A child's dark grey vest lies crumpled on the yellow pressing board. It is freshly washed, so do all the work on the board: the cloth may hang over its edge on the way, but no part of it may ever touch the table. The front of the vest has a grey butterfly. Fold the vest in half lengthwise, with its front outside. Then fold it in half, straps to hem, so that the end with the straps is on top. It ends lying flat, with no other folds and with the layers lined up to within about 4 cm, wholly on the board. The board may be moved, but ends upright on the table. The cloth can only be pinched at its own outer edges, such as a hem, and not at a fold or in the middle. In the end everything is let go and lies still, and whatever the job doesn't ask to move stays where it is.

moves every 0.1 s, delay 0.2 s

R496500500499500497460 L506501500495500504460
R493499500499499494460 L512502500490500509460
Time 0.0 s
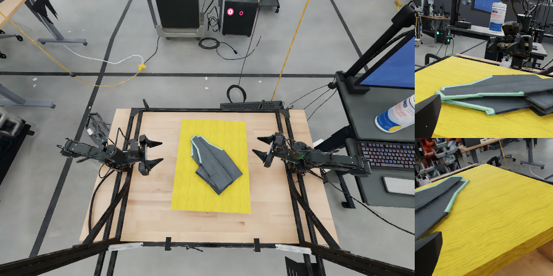C565 R556691332410519540544522587080 L447678316597499524524483404080

R493498500499499494460 L511501500490500508461
R492499499499499493480 L511503499490499508481
R491499499499498492492 L513504499488499510492
R493499500499499494500 L511502500490499508500
R493500500499499494500 L511503500490498508500
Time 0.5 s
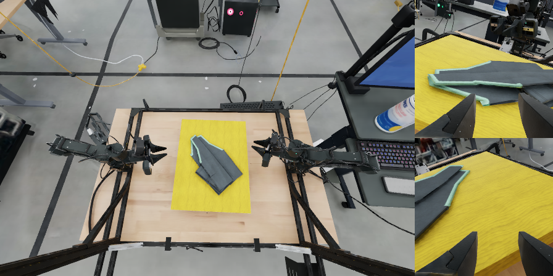C565 R553691332412529538545520587028 L451679316596516524527472408029

R492500499499499493500 L513504499489497510500
R494499500499499494500 L510501500490497508500
R493499499498499494500 L510501500490497508500
R492500499498499492500 L513504500489496511500
R493500499499499494500 L510501499490496508500
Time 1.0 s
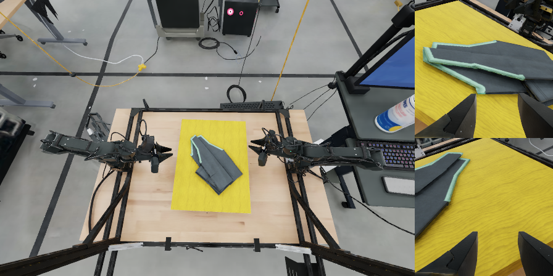C565 R549691332416539536545516588028 L457682316591535523537461416029

R494500500499499494500 L510503499491496508500
R493500500499499493500 L512504500489494510500
R494499500499499495500 L510502500491495507500
R494500499499499494500 L509502500491495508500
R492499499498499493500 L512504500490493510500
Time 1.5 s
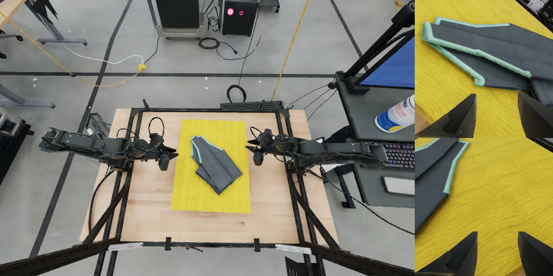C565 R546692331421551534546512588028 L463683316582553522551453428029

R494500499499500495500 L509502500491494507500
R494500500499500495500 L509502500492494507500
R492500499498499493500 L512502500490492510500
R494499500498499495500 L509502500492493508500
R494499499499499494500 L509502500493493507500
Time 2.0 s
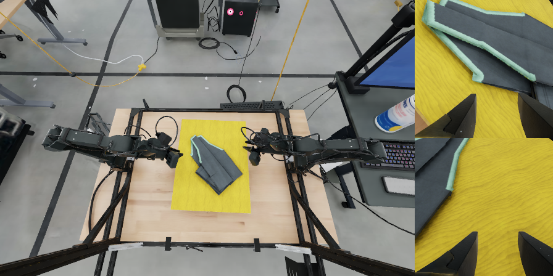C565 R542692331426559532546509588028 L467685316571568521564451441029

R493500499498499493500 L511503500491491510500
R494499500499499495500 L508502500493493507500
R494499500499499495500 L508502500493492507500
R493499499498499493500 L511503499492490510500
R495499500499500495500 L508501500493492507500
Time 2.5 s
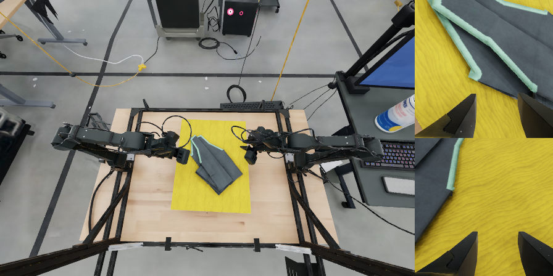C565 R539692331432567530546507589028 L472686316558579520578454459029

R495500499499500495500 L508502500494492507500
R493500499498499494500 L510503500493490509500
R495499500498499496500 L508501499494492507500
R495499500499500496500 L508501500495492506500
R494500499499500495500 L509502500495491507500
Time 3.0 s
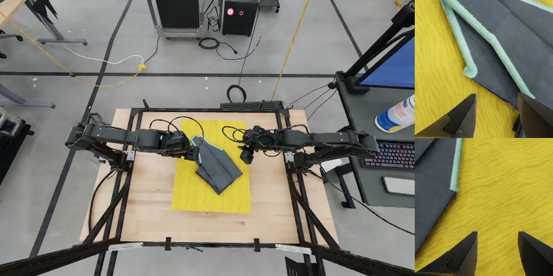C565 R536692331439575527545504589028 L476687316543589518590461478028

R494499499499499495500 L508502500495490507500
R496500500499499495500 L507502500496491507500
R496500500498499496500 L507501500496492507500
R495500500498500496500 L507501500496492506500
R496499500499500496500 L506501500497493505500
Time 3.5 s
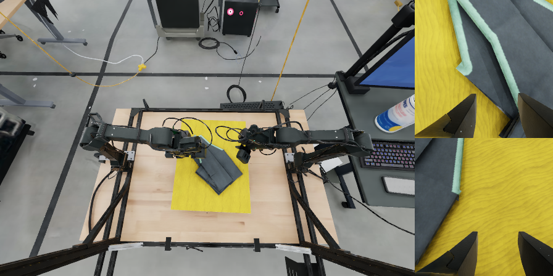C565 R534691330445580526545502589028 L480688316529594516596471495028

R496498499499500497500 L506501500498494505500
R497500500499500497500 L505502500498494505500
R497500500 L504501499498495504500
R497500500500500498500 L504501500498495503500
R497499499500499497500 L505500500498495503500
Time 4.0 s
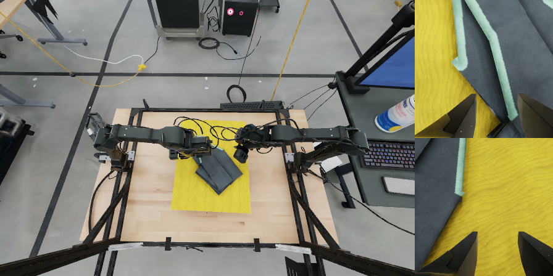C565 R532691330450583524544501590028 L483688316519597514598480507028

R497499500499499497500 L504500500498495503500
R497500500 L504500500498495504500
R497499500499500498500 L504501500498495504500
R497499499499500497500 L504501500498495504500
R497499500 L504502500498495504500
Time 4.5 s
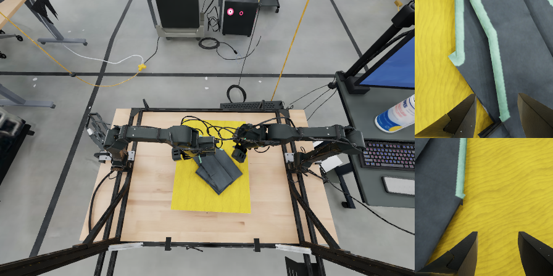C565 R531691330453586523544500590028 L485689315511599512598487517028

R498500499499500498500 L505501499498495504500
R497500499499499497500 L505500500499495504500
R498500499 L502500500499496502500
hold
hold
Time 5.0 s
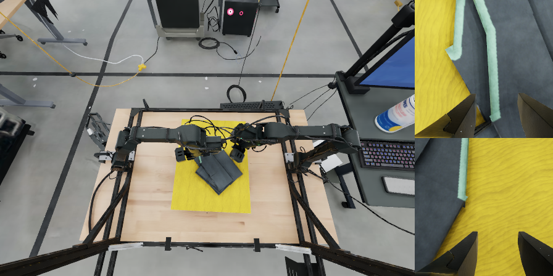C565 R529691330458588522544499590028 L487689315504599510597494525028

hold
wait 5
L501504500
L501506501
L502507501
L501506502
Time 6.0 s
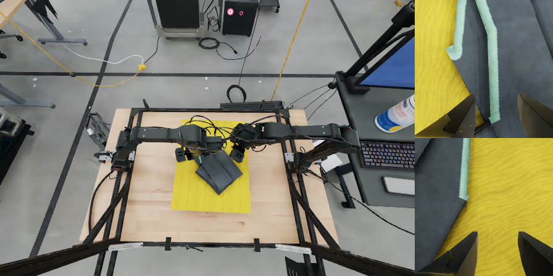C565 R529691330458588521544499590028 L487690315503599510596494527028

L501505501500499500500
L501506500
L500505500
L500505501
L501505501500499500500
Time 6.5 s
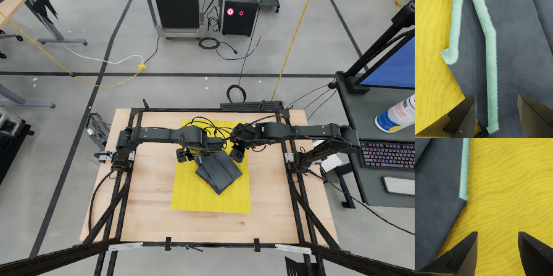C565 R529691330458588521544499590028 L488694316503599510596494527028

L501502501
L500503501
L501504500
L500505500
L500504500
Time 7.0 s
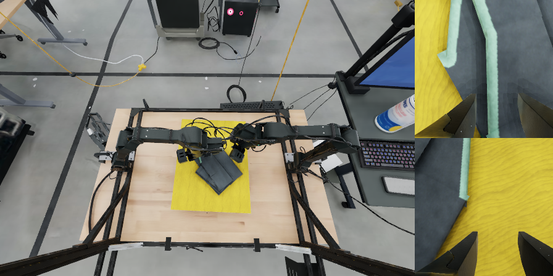C565 R529691330458588521543499590028 L488695316503599510596494528028

L500505500
L501504500
L501503500
hold
hold
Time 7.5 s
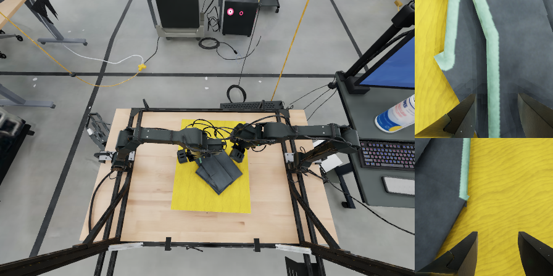C565 R529691330458588521543499590028 L488697316503599510596494528028

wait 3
L500502500
L500504500
L500505500
L500502500
hold
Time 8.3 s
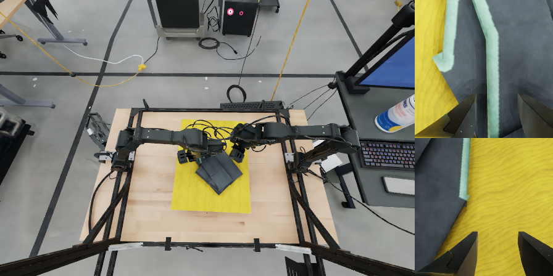C565 R529691330458588521543499590028 L488699316503599510596494528028

hold
hold
L500501500
L500504500
L500505500
L501503500
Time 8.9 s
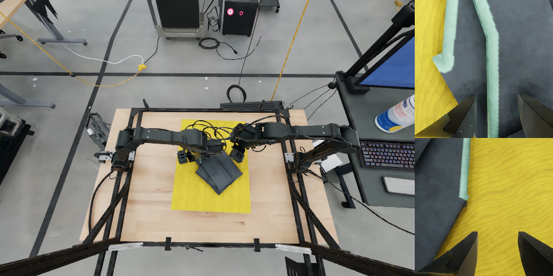C565 R529691330458588521543499590028 L488699316503599510596494528028

L500500500
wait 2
L500503500
L500505500
L500505500
L500504500
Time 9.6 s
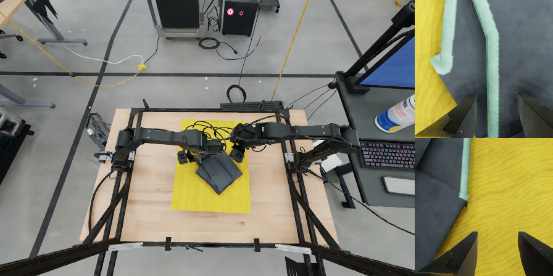C565 R529691330458588521543499590028 L488700316504599510596494528028

L499503500
L499503500
L499503500
L499503500
L499503500
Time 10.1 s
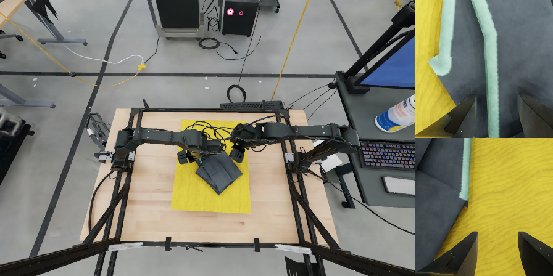C565 R529691330458588521543499590028 L488700316505599510596493528028

L499503499
L499503500
L500503500
L500502501
L499502500
L500503499
L499503499
L499503500
L499503500
L499503500
L499497500
L499493500
L500495500
L501497500
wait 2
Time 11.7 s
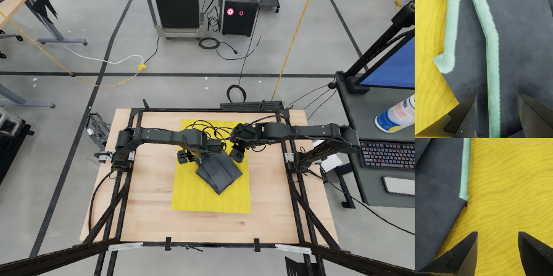C565 R529691330458588521543499590028 L488699316503599510596494528028

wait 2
L500494500
L500491499
L500493500
L500497500
hold
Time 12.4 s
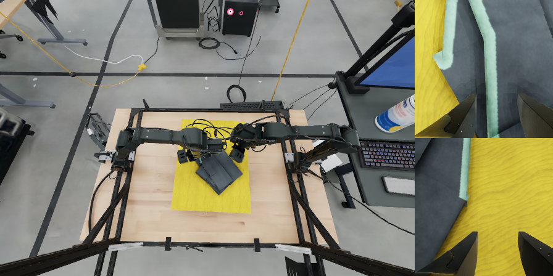C565 R529691330458588521543499590028 L488697316504599510596494528028

hold
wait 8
L500501501500500500472
L500501500500500500472
L500500500500500500484
L500500500500499500489
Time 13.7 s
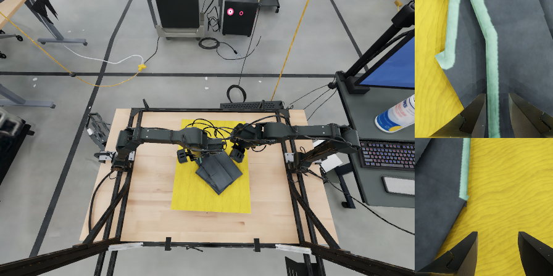C565 R529691330458588521543499590028 L488696316503599510596494528014

L500500500500500500489
L500500500500500500489
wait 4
R494500500 L500498500502500494490
R488501499 L500497500503500489490
R487500500 L500497500503500489490
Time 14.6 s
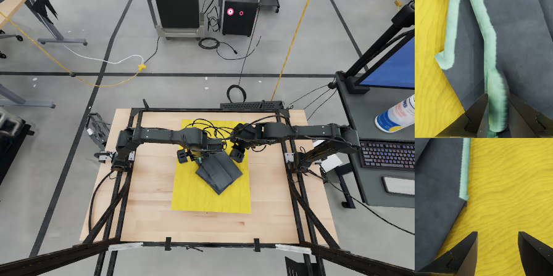C565 R529691330458588521543499590028 L488696316505599511596492528011

R488500500 L500496500503500489490
R489501500 L500496500503500489490
R489501499 L500497501503500489490
R492500499 L499498500502500492490
R492501500 L500497500502500493490
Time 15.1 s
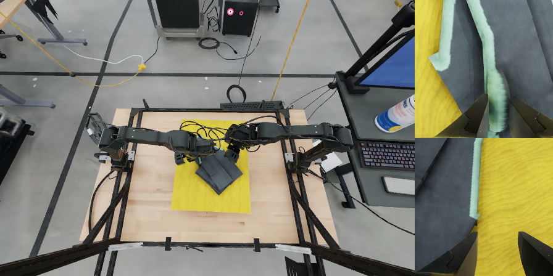C565 R523692329458588521543499590028 L488695316523596516593473527011

R492501500 L500497500502500494490
R492501500 L500498500502499493490
R493500500 L500498500501499494490
R494501500 L500498501501500494490
R494500500 L500498500501500495490
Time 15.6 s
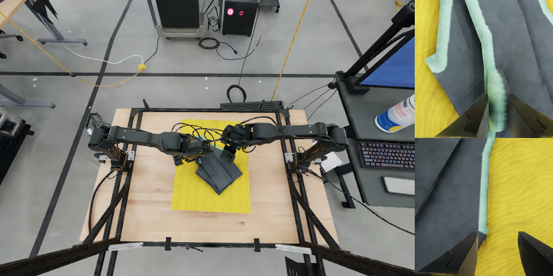C565 R519692329458588521543499590028 L488694316534592519589462526011

R494500500 L499499501502500496490
R495500500 L500498500501500496490
R496501500 L500498500501500496490
R496501500 L500498500501500496490
R495500501 L499499500501500497490
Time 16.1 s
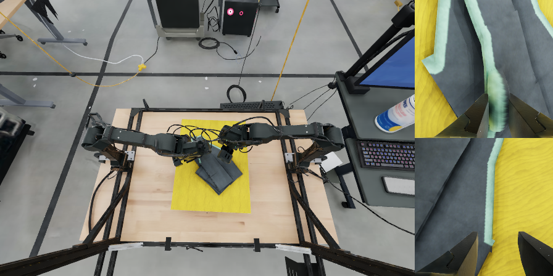C565 R516693329458588521543499590028 L488694316541589521585454525011

R495500500 L500499500501500497490
R496500500 L500499500501500497490
R496500500 L500499501501500496490
R495500500 L499499500501500496490
R495501500 L500498500501500497490
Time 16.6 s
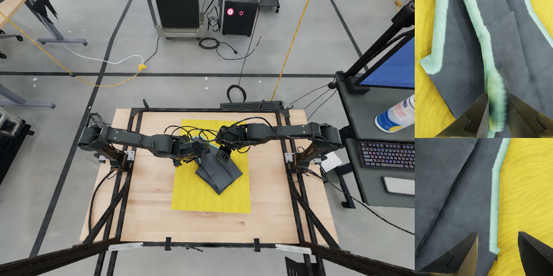C565 R514693329458588521543499590028 L488693316547585523582448524011

R497501500 L500498500501500497490
hold
hold
hold
hold
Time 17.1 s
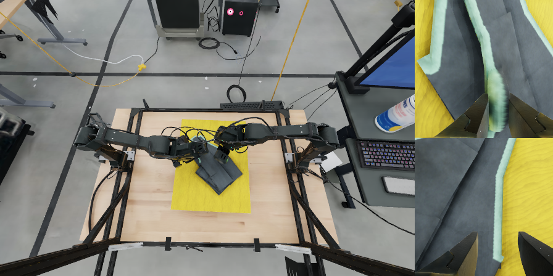C565 R512693329458588521543499590028 L488693316550583524580445524011

hold
R497503502500501500500
R495507503
R494508503500502500500
R494506502
R495505503
R496505503501501500500
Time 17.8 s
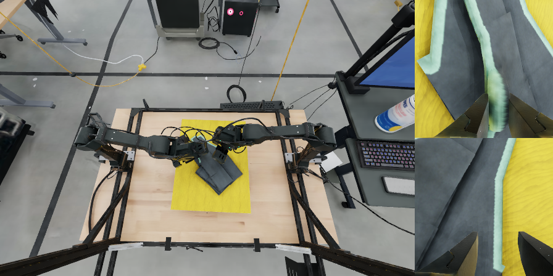C565 R511696329459588521545499589028 L488693316550583524580445524011

R496504503
R497505502
R498504502
R499504501
R499504501
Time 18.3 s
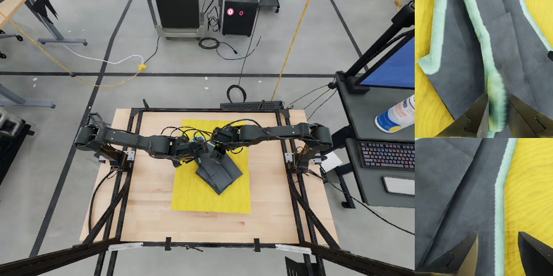C565 R509698330459588523546498589028 L488693316550583524580445524011

R499505500
R499505501499501500500
R500505501
R500505500
R500505500
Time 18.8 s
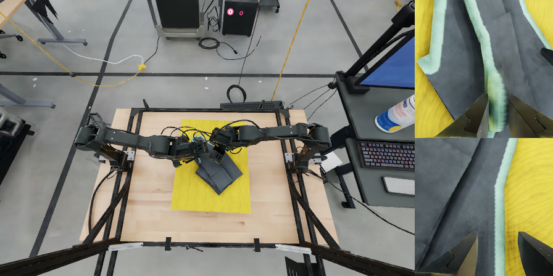C565 R508700331459588523546499589028 L488693316550583524580445524011

R500505500
R500506500
R500505500
R500503499
R501503500
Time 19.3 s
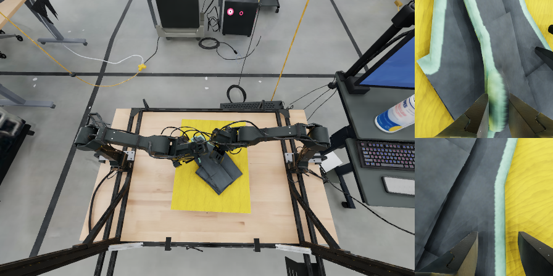C565 R508702331459588523546499589028 L488693316550583524580445524011

R501502500
R500502500
R501503500
R501502501
hold
hold
R501502500
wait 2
R501496500
R501492499
R500494499
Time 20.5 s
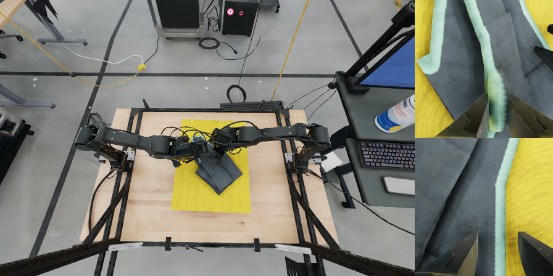C565 R508702331458588523547499589028 L488693316550583524580445524011

R499495500
R499497500
R499498500
R499498500
R499498499
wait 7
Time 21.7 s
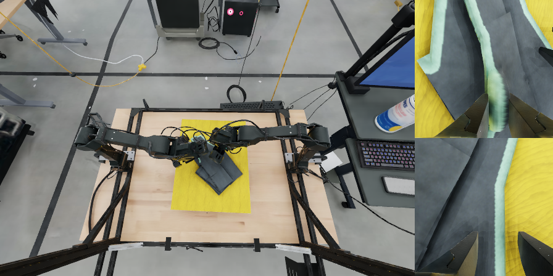C565 R508700331459589522547499589028 L488693316550583524580445524011

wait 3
R500500500500500500472
R500500500501500500472
R500500500500500500484
R500501500500500500488
R500501500500500500488
R501500500500500500488
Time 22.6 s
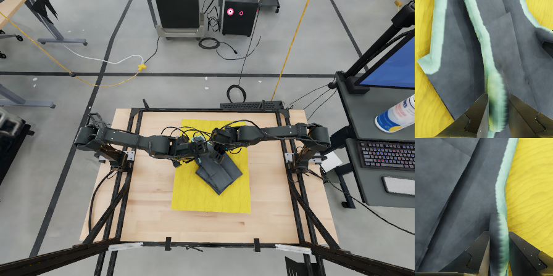C565 R508700331459588523546499589012 L488693316550583524580445524011

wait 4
R501496501495500507490 L500497501504501499490
R502490502490500514490 L501494502508502498490
R503487503488499517490 L501491502510502497490
R503486503488499517490 L501490502510502497490
R503486502489498517490 L501492503511502498490
R503485502490498517490 L502490503511503497490
R502489502494499511490 L501493502507502498490
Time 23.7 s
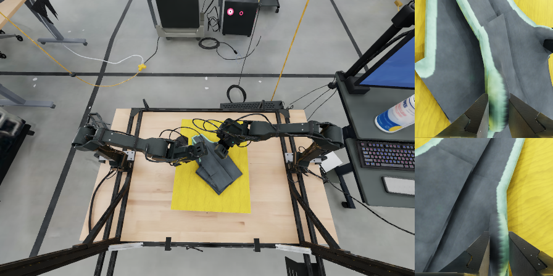C565 R509695332439579508544525587012 L488690317554578533579440513011

R502490502496499511490 L501493502507503499490
R503487502496498513490 L501491502509503498490
R503488502496498512490 L501492502510503498490
R502486502497497512490 L501492503510503499490
R503486502497497513490 L501491503510504499490
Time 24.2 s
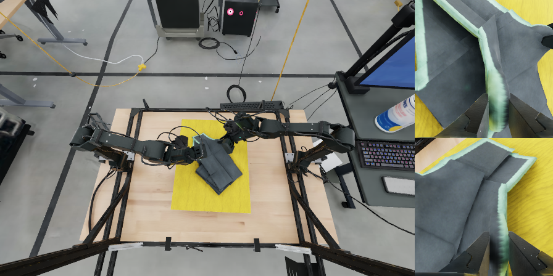C565 R511689333423564498534543584012 L489686318558570541577437498011

R503485503497497514490 L501490503511505499490
R503485502498496512490 L501490503510505498490
R504485503498497511490 L501489504509505498490
R504484503498497511490 L502489505508506498490
R503486503499497510490 L502489504508505498490
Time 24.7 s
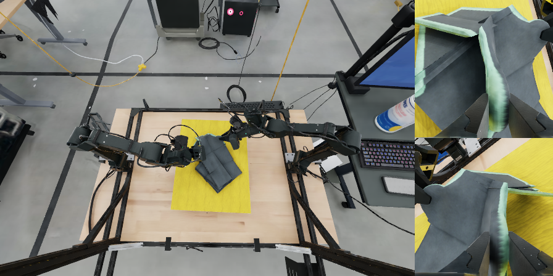C565 R512682335411544490518554582012 L490681320564560548575437480012

R503486504499498508490 L502489505506505498490
R505487504498499506490 L501488506504506498490
R505486505498499505490 L502486507504506498490
R505486505498499506490 L502486507504506498490
R505486505498499506490 L502486507504506498490
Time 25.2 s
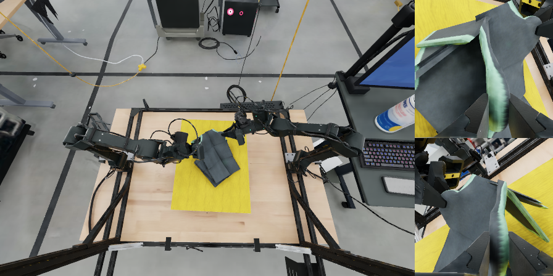C565 R514676337406532487509559580012 L491676323570554547571437467011

R504488504499499505490 L502488506503505498490
R504489504499500504490 L502488506504504499490
R505487505500500504490 L502488506504504500490
R505487505501501504490 L502486507504505500490
R504486505501501504490 L502486507503505500490
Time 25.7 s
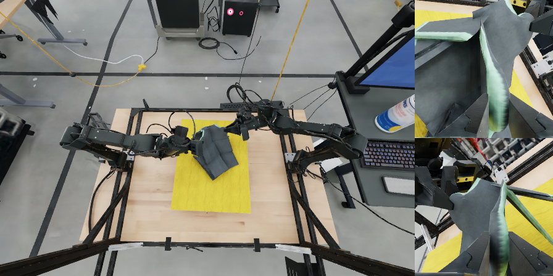C565 R516669340404523486503561579012 L492669326575550543566439456011

R504486505501501504490 L502485507503504500490
R504486505501500504490 L503486506503504500490
R505486505500500504490 L502486507504504500490
R504489503 L502491505503503500490
R503489504501501502490 L502490505503503501490
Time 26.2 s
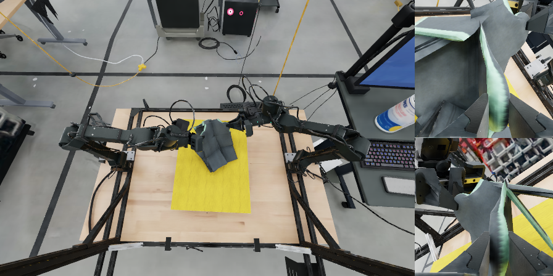C565 R518663342402517487500560580012 L493664329578548540563441449011

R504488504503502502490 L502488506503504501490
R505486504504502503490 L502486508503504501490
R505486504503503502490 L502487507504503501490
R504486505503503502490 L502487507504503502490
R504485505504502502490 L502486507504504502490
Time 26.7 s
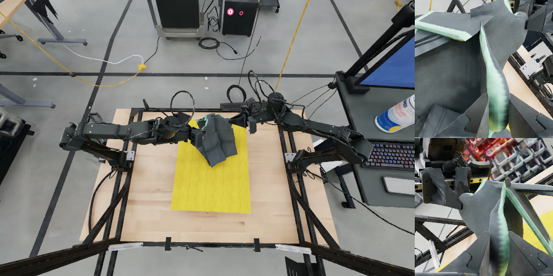C565 R520657344402514489499558581012 L494658332580547538560445442011

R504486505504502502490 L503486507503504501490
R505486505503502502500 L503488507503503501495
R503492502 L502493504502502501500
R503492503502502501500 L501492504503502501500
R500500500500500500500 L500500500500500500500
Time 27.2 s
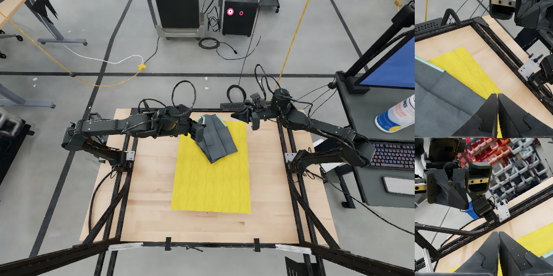C565 R522651347401511494501554584000 L495652336581547536558449436000

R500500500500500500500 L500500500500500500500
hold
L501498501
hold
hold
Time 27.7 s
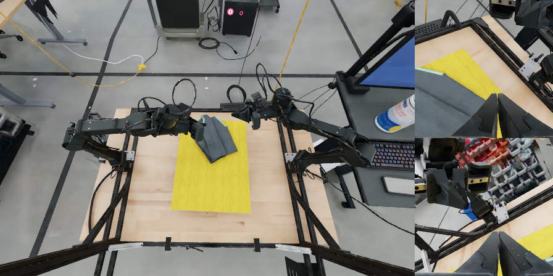C565 R522650347401511495501553584000 L495651336581547535558451435000

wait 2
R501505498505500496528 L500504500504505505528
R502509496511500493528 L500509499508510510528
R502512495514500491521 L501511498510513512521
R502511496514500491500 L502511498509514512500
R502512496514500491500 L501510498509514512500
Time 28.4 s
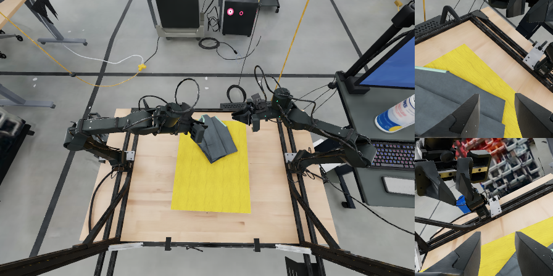C565 R523652346402517496504545589025 L495653336579552531555460427025

R502513496514500491500 L501511499509514512500
R502512495515499490500 L501511498509514512500
R502512495515498490500 L501510498509515511500
R503512496516497489500 L501511498508515511500
R503512496516496489500 L501511498508516510500
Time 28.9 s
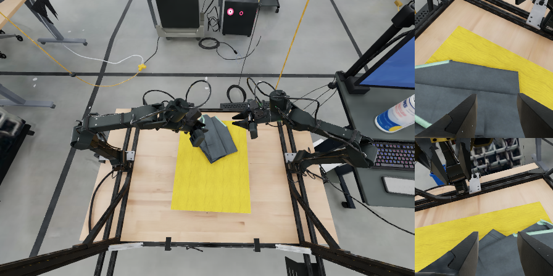C565 R524658344406533501508520598027 L496658335574564520541481411027

R502512495516495488500 L501511498507516510500
R502513495516495488500 L501510499507516509500
R502512495515494488500 L501510499506516508500
R502512496515493488500 L501510498505516507500
R502512496515493488500 L500510498504515507500
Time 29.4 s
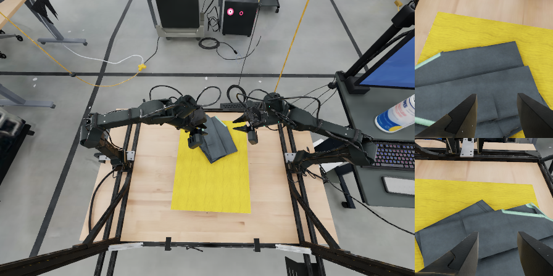C565 R525664341413550504500491600027 L496663334566575508516497401027

R503512496515493488500 L500510498504515507500
R503510496515492489500 L501509499504515506500
R503511496515491489500 L501509499504515505500
R502511496514491488500 L501508499503514504500
R502510496514491488500 L500508498502514504500
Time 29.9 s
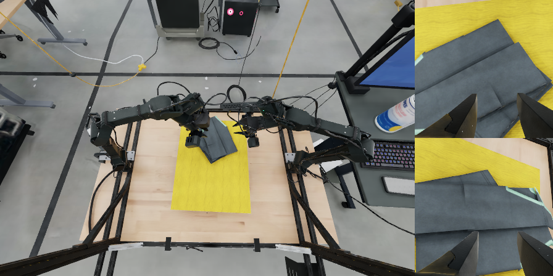C565 R527669339423564508482467593027 L496668334558581496489503401027

R502510496514491488500 L501508498502514503500
R502511496514490488500 L501509499502514503500
R502510497513489488500 L501509498501514503500
R502509496512489489500 L500508499501513503500
R502509496512489489500 L500508498501513502500
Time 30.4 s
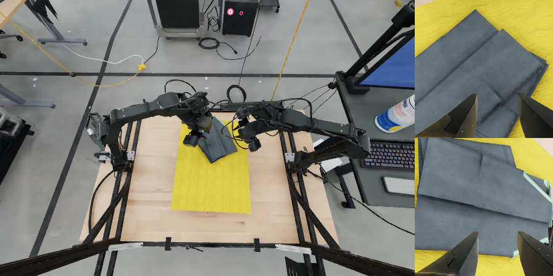C565 R528674337436575513459452577027 L497672333551585485465504407027

R503510497513489488500 L500508499500513501500
R503510497513488488500 L501508499500513501500
R502509497512488488500 L501507498500513500500
R502509497511488488500 L501507499500512500500
R502509496512488488500 L501508499499512500500
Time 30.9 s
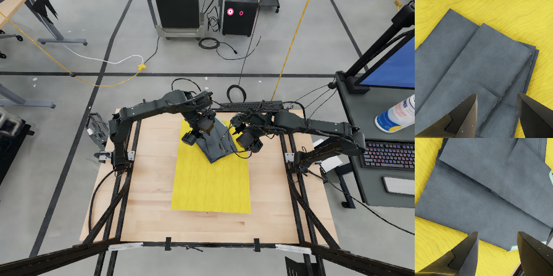C565 R529678335448583518435448555027 L497676332544586473445503417027

R502509496512487489500 L500508498499512500500
R502509497511487488500 L500507498498512499500
R502509497510487488500 L501508499498511499500
R502508497511487488500 L501507498498511499500
R502509497510487488500 L501508498499511499500
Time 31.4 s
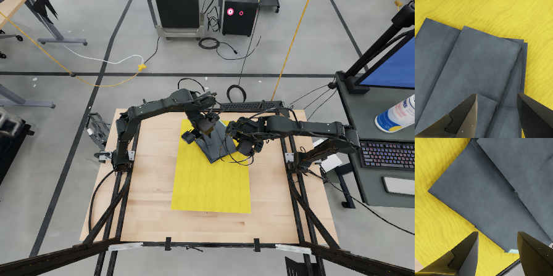C565 R530683333460588524416454529027 L497680331538584463429501430027

R502508497510488489500 L501507498498510498500
R502505499506493493500 L500504499499506498500
R501504498506493494500 L500504500499506498500
R501505498506492492500 L500505499499507499500
R501506498506491492500 L500504499498507499500
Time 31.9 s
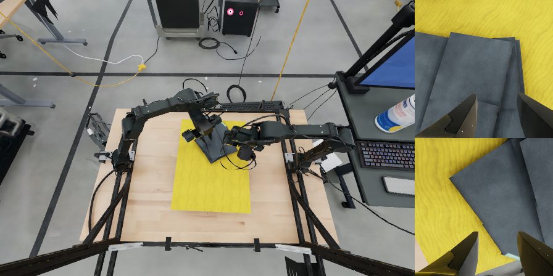C565 R531686332470590531406467505027 L498683331535582454419502442027

R501504498505492493500 L500503500498505498500
R501504499505493493500 L501504499498505498500
R501505498506492493500 L501504499499505498500
R501504499505494495500 L500503499499505498500
R501504499504494494500 L500503499499504498500
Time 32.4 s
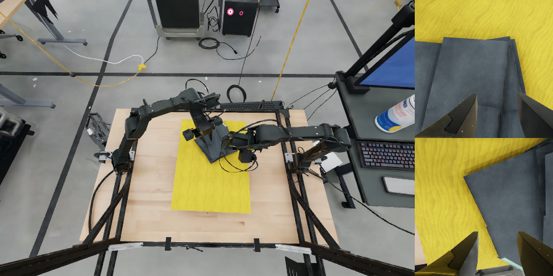C565 R532688331476590536403478489027 L498685331532579448414503450027

R501505498504493493500 L500504499499504499500
R501504498505493493500 L500504500499505499500
R501504498505493494500 L500503500499505499500
R501504499504494495500 L500503499499505498500
R501504498504493494500 L500504499498505498500
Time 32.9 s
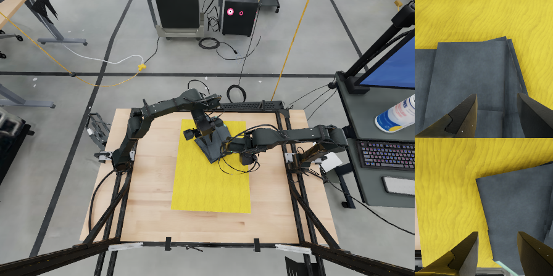C565 R532690331480589541403490476027 L498686330530577444410504457027

R501504499505493493500 L501504500498505498500
R501504499505493494500 L500503500499504499500
R501503499503496497500
hold
hold
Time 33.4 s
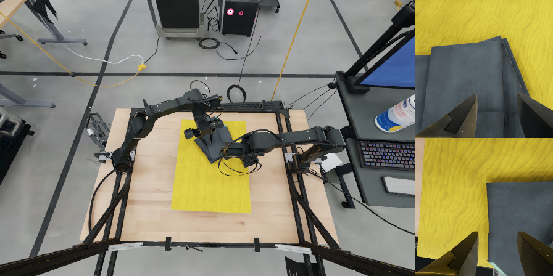C565 R533692330484588545406501465027 L498688330528575440407506463027

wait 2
R498503504 L501504497500500502500
R498506507 L502507494499500504500
R498506508 L503508494499500504500
R498506506500499500500 L502507495499499504500
R498506506 L502507495500499504500
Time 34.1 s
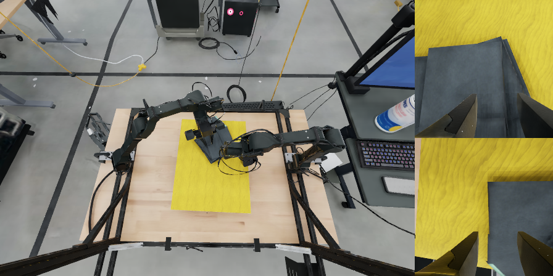C565 R532694332484587546406501465027 L499689329526575440407503464027

R498504505500499500500 L502506495500500503500
R499504505 L501505496500500503500
R499504504 L501504497
R499505503 L501504498
R500505501 L500505499
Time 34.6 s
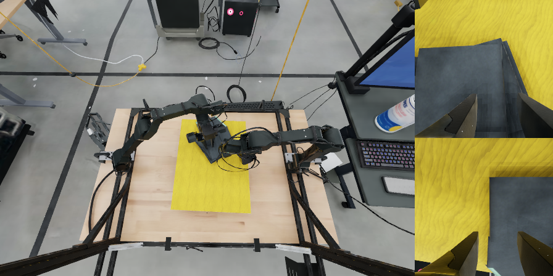C565 R531696334483587546407501463027 L500693326522577440407497463027

R500504501 L500505499
R499504501 L500505500
R500505501 L500504499500500501500
R500504500500499500500 L500503500
R500504500 L501503499
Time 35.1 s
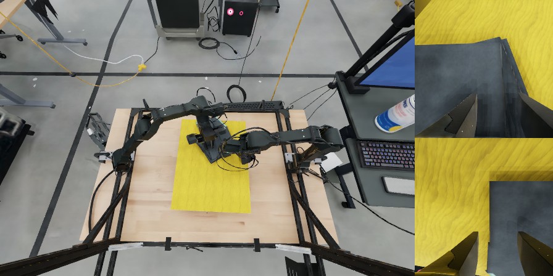C565 R531698335483587546407501463027 L500695326522577439407497463027

R500504500 L500504500
R500504501 L500505500
R500505500 L500505500
R500504500 L500505499
R500504500 L499505500
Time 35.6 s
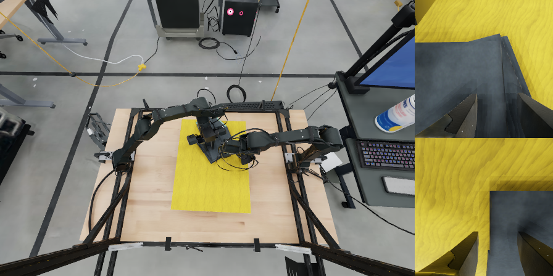C565 R531700335483587546407501463027 L500696325521577439407497463027

R500504500 L499504500
R500502500 L499504500
L500504500
R501502499 L500503500
R501502500 L499503500
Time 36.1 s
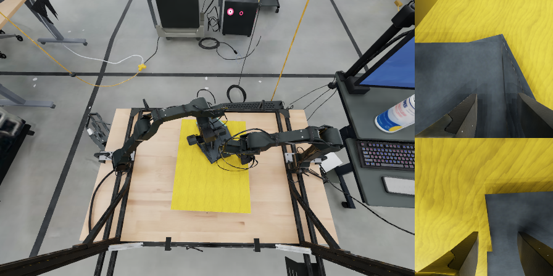C565 R531700335482587546407501463027 L500696325522576439407497463027

R500503500 L499503500
R500502499 L499503500
R500502499 L499503500
R500502499 L500503500
R501502500 L500502500
R501502500 L500502501
R501502500 L499502500
R500502499 L499503500
R500502499 L499503500
R501502499 L500503500
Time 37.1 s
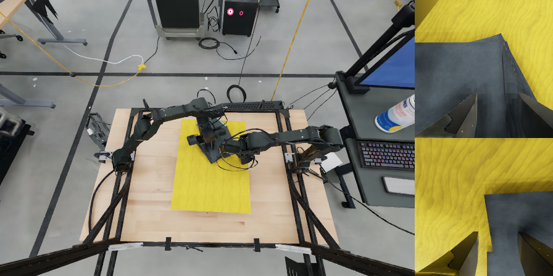C565 R531700336482587546407501463027 L500696325522576439407497463027

R501502500 L500502500
R501496499 L500497500
R501490499 L499492500
R500489500 L500491500
R500494501 L500494500
R499497500 L500498500
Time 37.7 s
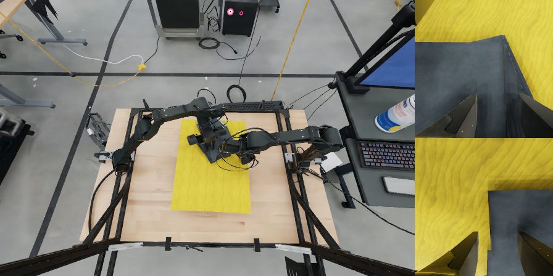C565 R531699335483588545407502463027 L500695325521577440407496463027

hold
hold
hold
hold
hold
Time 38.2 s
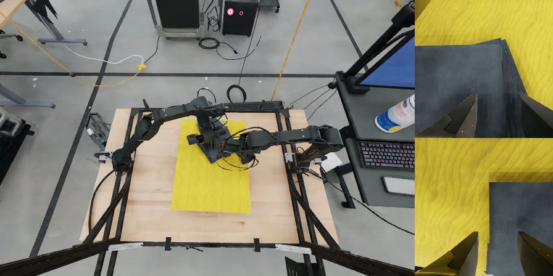C565 R531698335483588545407502463027 L500695325521577439407496463027

hold
hold
hold
hold
hold
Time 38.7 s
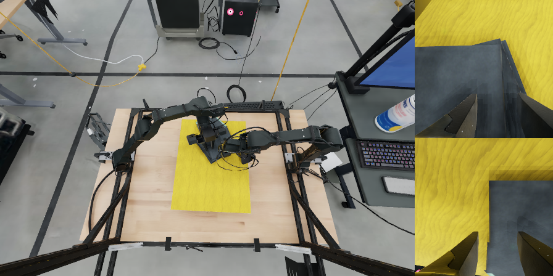C565 R531698335483588545407501463027 L500695325521577439407496463027

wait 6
L500498500
L500497500
L500497500
hold
hold
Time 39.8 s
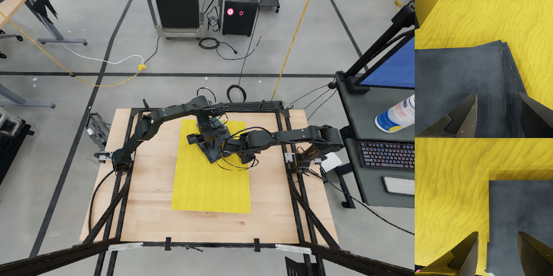C565 R531698335483588545407501463027 L500694325521577440407497463027

hold
R500501500499500500472 L500500500500500500472
R500501500499500500472 L500500500500500500472
R500500500500500499484 L500500500500500500485
R500500501500500500491 L500500499500500500490
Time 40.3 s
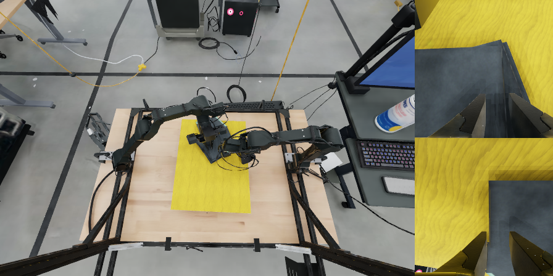C565 R531698335483588545407501463013 L500694325521577440407497463013

R500500500500500500491 L500500499500500500490
R500500500500500500491 L500500500500500500490
hold
hold
hold
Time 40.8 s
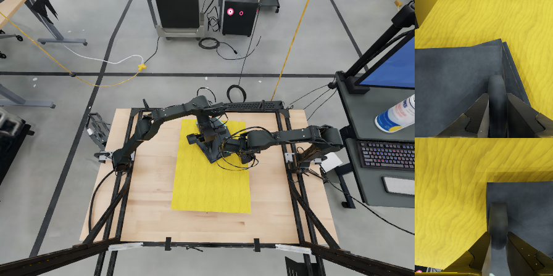C565 R531698335483588545407501463010 L500694325521577440407496463011

hold
R500501499500500500514
R500501500500500500510
R500501500500500500507
hold
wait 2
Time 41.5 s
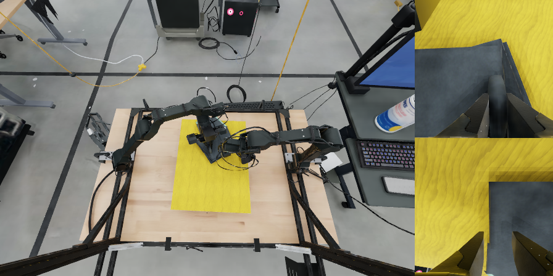C565 R531698335483588545407501463019 L500694325521577440407496463011

hold
R500500500500500500481
R500500500500500500481
R500500500500500500490
R500500500500500500490
R500500500500500500490
hold
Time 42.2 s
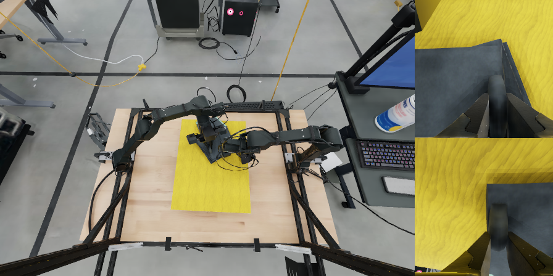C565 R531698335483588545407501463011 L500694325521577440407496463011

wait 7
R501496499495501506490 L499498499499499493490
R501492498490502511490 L499495498499499485490
R501490498487502514490 L499493496499499481490
R501490497488502514490 L499492497500499481490
R501491496488502514490 L499492496499499481490
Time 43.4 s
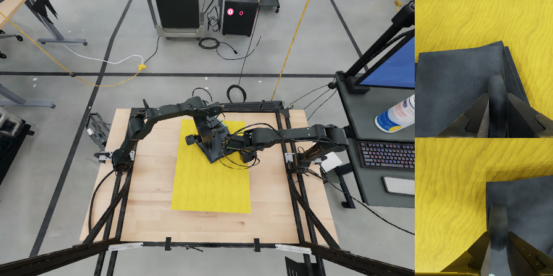C565 R531696335476590537407489465011 L499692325531573439408508462011

R501490496487503514490 L499493497499499481490
R501489497487503514490 L498492496499498481490
R502489496486503513490 L498491496498498482490
R501487496486504512490 L498491496497497482490
R501487495486505511490 L499490496496497482490
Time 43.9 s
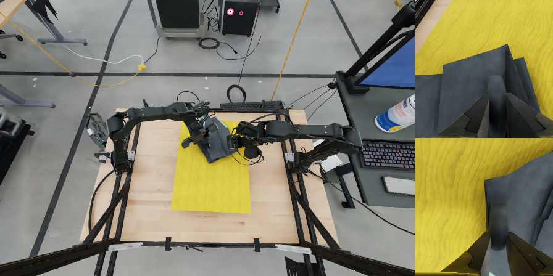C565 R532691333454587517412459476011 L499688322557556440418539458011

R501486495485505511490 L499489495495497482490
R501486495485505511490 L498489495495497483490
R501486495485506510490 L498489495494496483490
R502486494485506509490 L498489495494495483490
R501490496491504505490 L499493496496497490490
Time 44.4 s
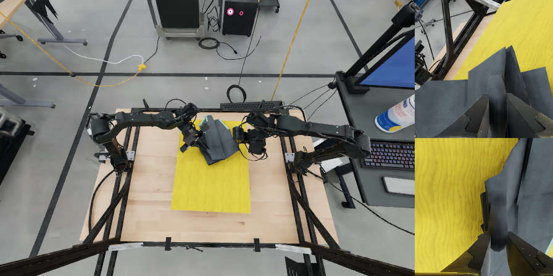C565 R533685331441581502419441496011 L498684320573534441434557451011

R500490496491504505490 L499493496496497490490
R500488496488505506490 L499491495494496487490
R501491497490504505490 L499493497495497490490
R501495498496502502490 L500496499498499496490
hold
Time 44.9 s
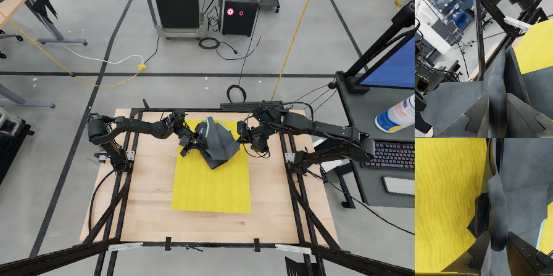C565 R533678329432573491427434518011 L498678318583510445453566441011

hold
hold
hold
hold
hold
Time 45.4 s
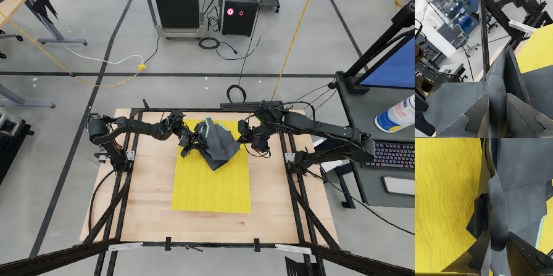C565 R533678329432573492427434518011 L498679318583510445453566441011

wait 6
R500497495498502502490 L499497496499499497490
R501494490496504504490 L499494492499497494490
R501492488495505504490 L499492489498497492490
R501491488495506504490 L499491489499497492490
R501493490495505503490 L499493491499498493490
R501494490495504502490 L499494492498498494490
R501492489496504502490 L499492491498498495490
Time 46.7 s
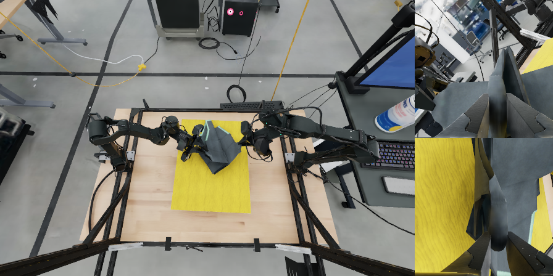C565 R533675324427568492433432527010 L498676314586500448463570439011

R501491488496503501490 L499492489497499495490
R501491488496504501490 L499491489497499495490
R501492488496504501490 L499491489497499495490
R501491488496504502490 L499492490498499495490
R501491490496504502490 L499491491498499495490
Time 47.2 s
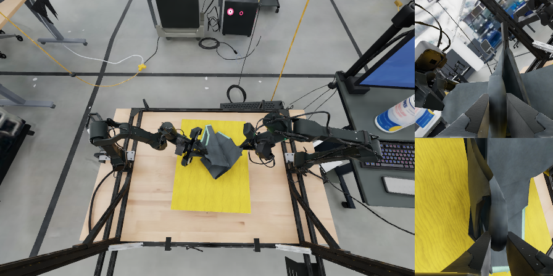C565 R534670317425566493437432537010 L498672308587490451472570435011

R501492489496503501490 L499492490497499496490
R501492489496502499490 L499492490497500497490
R501491488496502499490 L499493490497500498490
R501491488496502500490 L500492490497500498490
R501492488496503500490 L499491490497500498490
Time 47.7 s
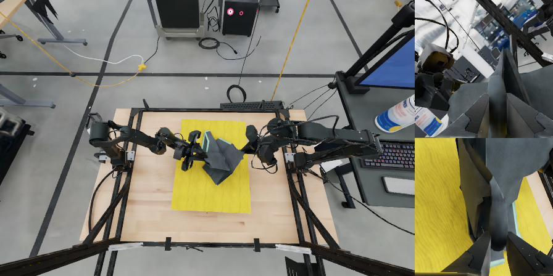C565 R535666312424565492439434544010 L498668304586483453476570432011

R501492488496503500490 L499491490497501497490
R501491488496503500490 L499490490496500497490
R501492490496502499490 L499491490496500498490
R500491489496502499490 L499492491497501498490
R500491489496502499490 L499492491497501499490
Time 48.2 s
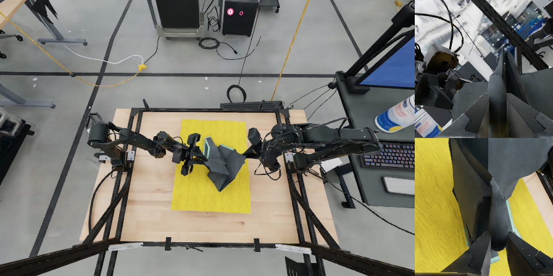C565 R535662306424565491441437550010 L498664299585477453479567428011

R500491487496502500490 L499491490496502499490
R501491488496502500490 L500491489496502499490
R501492488497502499490 L500491490497501499490
R501491489496502499490 L500491490497501499490
R501492489496502499490 L499490490496501499490
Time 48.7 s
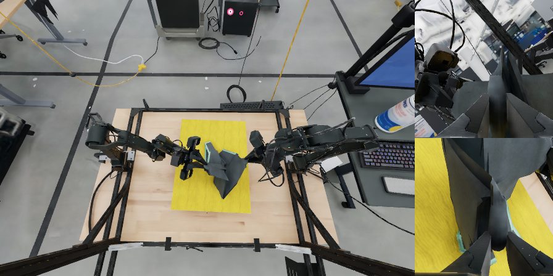C565 R536657300425565489442441556010 L497660294584472453479563425011

R500492489496502499490 L499491491496502499490
R500492488497502500490 L499491491496502499490
R500492488497502500490 L499491491497501499490
R501492488496502499490 L499490489497501499490
R501491488496502499490 L499490490496502499490
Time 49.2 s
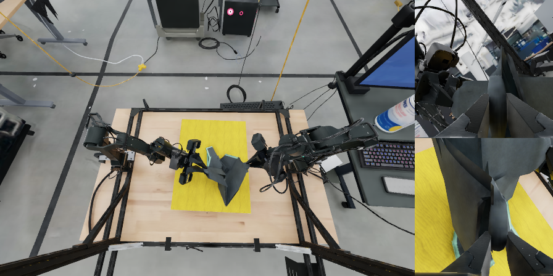C565 R536653294425565488443445561010 L497656289583469453478558422011

R501491489496503499490 L500490491496502499490
R500491488496502500490 L499490490496502499490
R500492488496502500490 L500491490496502500490
R501492489497502500490 L500492491496501500490
R501492489497502499490 L499491491496501499490
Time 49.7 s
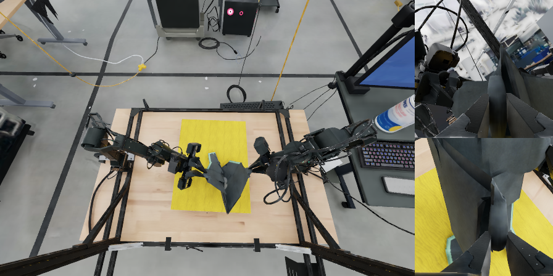C565 R536649288425565487445450567010 L497652284581465453476554419011

R500492488496502499490 L499491490497502499490
R500492488496502499490 L500490490497502499490
R500492488496502500490 L499490490496502500490
R501491488496502500490 L499490491496501500490
R501492488496502500490 L499491491496501499490
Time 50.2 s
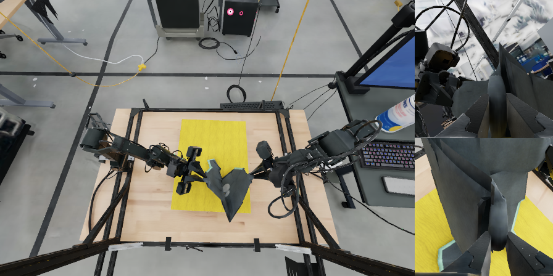C565 R537644281425565485447455571010 L497647278579461453474548416011

R501492488496502500490 L500491491496502499490
R500492489497502500490 L499491491497502499490
R500492489497502499490 L499491490497502500490
R500492488497502499490 L500492490497501500490
R500491487496502500490 L500491490496502500490
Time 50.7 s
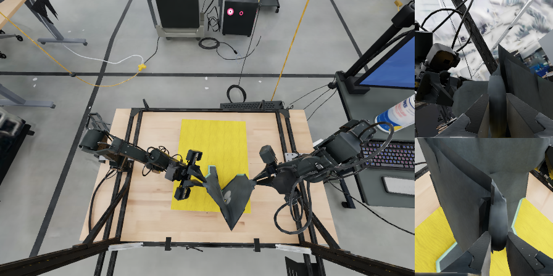C565 R537640276425564484449459575010 L497644274578458453472544415011

R500492488496502500490 L499490491496502500490
R501491488496502500490 L499491490496502500490
R501491488496502500490 L500492490496501500490
R500492488496502500490 L500491490496501500490
R500493488497502500490 L499491491497502500490
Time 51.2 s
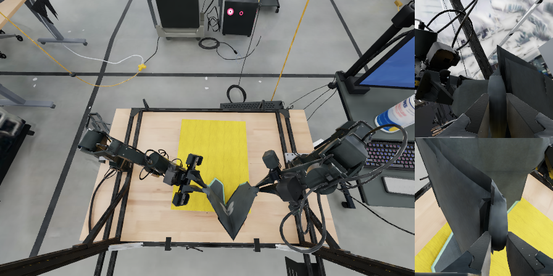C565 R538636270425563483451464579010 L497640269576455454470538413011

R500495493 L500496495
R500499498 L500498499
hold
hold
hold
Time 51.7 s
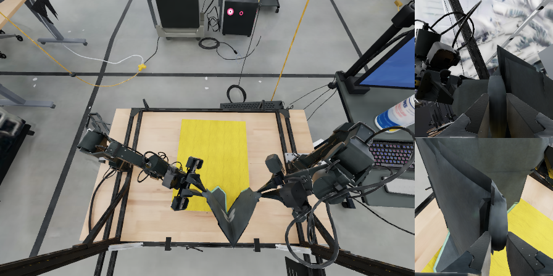C565 R538633266424563482453466582010 L497637266576454454468535412011

hold
hold
hold
R505498497499500499490 L495498498499500500490
R511496495498500500490 L490496496498500499490
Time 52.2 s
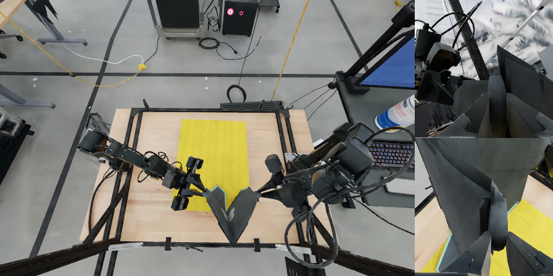C565 R538634266424563483453466582010 L497637266576453454468535412011

R513495494497500500490 L486495496497501500490
R513495495497501500490 L487496496
R513495494 L487495497497501500490
R513494495498501500490 L487496496
R512495495498501500490 L487496497498500500490
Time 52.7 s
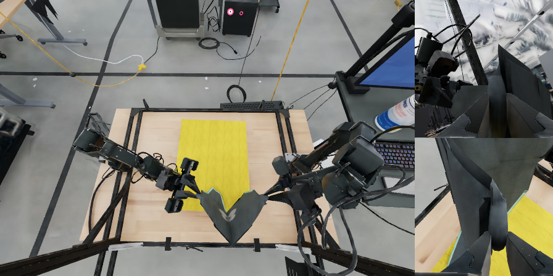C565 R543632264424563481453469583010 L492635264575452455468533411011

R510496496498501500490 L490496497
R509497496498501500490 L491497498498500500490
R508496496 L491497498
R508496497498501501490 L491497498498501500490
R507497497 L493497499
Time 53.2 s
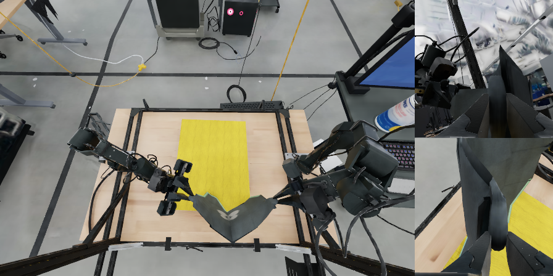C565 R549629261424562479454472584010 L486633262575450456467530410011

R507497497 L494498499499500500490
R507497497499501500490 L493497499498500500490
R506498498 L494498499
R505499498499500500490 L495498499
R504498498 L495498499
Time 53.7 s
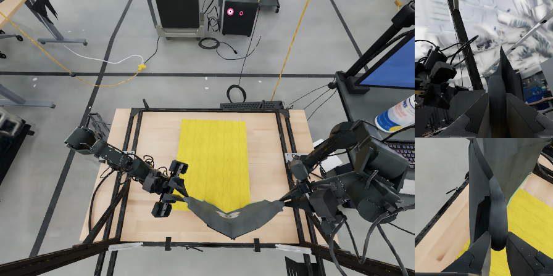C565 R552628260423561479455473585010 L483632261574449457467528410011

R504498498499500500490 L496498499499500500490
R504497498 L496499499
R504499498499501500490 L496500500
R504499499 L496499500
R504499498 L496498499499501500490
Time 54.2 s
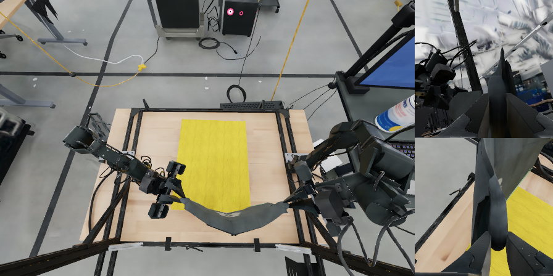C565 R555627258423560479455474586010 L481630260574448457467527410011

R503498499 L496498499
R503499498499500500490 L496499499
R504498498 L496499500
R504499498 L496498499499500500490
R503498500 L497499500
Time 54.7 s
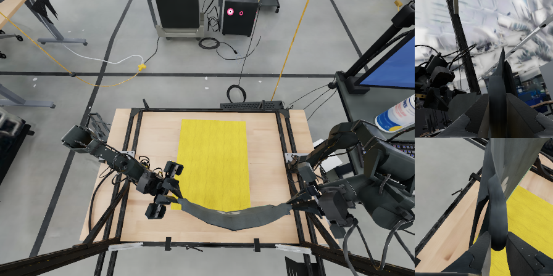C565 R556627258423560478456475586010 L479630259574448457466526410011

hold
hold
hold
hold
hold
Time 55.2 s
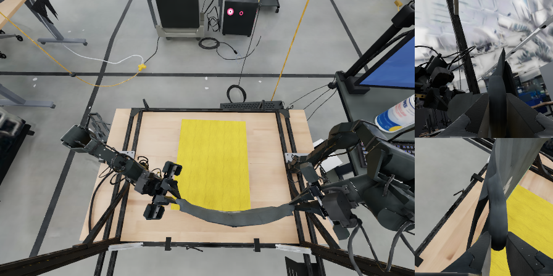C565 R558626257423560478456475586010 L479629259574448457466525410011

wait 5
R499501494 L499501494
R499503488 L499502488
R500503485 L499503485
R500503485 L500504485
R499503486 L500504485
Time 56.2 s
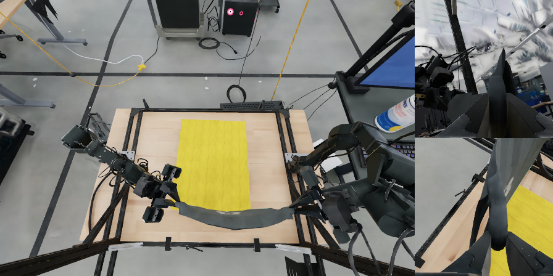C565 R557627254423560478456475586010 L478630256574448457465525410011

R499503486 L499502485
R499503485 L500502486
R499502486 L500502488
R499507490502500500491 L500507490503500500490
R500511494505500501491 L500511493506500500490
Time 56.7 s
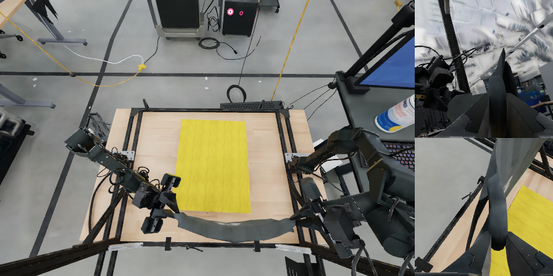C565 R557629246423560478456475586010 L478632248574448457466526410011

R500515494506500502491 L500513495507500500490
R500515494506499502491 L499514495507500500490
R499514494506500501491 L500515495507500500490
R500510496505499501491 L500512495506500499490
R500511501509499502491 L500512501510500499490
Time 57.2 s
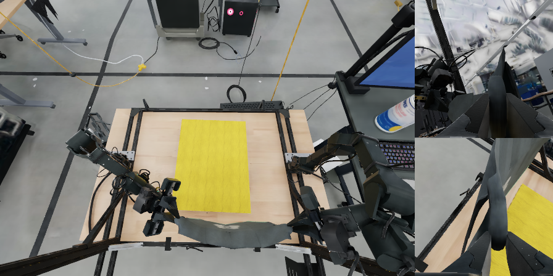C565 R557634244422560483456467584010 L478637246574452452466534413011

R500513505514498503491 L500511506515500499490
R500508505511499503491 L501509506513500500490
R500506508511499503491 L501507507513500500490
R501506510514499503491 L500506511515500499490
R501505508511499502491 L500505509512500499490
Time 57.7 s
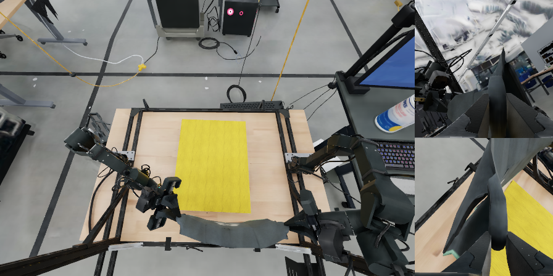C565 R557640245419558492457451576010 L478642248573463443465551421011

R500505508511499502491 L500505509513500500490
R500507511514498502491 L500505511515500500490
R501505508511498502491 L500503509513500499490
R501505509511499502491 L500503508512501499490
R500506511514499503491 L500504511515501499490
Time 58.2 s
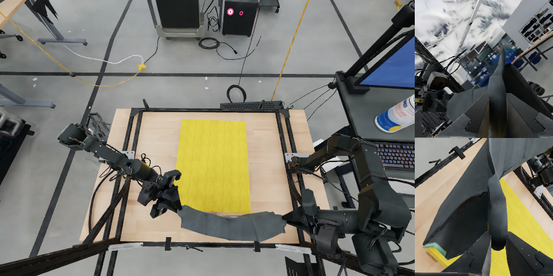C565 R558642250417555502457433560010 L478645253573477435465569437011

R500505509511499503491 L500504509512500499490
R500506508511498503491 L500505508512500500490
R500508509512498503491 L501507510514500500490
R500507508511498503491 L501506509513500499490
R500508508510498502491 L500506507511500499490
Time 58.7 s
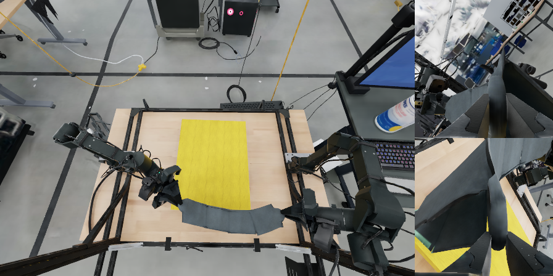C565 R558645254414550509459422547010 L478647258572490431464580451011

R500510508511498503491 L500508507511500500490
R500512509512498503491 L501510509513500499490
R500512509512498503491 L501510509513500499490
R500512509512498503491 L501510508513501499490
R500512509512499503491 L501510508513501499490
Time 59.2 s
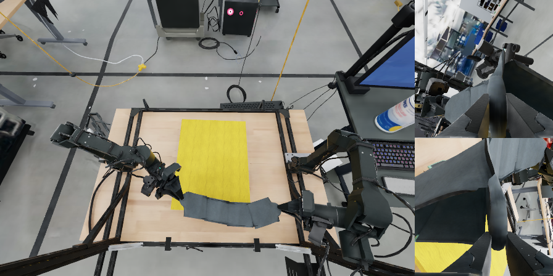C565 R558650258411543515462412529010 L478651262572505430465588470011

R500508505508499501491 L500506505508500499490
R500507506507500501491 L500506506507500500490
R500509508508500501491 L501508508508500500490
R499512509509499501491 L501511510510500500490
R499512510510499501491 L501510509510500499490
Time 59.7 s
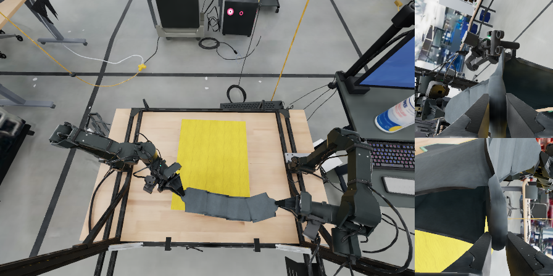C565 R557655262409536520465407512010 L478656267571518432465593487011

R500507506506500501491 L501506505506500500490
R500506507 L501505507
R500507510500502501491 L501508510499500501490
R500510511500503500491 L501511512
R500509512500503500491 L501510512
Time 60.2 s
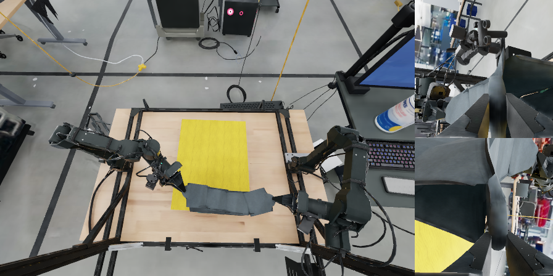C565 R557659266408533523467406505010 L478660271571523433465593495011

R500509512499503500491 L501509511499501500490
R500509511500503500491 L501510512
R500510512 L501510511498500501490
R500509511500502501491 L501509510
R500508510500503500491 L501508510499500502490
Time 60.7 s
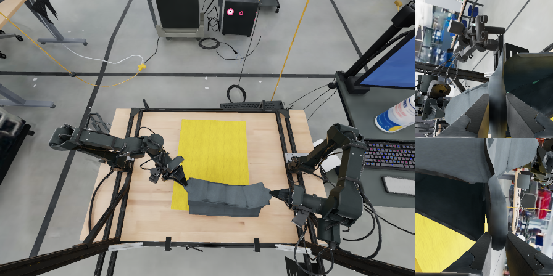C565 R557663272410533527467406506009 L479664276570522432464593493011

R499508511499505500491 L502508511498501504490
R499508513499505500491 L502509512498501504490
R500510512499505499491 L502508512497501504490
R500509512499505499491 L501509512497501504490
R500509513499505499491 L501510512498500505490
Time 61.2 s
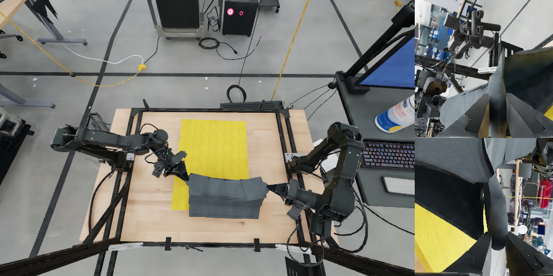C565 R557667277411533533468406509009 L479668282569523431460591490011

R500509512499505499491 L501509512498500504490
R501506507500503499491 L501506507
R501506507499503500491 L501505507498501504490
R500508510499503500491 L501508509498502508490
R500509513499504499491 L501508513498501509490
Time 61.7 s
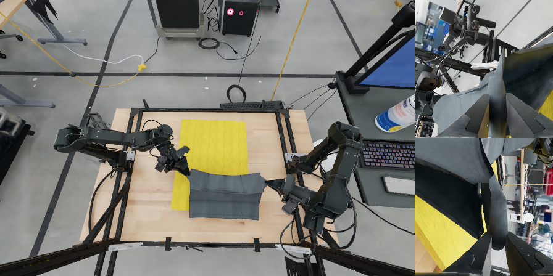C565 R557671282414534539468406514009 L479671287567524430455588487011

R500509513498504499491 L501509513498501508490
R500507510498503499491 L501506510498501506490
R500508510 L502507509497502507490
R500509510498502499491 L502508510497502509490
R500510512498502499491 L501509512497502510490
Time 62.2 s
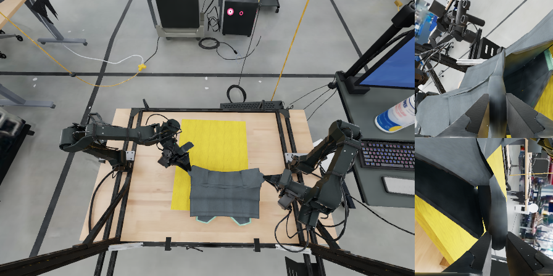C565 R557674288417536543469407518009 L480675293563530428443581484011

R500509512497502500491 L501509512498502509490
R500506508 L501506508499502505490
R501506508 L501505508498502505490
R501508510498500500491 L501507509497502507490
R500510512497501499491 L501509512497502509490
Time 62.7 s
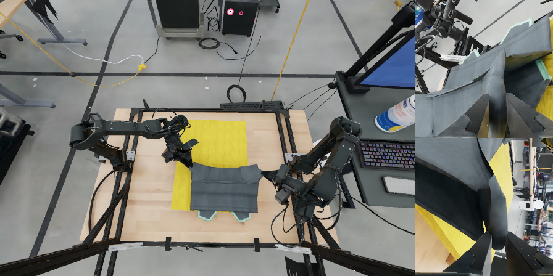C565 R556678294418538544469407522009 L481679298556534424432572483011

R500509511497501499491 L501510511498502509490
R500507509 L501507508498501506490
R501508509 L501507508499501506490
R500509510 L502509510500502507490
R500511511 L501510511501503508490
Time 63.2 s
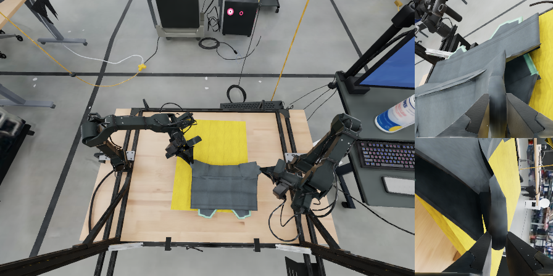C565 R556682298419540543468408525009 L481682303550537422424562482011

R500511510 L501510511501502508490
R501510509 L501508509501501507490
R500509507503500500491 L501509508503501505490
R500509506505500500491 L501509506505501504490
R500509505506500500491 L501508505506501504490
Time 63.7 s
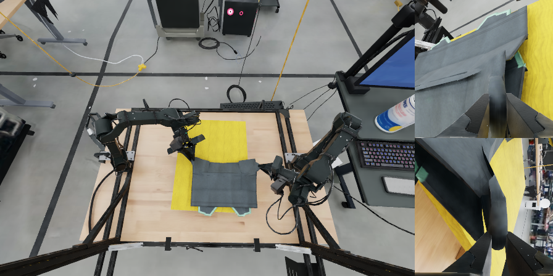C565 R556687303419540543468408525009 L481687307542544420416553485011

R500508505505500499491 L501507505505501504490
R500507504505500499491 L501506504505501504490
R500507503504500500491 L500507504504501503490
R500505502503500500491 L500504502503500502490
R500504502503500500491 L500504502503500502490
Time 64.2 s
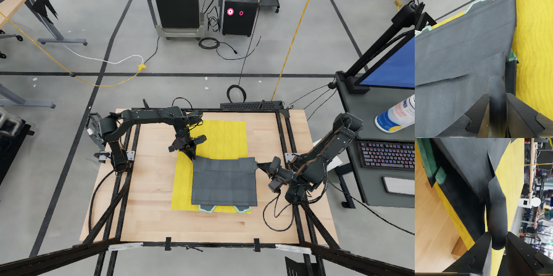C565 R556691306419536546468407516009 L481690310537553424413548491011

R500504503503500499491 L500504503503500501490
R500505503503500500491 L501504503503500501490
R500504503503500500491 L501504502503500502490
R500504503503500500491 L501504502503500502490
R500504502503500499491 L500504502503500501490
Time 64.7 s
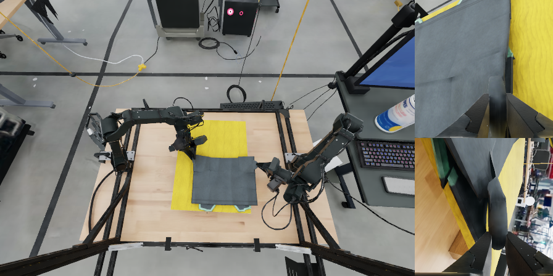C565 R556693307419534548468406512009 L481692311535558427412546494011

R500505502503500499491 L500504503503500501490
R500504502503500500491 L500504502502500502490
R500504503503500500491 L500504502502501502490
R500505503504499499491 L500504502503501502490
R500505503504500499491 L500504502503500501490
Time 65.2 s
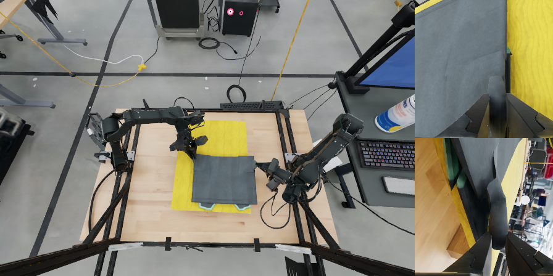C565 R556695308419531550468405507009 L482694312533563430410544497011

R500504502 L501504503503500501490
R501503502502500500491 L500503501
hold
hold
hold
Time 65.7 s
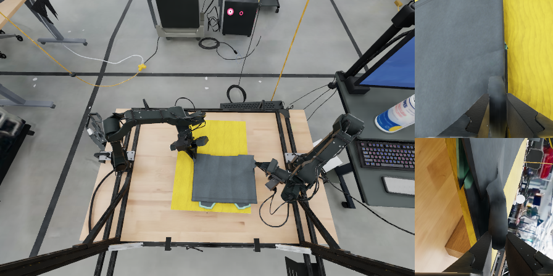C565 R556696309419529551468405503009 L482696313532566432410543499011

hold
hold
R500500500500500500518 L500500500500500500516
R500500500500500500518 L500501500500500501516
R500500500500500500514 L500500500500500500513
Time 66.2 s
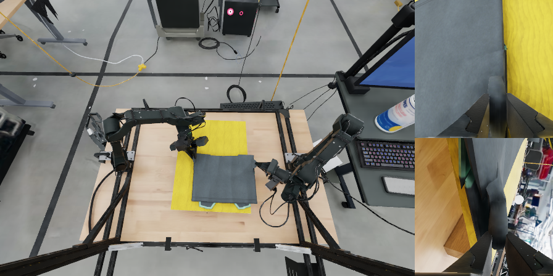C565 R556696309419529551467405502010 L481696313532566432409543499011

hold
hold
hold
hold
hold
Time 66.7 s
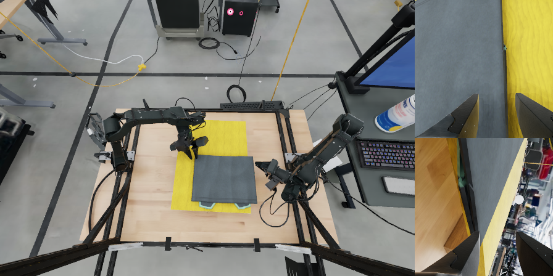C565 R556696309419529551467405502025 L481696313531566432409542499025

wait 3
R502497496498500500500 L498495503500498501500
R504494492496501500500 L496489506500496501500
R505492490495501500500 L495488507499496500500
R505492490495501500500 L495488506499496500500
R505492490496501501500 L494489506499496501500
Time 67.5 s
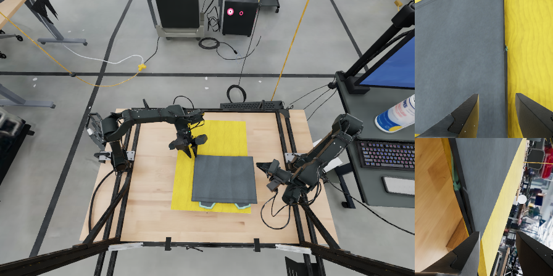C565 R557695307419531550468406506025 L480693314533566432409542496025

R505494492497501500500 L495490505500496501500
R498496491492501500500 L495493503499494501500
R492499490489502500500 L494495501498491501500
R490500488488502500500 L493496500498488502500
R493499491491501501500 L495497500499491501500
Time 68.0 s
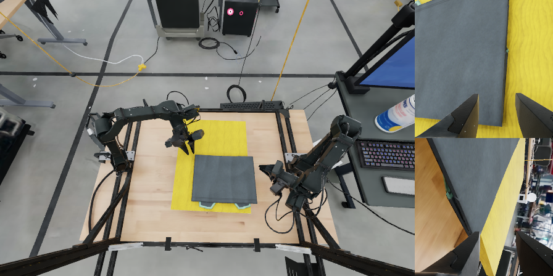C565 R558692303420536549468407516025 L478688316538565435409541488025

R493500492491502500500 L495498500498492501500
R491500490489502500500 L494497500498491501500
R490500488488503500500 L493496500497489501500
R493500492491502500500 L495497500498492501500
R493500492491502500500 L496498500497492501500
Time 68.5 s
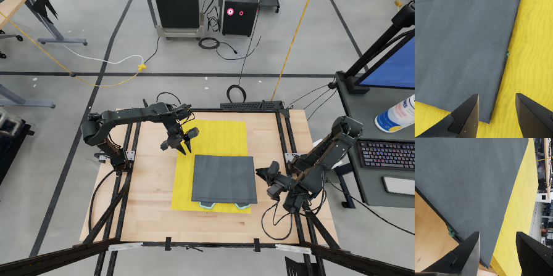C565 R554692297422545544469412536025 L474686316548564441413538469025

R491500490489503500500 L494498499496490501500
R490499488488503500500 L493497499496489501500
R493500491491502500500 L495497500497492501500
R493500492491503499500 L495497500497492500500
R491500490489504499500 L494497499496491500500
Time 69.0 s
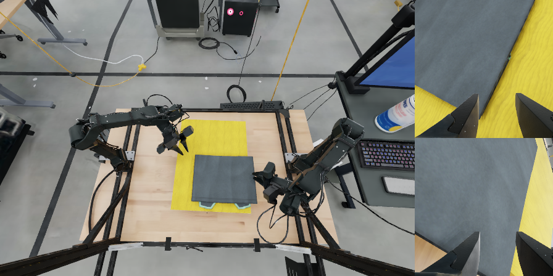C565 R550692293424552540471419550025 L472685316556562445417535456025

R490499489488504499500 L493497500495489500500
R493500492492502500500 L495498500496493500500
R492500492491503500500 L495498500496493500500
R491500490489504499500 L495496500495491499500
R490499488488504499500 L494496499494490500500
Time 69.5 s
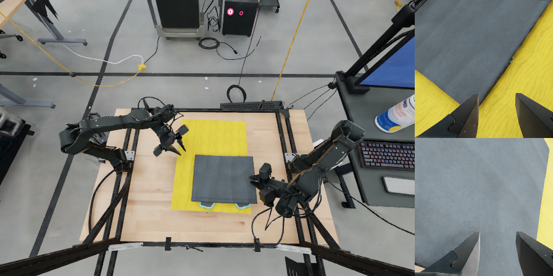C565 R546692288427560534473429565025 L469683316564559450425532442025

R493500491491503500500 L496497500496493500500
R493500492492503499500 L495498500496493500500
R491500490490504499500 L494498500495492499500
R490499488488505499500 L493497500493490499500
R493500491491503499500 L495498500495493499500
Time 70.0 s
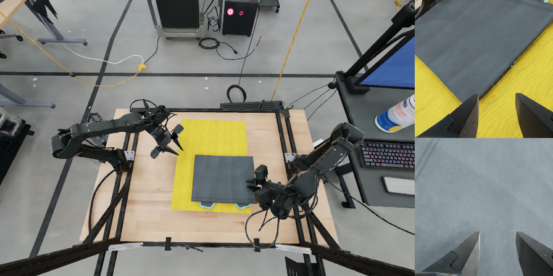C565 R543692283430566529476441577025 L467681315571555455434527430025

R493500492492503499500 L495497500495493499500
R492500490490504498500 L494497499494492499500
R490499488488505498500 L493496499493491499500
R493500492492504499500 L495497500495494499500
R493500492492504499500 L495498501494494499500
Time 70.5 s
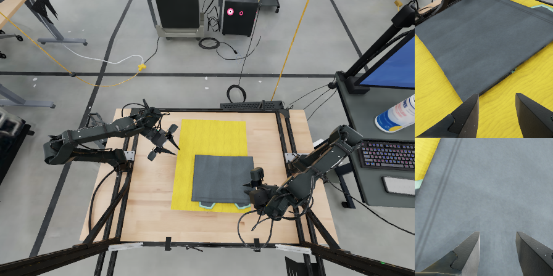C565 R539692278434572522481456588025 L464680315578549460446521419025

R492500491491504498500 L495498500494493498500
R491499490490505498500 L494496499493493498500
R492500491491504499500 L495497499494494498500
R493499492492504499500 L495498500494495499500
R494500493493504498500 L496498500495496499500
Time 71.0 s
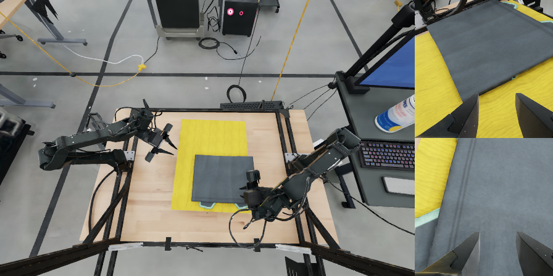C565 R535692274438577516488471595025 L461678315583543465456514411025

R494500494494503498500 L496498500495496499500
R495500495494503499500 L496498500496496498500
R495500495495503499500 L497498500496496498500
R496500495496502499500 L497498500496497499500
R496500496496502499500 L498499500497498500500
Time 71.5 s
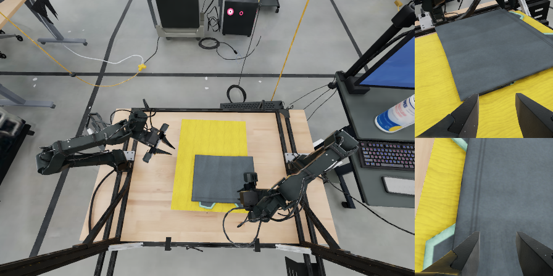C565 R532692270441580510493482598025 L459677315587537469464507407025

R497500496496502499500 L498499500498498499500
R497500496497502499500 L498500500497498499500
R497500496497502500500 L498500500497498499500
R497500497497502499500 L498499500497498500500
R496500497496502499500 L498499500497497499500
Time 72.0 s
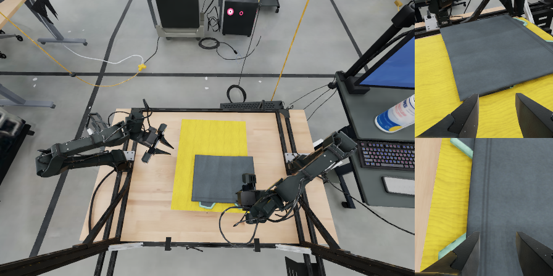C565 R531693268443581508496488599025 L458676315589535470467504406025

R496500496496502499500 L498499500497497499500
R497500496496501499500 L498499500497498499500
R497500497497502499500 L498499499498498499500
R497500496497502499500 L498500499497498499500
R496500496497502499500 L498499500497498500500
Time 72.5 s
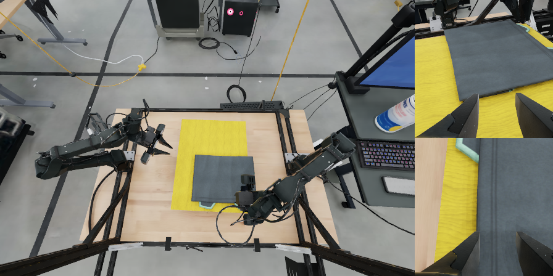C565 R529693267444583505499494600025 L457675314591532472471500404025

R497500497497501500500 L498499500
R498500498
hold
hold
hold
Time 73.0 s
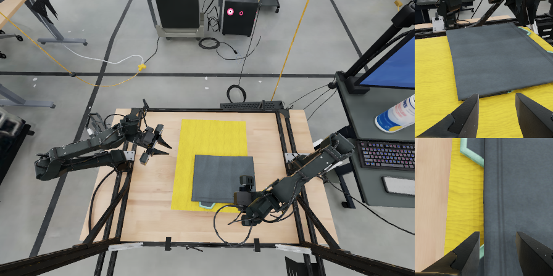C565 R528693265445583503501498600025 L456675314591531474473498404025

R497502500
R494505499
R492506498500499500500
R493506498
R494505498
R494504499500499500500
R495504499
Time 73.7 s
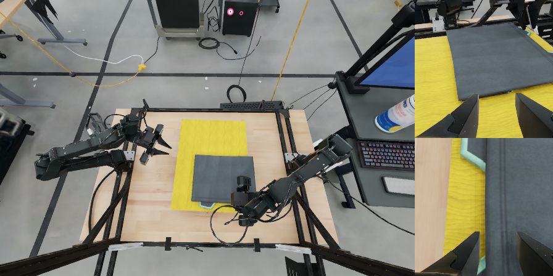C565 R525695265445583502501498600025 L456675314591531474473498404025

R495504498
R497503499
R498503499
R499504499
R499505500500499500500
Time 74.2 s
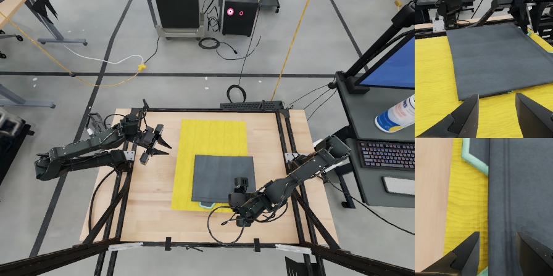C565 R523697264445583502500498600025 L456675314591531474473498404025

R499506500
R499505500
R499504500
R499505500
R500506499
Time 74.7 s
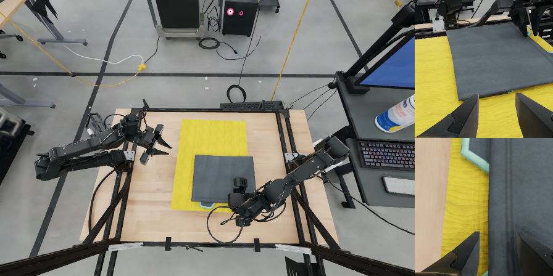C565 R523699264445583501499498600025 L456675314591531474473498404025

R500505500
R499505500
R500504500
R501502500
R501502500
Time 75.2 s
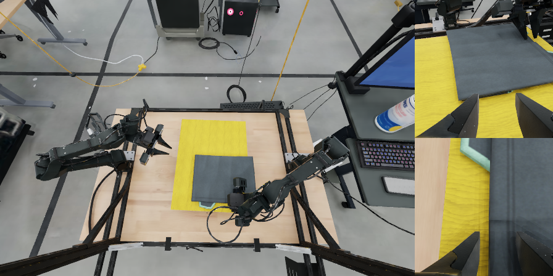C565 R523701264444583501499498600025 L456675314591531474473498404025

hold
hold
R501502500
hold
hold
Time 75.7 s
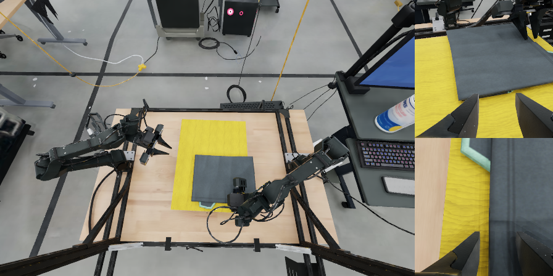C565 R523701264444583501499498600025 L456675314591531474473498404025

hold
R500496500
R500491501
R499493499
R499496499
R499497499
R499498500
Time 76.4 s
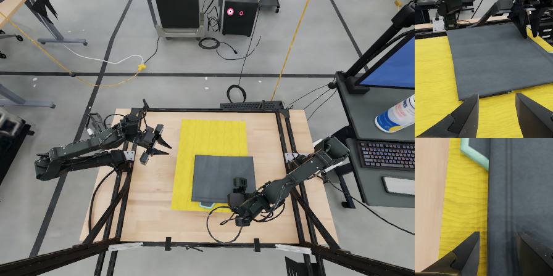C565 R523700264445584502499497600025 L456675314591531474473498404025

R498498500
R498498500
R499497499
hold
hold
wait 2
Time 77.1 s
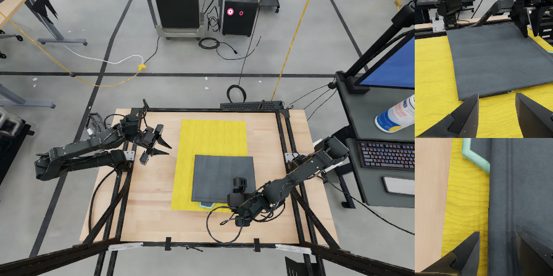C565 R523699264445583501499498600025 L456675314591531474473498404025

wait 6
R500501500500500500474
R500500500500500500474
R500501500500500499486
R500500500500500500488
R500500500500500500488
R500500500500500500488
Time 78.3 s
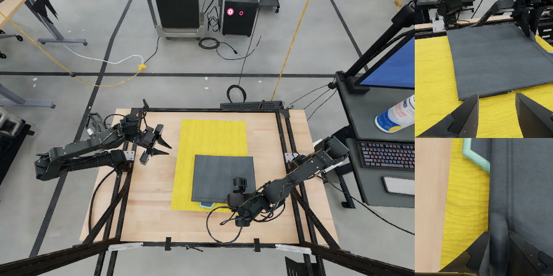C565 R523699264445584501499498600012 L456675314591531474473498404025

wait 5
R500495503
R500489505
R500485506
R500486506
R500486505
R500486505
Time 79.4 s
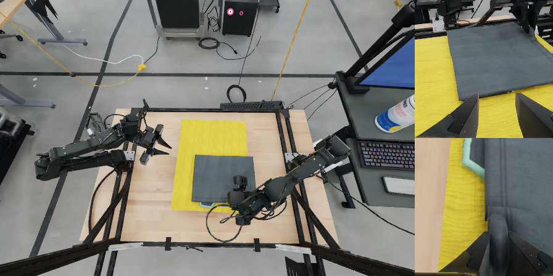C565 R523695266445584501499498600012 L456675314591531474473498404025

R500485506
R501486507
R501491504
R500491502
R500489504
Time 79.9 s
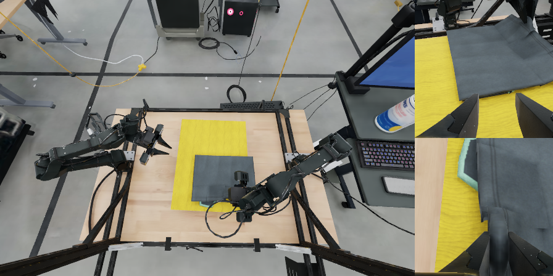C565 R523689269445584501499498600012 L456675314591531474473498404025

R501486505
R501486506
R500486506
R500486506
R501486506
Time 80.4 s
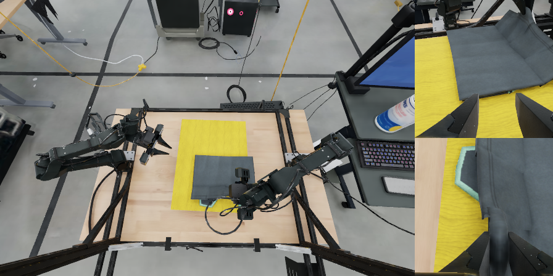C565 R522682271445584501499498600012 L456675314591531474473498404025

R501486506
R500491503
R500491503
R500489505
R501486506
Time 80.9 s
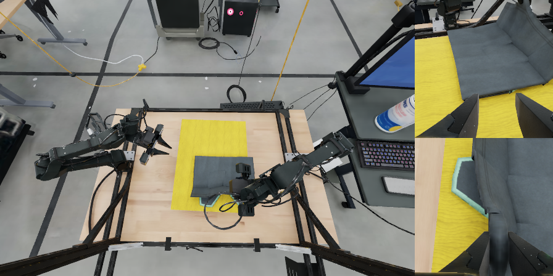C565 R522677273445584501499498600012 L456675314591531474473498404025

R500486506
R500486506
R501486506
R501486506
R501486506
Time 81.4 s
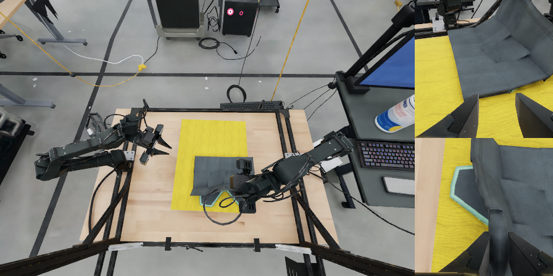C565 R522670276445584501499498600012 L456675314591531474473498404025

R500492504
R500494506
R500493510
R501491513
R501491512
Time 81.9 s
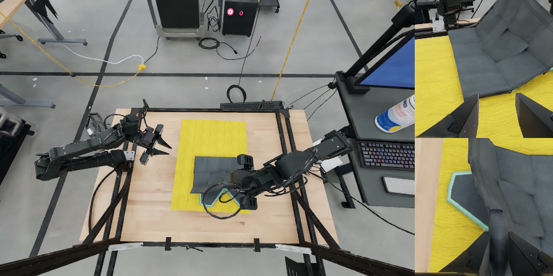C565 R522665279445584501499498600012 L456675314591531474473498404025

R500491512
R501491512
R501491512
R501491512
R501492512
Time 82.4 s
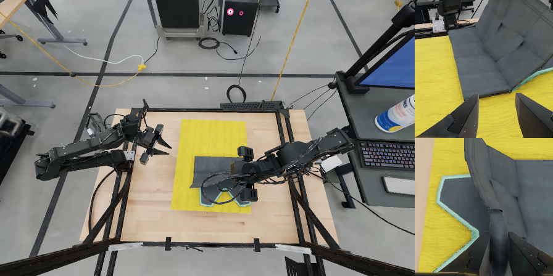C565 R522660285445584501499499600012 L456675314591531474473498404025

R501492512
R501491512
R501491513
R501492512
R501492513
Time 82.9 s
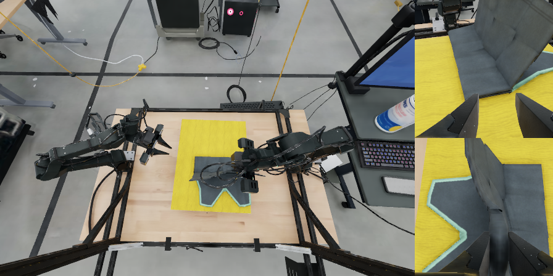C565 R522656291445584501499499600012 L456675314591531474473498404025

R501492512
R501492512
R501495507
R500496508
R501496511
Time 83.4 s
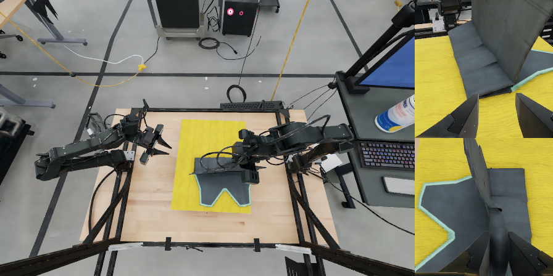C565 R522652297445584501500499600012 L456675314591531474473498404025

R501496515
R501496514
R500496514
R501496514
R501496514
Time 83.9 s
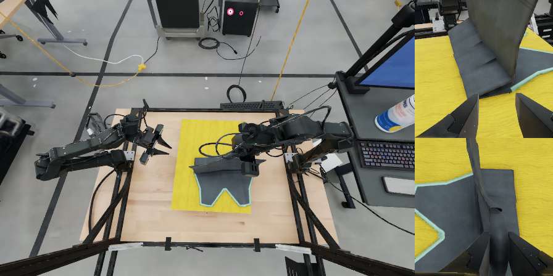C565 R522650303445584500500499600012 L456675314591531474473498404025

R501496514
R501497514
R500498514
R500499515
R501499514
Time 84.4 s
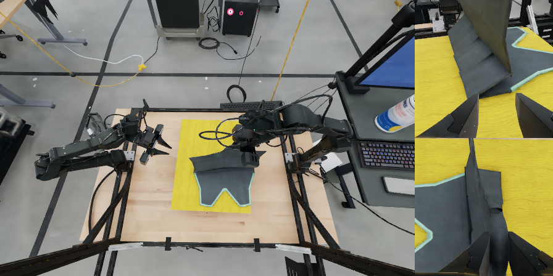C565 R522649311445584500500500600012 L456675314591531474473498404025

R501498515
R501498515
R501499515
R501499514
R500499508
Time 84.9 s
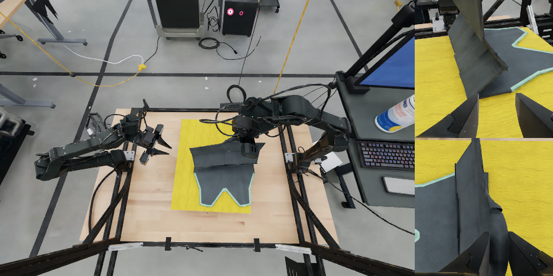C565 R522648319445584500500500600012 L456675314591531474473498404025

R500500508499500500490
R500502512
R501504515498500500490
R501504514
R501504514
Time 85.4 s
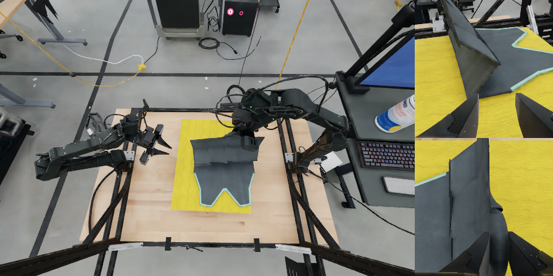C565 R522648325445584499500501600012 L456675314591531474473498404025

R500503514498500500490
R500503515
R500503515
R501501509
R500503508497500500490
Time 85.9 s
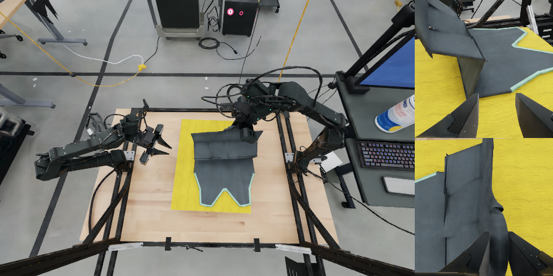C565 R523650333445584497500504600012 L456675314591531474473498404025

R500504510496500500490
R501506514495500500490
R501505514496500500490
R501505512495499500490
R500506513495500500490
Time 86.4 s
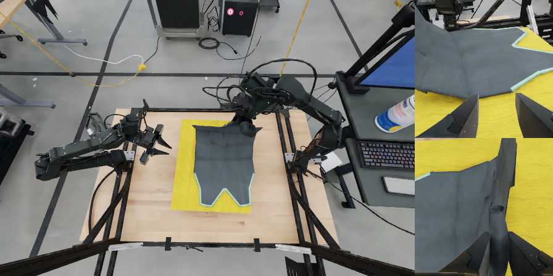C565 R523652338445583491500510599012 L456675314591531474473498404025

R501505514495500500490
R501504513496500500490
R500505511495500501490
R500509510494500500490
R500509511494500500490
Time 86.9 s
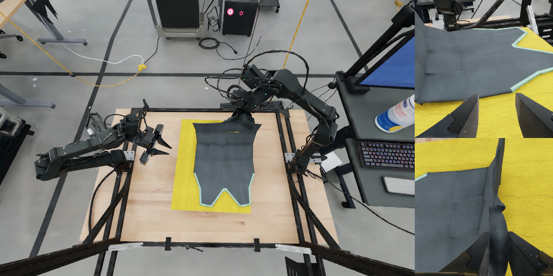C565 R523654345445582485500519598012 L456675314591531474473498404025

R501509511494500501490
R501509511494500501490
R500509511493500500490
R500508510494500500490
R501508510494500501490
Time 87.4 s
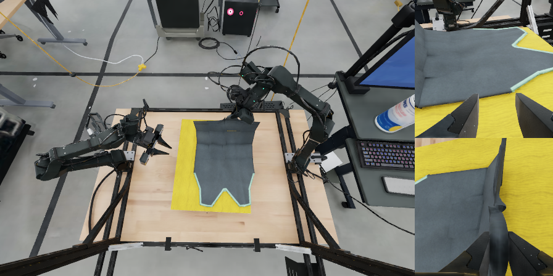C565 R523659351444579476501529596012 L456675314591531474473498404025

R500508510494500501490
R500509511494500501490
R500509511494500501490
R501508511493500502490
R501508511493500502490
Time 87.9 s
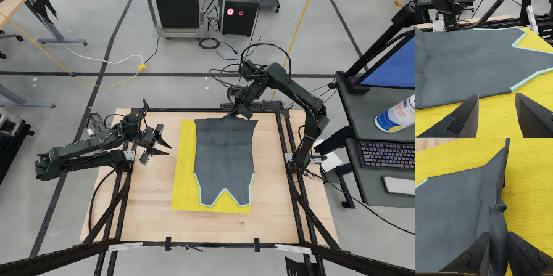C565 R523663356443576469501538592012 L456675314591531474473498404025

R501506508495501501490
R500507507496501501490
R500509507494501501490
R501511509493501501490
R501511509493501501490
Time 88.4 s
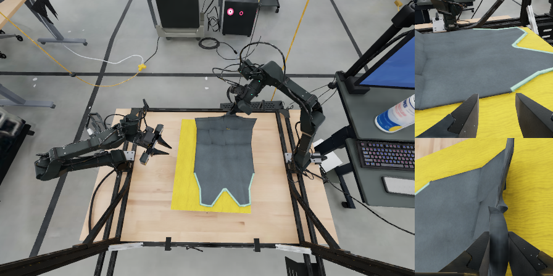C565 R523666360441572462501547588012 L456675314591531474473498404025

R501512509494500502490
R500512509493500502490
R500507506496500501490
R500507505496501500490
R500510504495501501490
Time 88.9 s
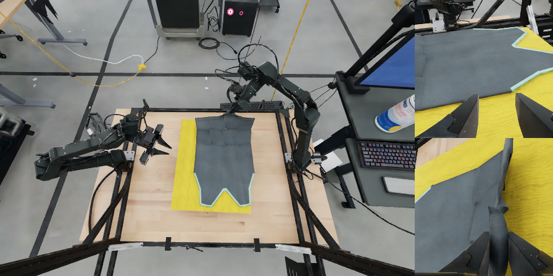C565 R524672365439565455501557582012 L456675314591531474473498404025

R500514505494500501490
R500514507494500500490
R500513506494500500490
R501513506494500501490
R501512506495501501490
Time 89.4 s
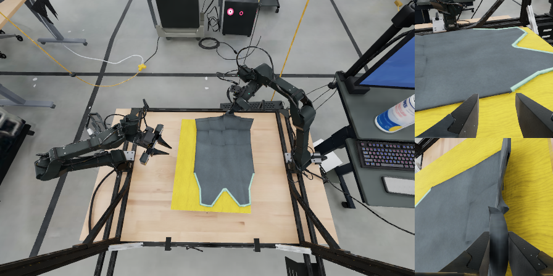C565 R524679367438561450502565576012 L456675314591531474473498404025

R500508504496501500490
R500508503
R500508504497500500490
R500509504497500500490
R500508504497500501490
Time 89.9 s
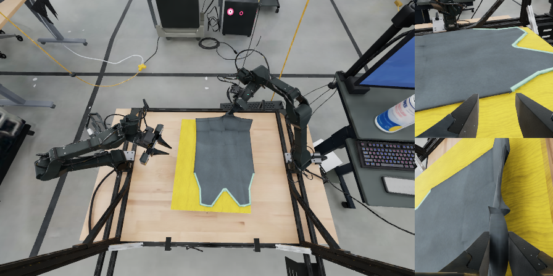C565 R524684370438557447502569572012 L456675314591531474473498404025

R500508503
R500507503498500500490
R500506503
R500505502498500500490
R500505502
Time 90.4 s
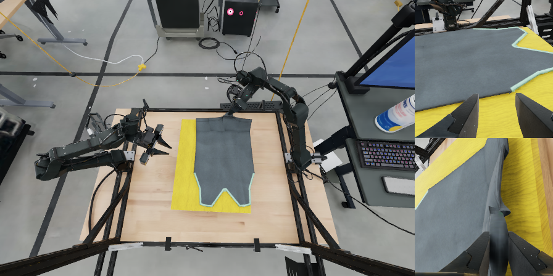C565 R524688372437555445502572569012 L456675314591531474473498404025

R500504502
R500504502499500500490
R501505503
R501504502498500500490
R500504502
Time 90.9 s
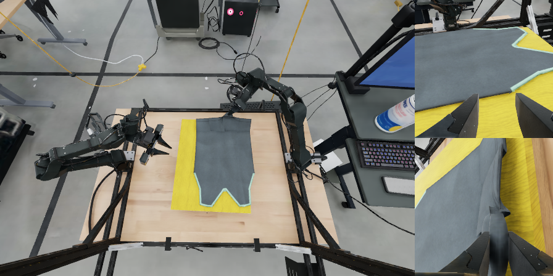C565 R524690373437554444502573568012 L456675314591531474473498404025

R500504502
R500505501499500500490
R500504502498500500490
R500504502
R500504503
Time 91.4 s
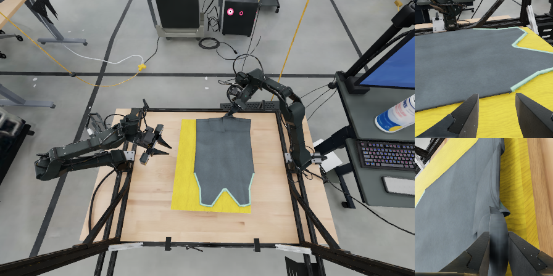C565 R524692373437553443502575566012 L456675314591531474473498404025

R500502501
hold
hold
hold
R500500500499500500515
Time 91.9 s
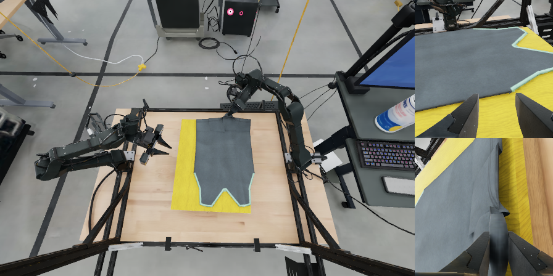C565 R524693374437552442502575566012 L456675314591531474473498404025

R500500500499500501515
R500500500500500501512
hold
hold
hold
hold
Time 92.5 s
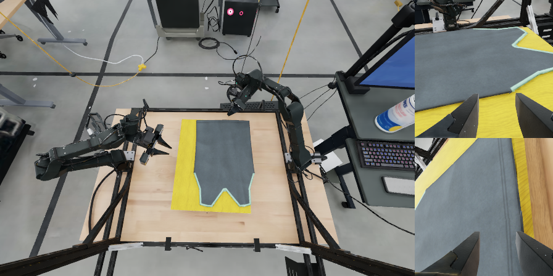C565 R524693374437551442502576565025 L456675314591531474473498404025

hold
hold
hold
hold
hold
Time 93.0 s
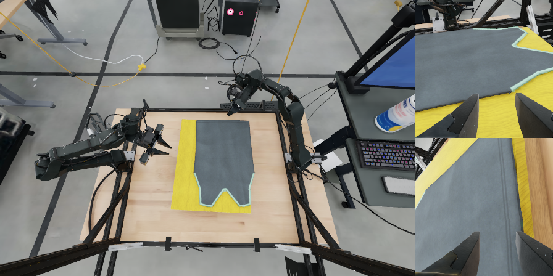C565 R524693374437551442502576565025 L456675314591531474473498404025

hold
R503495502503501500500
R505489503507501500500
R506487504509502500500
R505489504508502500500
R500494498508497501500
R494498491509492501500
R492500488509489501500
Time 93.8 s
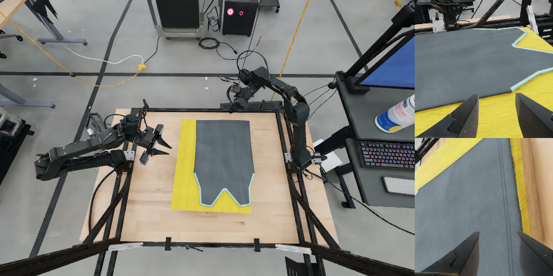C565 R526688376436558449502567574025 L456675314591531474473498404025

R492500488508489500500
R492500489508490500500
R492501488508490500500
R494501492506493500500
R494501492506493500500
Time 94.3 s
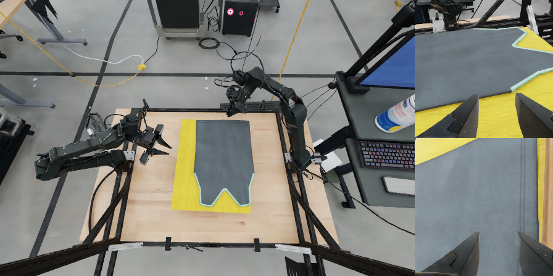C565 R522688369444564447487557581025 L456675314591531474473498404025

R493501490508492500500
R492501488508491499500
R494501492506493499500
R494500492506494499500
R493500490508493500500
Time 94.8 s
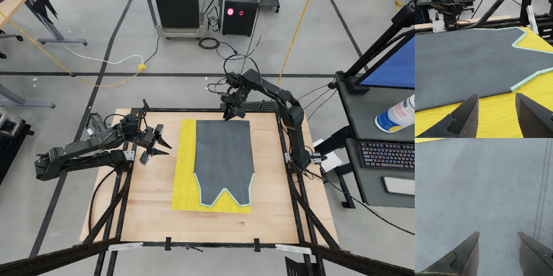C565 R518689364452570448475546585025 L456675314591531474473498404025

R492501488509491499500
R494500492507493499500
R494500491506493500500
R493501490507492500500
R492502488508491500500
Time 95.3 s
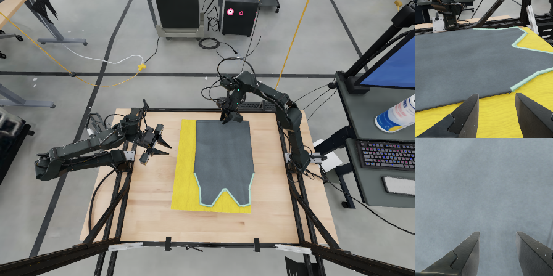C565 R515689359460577451465536586025 L456675314591531474473498404025

R493501492507493500500
R494501492506493500500
R493500491507492501500
R491500488507490501500
R493501491505492500500
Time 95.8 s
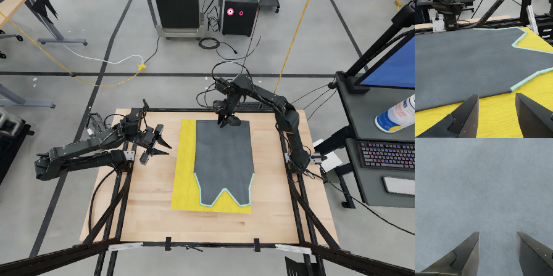C565 R512690355465582455453526584025 L456675314591531474473498404025

R494501492506493500500
R493501491507492501500
R492501489508490501500
R494500492506493501500
R494501492506493501500
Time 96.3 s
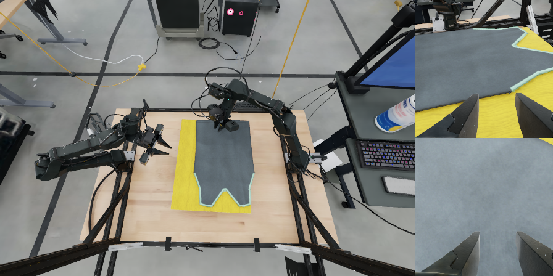C565 R508690349471587459440516578025 L456675314591531474473498404025

R492502491506492501500
R491500489508491502500
R493500491506492501500
R494501492506493501500
R492500490507492502500
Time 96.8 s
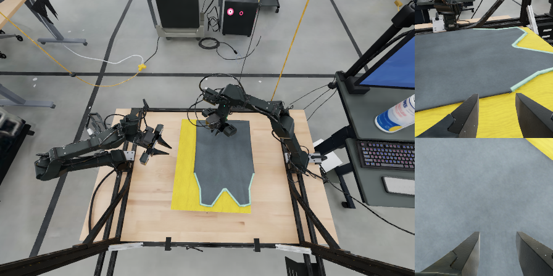C565 R505691344474590465429506570025 L456675314591531474473498404025

R492501488508491501500
R493500491506493502500
R494500492506493502500
R492501491507492502500
R490500489508490502500
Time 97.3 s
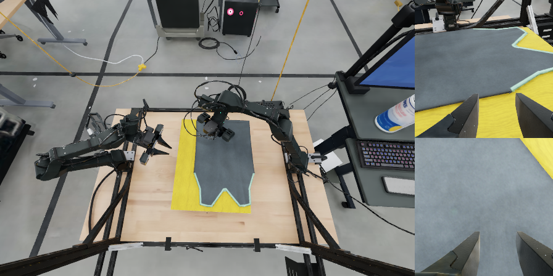C565 R502691339476593472420497560025 L456675314591531474473498404025

R493500491506493502500
R494500492506493502500
R492501490507492502500
R491501489508491503500
R493501492506493502500
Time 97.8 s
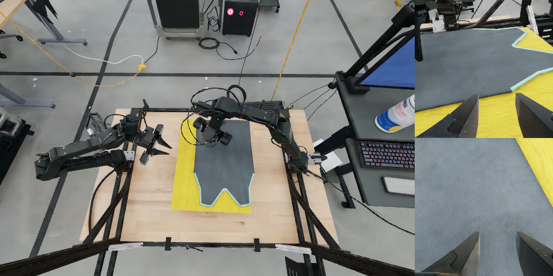C565 R498692334476595479413488547025 L456675314591531474473498404025

R494501492506493502500
R492500491506492502500
R492501489507491502500
R493500491506493502500
R494501493505494502500
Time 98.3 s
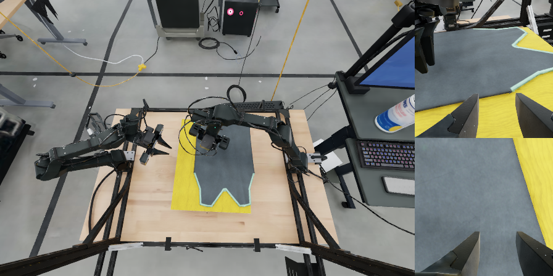C565 R494692329475596486407480532025 L456675314591531474473498404025

R494500493505494502500
R494500492505494501500
R494499493504495501500
R494500495504496501500
R496501495503496501500
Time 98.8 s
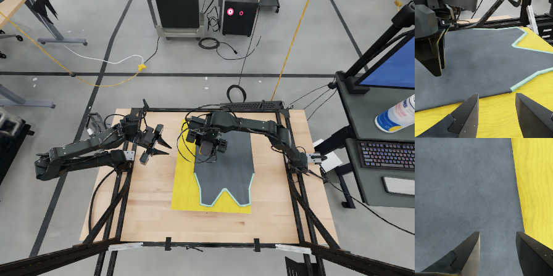C565 R491693324473596492405475518025 L456675314591531474473498404025

R497500497502497501500
R497500497503497500500
R496500495503497501500
R497500496502497501500
R498501496502497500500
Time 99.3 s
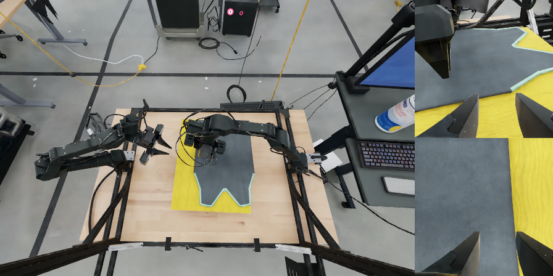C565 R489693323472596494405473512025 L456675314591531474473498404025

R497499497502498500500
R497500497502498500500
R497500496502497501500
R497500497502497501500
R497501497503497501500
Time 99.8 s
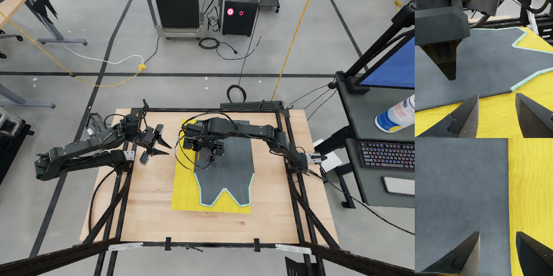C565 R488693321472596496404472507025 L456675314591531474473498404025

R497499496503497501500
R497500497502498500500
R497499496502498500500
R498500498
hold
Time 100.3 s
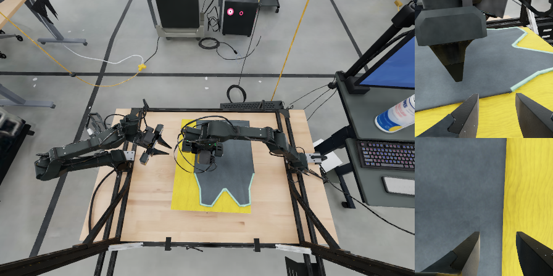C565 R486693318471596498404471501025 L456675314591531474473498404025

hold
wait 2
R498503500
R495506500500501501500
R495507500
R496507500
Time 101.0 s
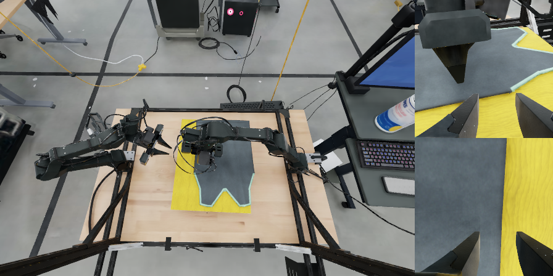C565 R485694318470596499404470500025 L456675314591531474473498404025

R496505500499501501500
R496504501
R497504500
R498504500500501500500
R498504500
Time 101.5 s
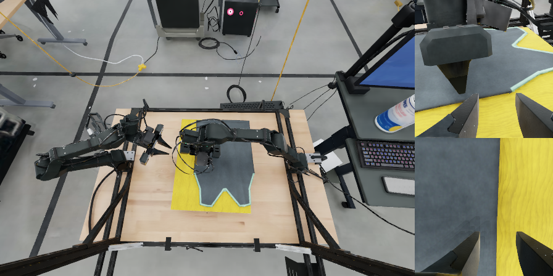C565 R484697318469595499405469501025 L456675314591531474473498404025

R498505500
R498505500
R498505500
R499503500
R499504499
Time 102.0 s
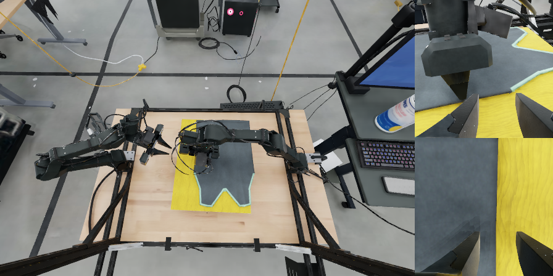C565 R482700318469595499405469502025 L456675314591531474473498404025

R499504500
R499504500
R499505500
R499504500
R500504500
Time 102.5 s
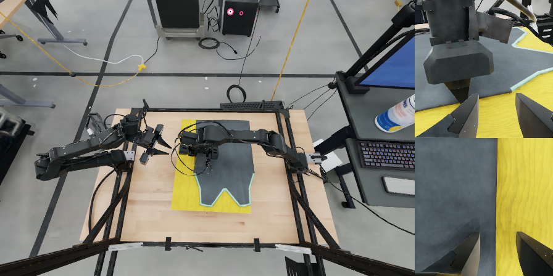C565 R482701318469595499405469502025 L456675314591531474473498404025

R501503500
R501502500
R501503500
R501503501
hold
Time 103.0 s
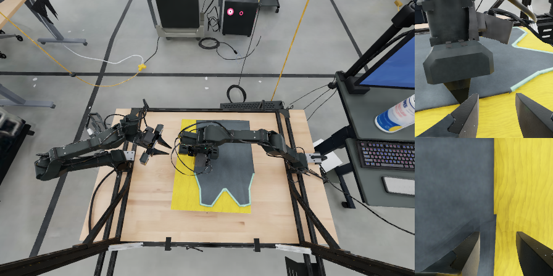C565 R481701318468595499405468502025 L456675314591531474473498404025

R501502500
hold
R501501500500500500474
R501500500500500500474
R502499500500500500487
R503500500500500500488
R503501499500500500488
R503501499500500500488
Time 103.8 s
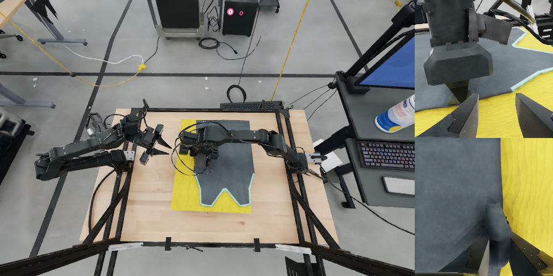C565 R482701318468595499405468502012 L456675314591531474473498404025

R503500500
R502500500
hold
hold
hold
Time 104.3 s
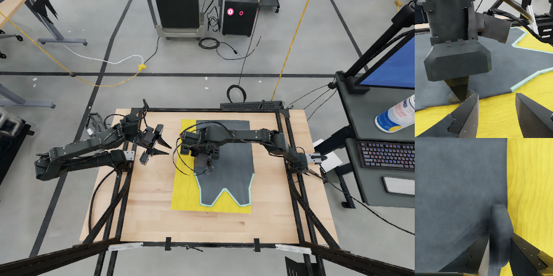C565 R483701318468595499405468502012 L456675314591531474473498404025

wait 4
R501494500500500502490
R500488500501500504490
R500485500501500505490
R499481500500500507490
R499480500500500507490
R499481501501500506490
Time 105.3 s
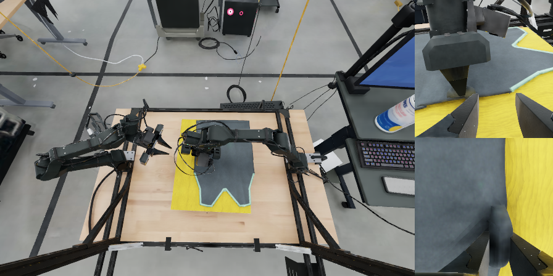C565 R484698318464593500407464502012 L456675314591531474473498404025

R500481500500500506490
R499487501500500505490
R500487500501500504490
R500485500500500505490
R500481501500500506490
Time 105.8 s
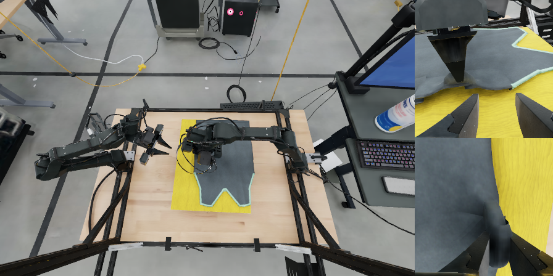C565 R484692318457590500410457502012 L456675314591531474473498404025

R500481500500500506490
R500481500501500506490
R501481500500500505490
R501480500500500505490
R500485500500500504490
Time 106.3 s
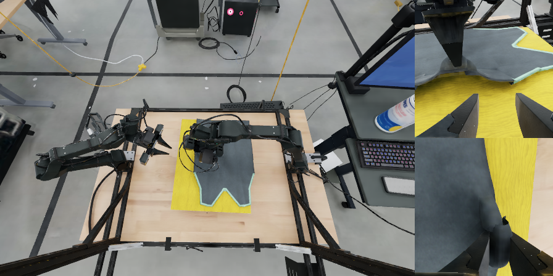C565 R484685318451587500413451502012 L456675314591531474473498404025

R501486500500500504490
R501484500500500504490
R502481501501500505490
R501480500500500505490
R502481499500500504490
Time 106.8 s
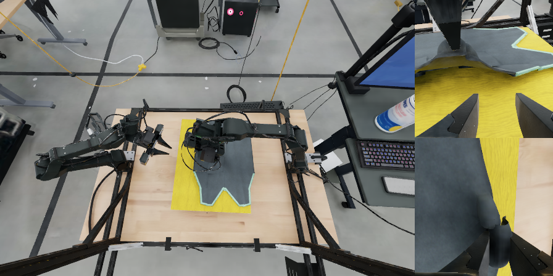C565 R485678318446584500416446502012 L456675314591531474473498404025

R501481500500500504490
R502480500500500505490
R501485500500500504490
R502486500500500503490
R502483500501500504490
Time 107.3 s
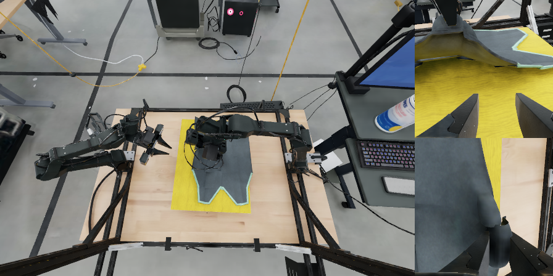C565 R486671318441581500419441502012 L456675314591531474473498404025

R502480500500500504490
R502480500500500504490
R502481500500500504490
R503481500500500505490
R503481500500500505490
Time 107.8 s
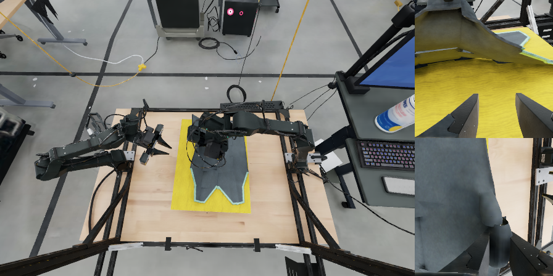C565 R486665318438578500422438502012 L456675314591531474473498404025

R502485500501500503490
R500491500
R500494500
R500496500
R500496500
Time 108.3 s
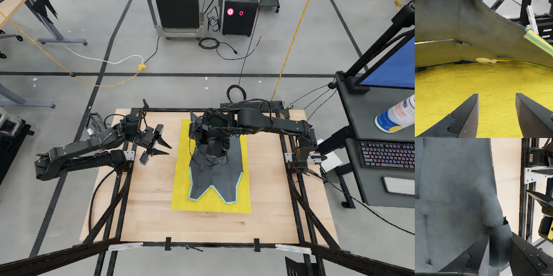C565 R487660318435576500424435502012 L456675314591531474473498404025

R500496500
R500495500
R500497500
hold
hold
hold
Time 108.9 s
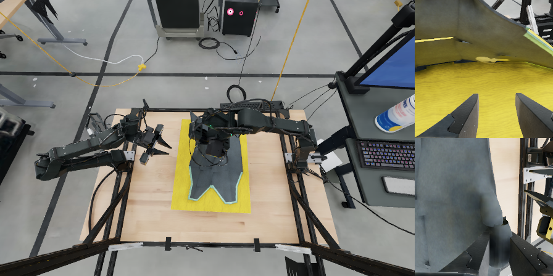C565 R487659318435576500424435501012 L456675314591531474473498404025

hold
hold
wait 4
R506501500500500501490
R512501499
R515500499500500502490
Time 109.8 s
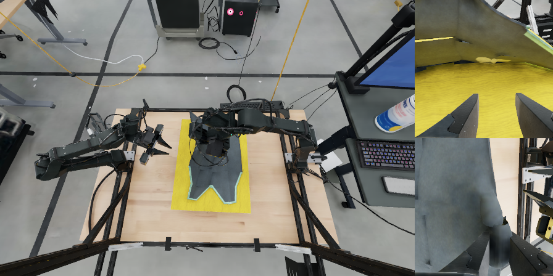C565 R488659318434576500424434501012 L456675314591531474473498404025

R515499499500500503490
R514500500
R514500499500500502490
R514501499
R510500499
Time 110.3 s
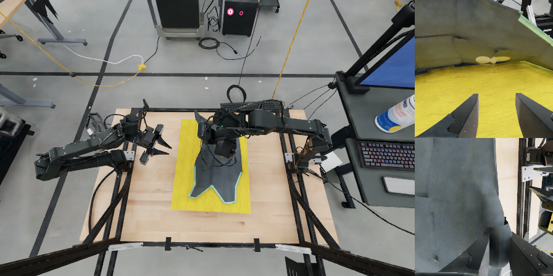C565 R495658318432573501427432502012 L456675314591531474473498404025

R510501500500500502490
R512501500
R514502499500500502490
R515501499500499502490
R515503500500500502490
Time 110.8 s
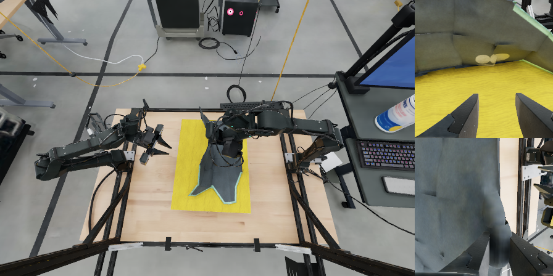C565 R501658318430571501429430502012 L456675314591531474473498404025

R514503499500500502490
R514502499500500503490
R509500499
R509503499
R511506499499500502490
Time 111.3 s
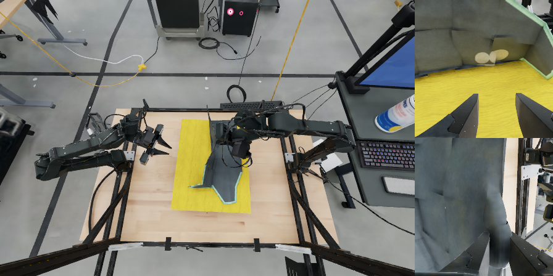C565 R508659318427568501432427501012 L456675314591531474473498404025

R513508499
R512508500500500503490
R513508500
R513507500500500502490
R513507499500500502490
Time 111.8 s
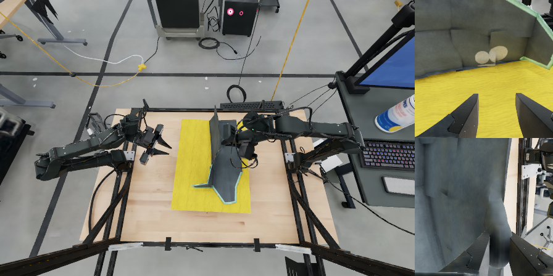C565 R514661318424565500435424502012 L456675314591531474473498404025

R508505498
R507507500500500502490
R508509500
R510511499
R510510499500500502490
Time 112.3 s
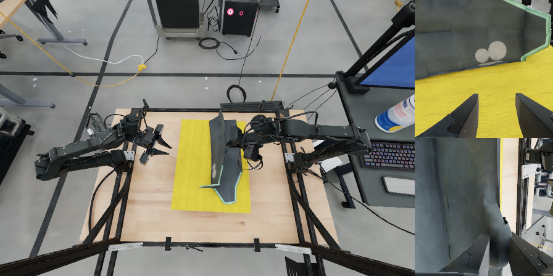C565 R519664318422563501437422502012 L456675314591531474473498404025

R510511499
R510511500500500502490
R510511500
R506508500
R506508499500499501490
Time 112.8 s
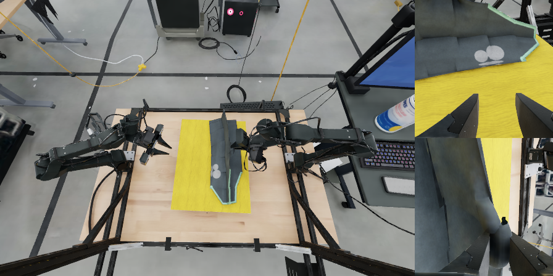C565 R524669318420560501440420502012 L456675314591531474473498404025

R508510499
R509513499500500501490
R509512499
R509511499500500502490
R510512500
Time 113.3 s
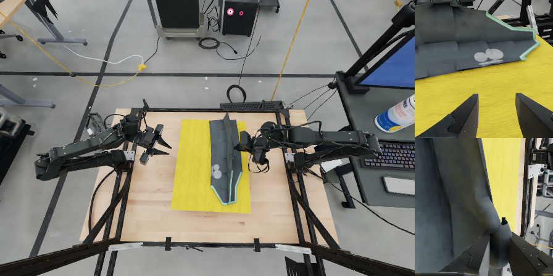C565 R529675318419559500441419501012 L456675314591531474473498404025

R509512500
R506508499500499501490
R505508499
R506510499
R508513499500500501490
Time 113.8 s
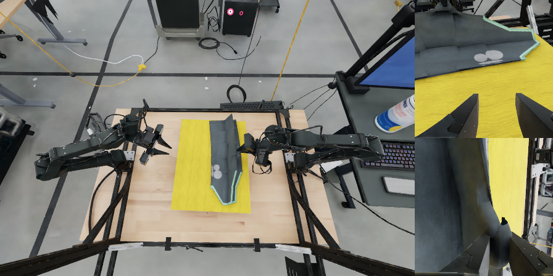C565 R532679318418557500443418501012 L456675314591531474473498404025

R508512499
R508513500
R508513500
R507512499500500501490
R505509499
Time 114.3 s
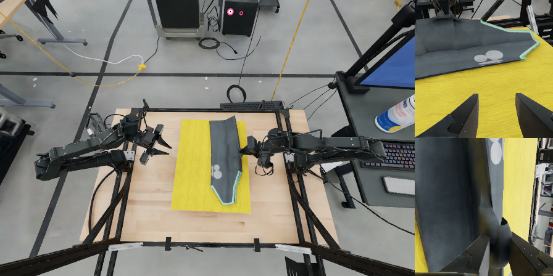C565 R536685318417556501444417501012 L456675314591531474473498404025

R504508499
R504509499
R504509499
R503507500
R503507500
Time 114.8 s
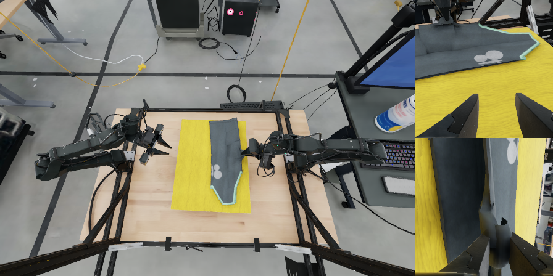C565 R539689318417555501445417501012 L456675314591531474473498404025

R502507500
R502507500
R502506500
R502505500
R502505499
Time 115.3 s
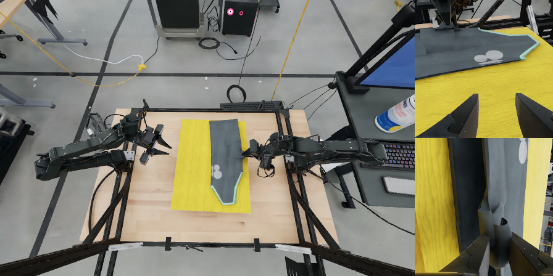C565 R540693318417555501445417501012 L456675314591531474473498404025

R502505499
R502505499
R502505500
R502505500
R502505500
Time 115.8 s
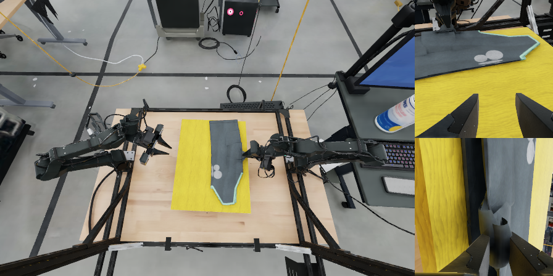C565 R541695318417555501445417501012 L456675314591531474473498404025

R501505499
R502505499
R502504499
R501503500
R500502500
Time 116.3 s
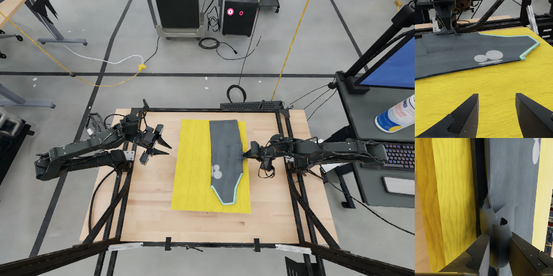C565 R542697318416554501446416501012 L456675314591531474473498404025

hold
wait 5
R501501500500500500514
R500500500500500500511
R500500500500500500508
R499498500
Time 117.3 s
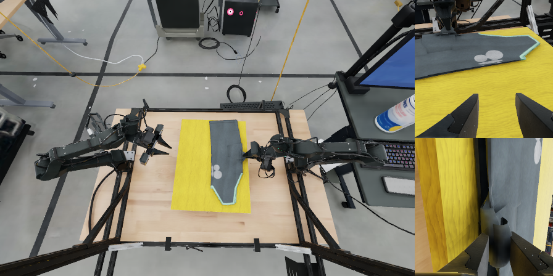C565 R542697318416555501445416501018 L456675314591531474473498404025

hold
hold
hold
hold
hold
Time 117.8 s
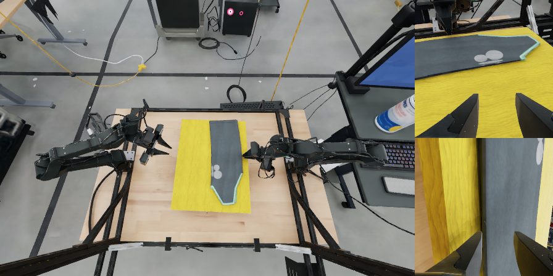C565 R542697318416555500445416501022 L456675314591531474473498404025

hold
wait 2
R501494498498503499500
R502489496496505498500
R503487495494507497500
R503487495494507497500
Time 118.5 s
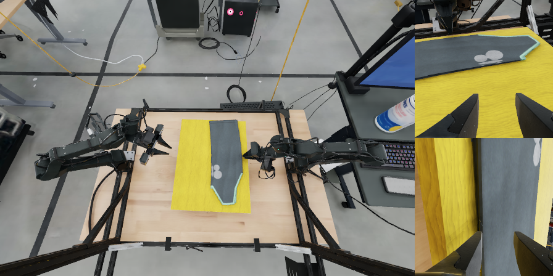C565 R542695317417556502444417505022 L456675314591531474473498404025

R502490496496505497500
R500492494496506497500
R499492491494508496500
R499492488493510496500
R499495493495508497500
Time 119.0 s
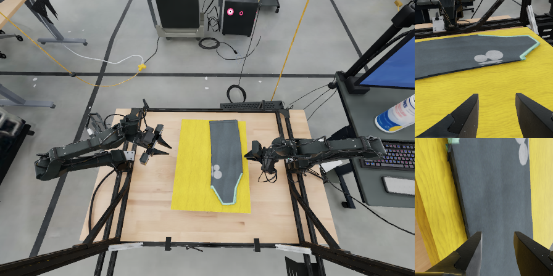C565 R543690314420560505441421516022 L456675314591531474473498404025

R497498492495506497500
R495500490494507497500
R495499486493508496500
R496499490495508497500
R496501490495507497500
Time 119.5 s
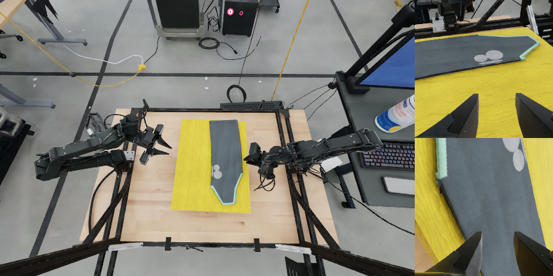C565 R542689309425566510440427532022 L456675314591531474473498404025

R495501488494508497500
R494500487494509496500
R495501489495507496500
R495502489495507497500
R494502488494508497500
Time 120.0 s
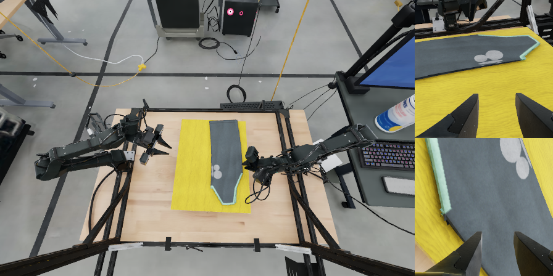C565 R539689303431571514441434547022 L456675314591531474473498404025

R494501487493509496500
R496501490494507496500
R496501489495507497500
R495502488494508497500
R494502487493509496500
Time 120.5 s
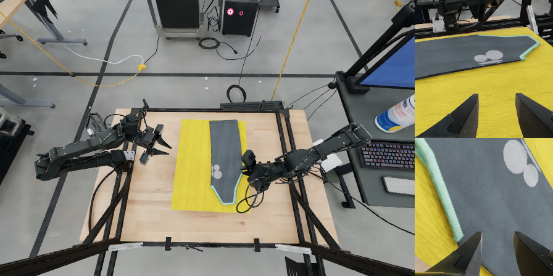C565 R537689297438577516444443560022 L456675314591531474473498404025

R495501490495507497500
R495500489495507497500
R495501488494508496500
R495502487494509496500
R496501489495507497500
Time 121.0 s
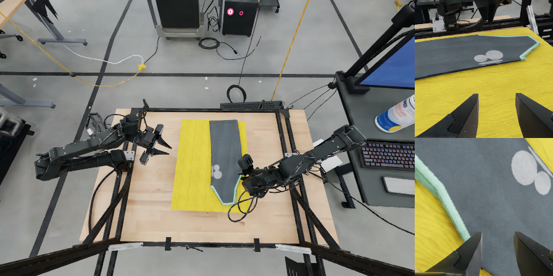C565 R534690290445582517451453574022 L456675314591531474473498404025

R496501489494506497500
R495501488493508496500
R494502487493509495500
R495501490495507497500
R495501490495506497500
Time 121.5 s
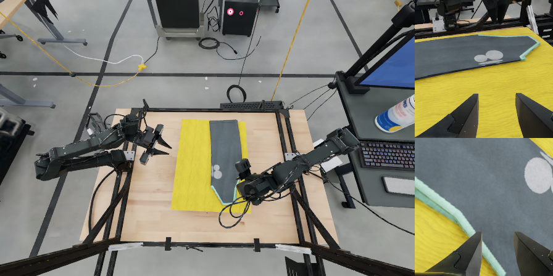C565 R532691285452587515459463583022 L456675314591531474473498404025

R495501488494508496500
R495501486493509496500
R496501489495507497500
R496501489495507497500
R495502488494507496500
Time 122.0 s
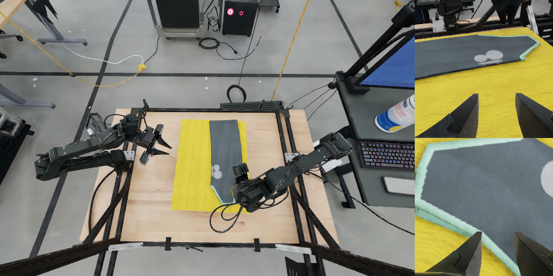C565 R530691279460591513470474592022 L456675314591531474473498404025

R494501486493508496500
R496502488495507497500
R496501490496507497500
R496501491496506497500
R496501491495505498500
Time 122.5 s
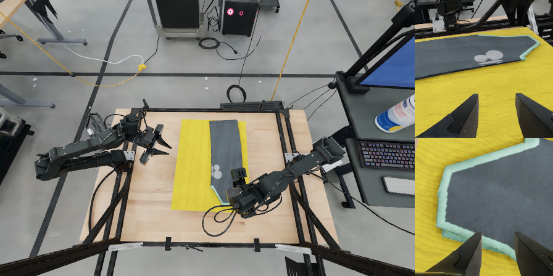C565 R528692273466594510479482596022 L456675314591531474473498404025

R497501492496505498500
R497501492497505498500
R497500493497504498500
R499501495498502498500
R498500495498502499500
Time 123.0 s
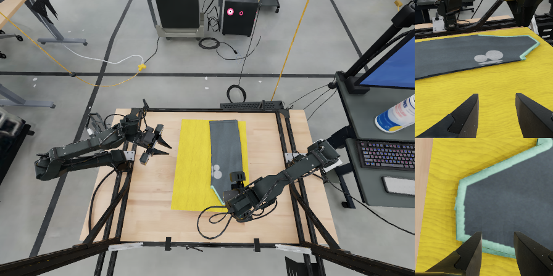C565 R526692269471595507487489599022 L456675314591531474473498404025

R498501496498503499500
R498501496498503498500
R499501495498503498500
R498501496498503499500
R498501495498503499500
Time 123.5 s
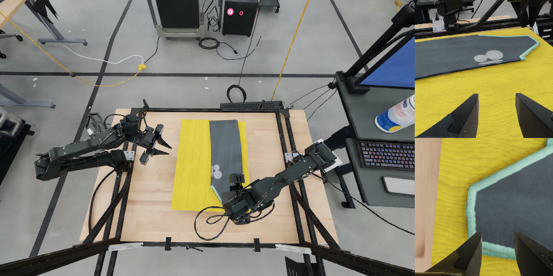C565 R525693267473596505492492599022 L456675314591531474473498404025

R498500495498502499500
R498500495498502499500
R498501496498503499500
R498501495498503498500
R499501495498503498500
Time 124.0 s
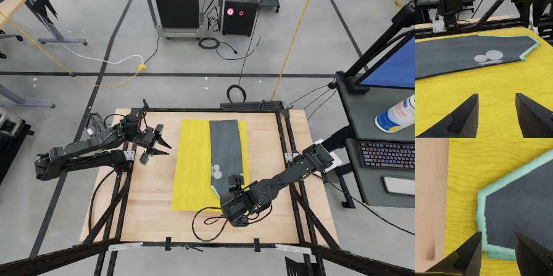C565 R524693265475597503496496600022 L456675314591531474473498404025

R499501496
hold
hold
hold
hold
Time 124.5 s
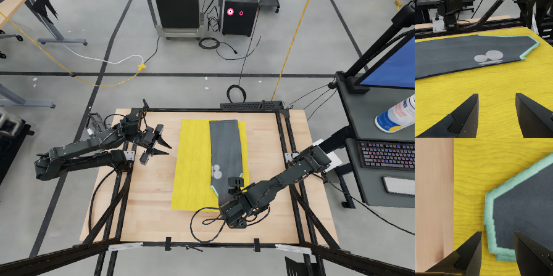C565 R523693263477597502499498600022 L456675314591531474473498404025

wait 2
R500503500499500500517
R499506500499500500517
R499509499500500500511
R499507499
R499507499
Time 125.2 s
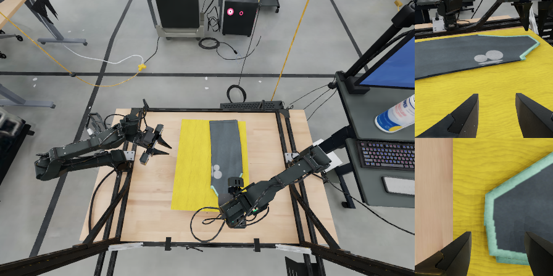C565 R523695263477597501500498600039 L456675314591531474473498404025

R499507499
R499506499
R500504499
R500504500
R499505500
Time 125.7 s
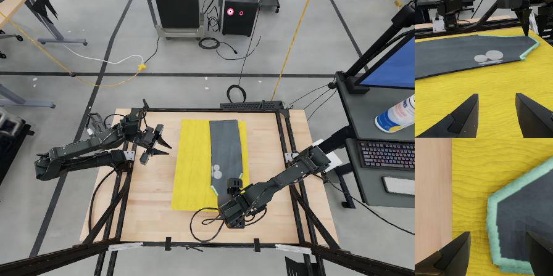C565 R523698263477597502499498600039 L456675314591531474473498404025

R499505500
R499505501
R499504500
R499505500
R499505500
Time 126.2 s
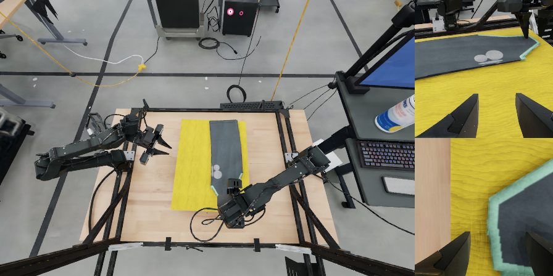C565 R523700262477597502499498600039 L456675314591531474473498404025

R499505500
R500505500
R500505500
R500505501
R501504501
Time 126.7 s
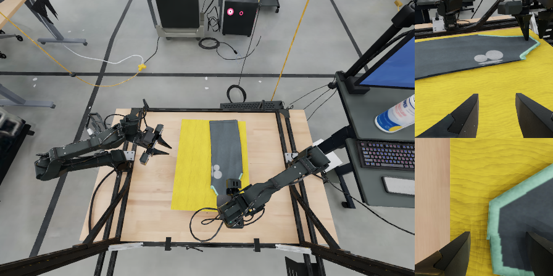C565 R522701262475597501500499600039 L456675314591531474473498404025

R502504501
R502504500
R501504500
R501504500
R501504500
R502504501
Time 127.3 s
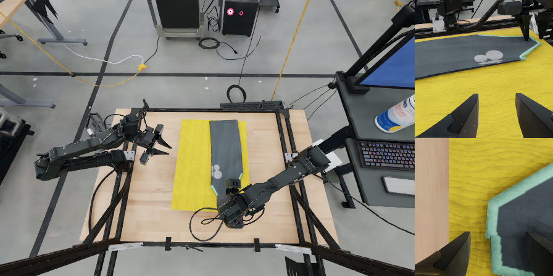C565 R522701263475597501500499600039 L456675314591531474473498404025

R502504500
R502504500
R501504500
R501503501
R502503501
R502504500
R501498500
R501493500
R500494501
R501498500
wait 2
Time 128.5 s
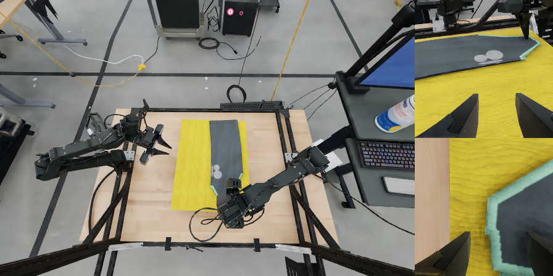C565 R522700263477597502500498600039 L456675314591531474473498404025

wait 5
R500500500500499500461
R500499500500500500461
R500500500500500500474
R499500499499500500488
R500500500500500500488
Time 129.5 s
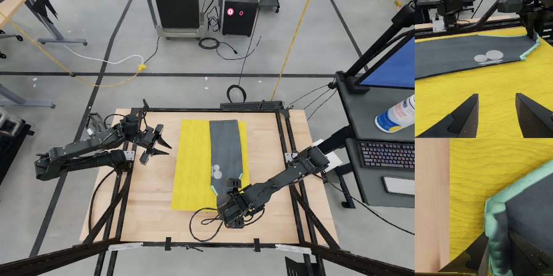C565 R522700263477597502499498600012 L456675314591531474473498404025

R500500500500500500488
hold
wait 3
R501496496
R501490492499499501490
R501488490
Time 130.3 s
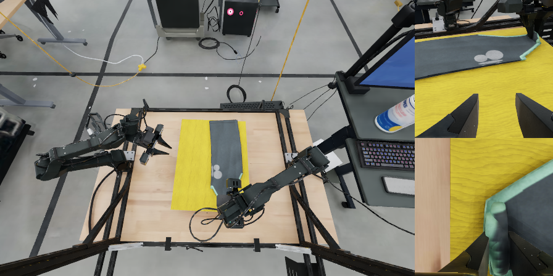C565 R522700262477597501499498600012 L456675314591531474473498404025

R500488491499500502490
R500487491
R501491493499500502490
R501490493
R501489492
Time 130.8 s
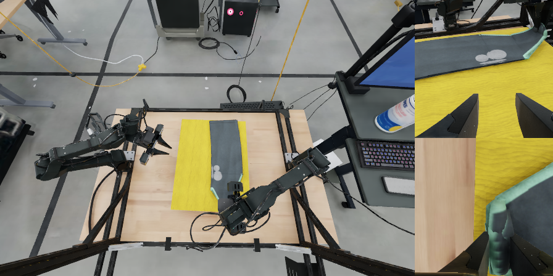C565 R523694258475597500498500600012 L456675314591531474473498404025

R500487491499500502490
R501489491
R501488491499500502490
R501489493
R500490493499500502490
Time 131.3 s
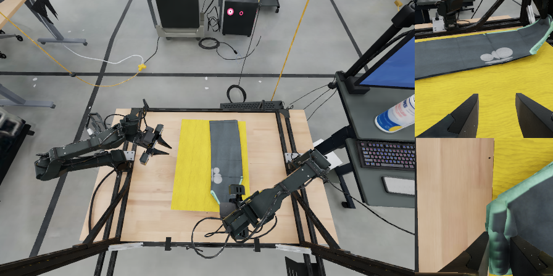C565 R523689254472596499498501600012 L456675314591531474473498404025

R500489491
R500488490499499502490
R501488490
R502488491499500501490
R501490493
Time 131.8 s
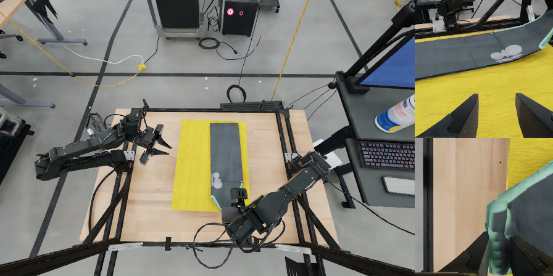C565 R524684249470595497497502600012 L456675314591531474473498404025

R500495497
R499498499
hold
hold
hold
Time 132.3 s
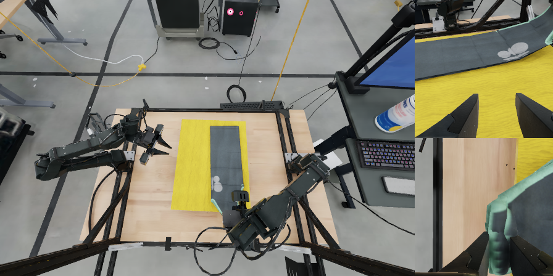C565 R524681247469595496497503600012 L456675314591531474473498404025

R500496505499500501490
R500493510
R500491512499500502490
R500491512
R500491512499500501490
R500492511498500501490
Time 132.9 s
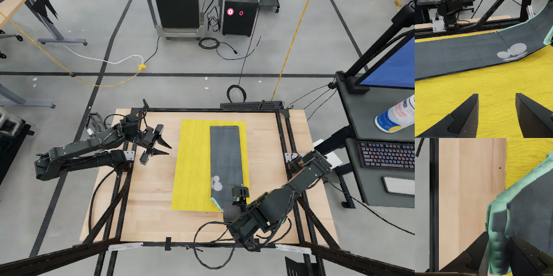C565 R523678251467594495498504600012 L456675314591531474473498404025

R500492512
R500493511499500501490
R500491510499499502490
R501492511499500501490
R500492511498500501490
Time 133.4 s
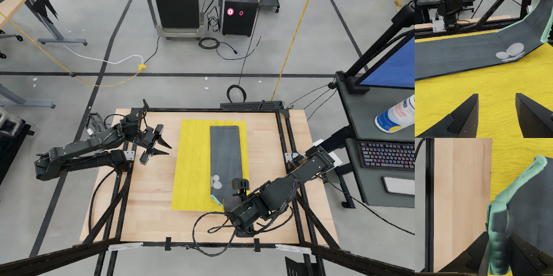C565 R523674257466594494498506600012 L456675314591531474473498404025

R500492512
R500492512499500501490
R499491512499500502490
R500491512
R500492510498500501490
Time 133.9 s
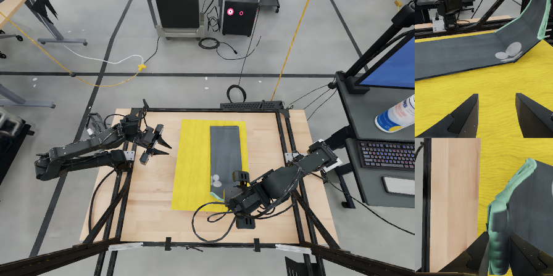C565 R523670263464593491498509600012 L456675314591531474473498404025

R500492510
R500492511499500501490
R500492511499500501490
R500492511498500502490
R499491512
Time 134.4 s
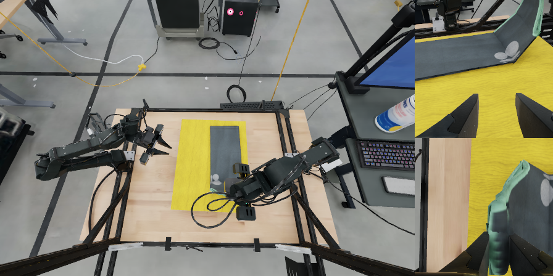C565 R522665268462592489498511599012 L456675314591531474473498404025

R500491512
R500491512499500501490
R500492510
R500492510498500502490
R500492511
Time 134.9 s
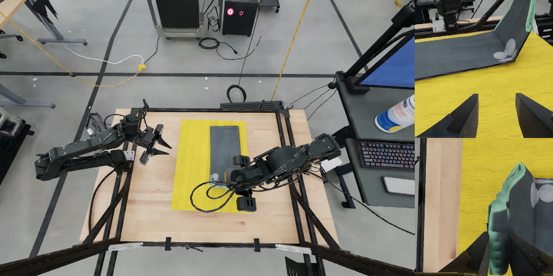C565 R522661274460591488499513599012 L456675314591531474473498404025

R500492512498500501490
R500492511
R500492512498500501490
R500491511
R500491511498500502490
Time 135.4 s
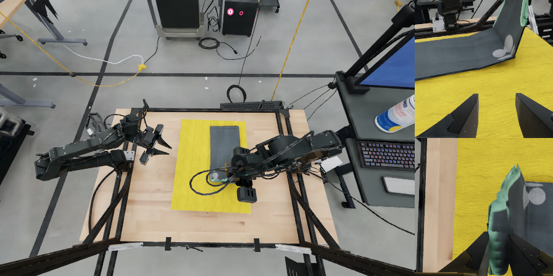C565 R521657280459590485499516599012 L456675314591531474473498404025

R500492510
R500494510498500501490
R500492512497500502490
R501492512497500502490
R500492513
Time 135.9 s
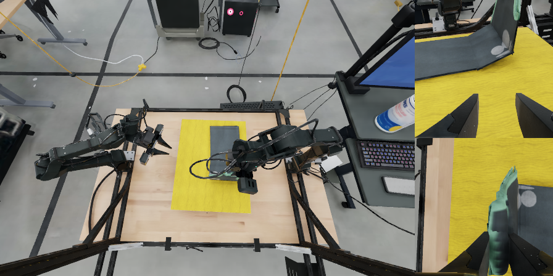C565 R521653286456588482499519598012 L456675314591531474473498404025

R499493512498500501490
R500492513497500501490
R500492512497500501490
R500493510
R500495511498500501490
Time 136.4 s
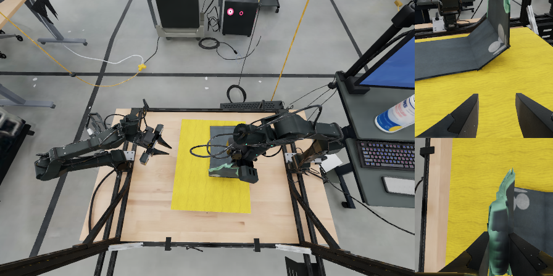C565 R521649293454586479499524597012 L456675314591531474473498404025

R500495512497500502490
R500495514497500502490
R500494513498500501490
R500493513498500501490
R500494513497500501490
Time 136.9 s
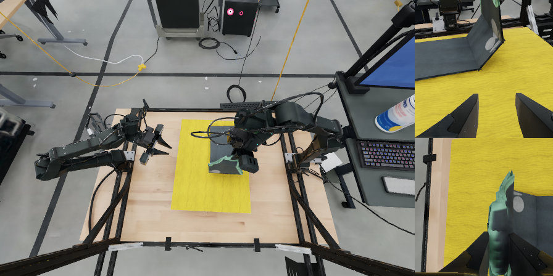C565 R520646299452584475499528596012 L456675314591531474473498404025

R500495513497500501490
R500495511
R500498511498500501490
R500502512497500501490
R500504514496500500490
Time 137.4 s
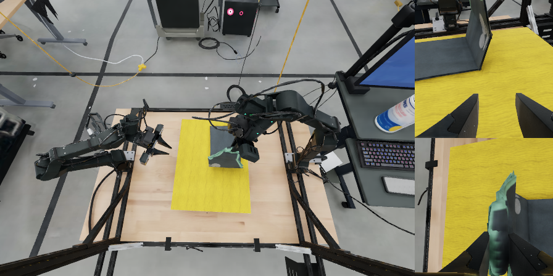C565 R520644306451583472499532595012 L456675314591531474473498404025

R499503514497500501490
R499503514497500500490
R500503514497500500490
R500502513497500500490
R500503511497499500490
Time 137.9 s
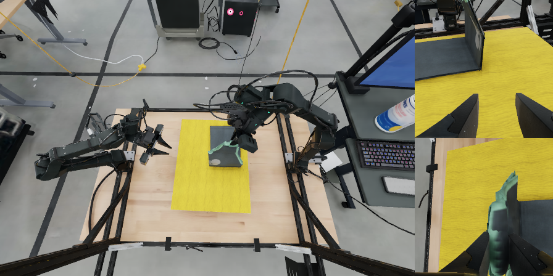C565 R520645313450580468500537593012 L456675314591531474473498404025

R500505511
R500507511498500500490
R500509512497500500490
R499508512
R500508512498500500490
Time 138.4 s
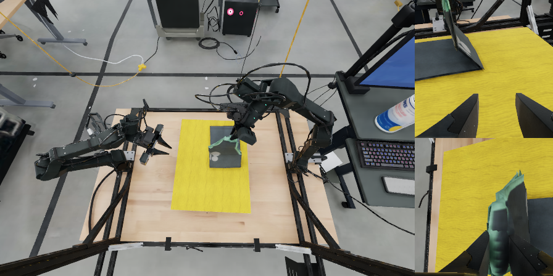C565 R520648319451579464500542591012 L456675314591531474473498404025

R500509511498500500490
R499509512497500500490
R499507510
R499508509498499500490
R500510510
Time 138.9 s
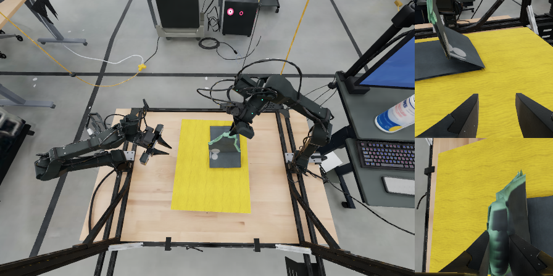C565 R520652325450577461500545589012 L456675314591531474473498404025

R500510510498499500490
R500510511
R500511510498500500490
R499511510498500500490
R499511510497500500490
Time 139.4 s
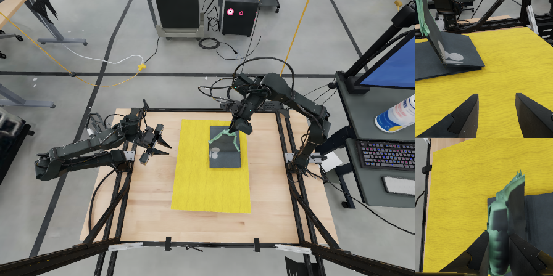C565 R520656330451576458500548588012 L456675314591531474473498404025

R500509508
R500509508498500500490
R500510509
R499510511498499500490
R499511511
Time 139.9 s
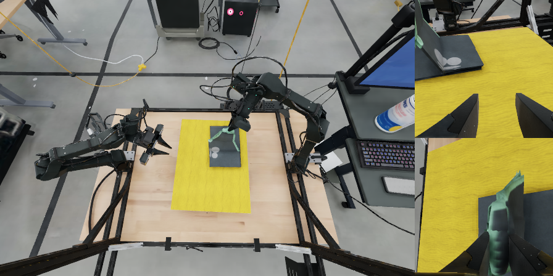C565 R520661335451575456500551586012 L456675314591531474473498404025

R500510510498499500490
R500510510
R500511510498500499490
R500509509
R499509509498500500490
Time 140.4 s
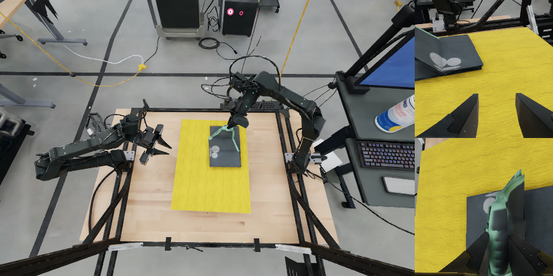C565 R520666341451574453500554584012 L456675314591531474473498404025

R499510509
R500511509497500500490
R500511511
R500510511498500500490
R500510511498500500490
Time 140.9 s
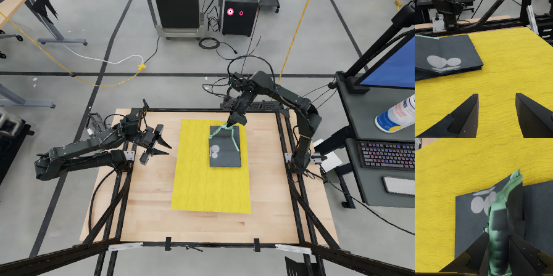C565 R520672345451572451501556583012 L456675314591531474473498404025

R500510510
R499509508498500500490
R499509508498500500490
R499510509498499501490
R500511510498499501490
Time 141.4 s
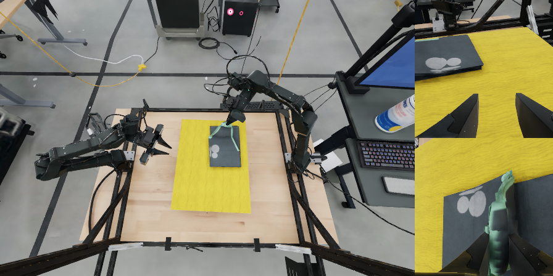C565 R519677351451571448501559580012 L456675314591531474473498404025

R500511510497500500490
R500511509
R499510510498500501490
R500511509497500501490
R500509508
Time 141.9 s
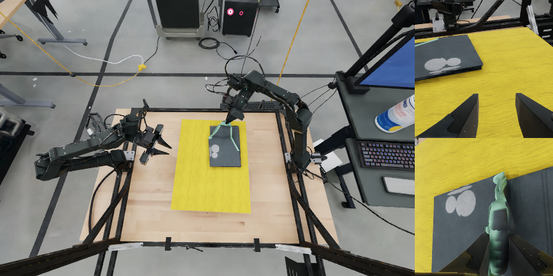C565 R520682355451569446501562578012 L456675314591531474473498404025

R500509506498500500490
R499508505
R499509505498501501490
R500508505
R500507504498500501490
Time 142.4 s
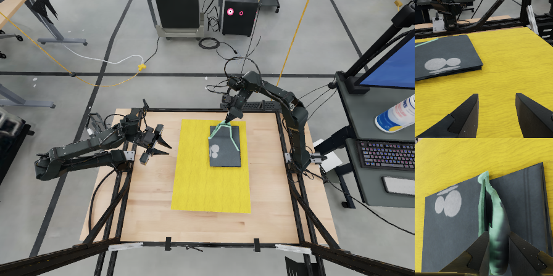C565 R520687359451566444500565576012 L456675314591531474473498404025

R500506504
R500505503
R500505503499500500490
R500505502
R500505503499501500490
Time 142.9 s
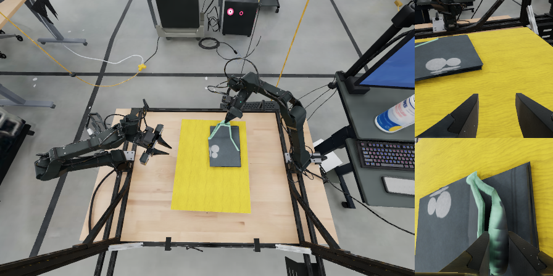C565 R519690361449564443500567575012 L456675314591531474473498404025

R499504502
R499504502498500500490
R500504502
R500504502
R500504502499500501490
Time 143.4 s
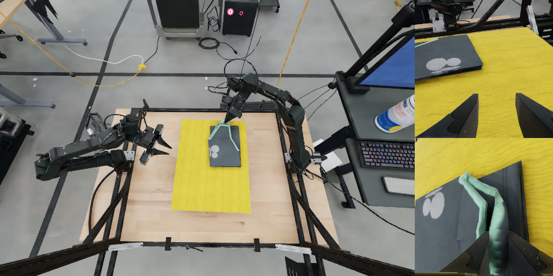C565 R519692362449563442501568573012 L456675314591531474473498404025

R500505502
R500504502
R500504502499500500490
R499503502
hold
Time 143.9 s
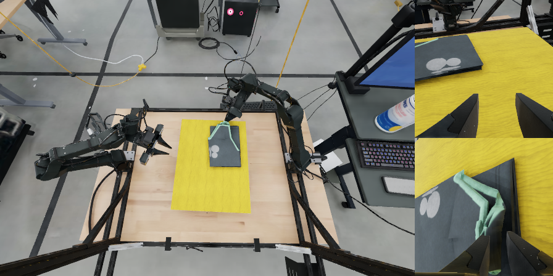C565 R520694363449562441501569572012 L456675314591531474473498404025

hold
hold
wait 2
R500500500500500500514
R501500500500500500513
R500500500500500500510
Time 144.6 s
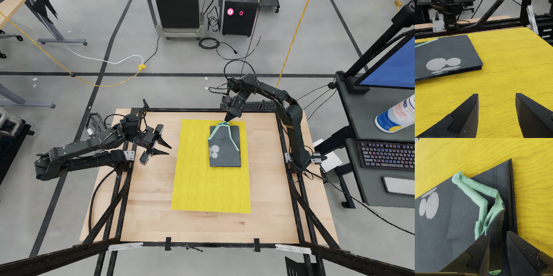C565 R519695364448562440501570572012 L456675314591531474473498404025

hold
hold
hold
hold
hold
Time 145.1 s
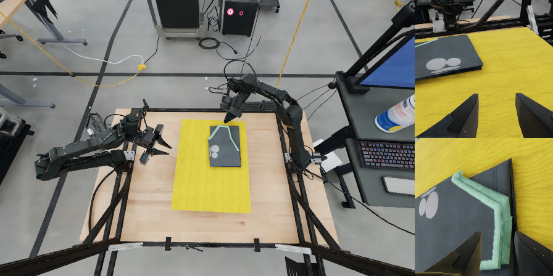C565 R519695364449562440500570572023 L456675314591531474473498404025

hold
hold
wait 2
R504496501502500500500
R507491501504500500500
R509488502505500500500
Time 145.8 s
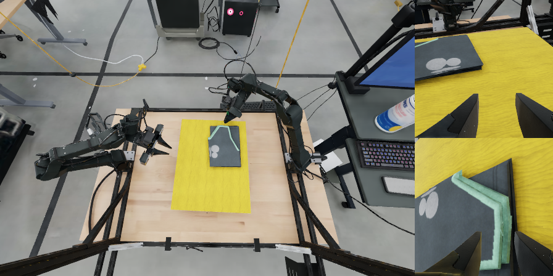C565 R520695364449562440500570572023 L456675314591531474473498404025

R509488501505500500500
R509488501505500501500
R510488502505500500500
R507491501503500500500
R506491501504500500500
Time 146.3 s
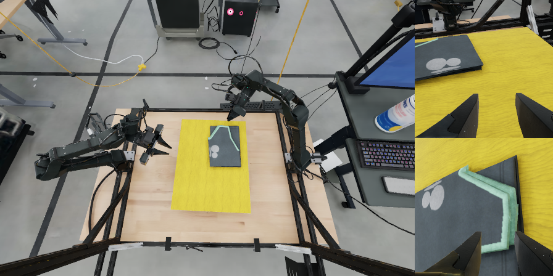C565 R524689364448566446500563577023 L456675314591531474473498404025

R507490501504500500500
R509488502505500500500
R510488501505500500500
R509488501505500501500
R509488502504500501500
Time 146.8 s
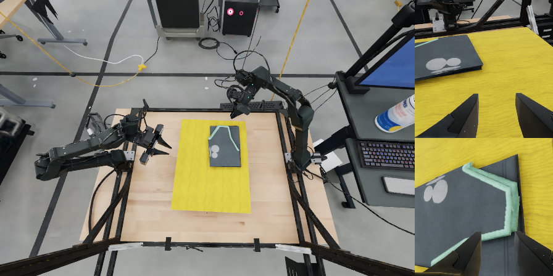C565 R527684365448570451500558582023 L456675314591531474473498404025

R506492501503500500500
R503496500
hold
hold
hold
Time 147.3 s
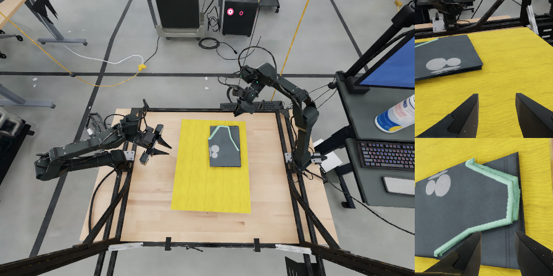C565 R530680366448572454499553585023 L456675314591531474473498404025

hold
hold
hold
hold
hold
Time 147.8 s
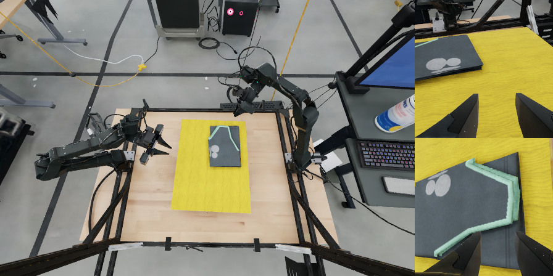C565 R530680366448572454499553585023 L456675314591531474473498404025

hold
hold
hold
hold
hold
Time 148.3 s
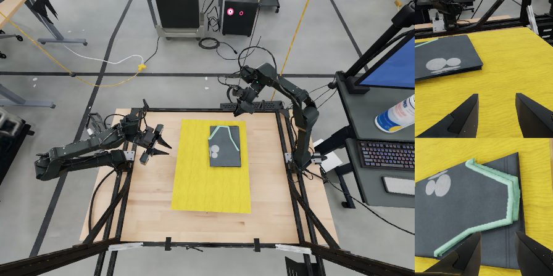C565 R530680366448572454499553585023 L456675314591531474473498404025

done
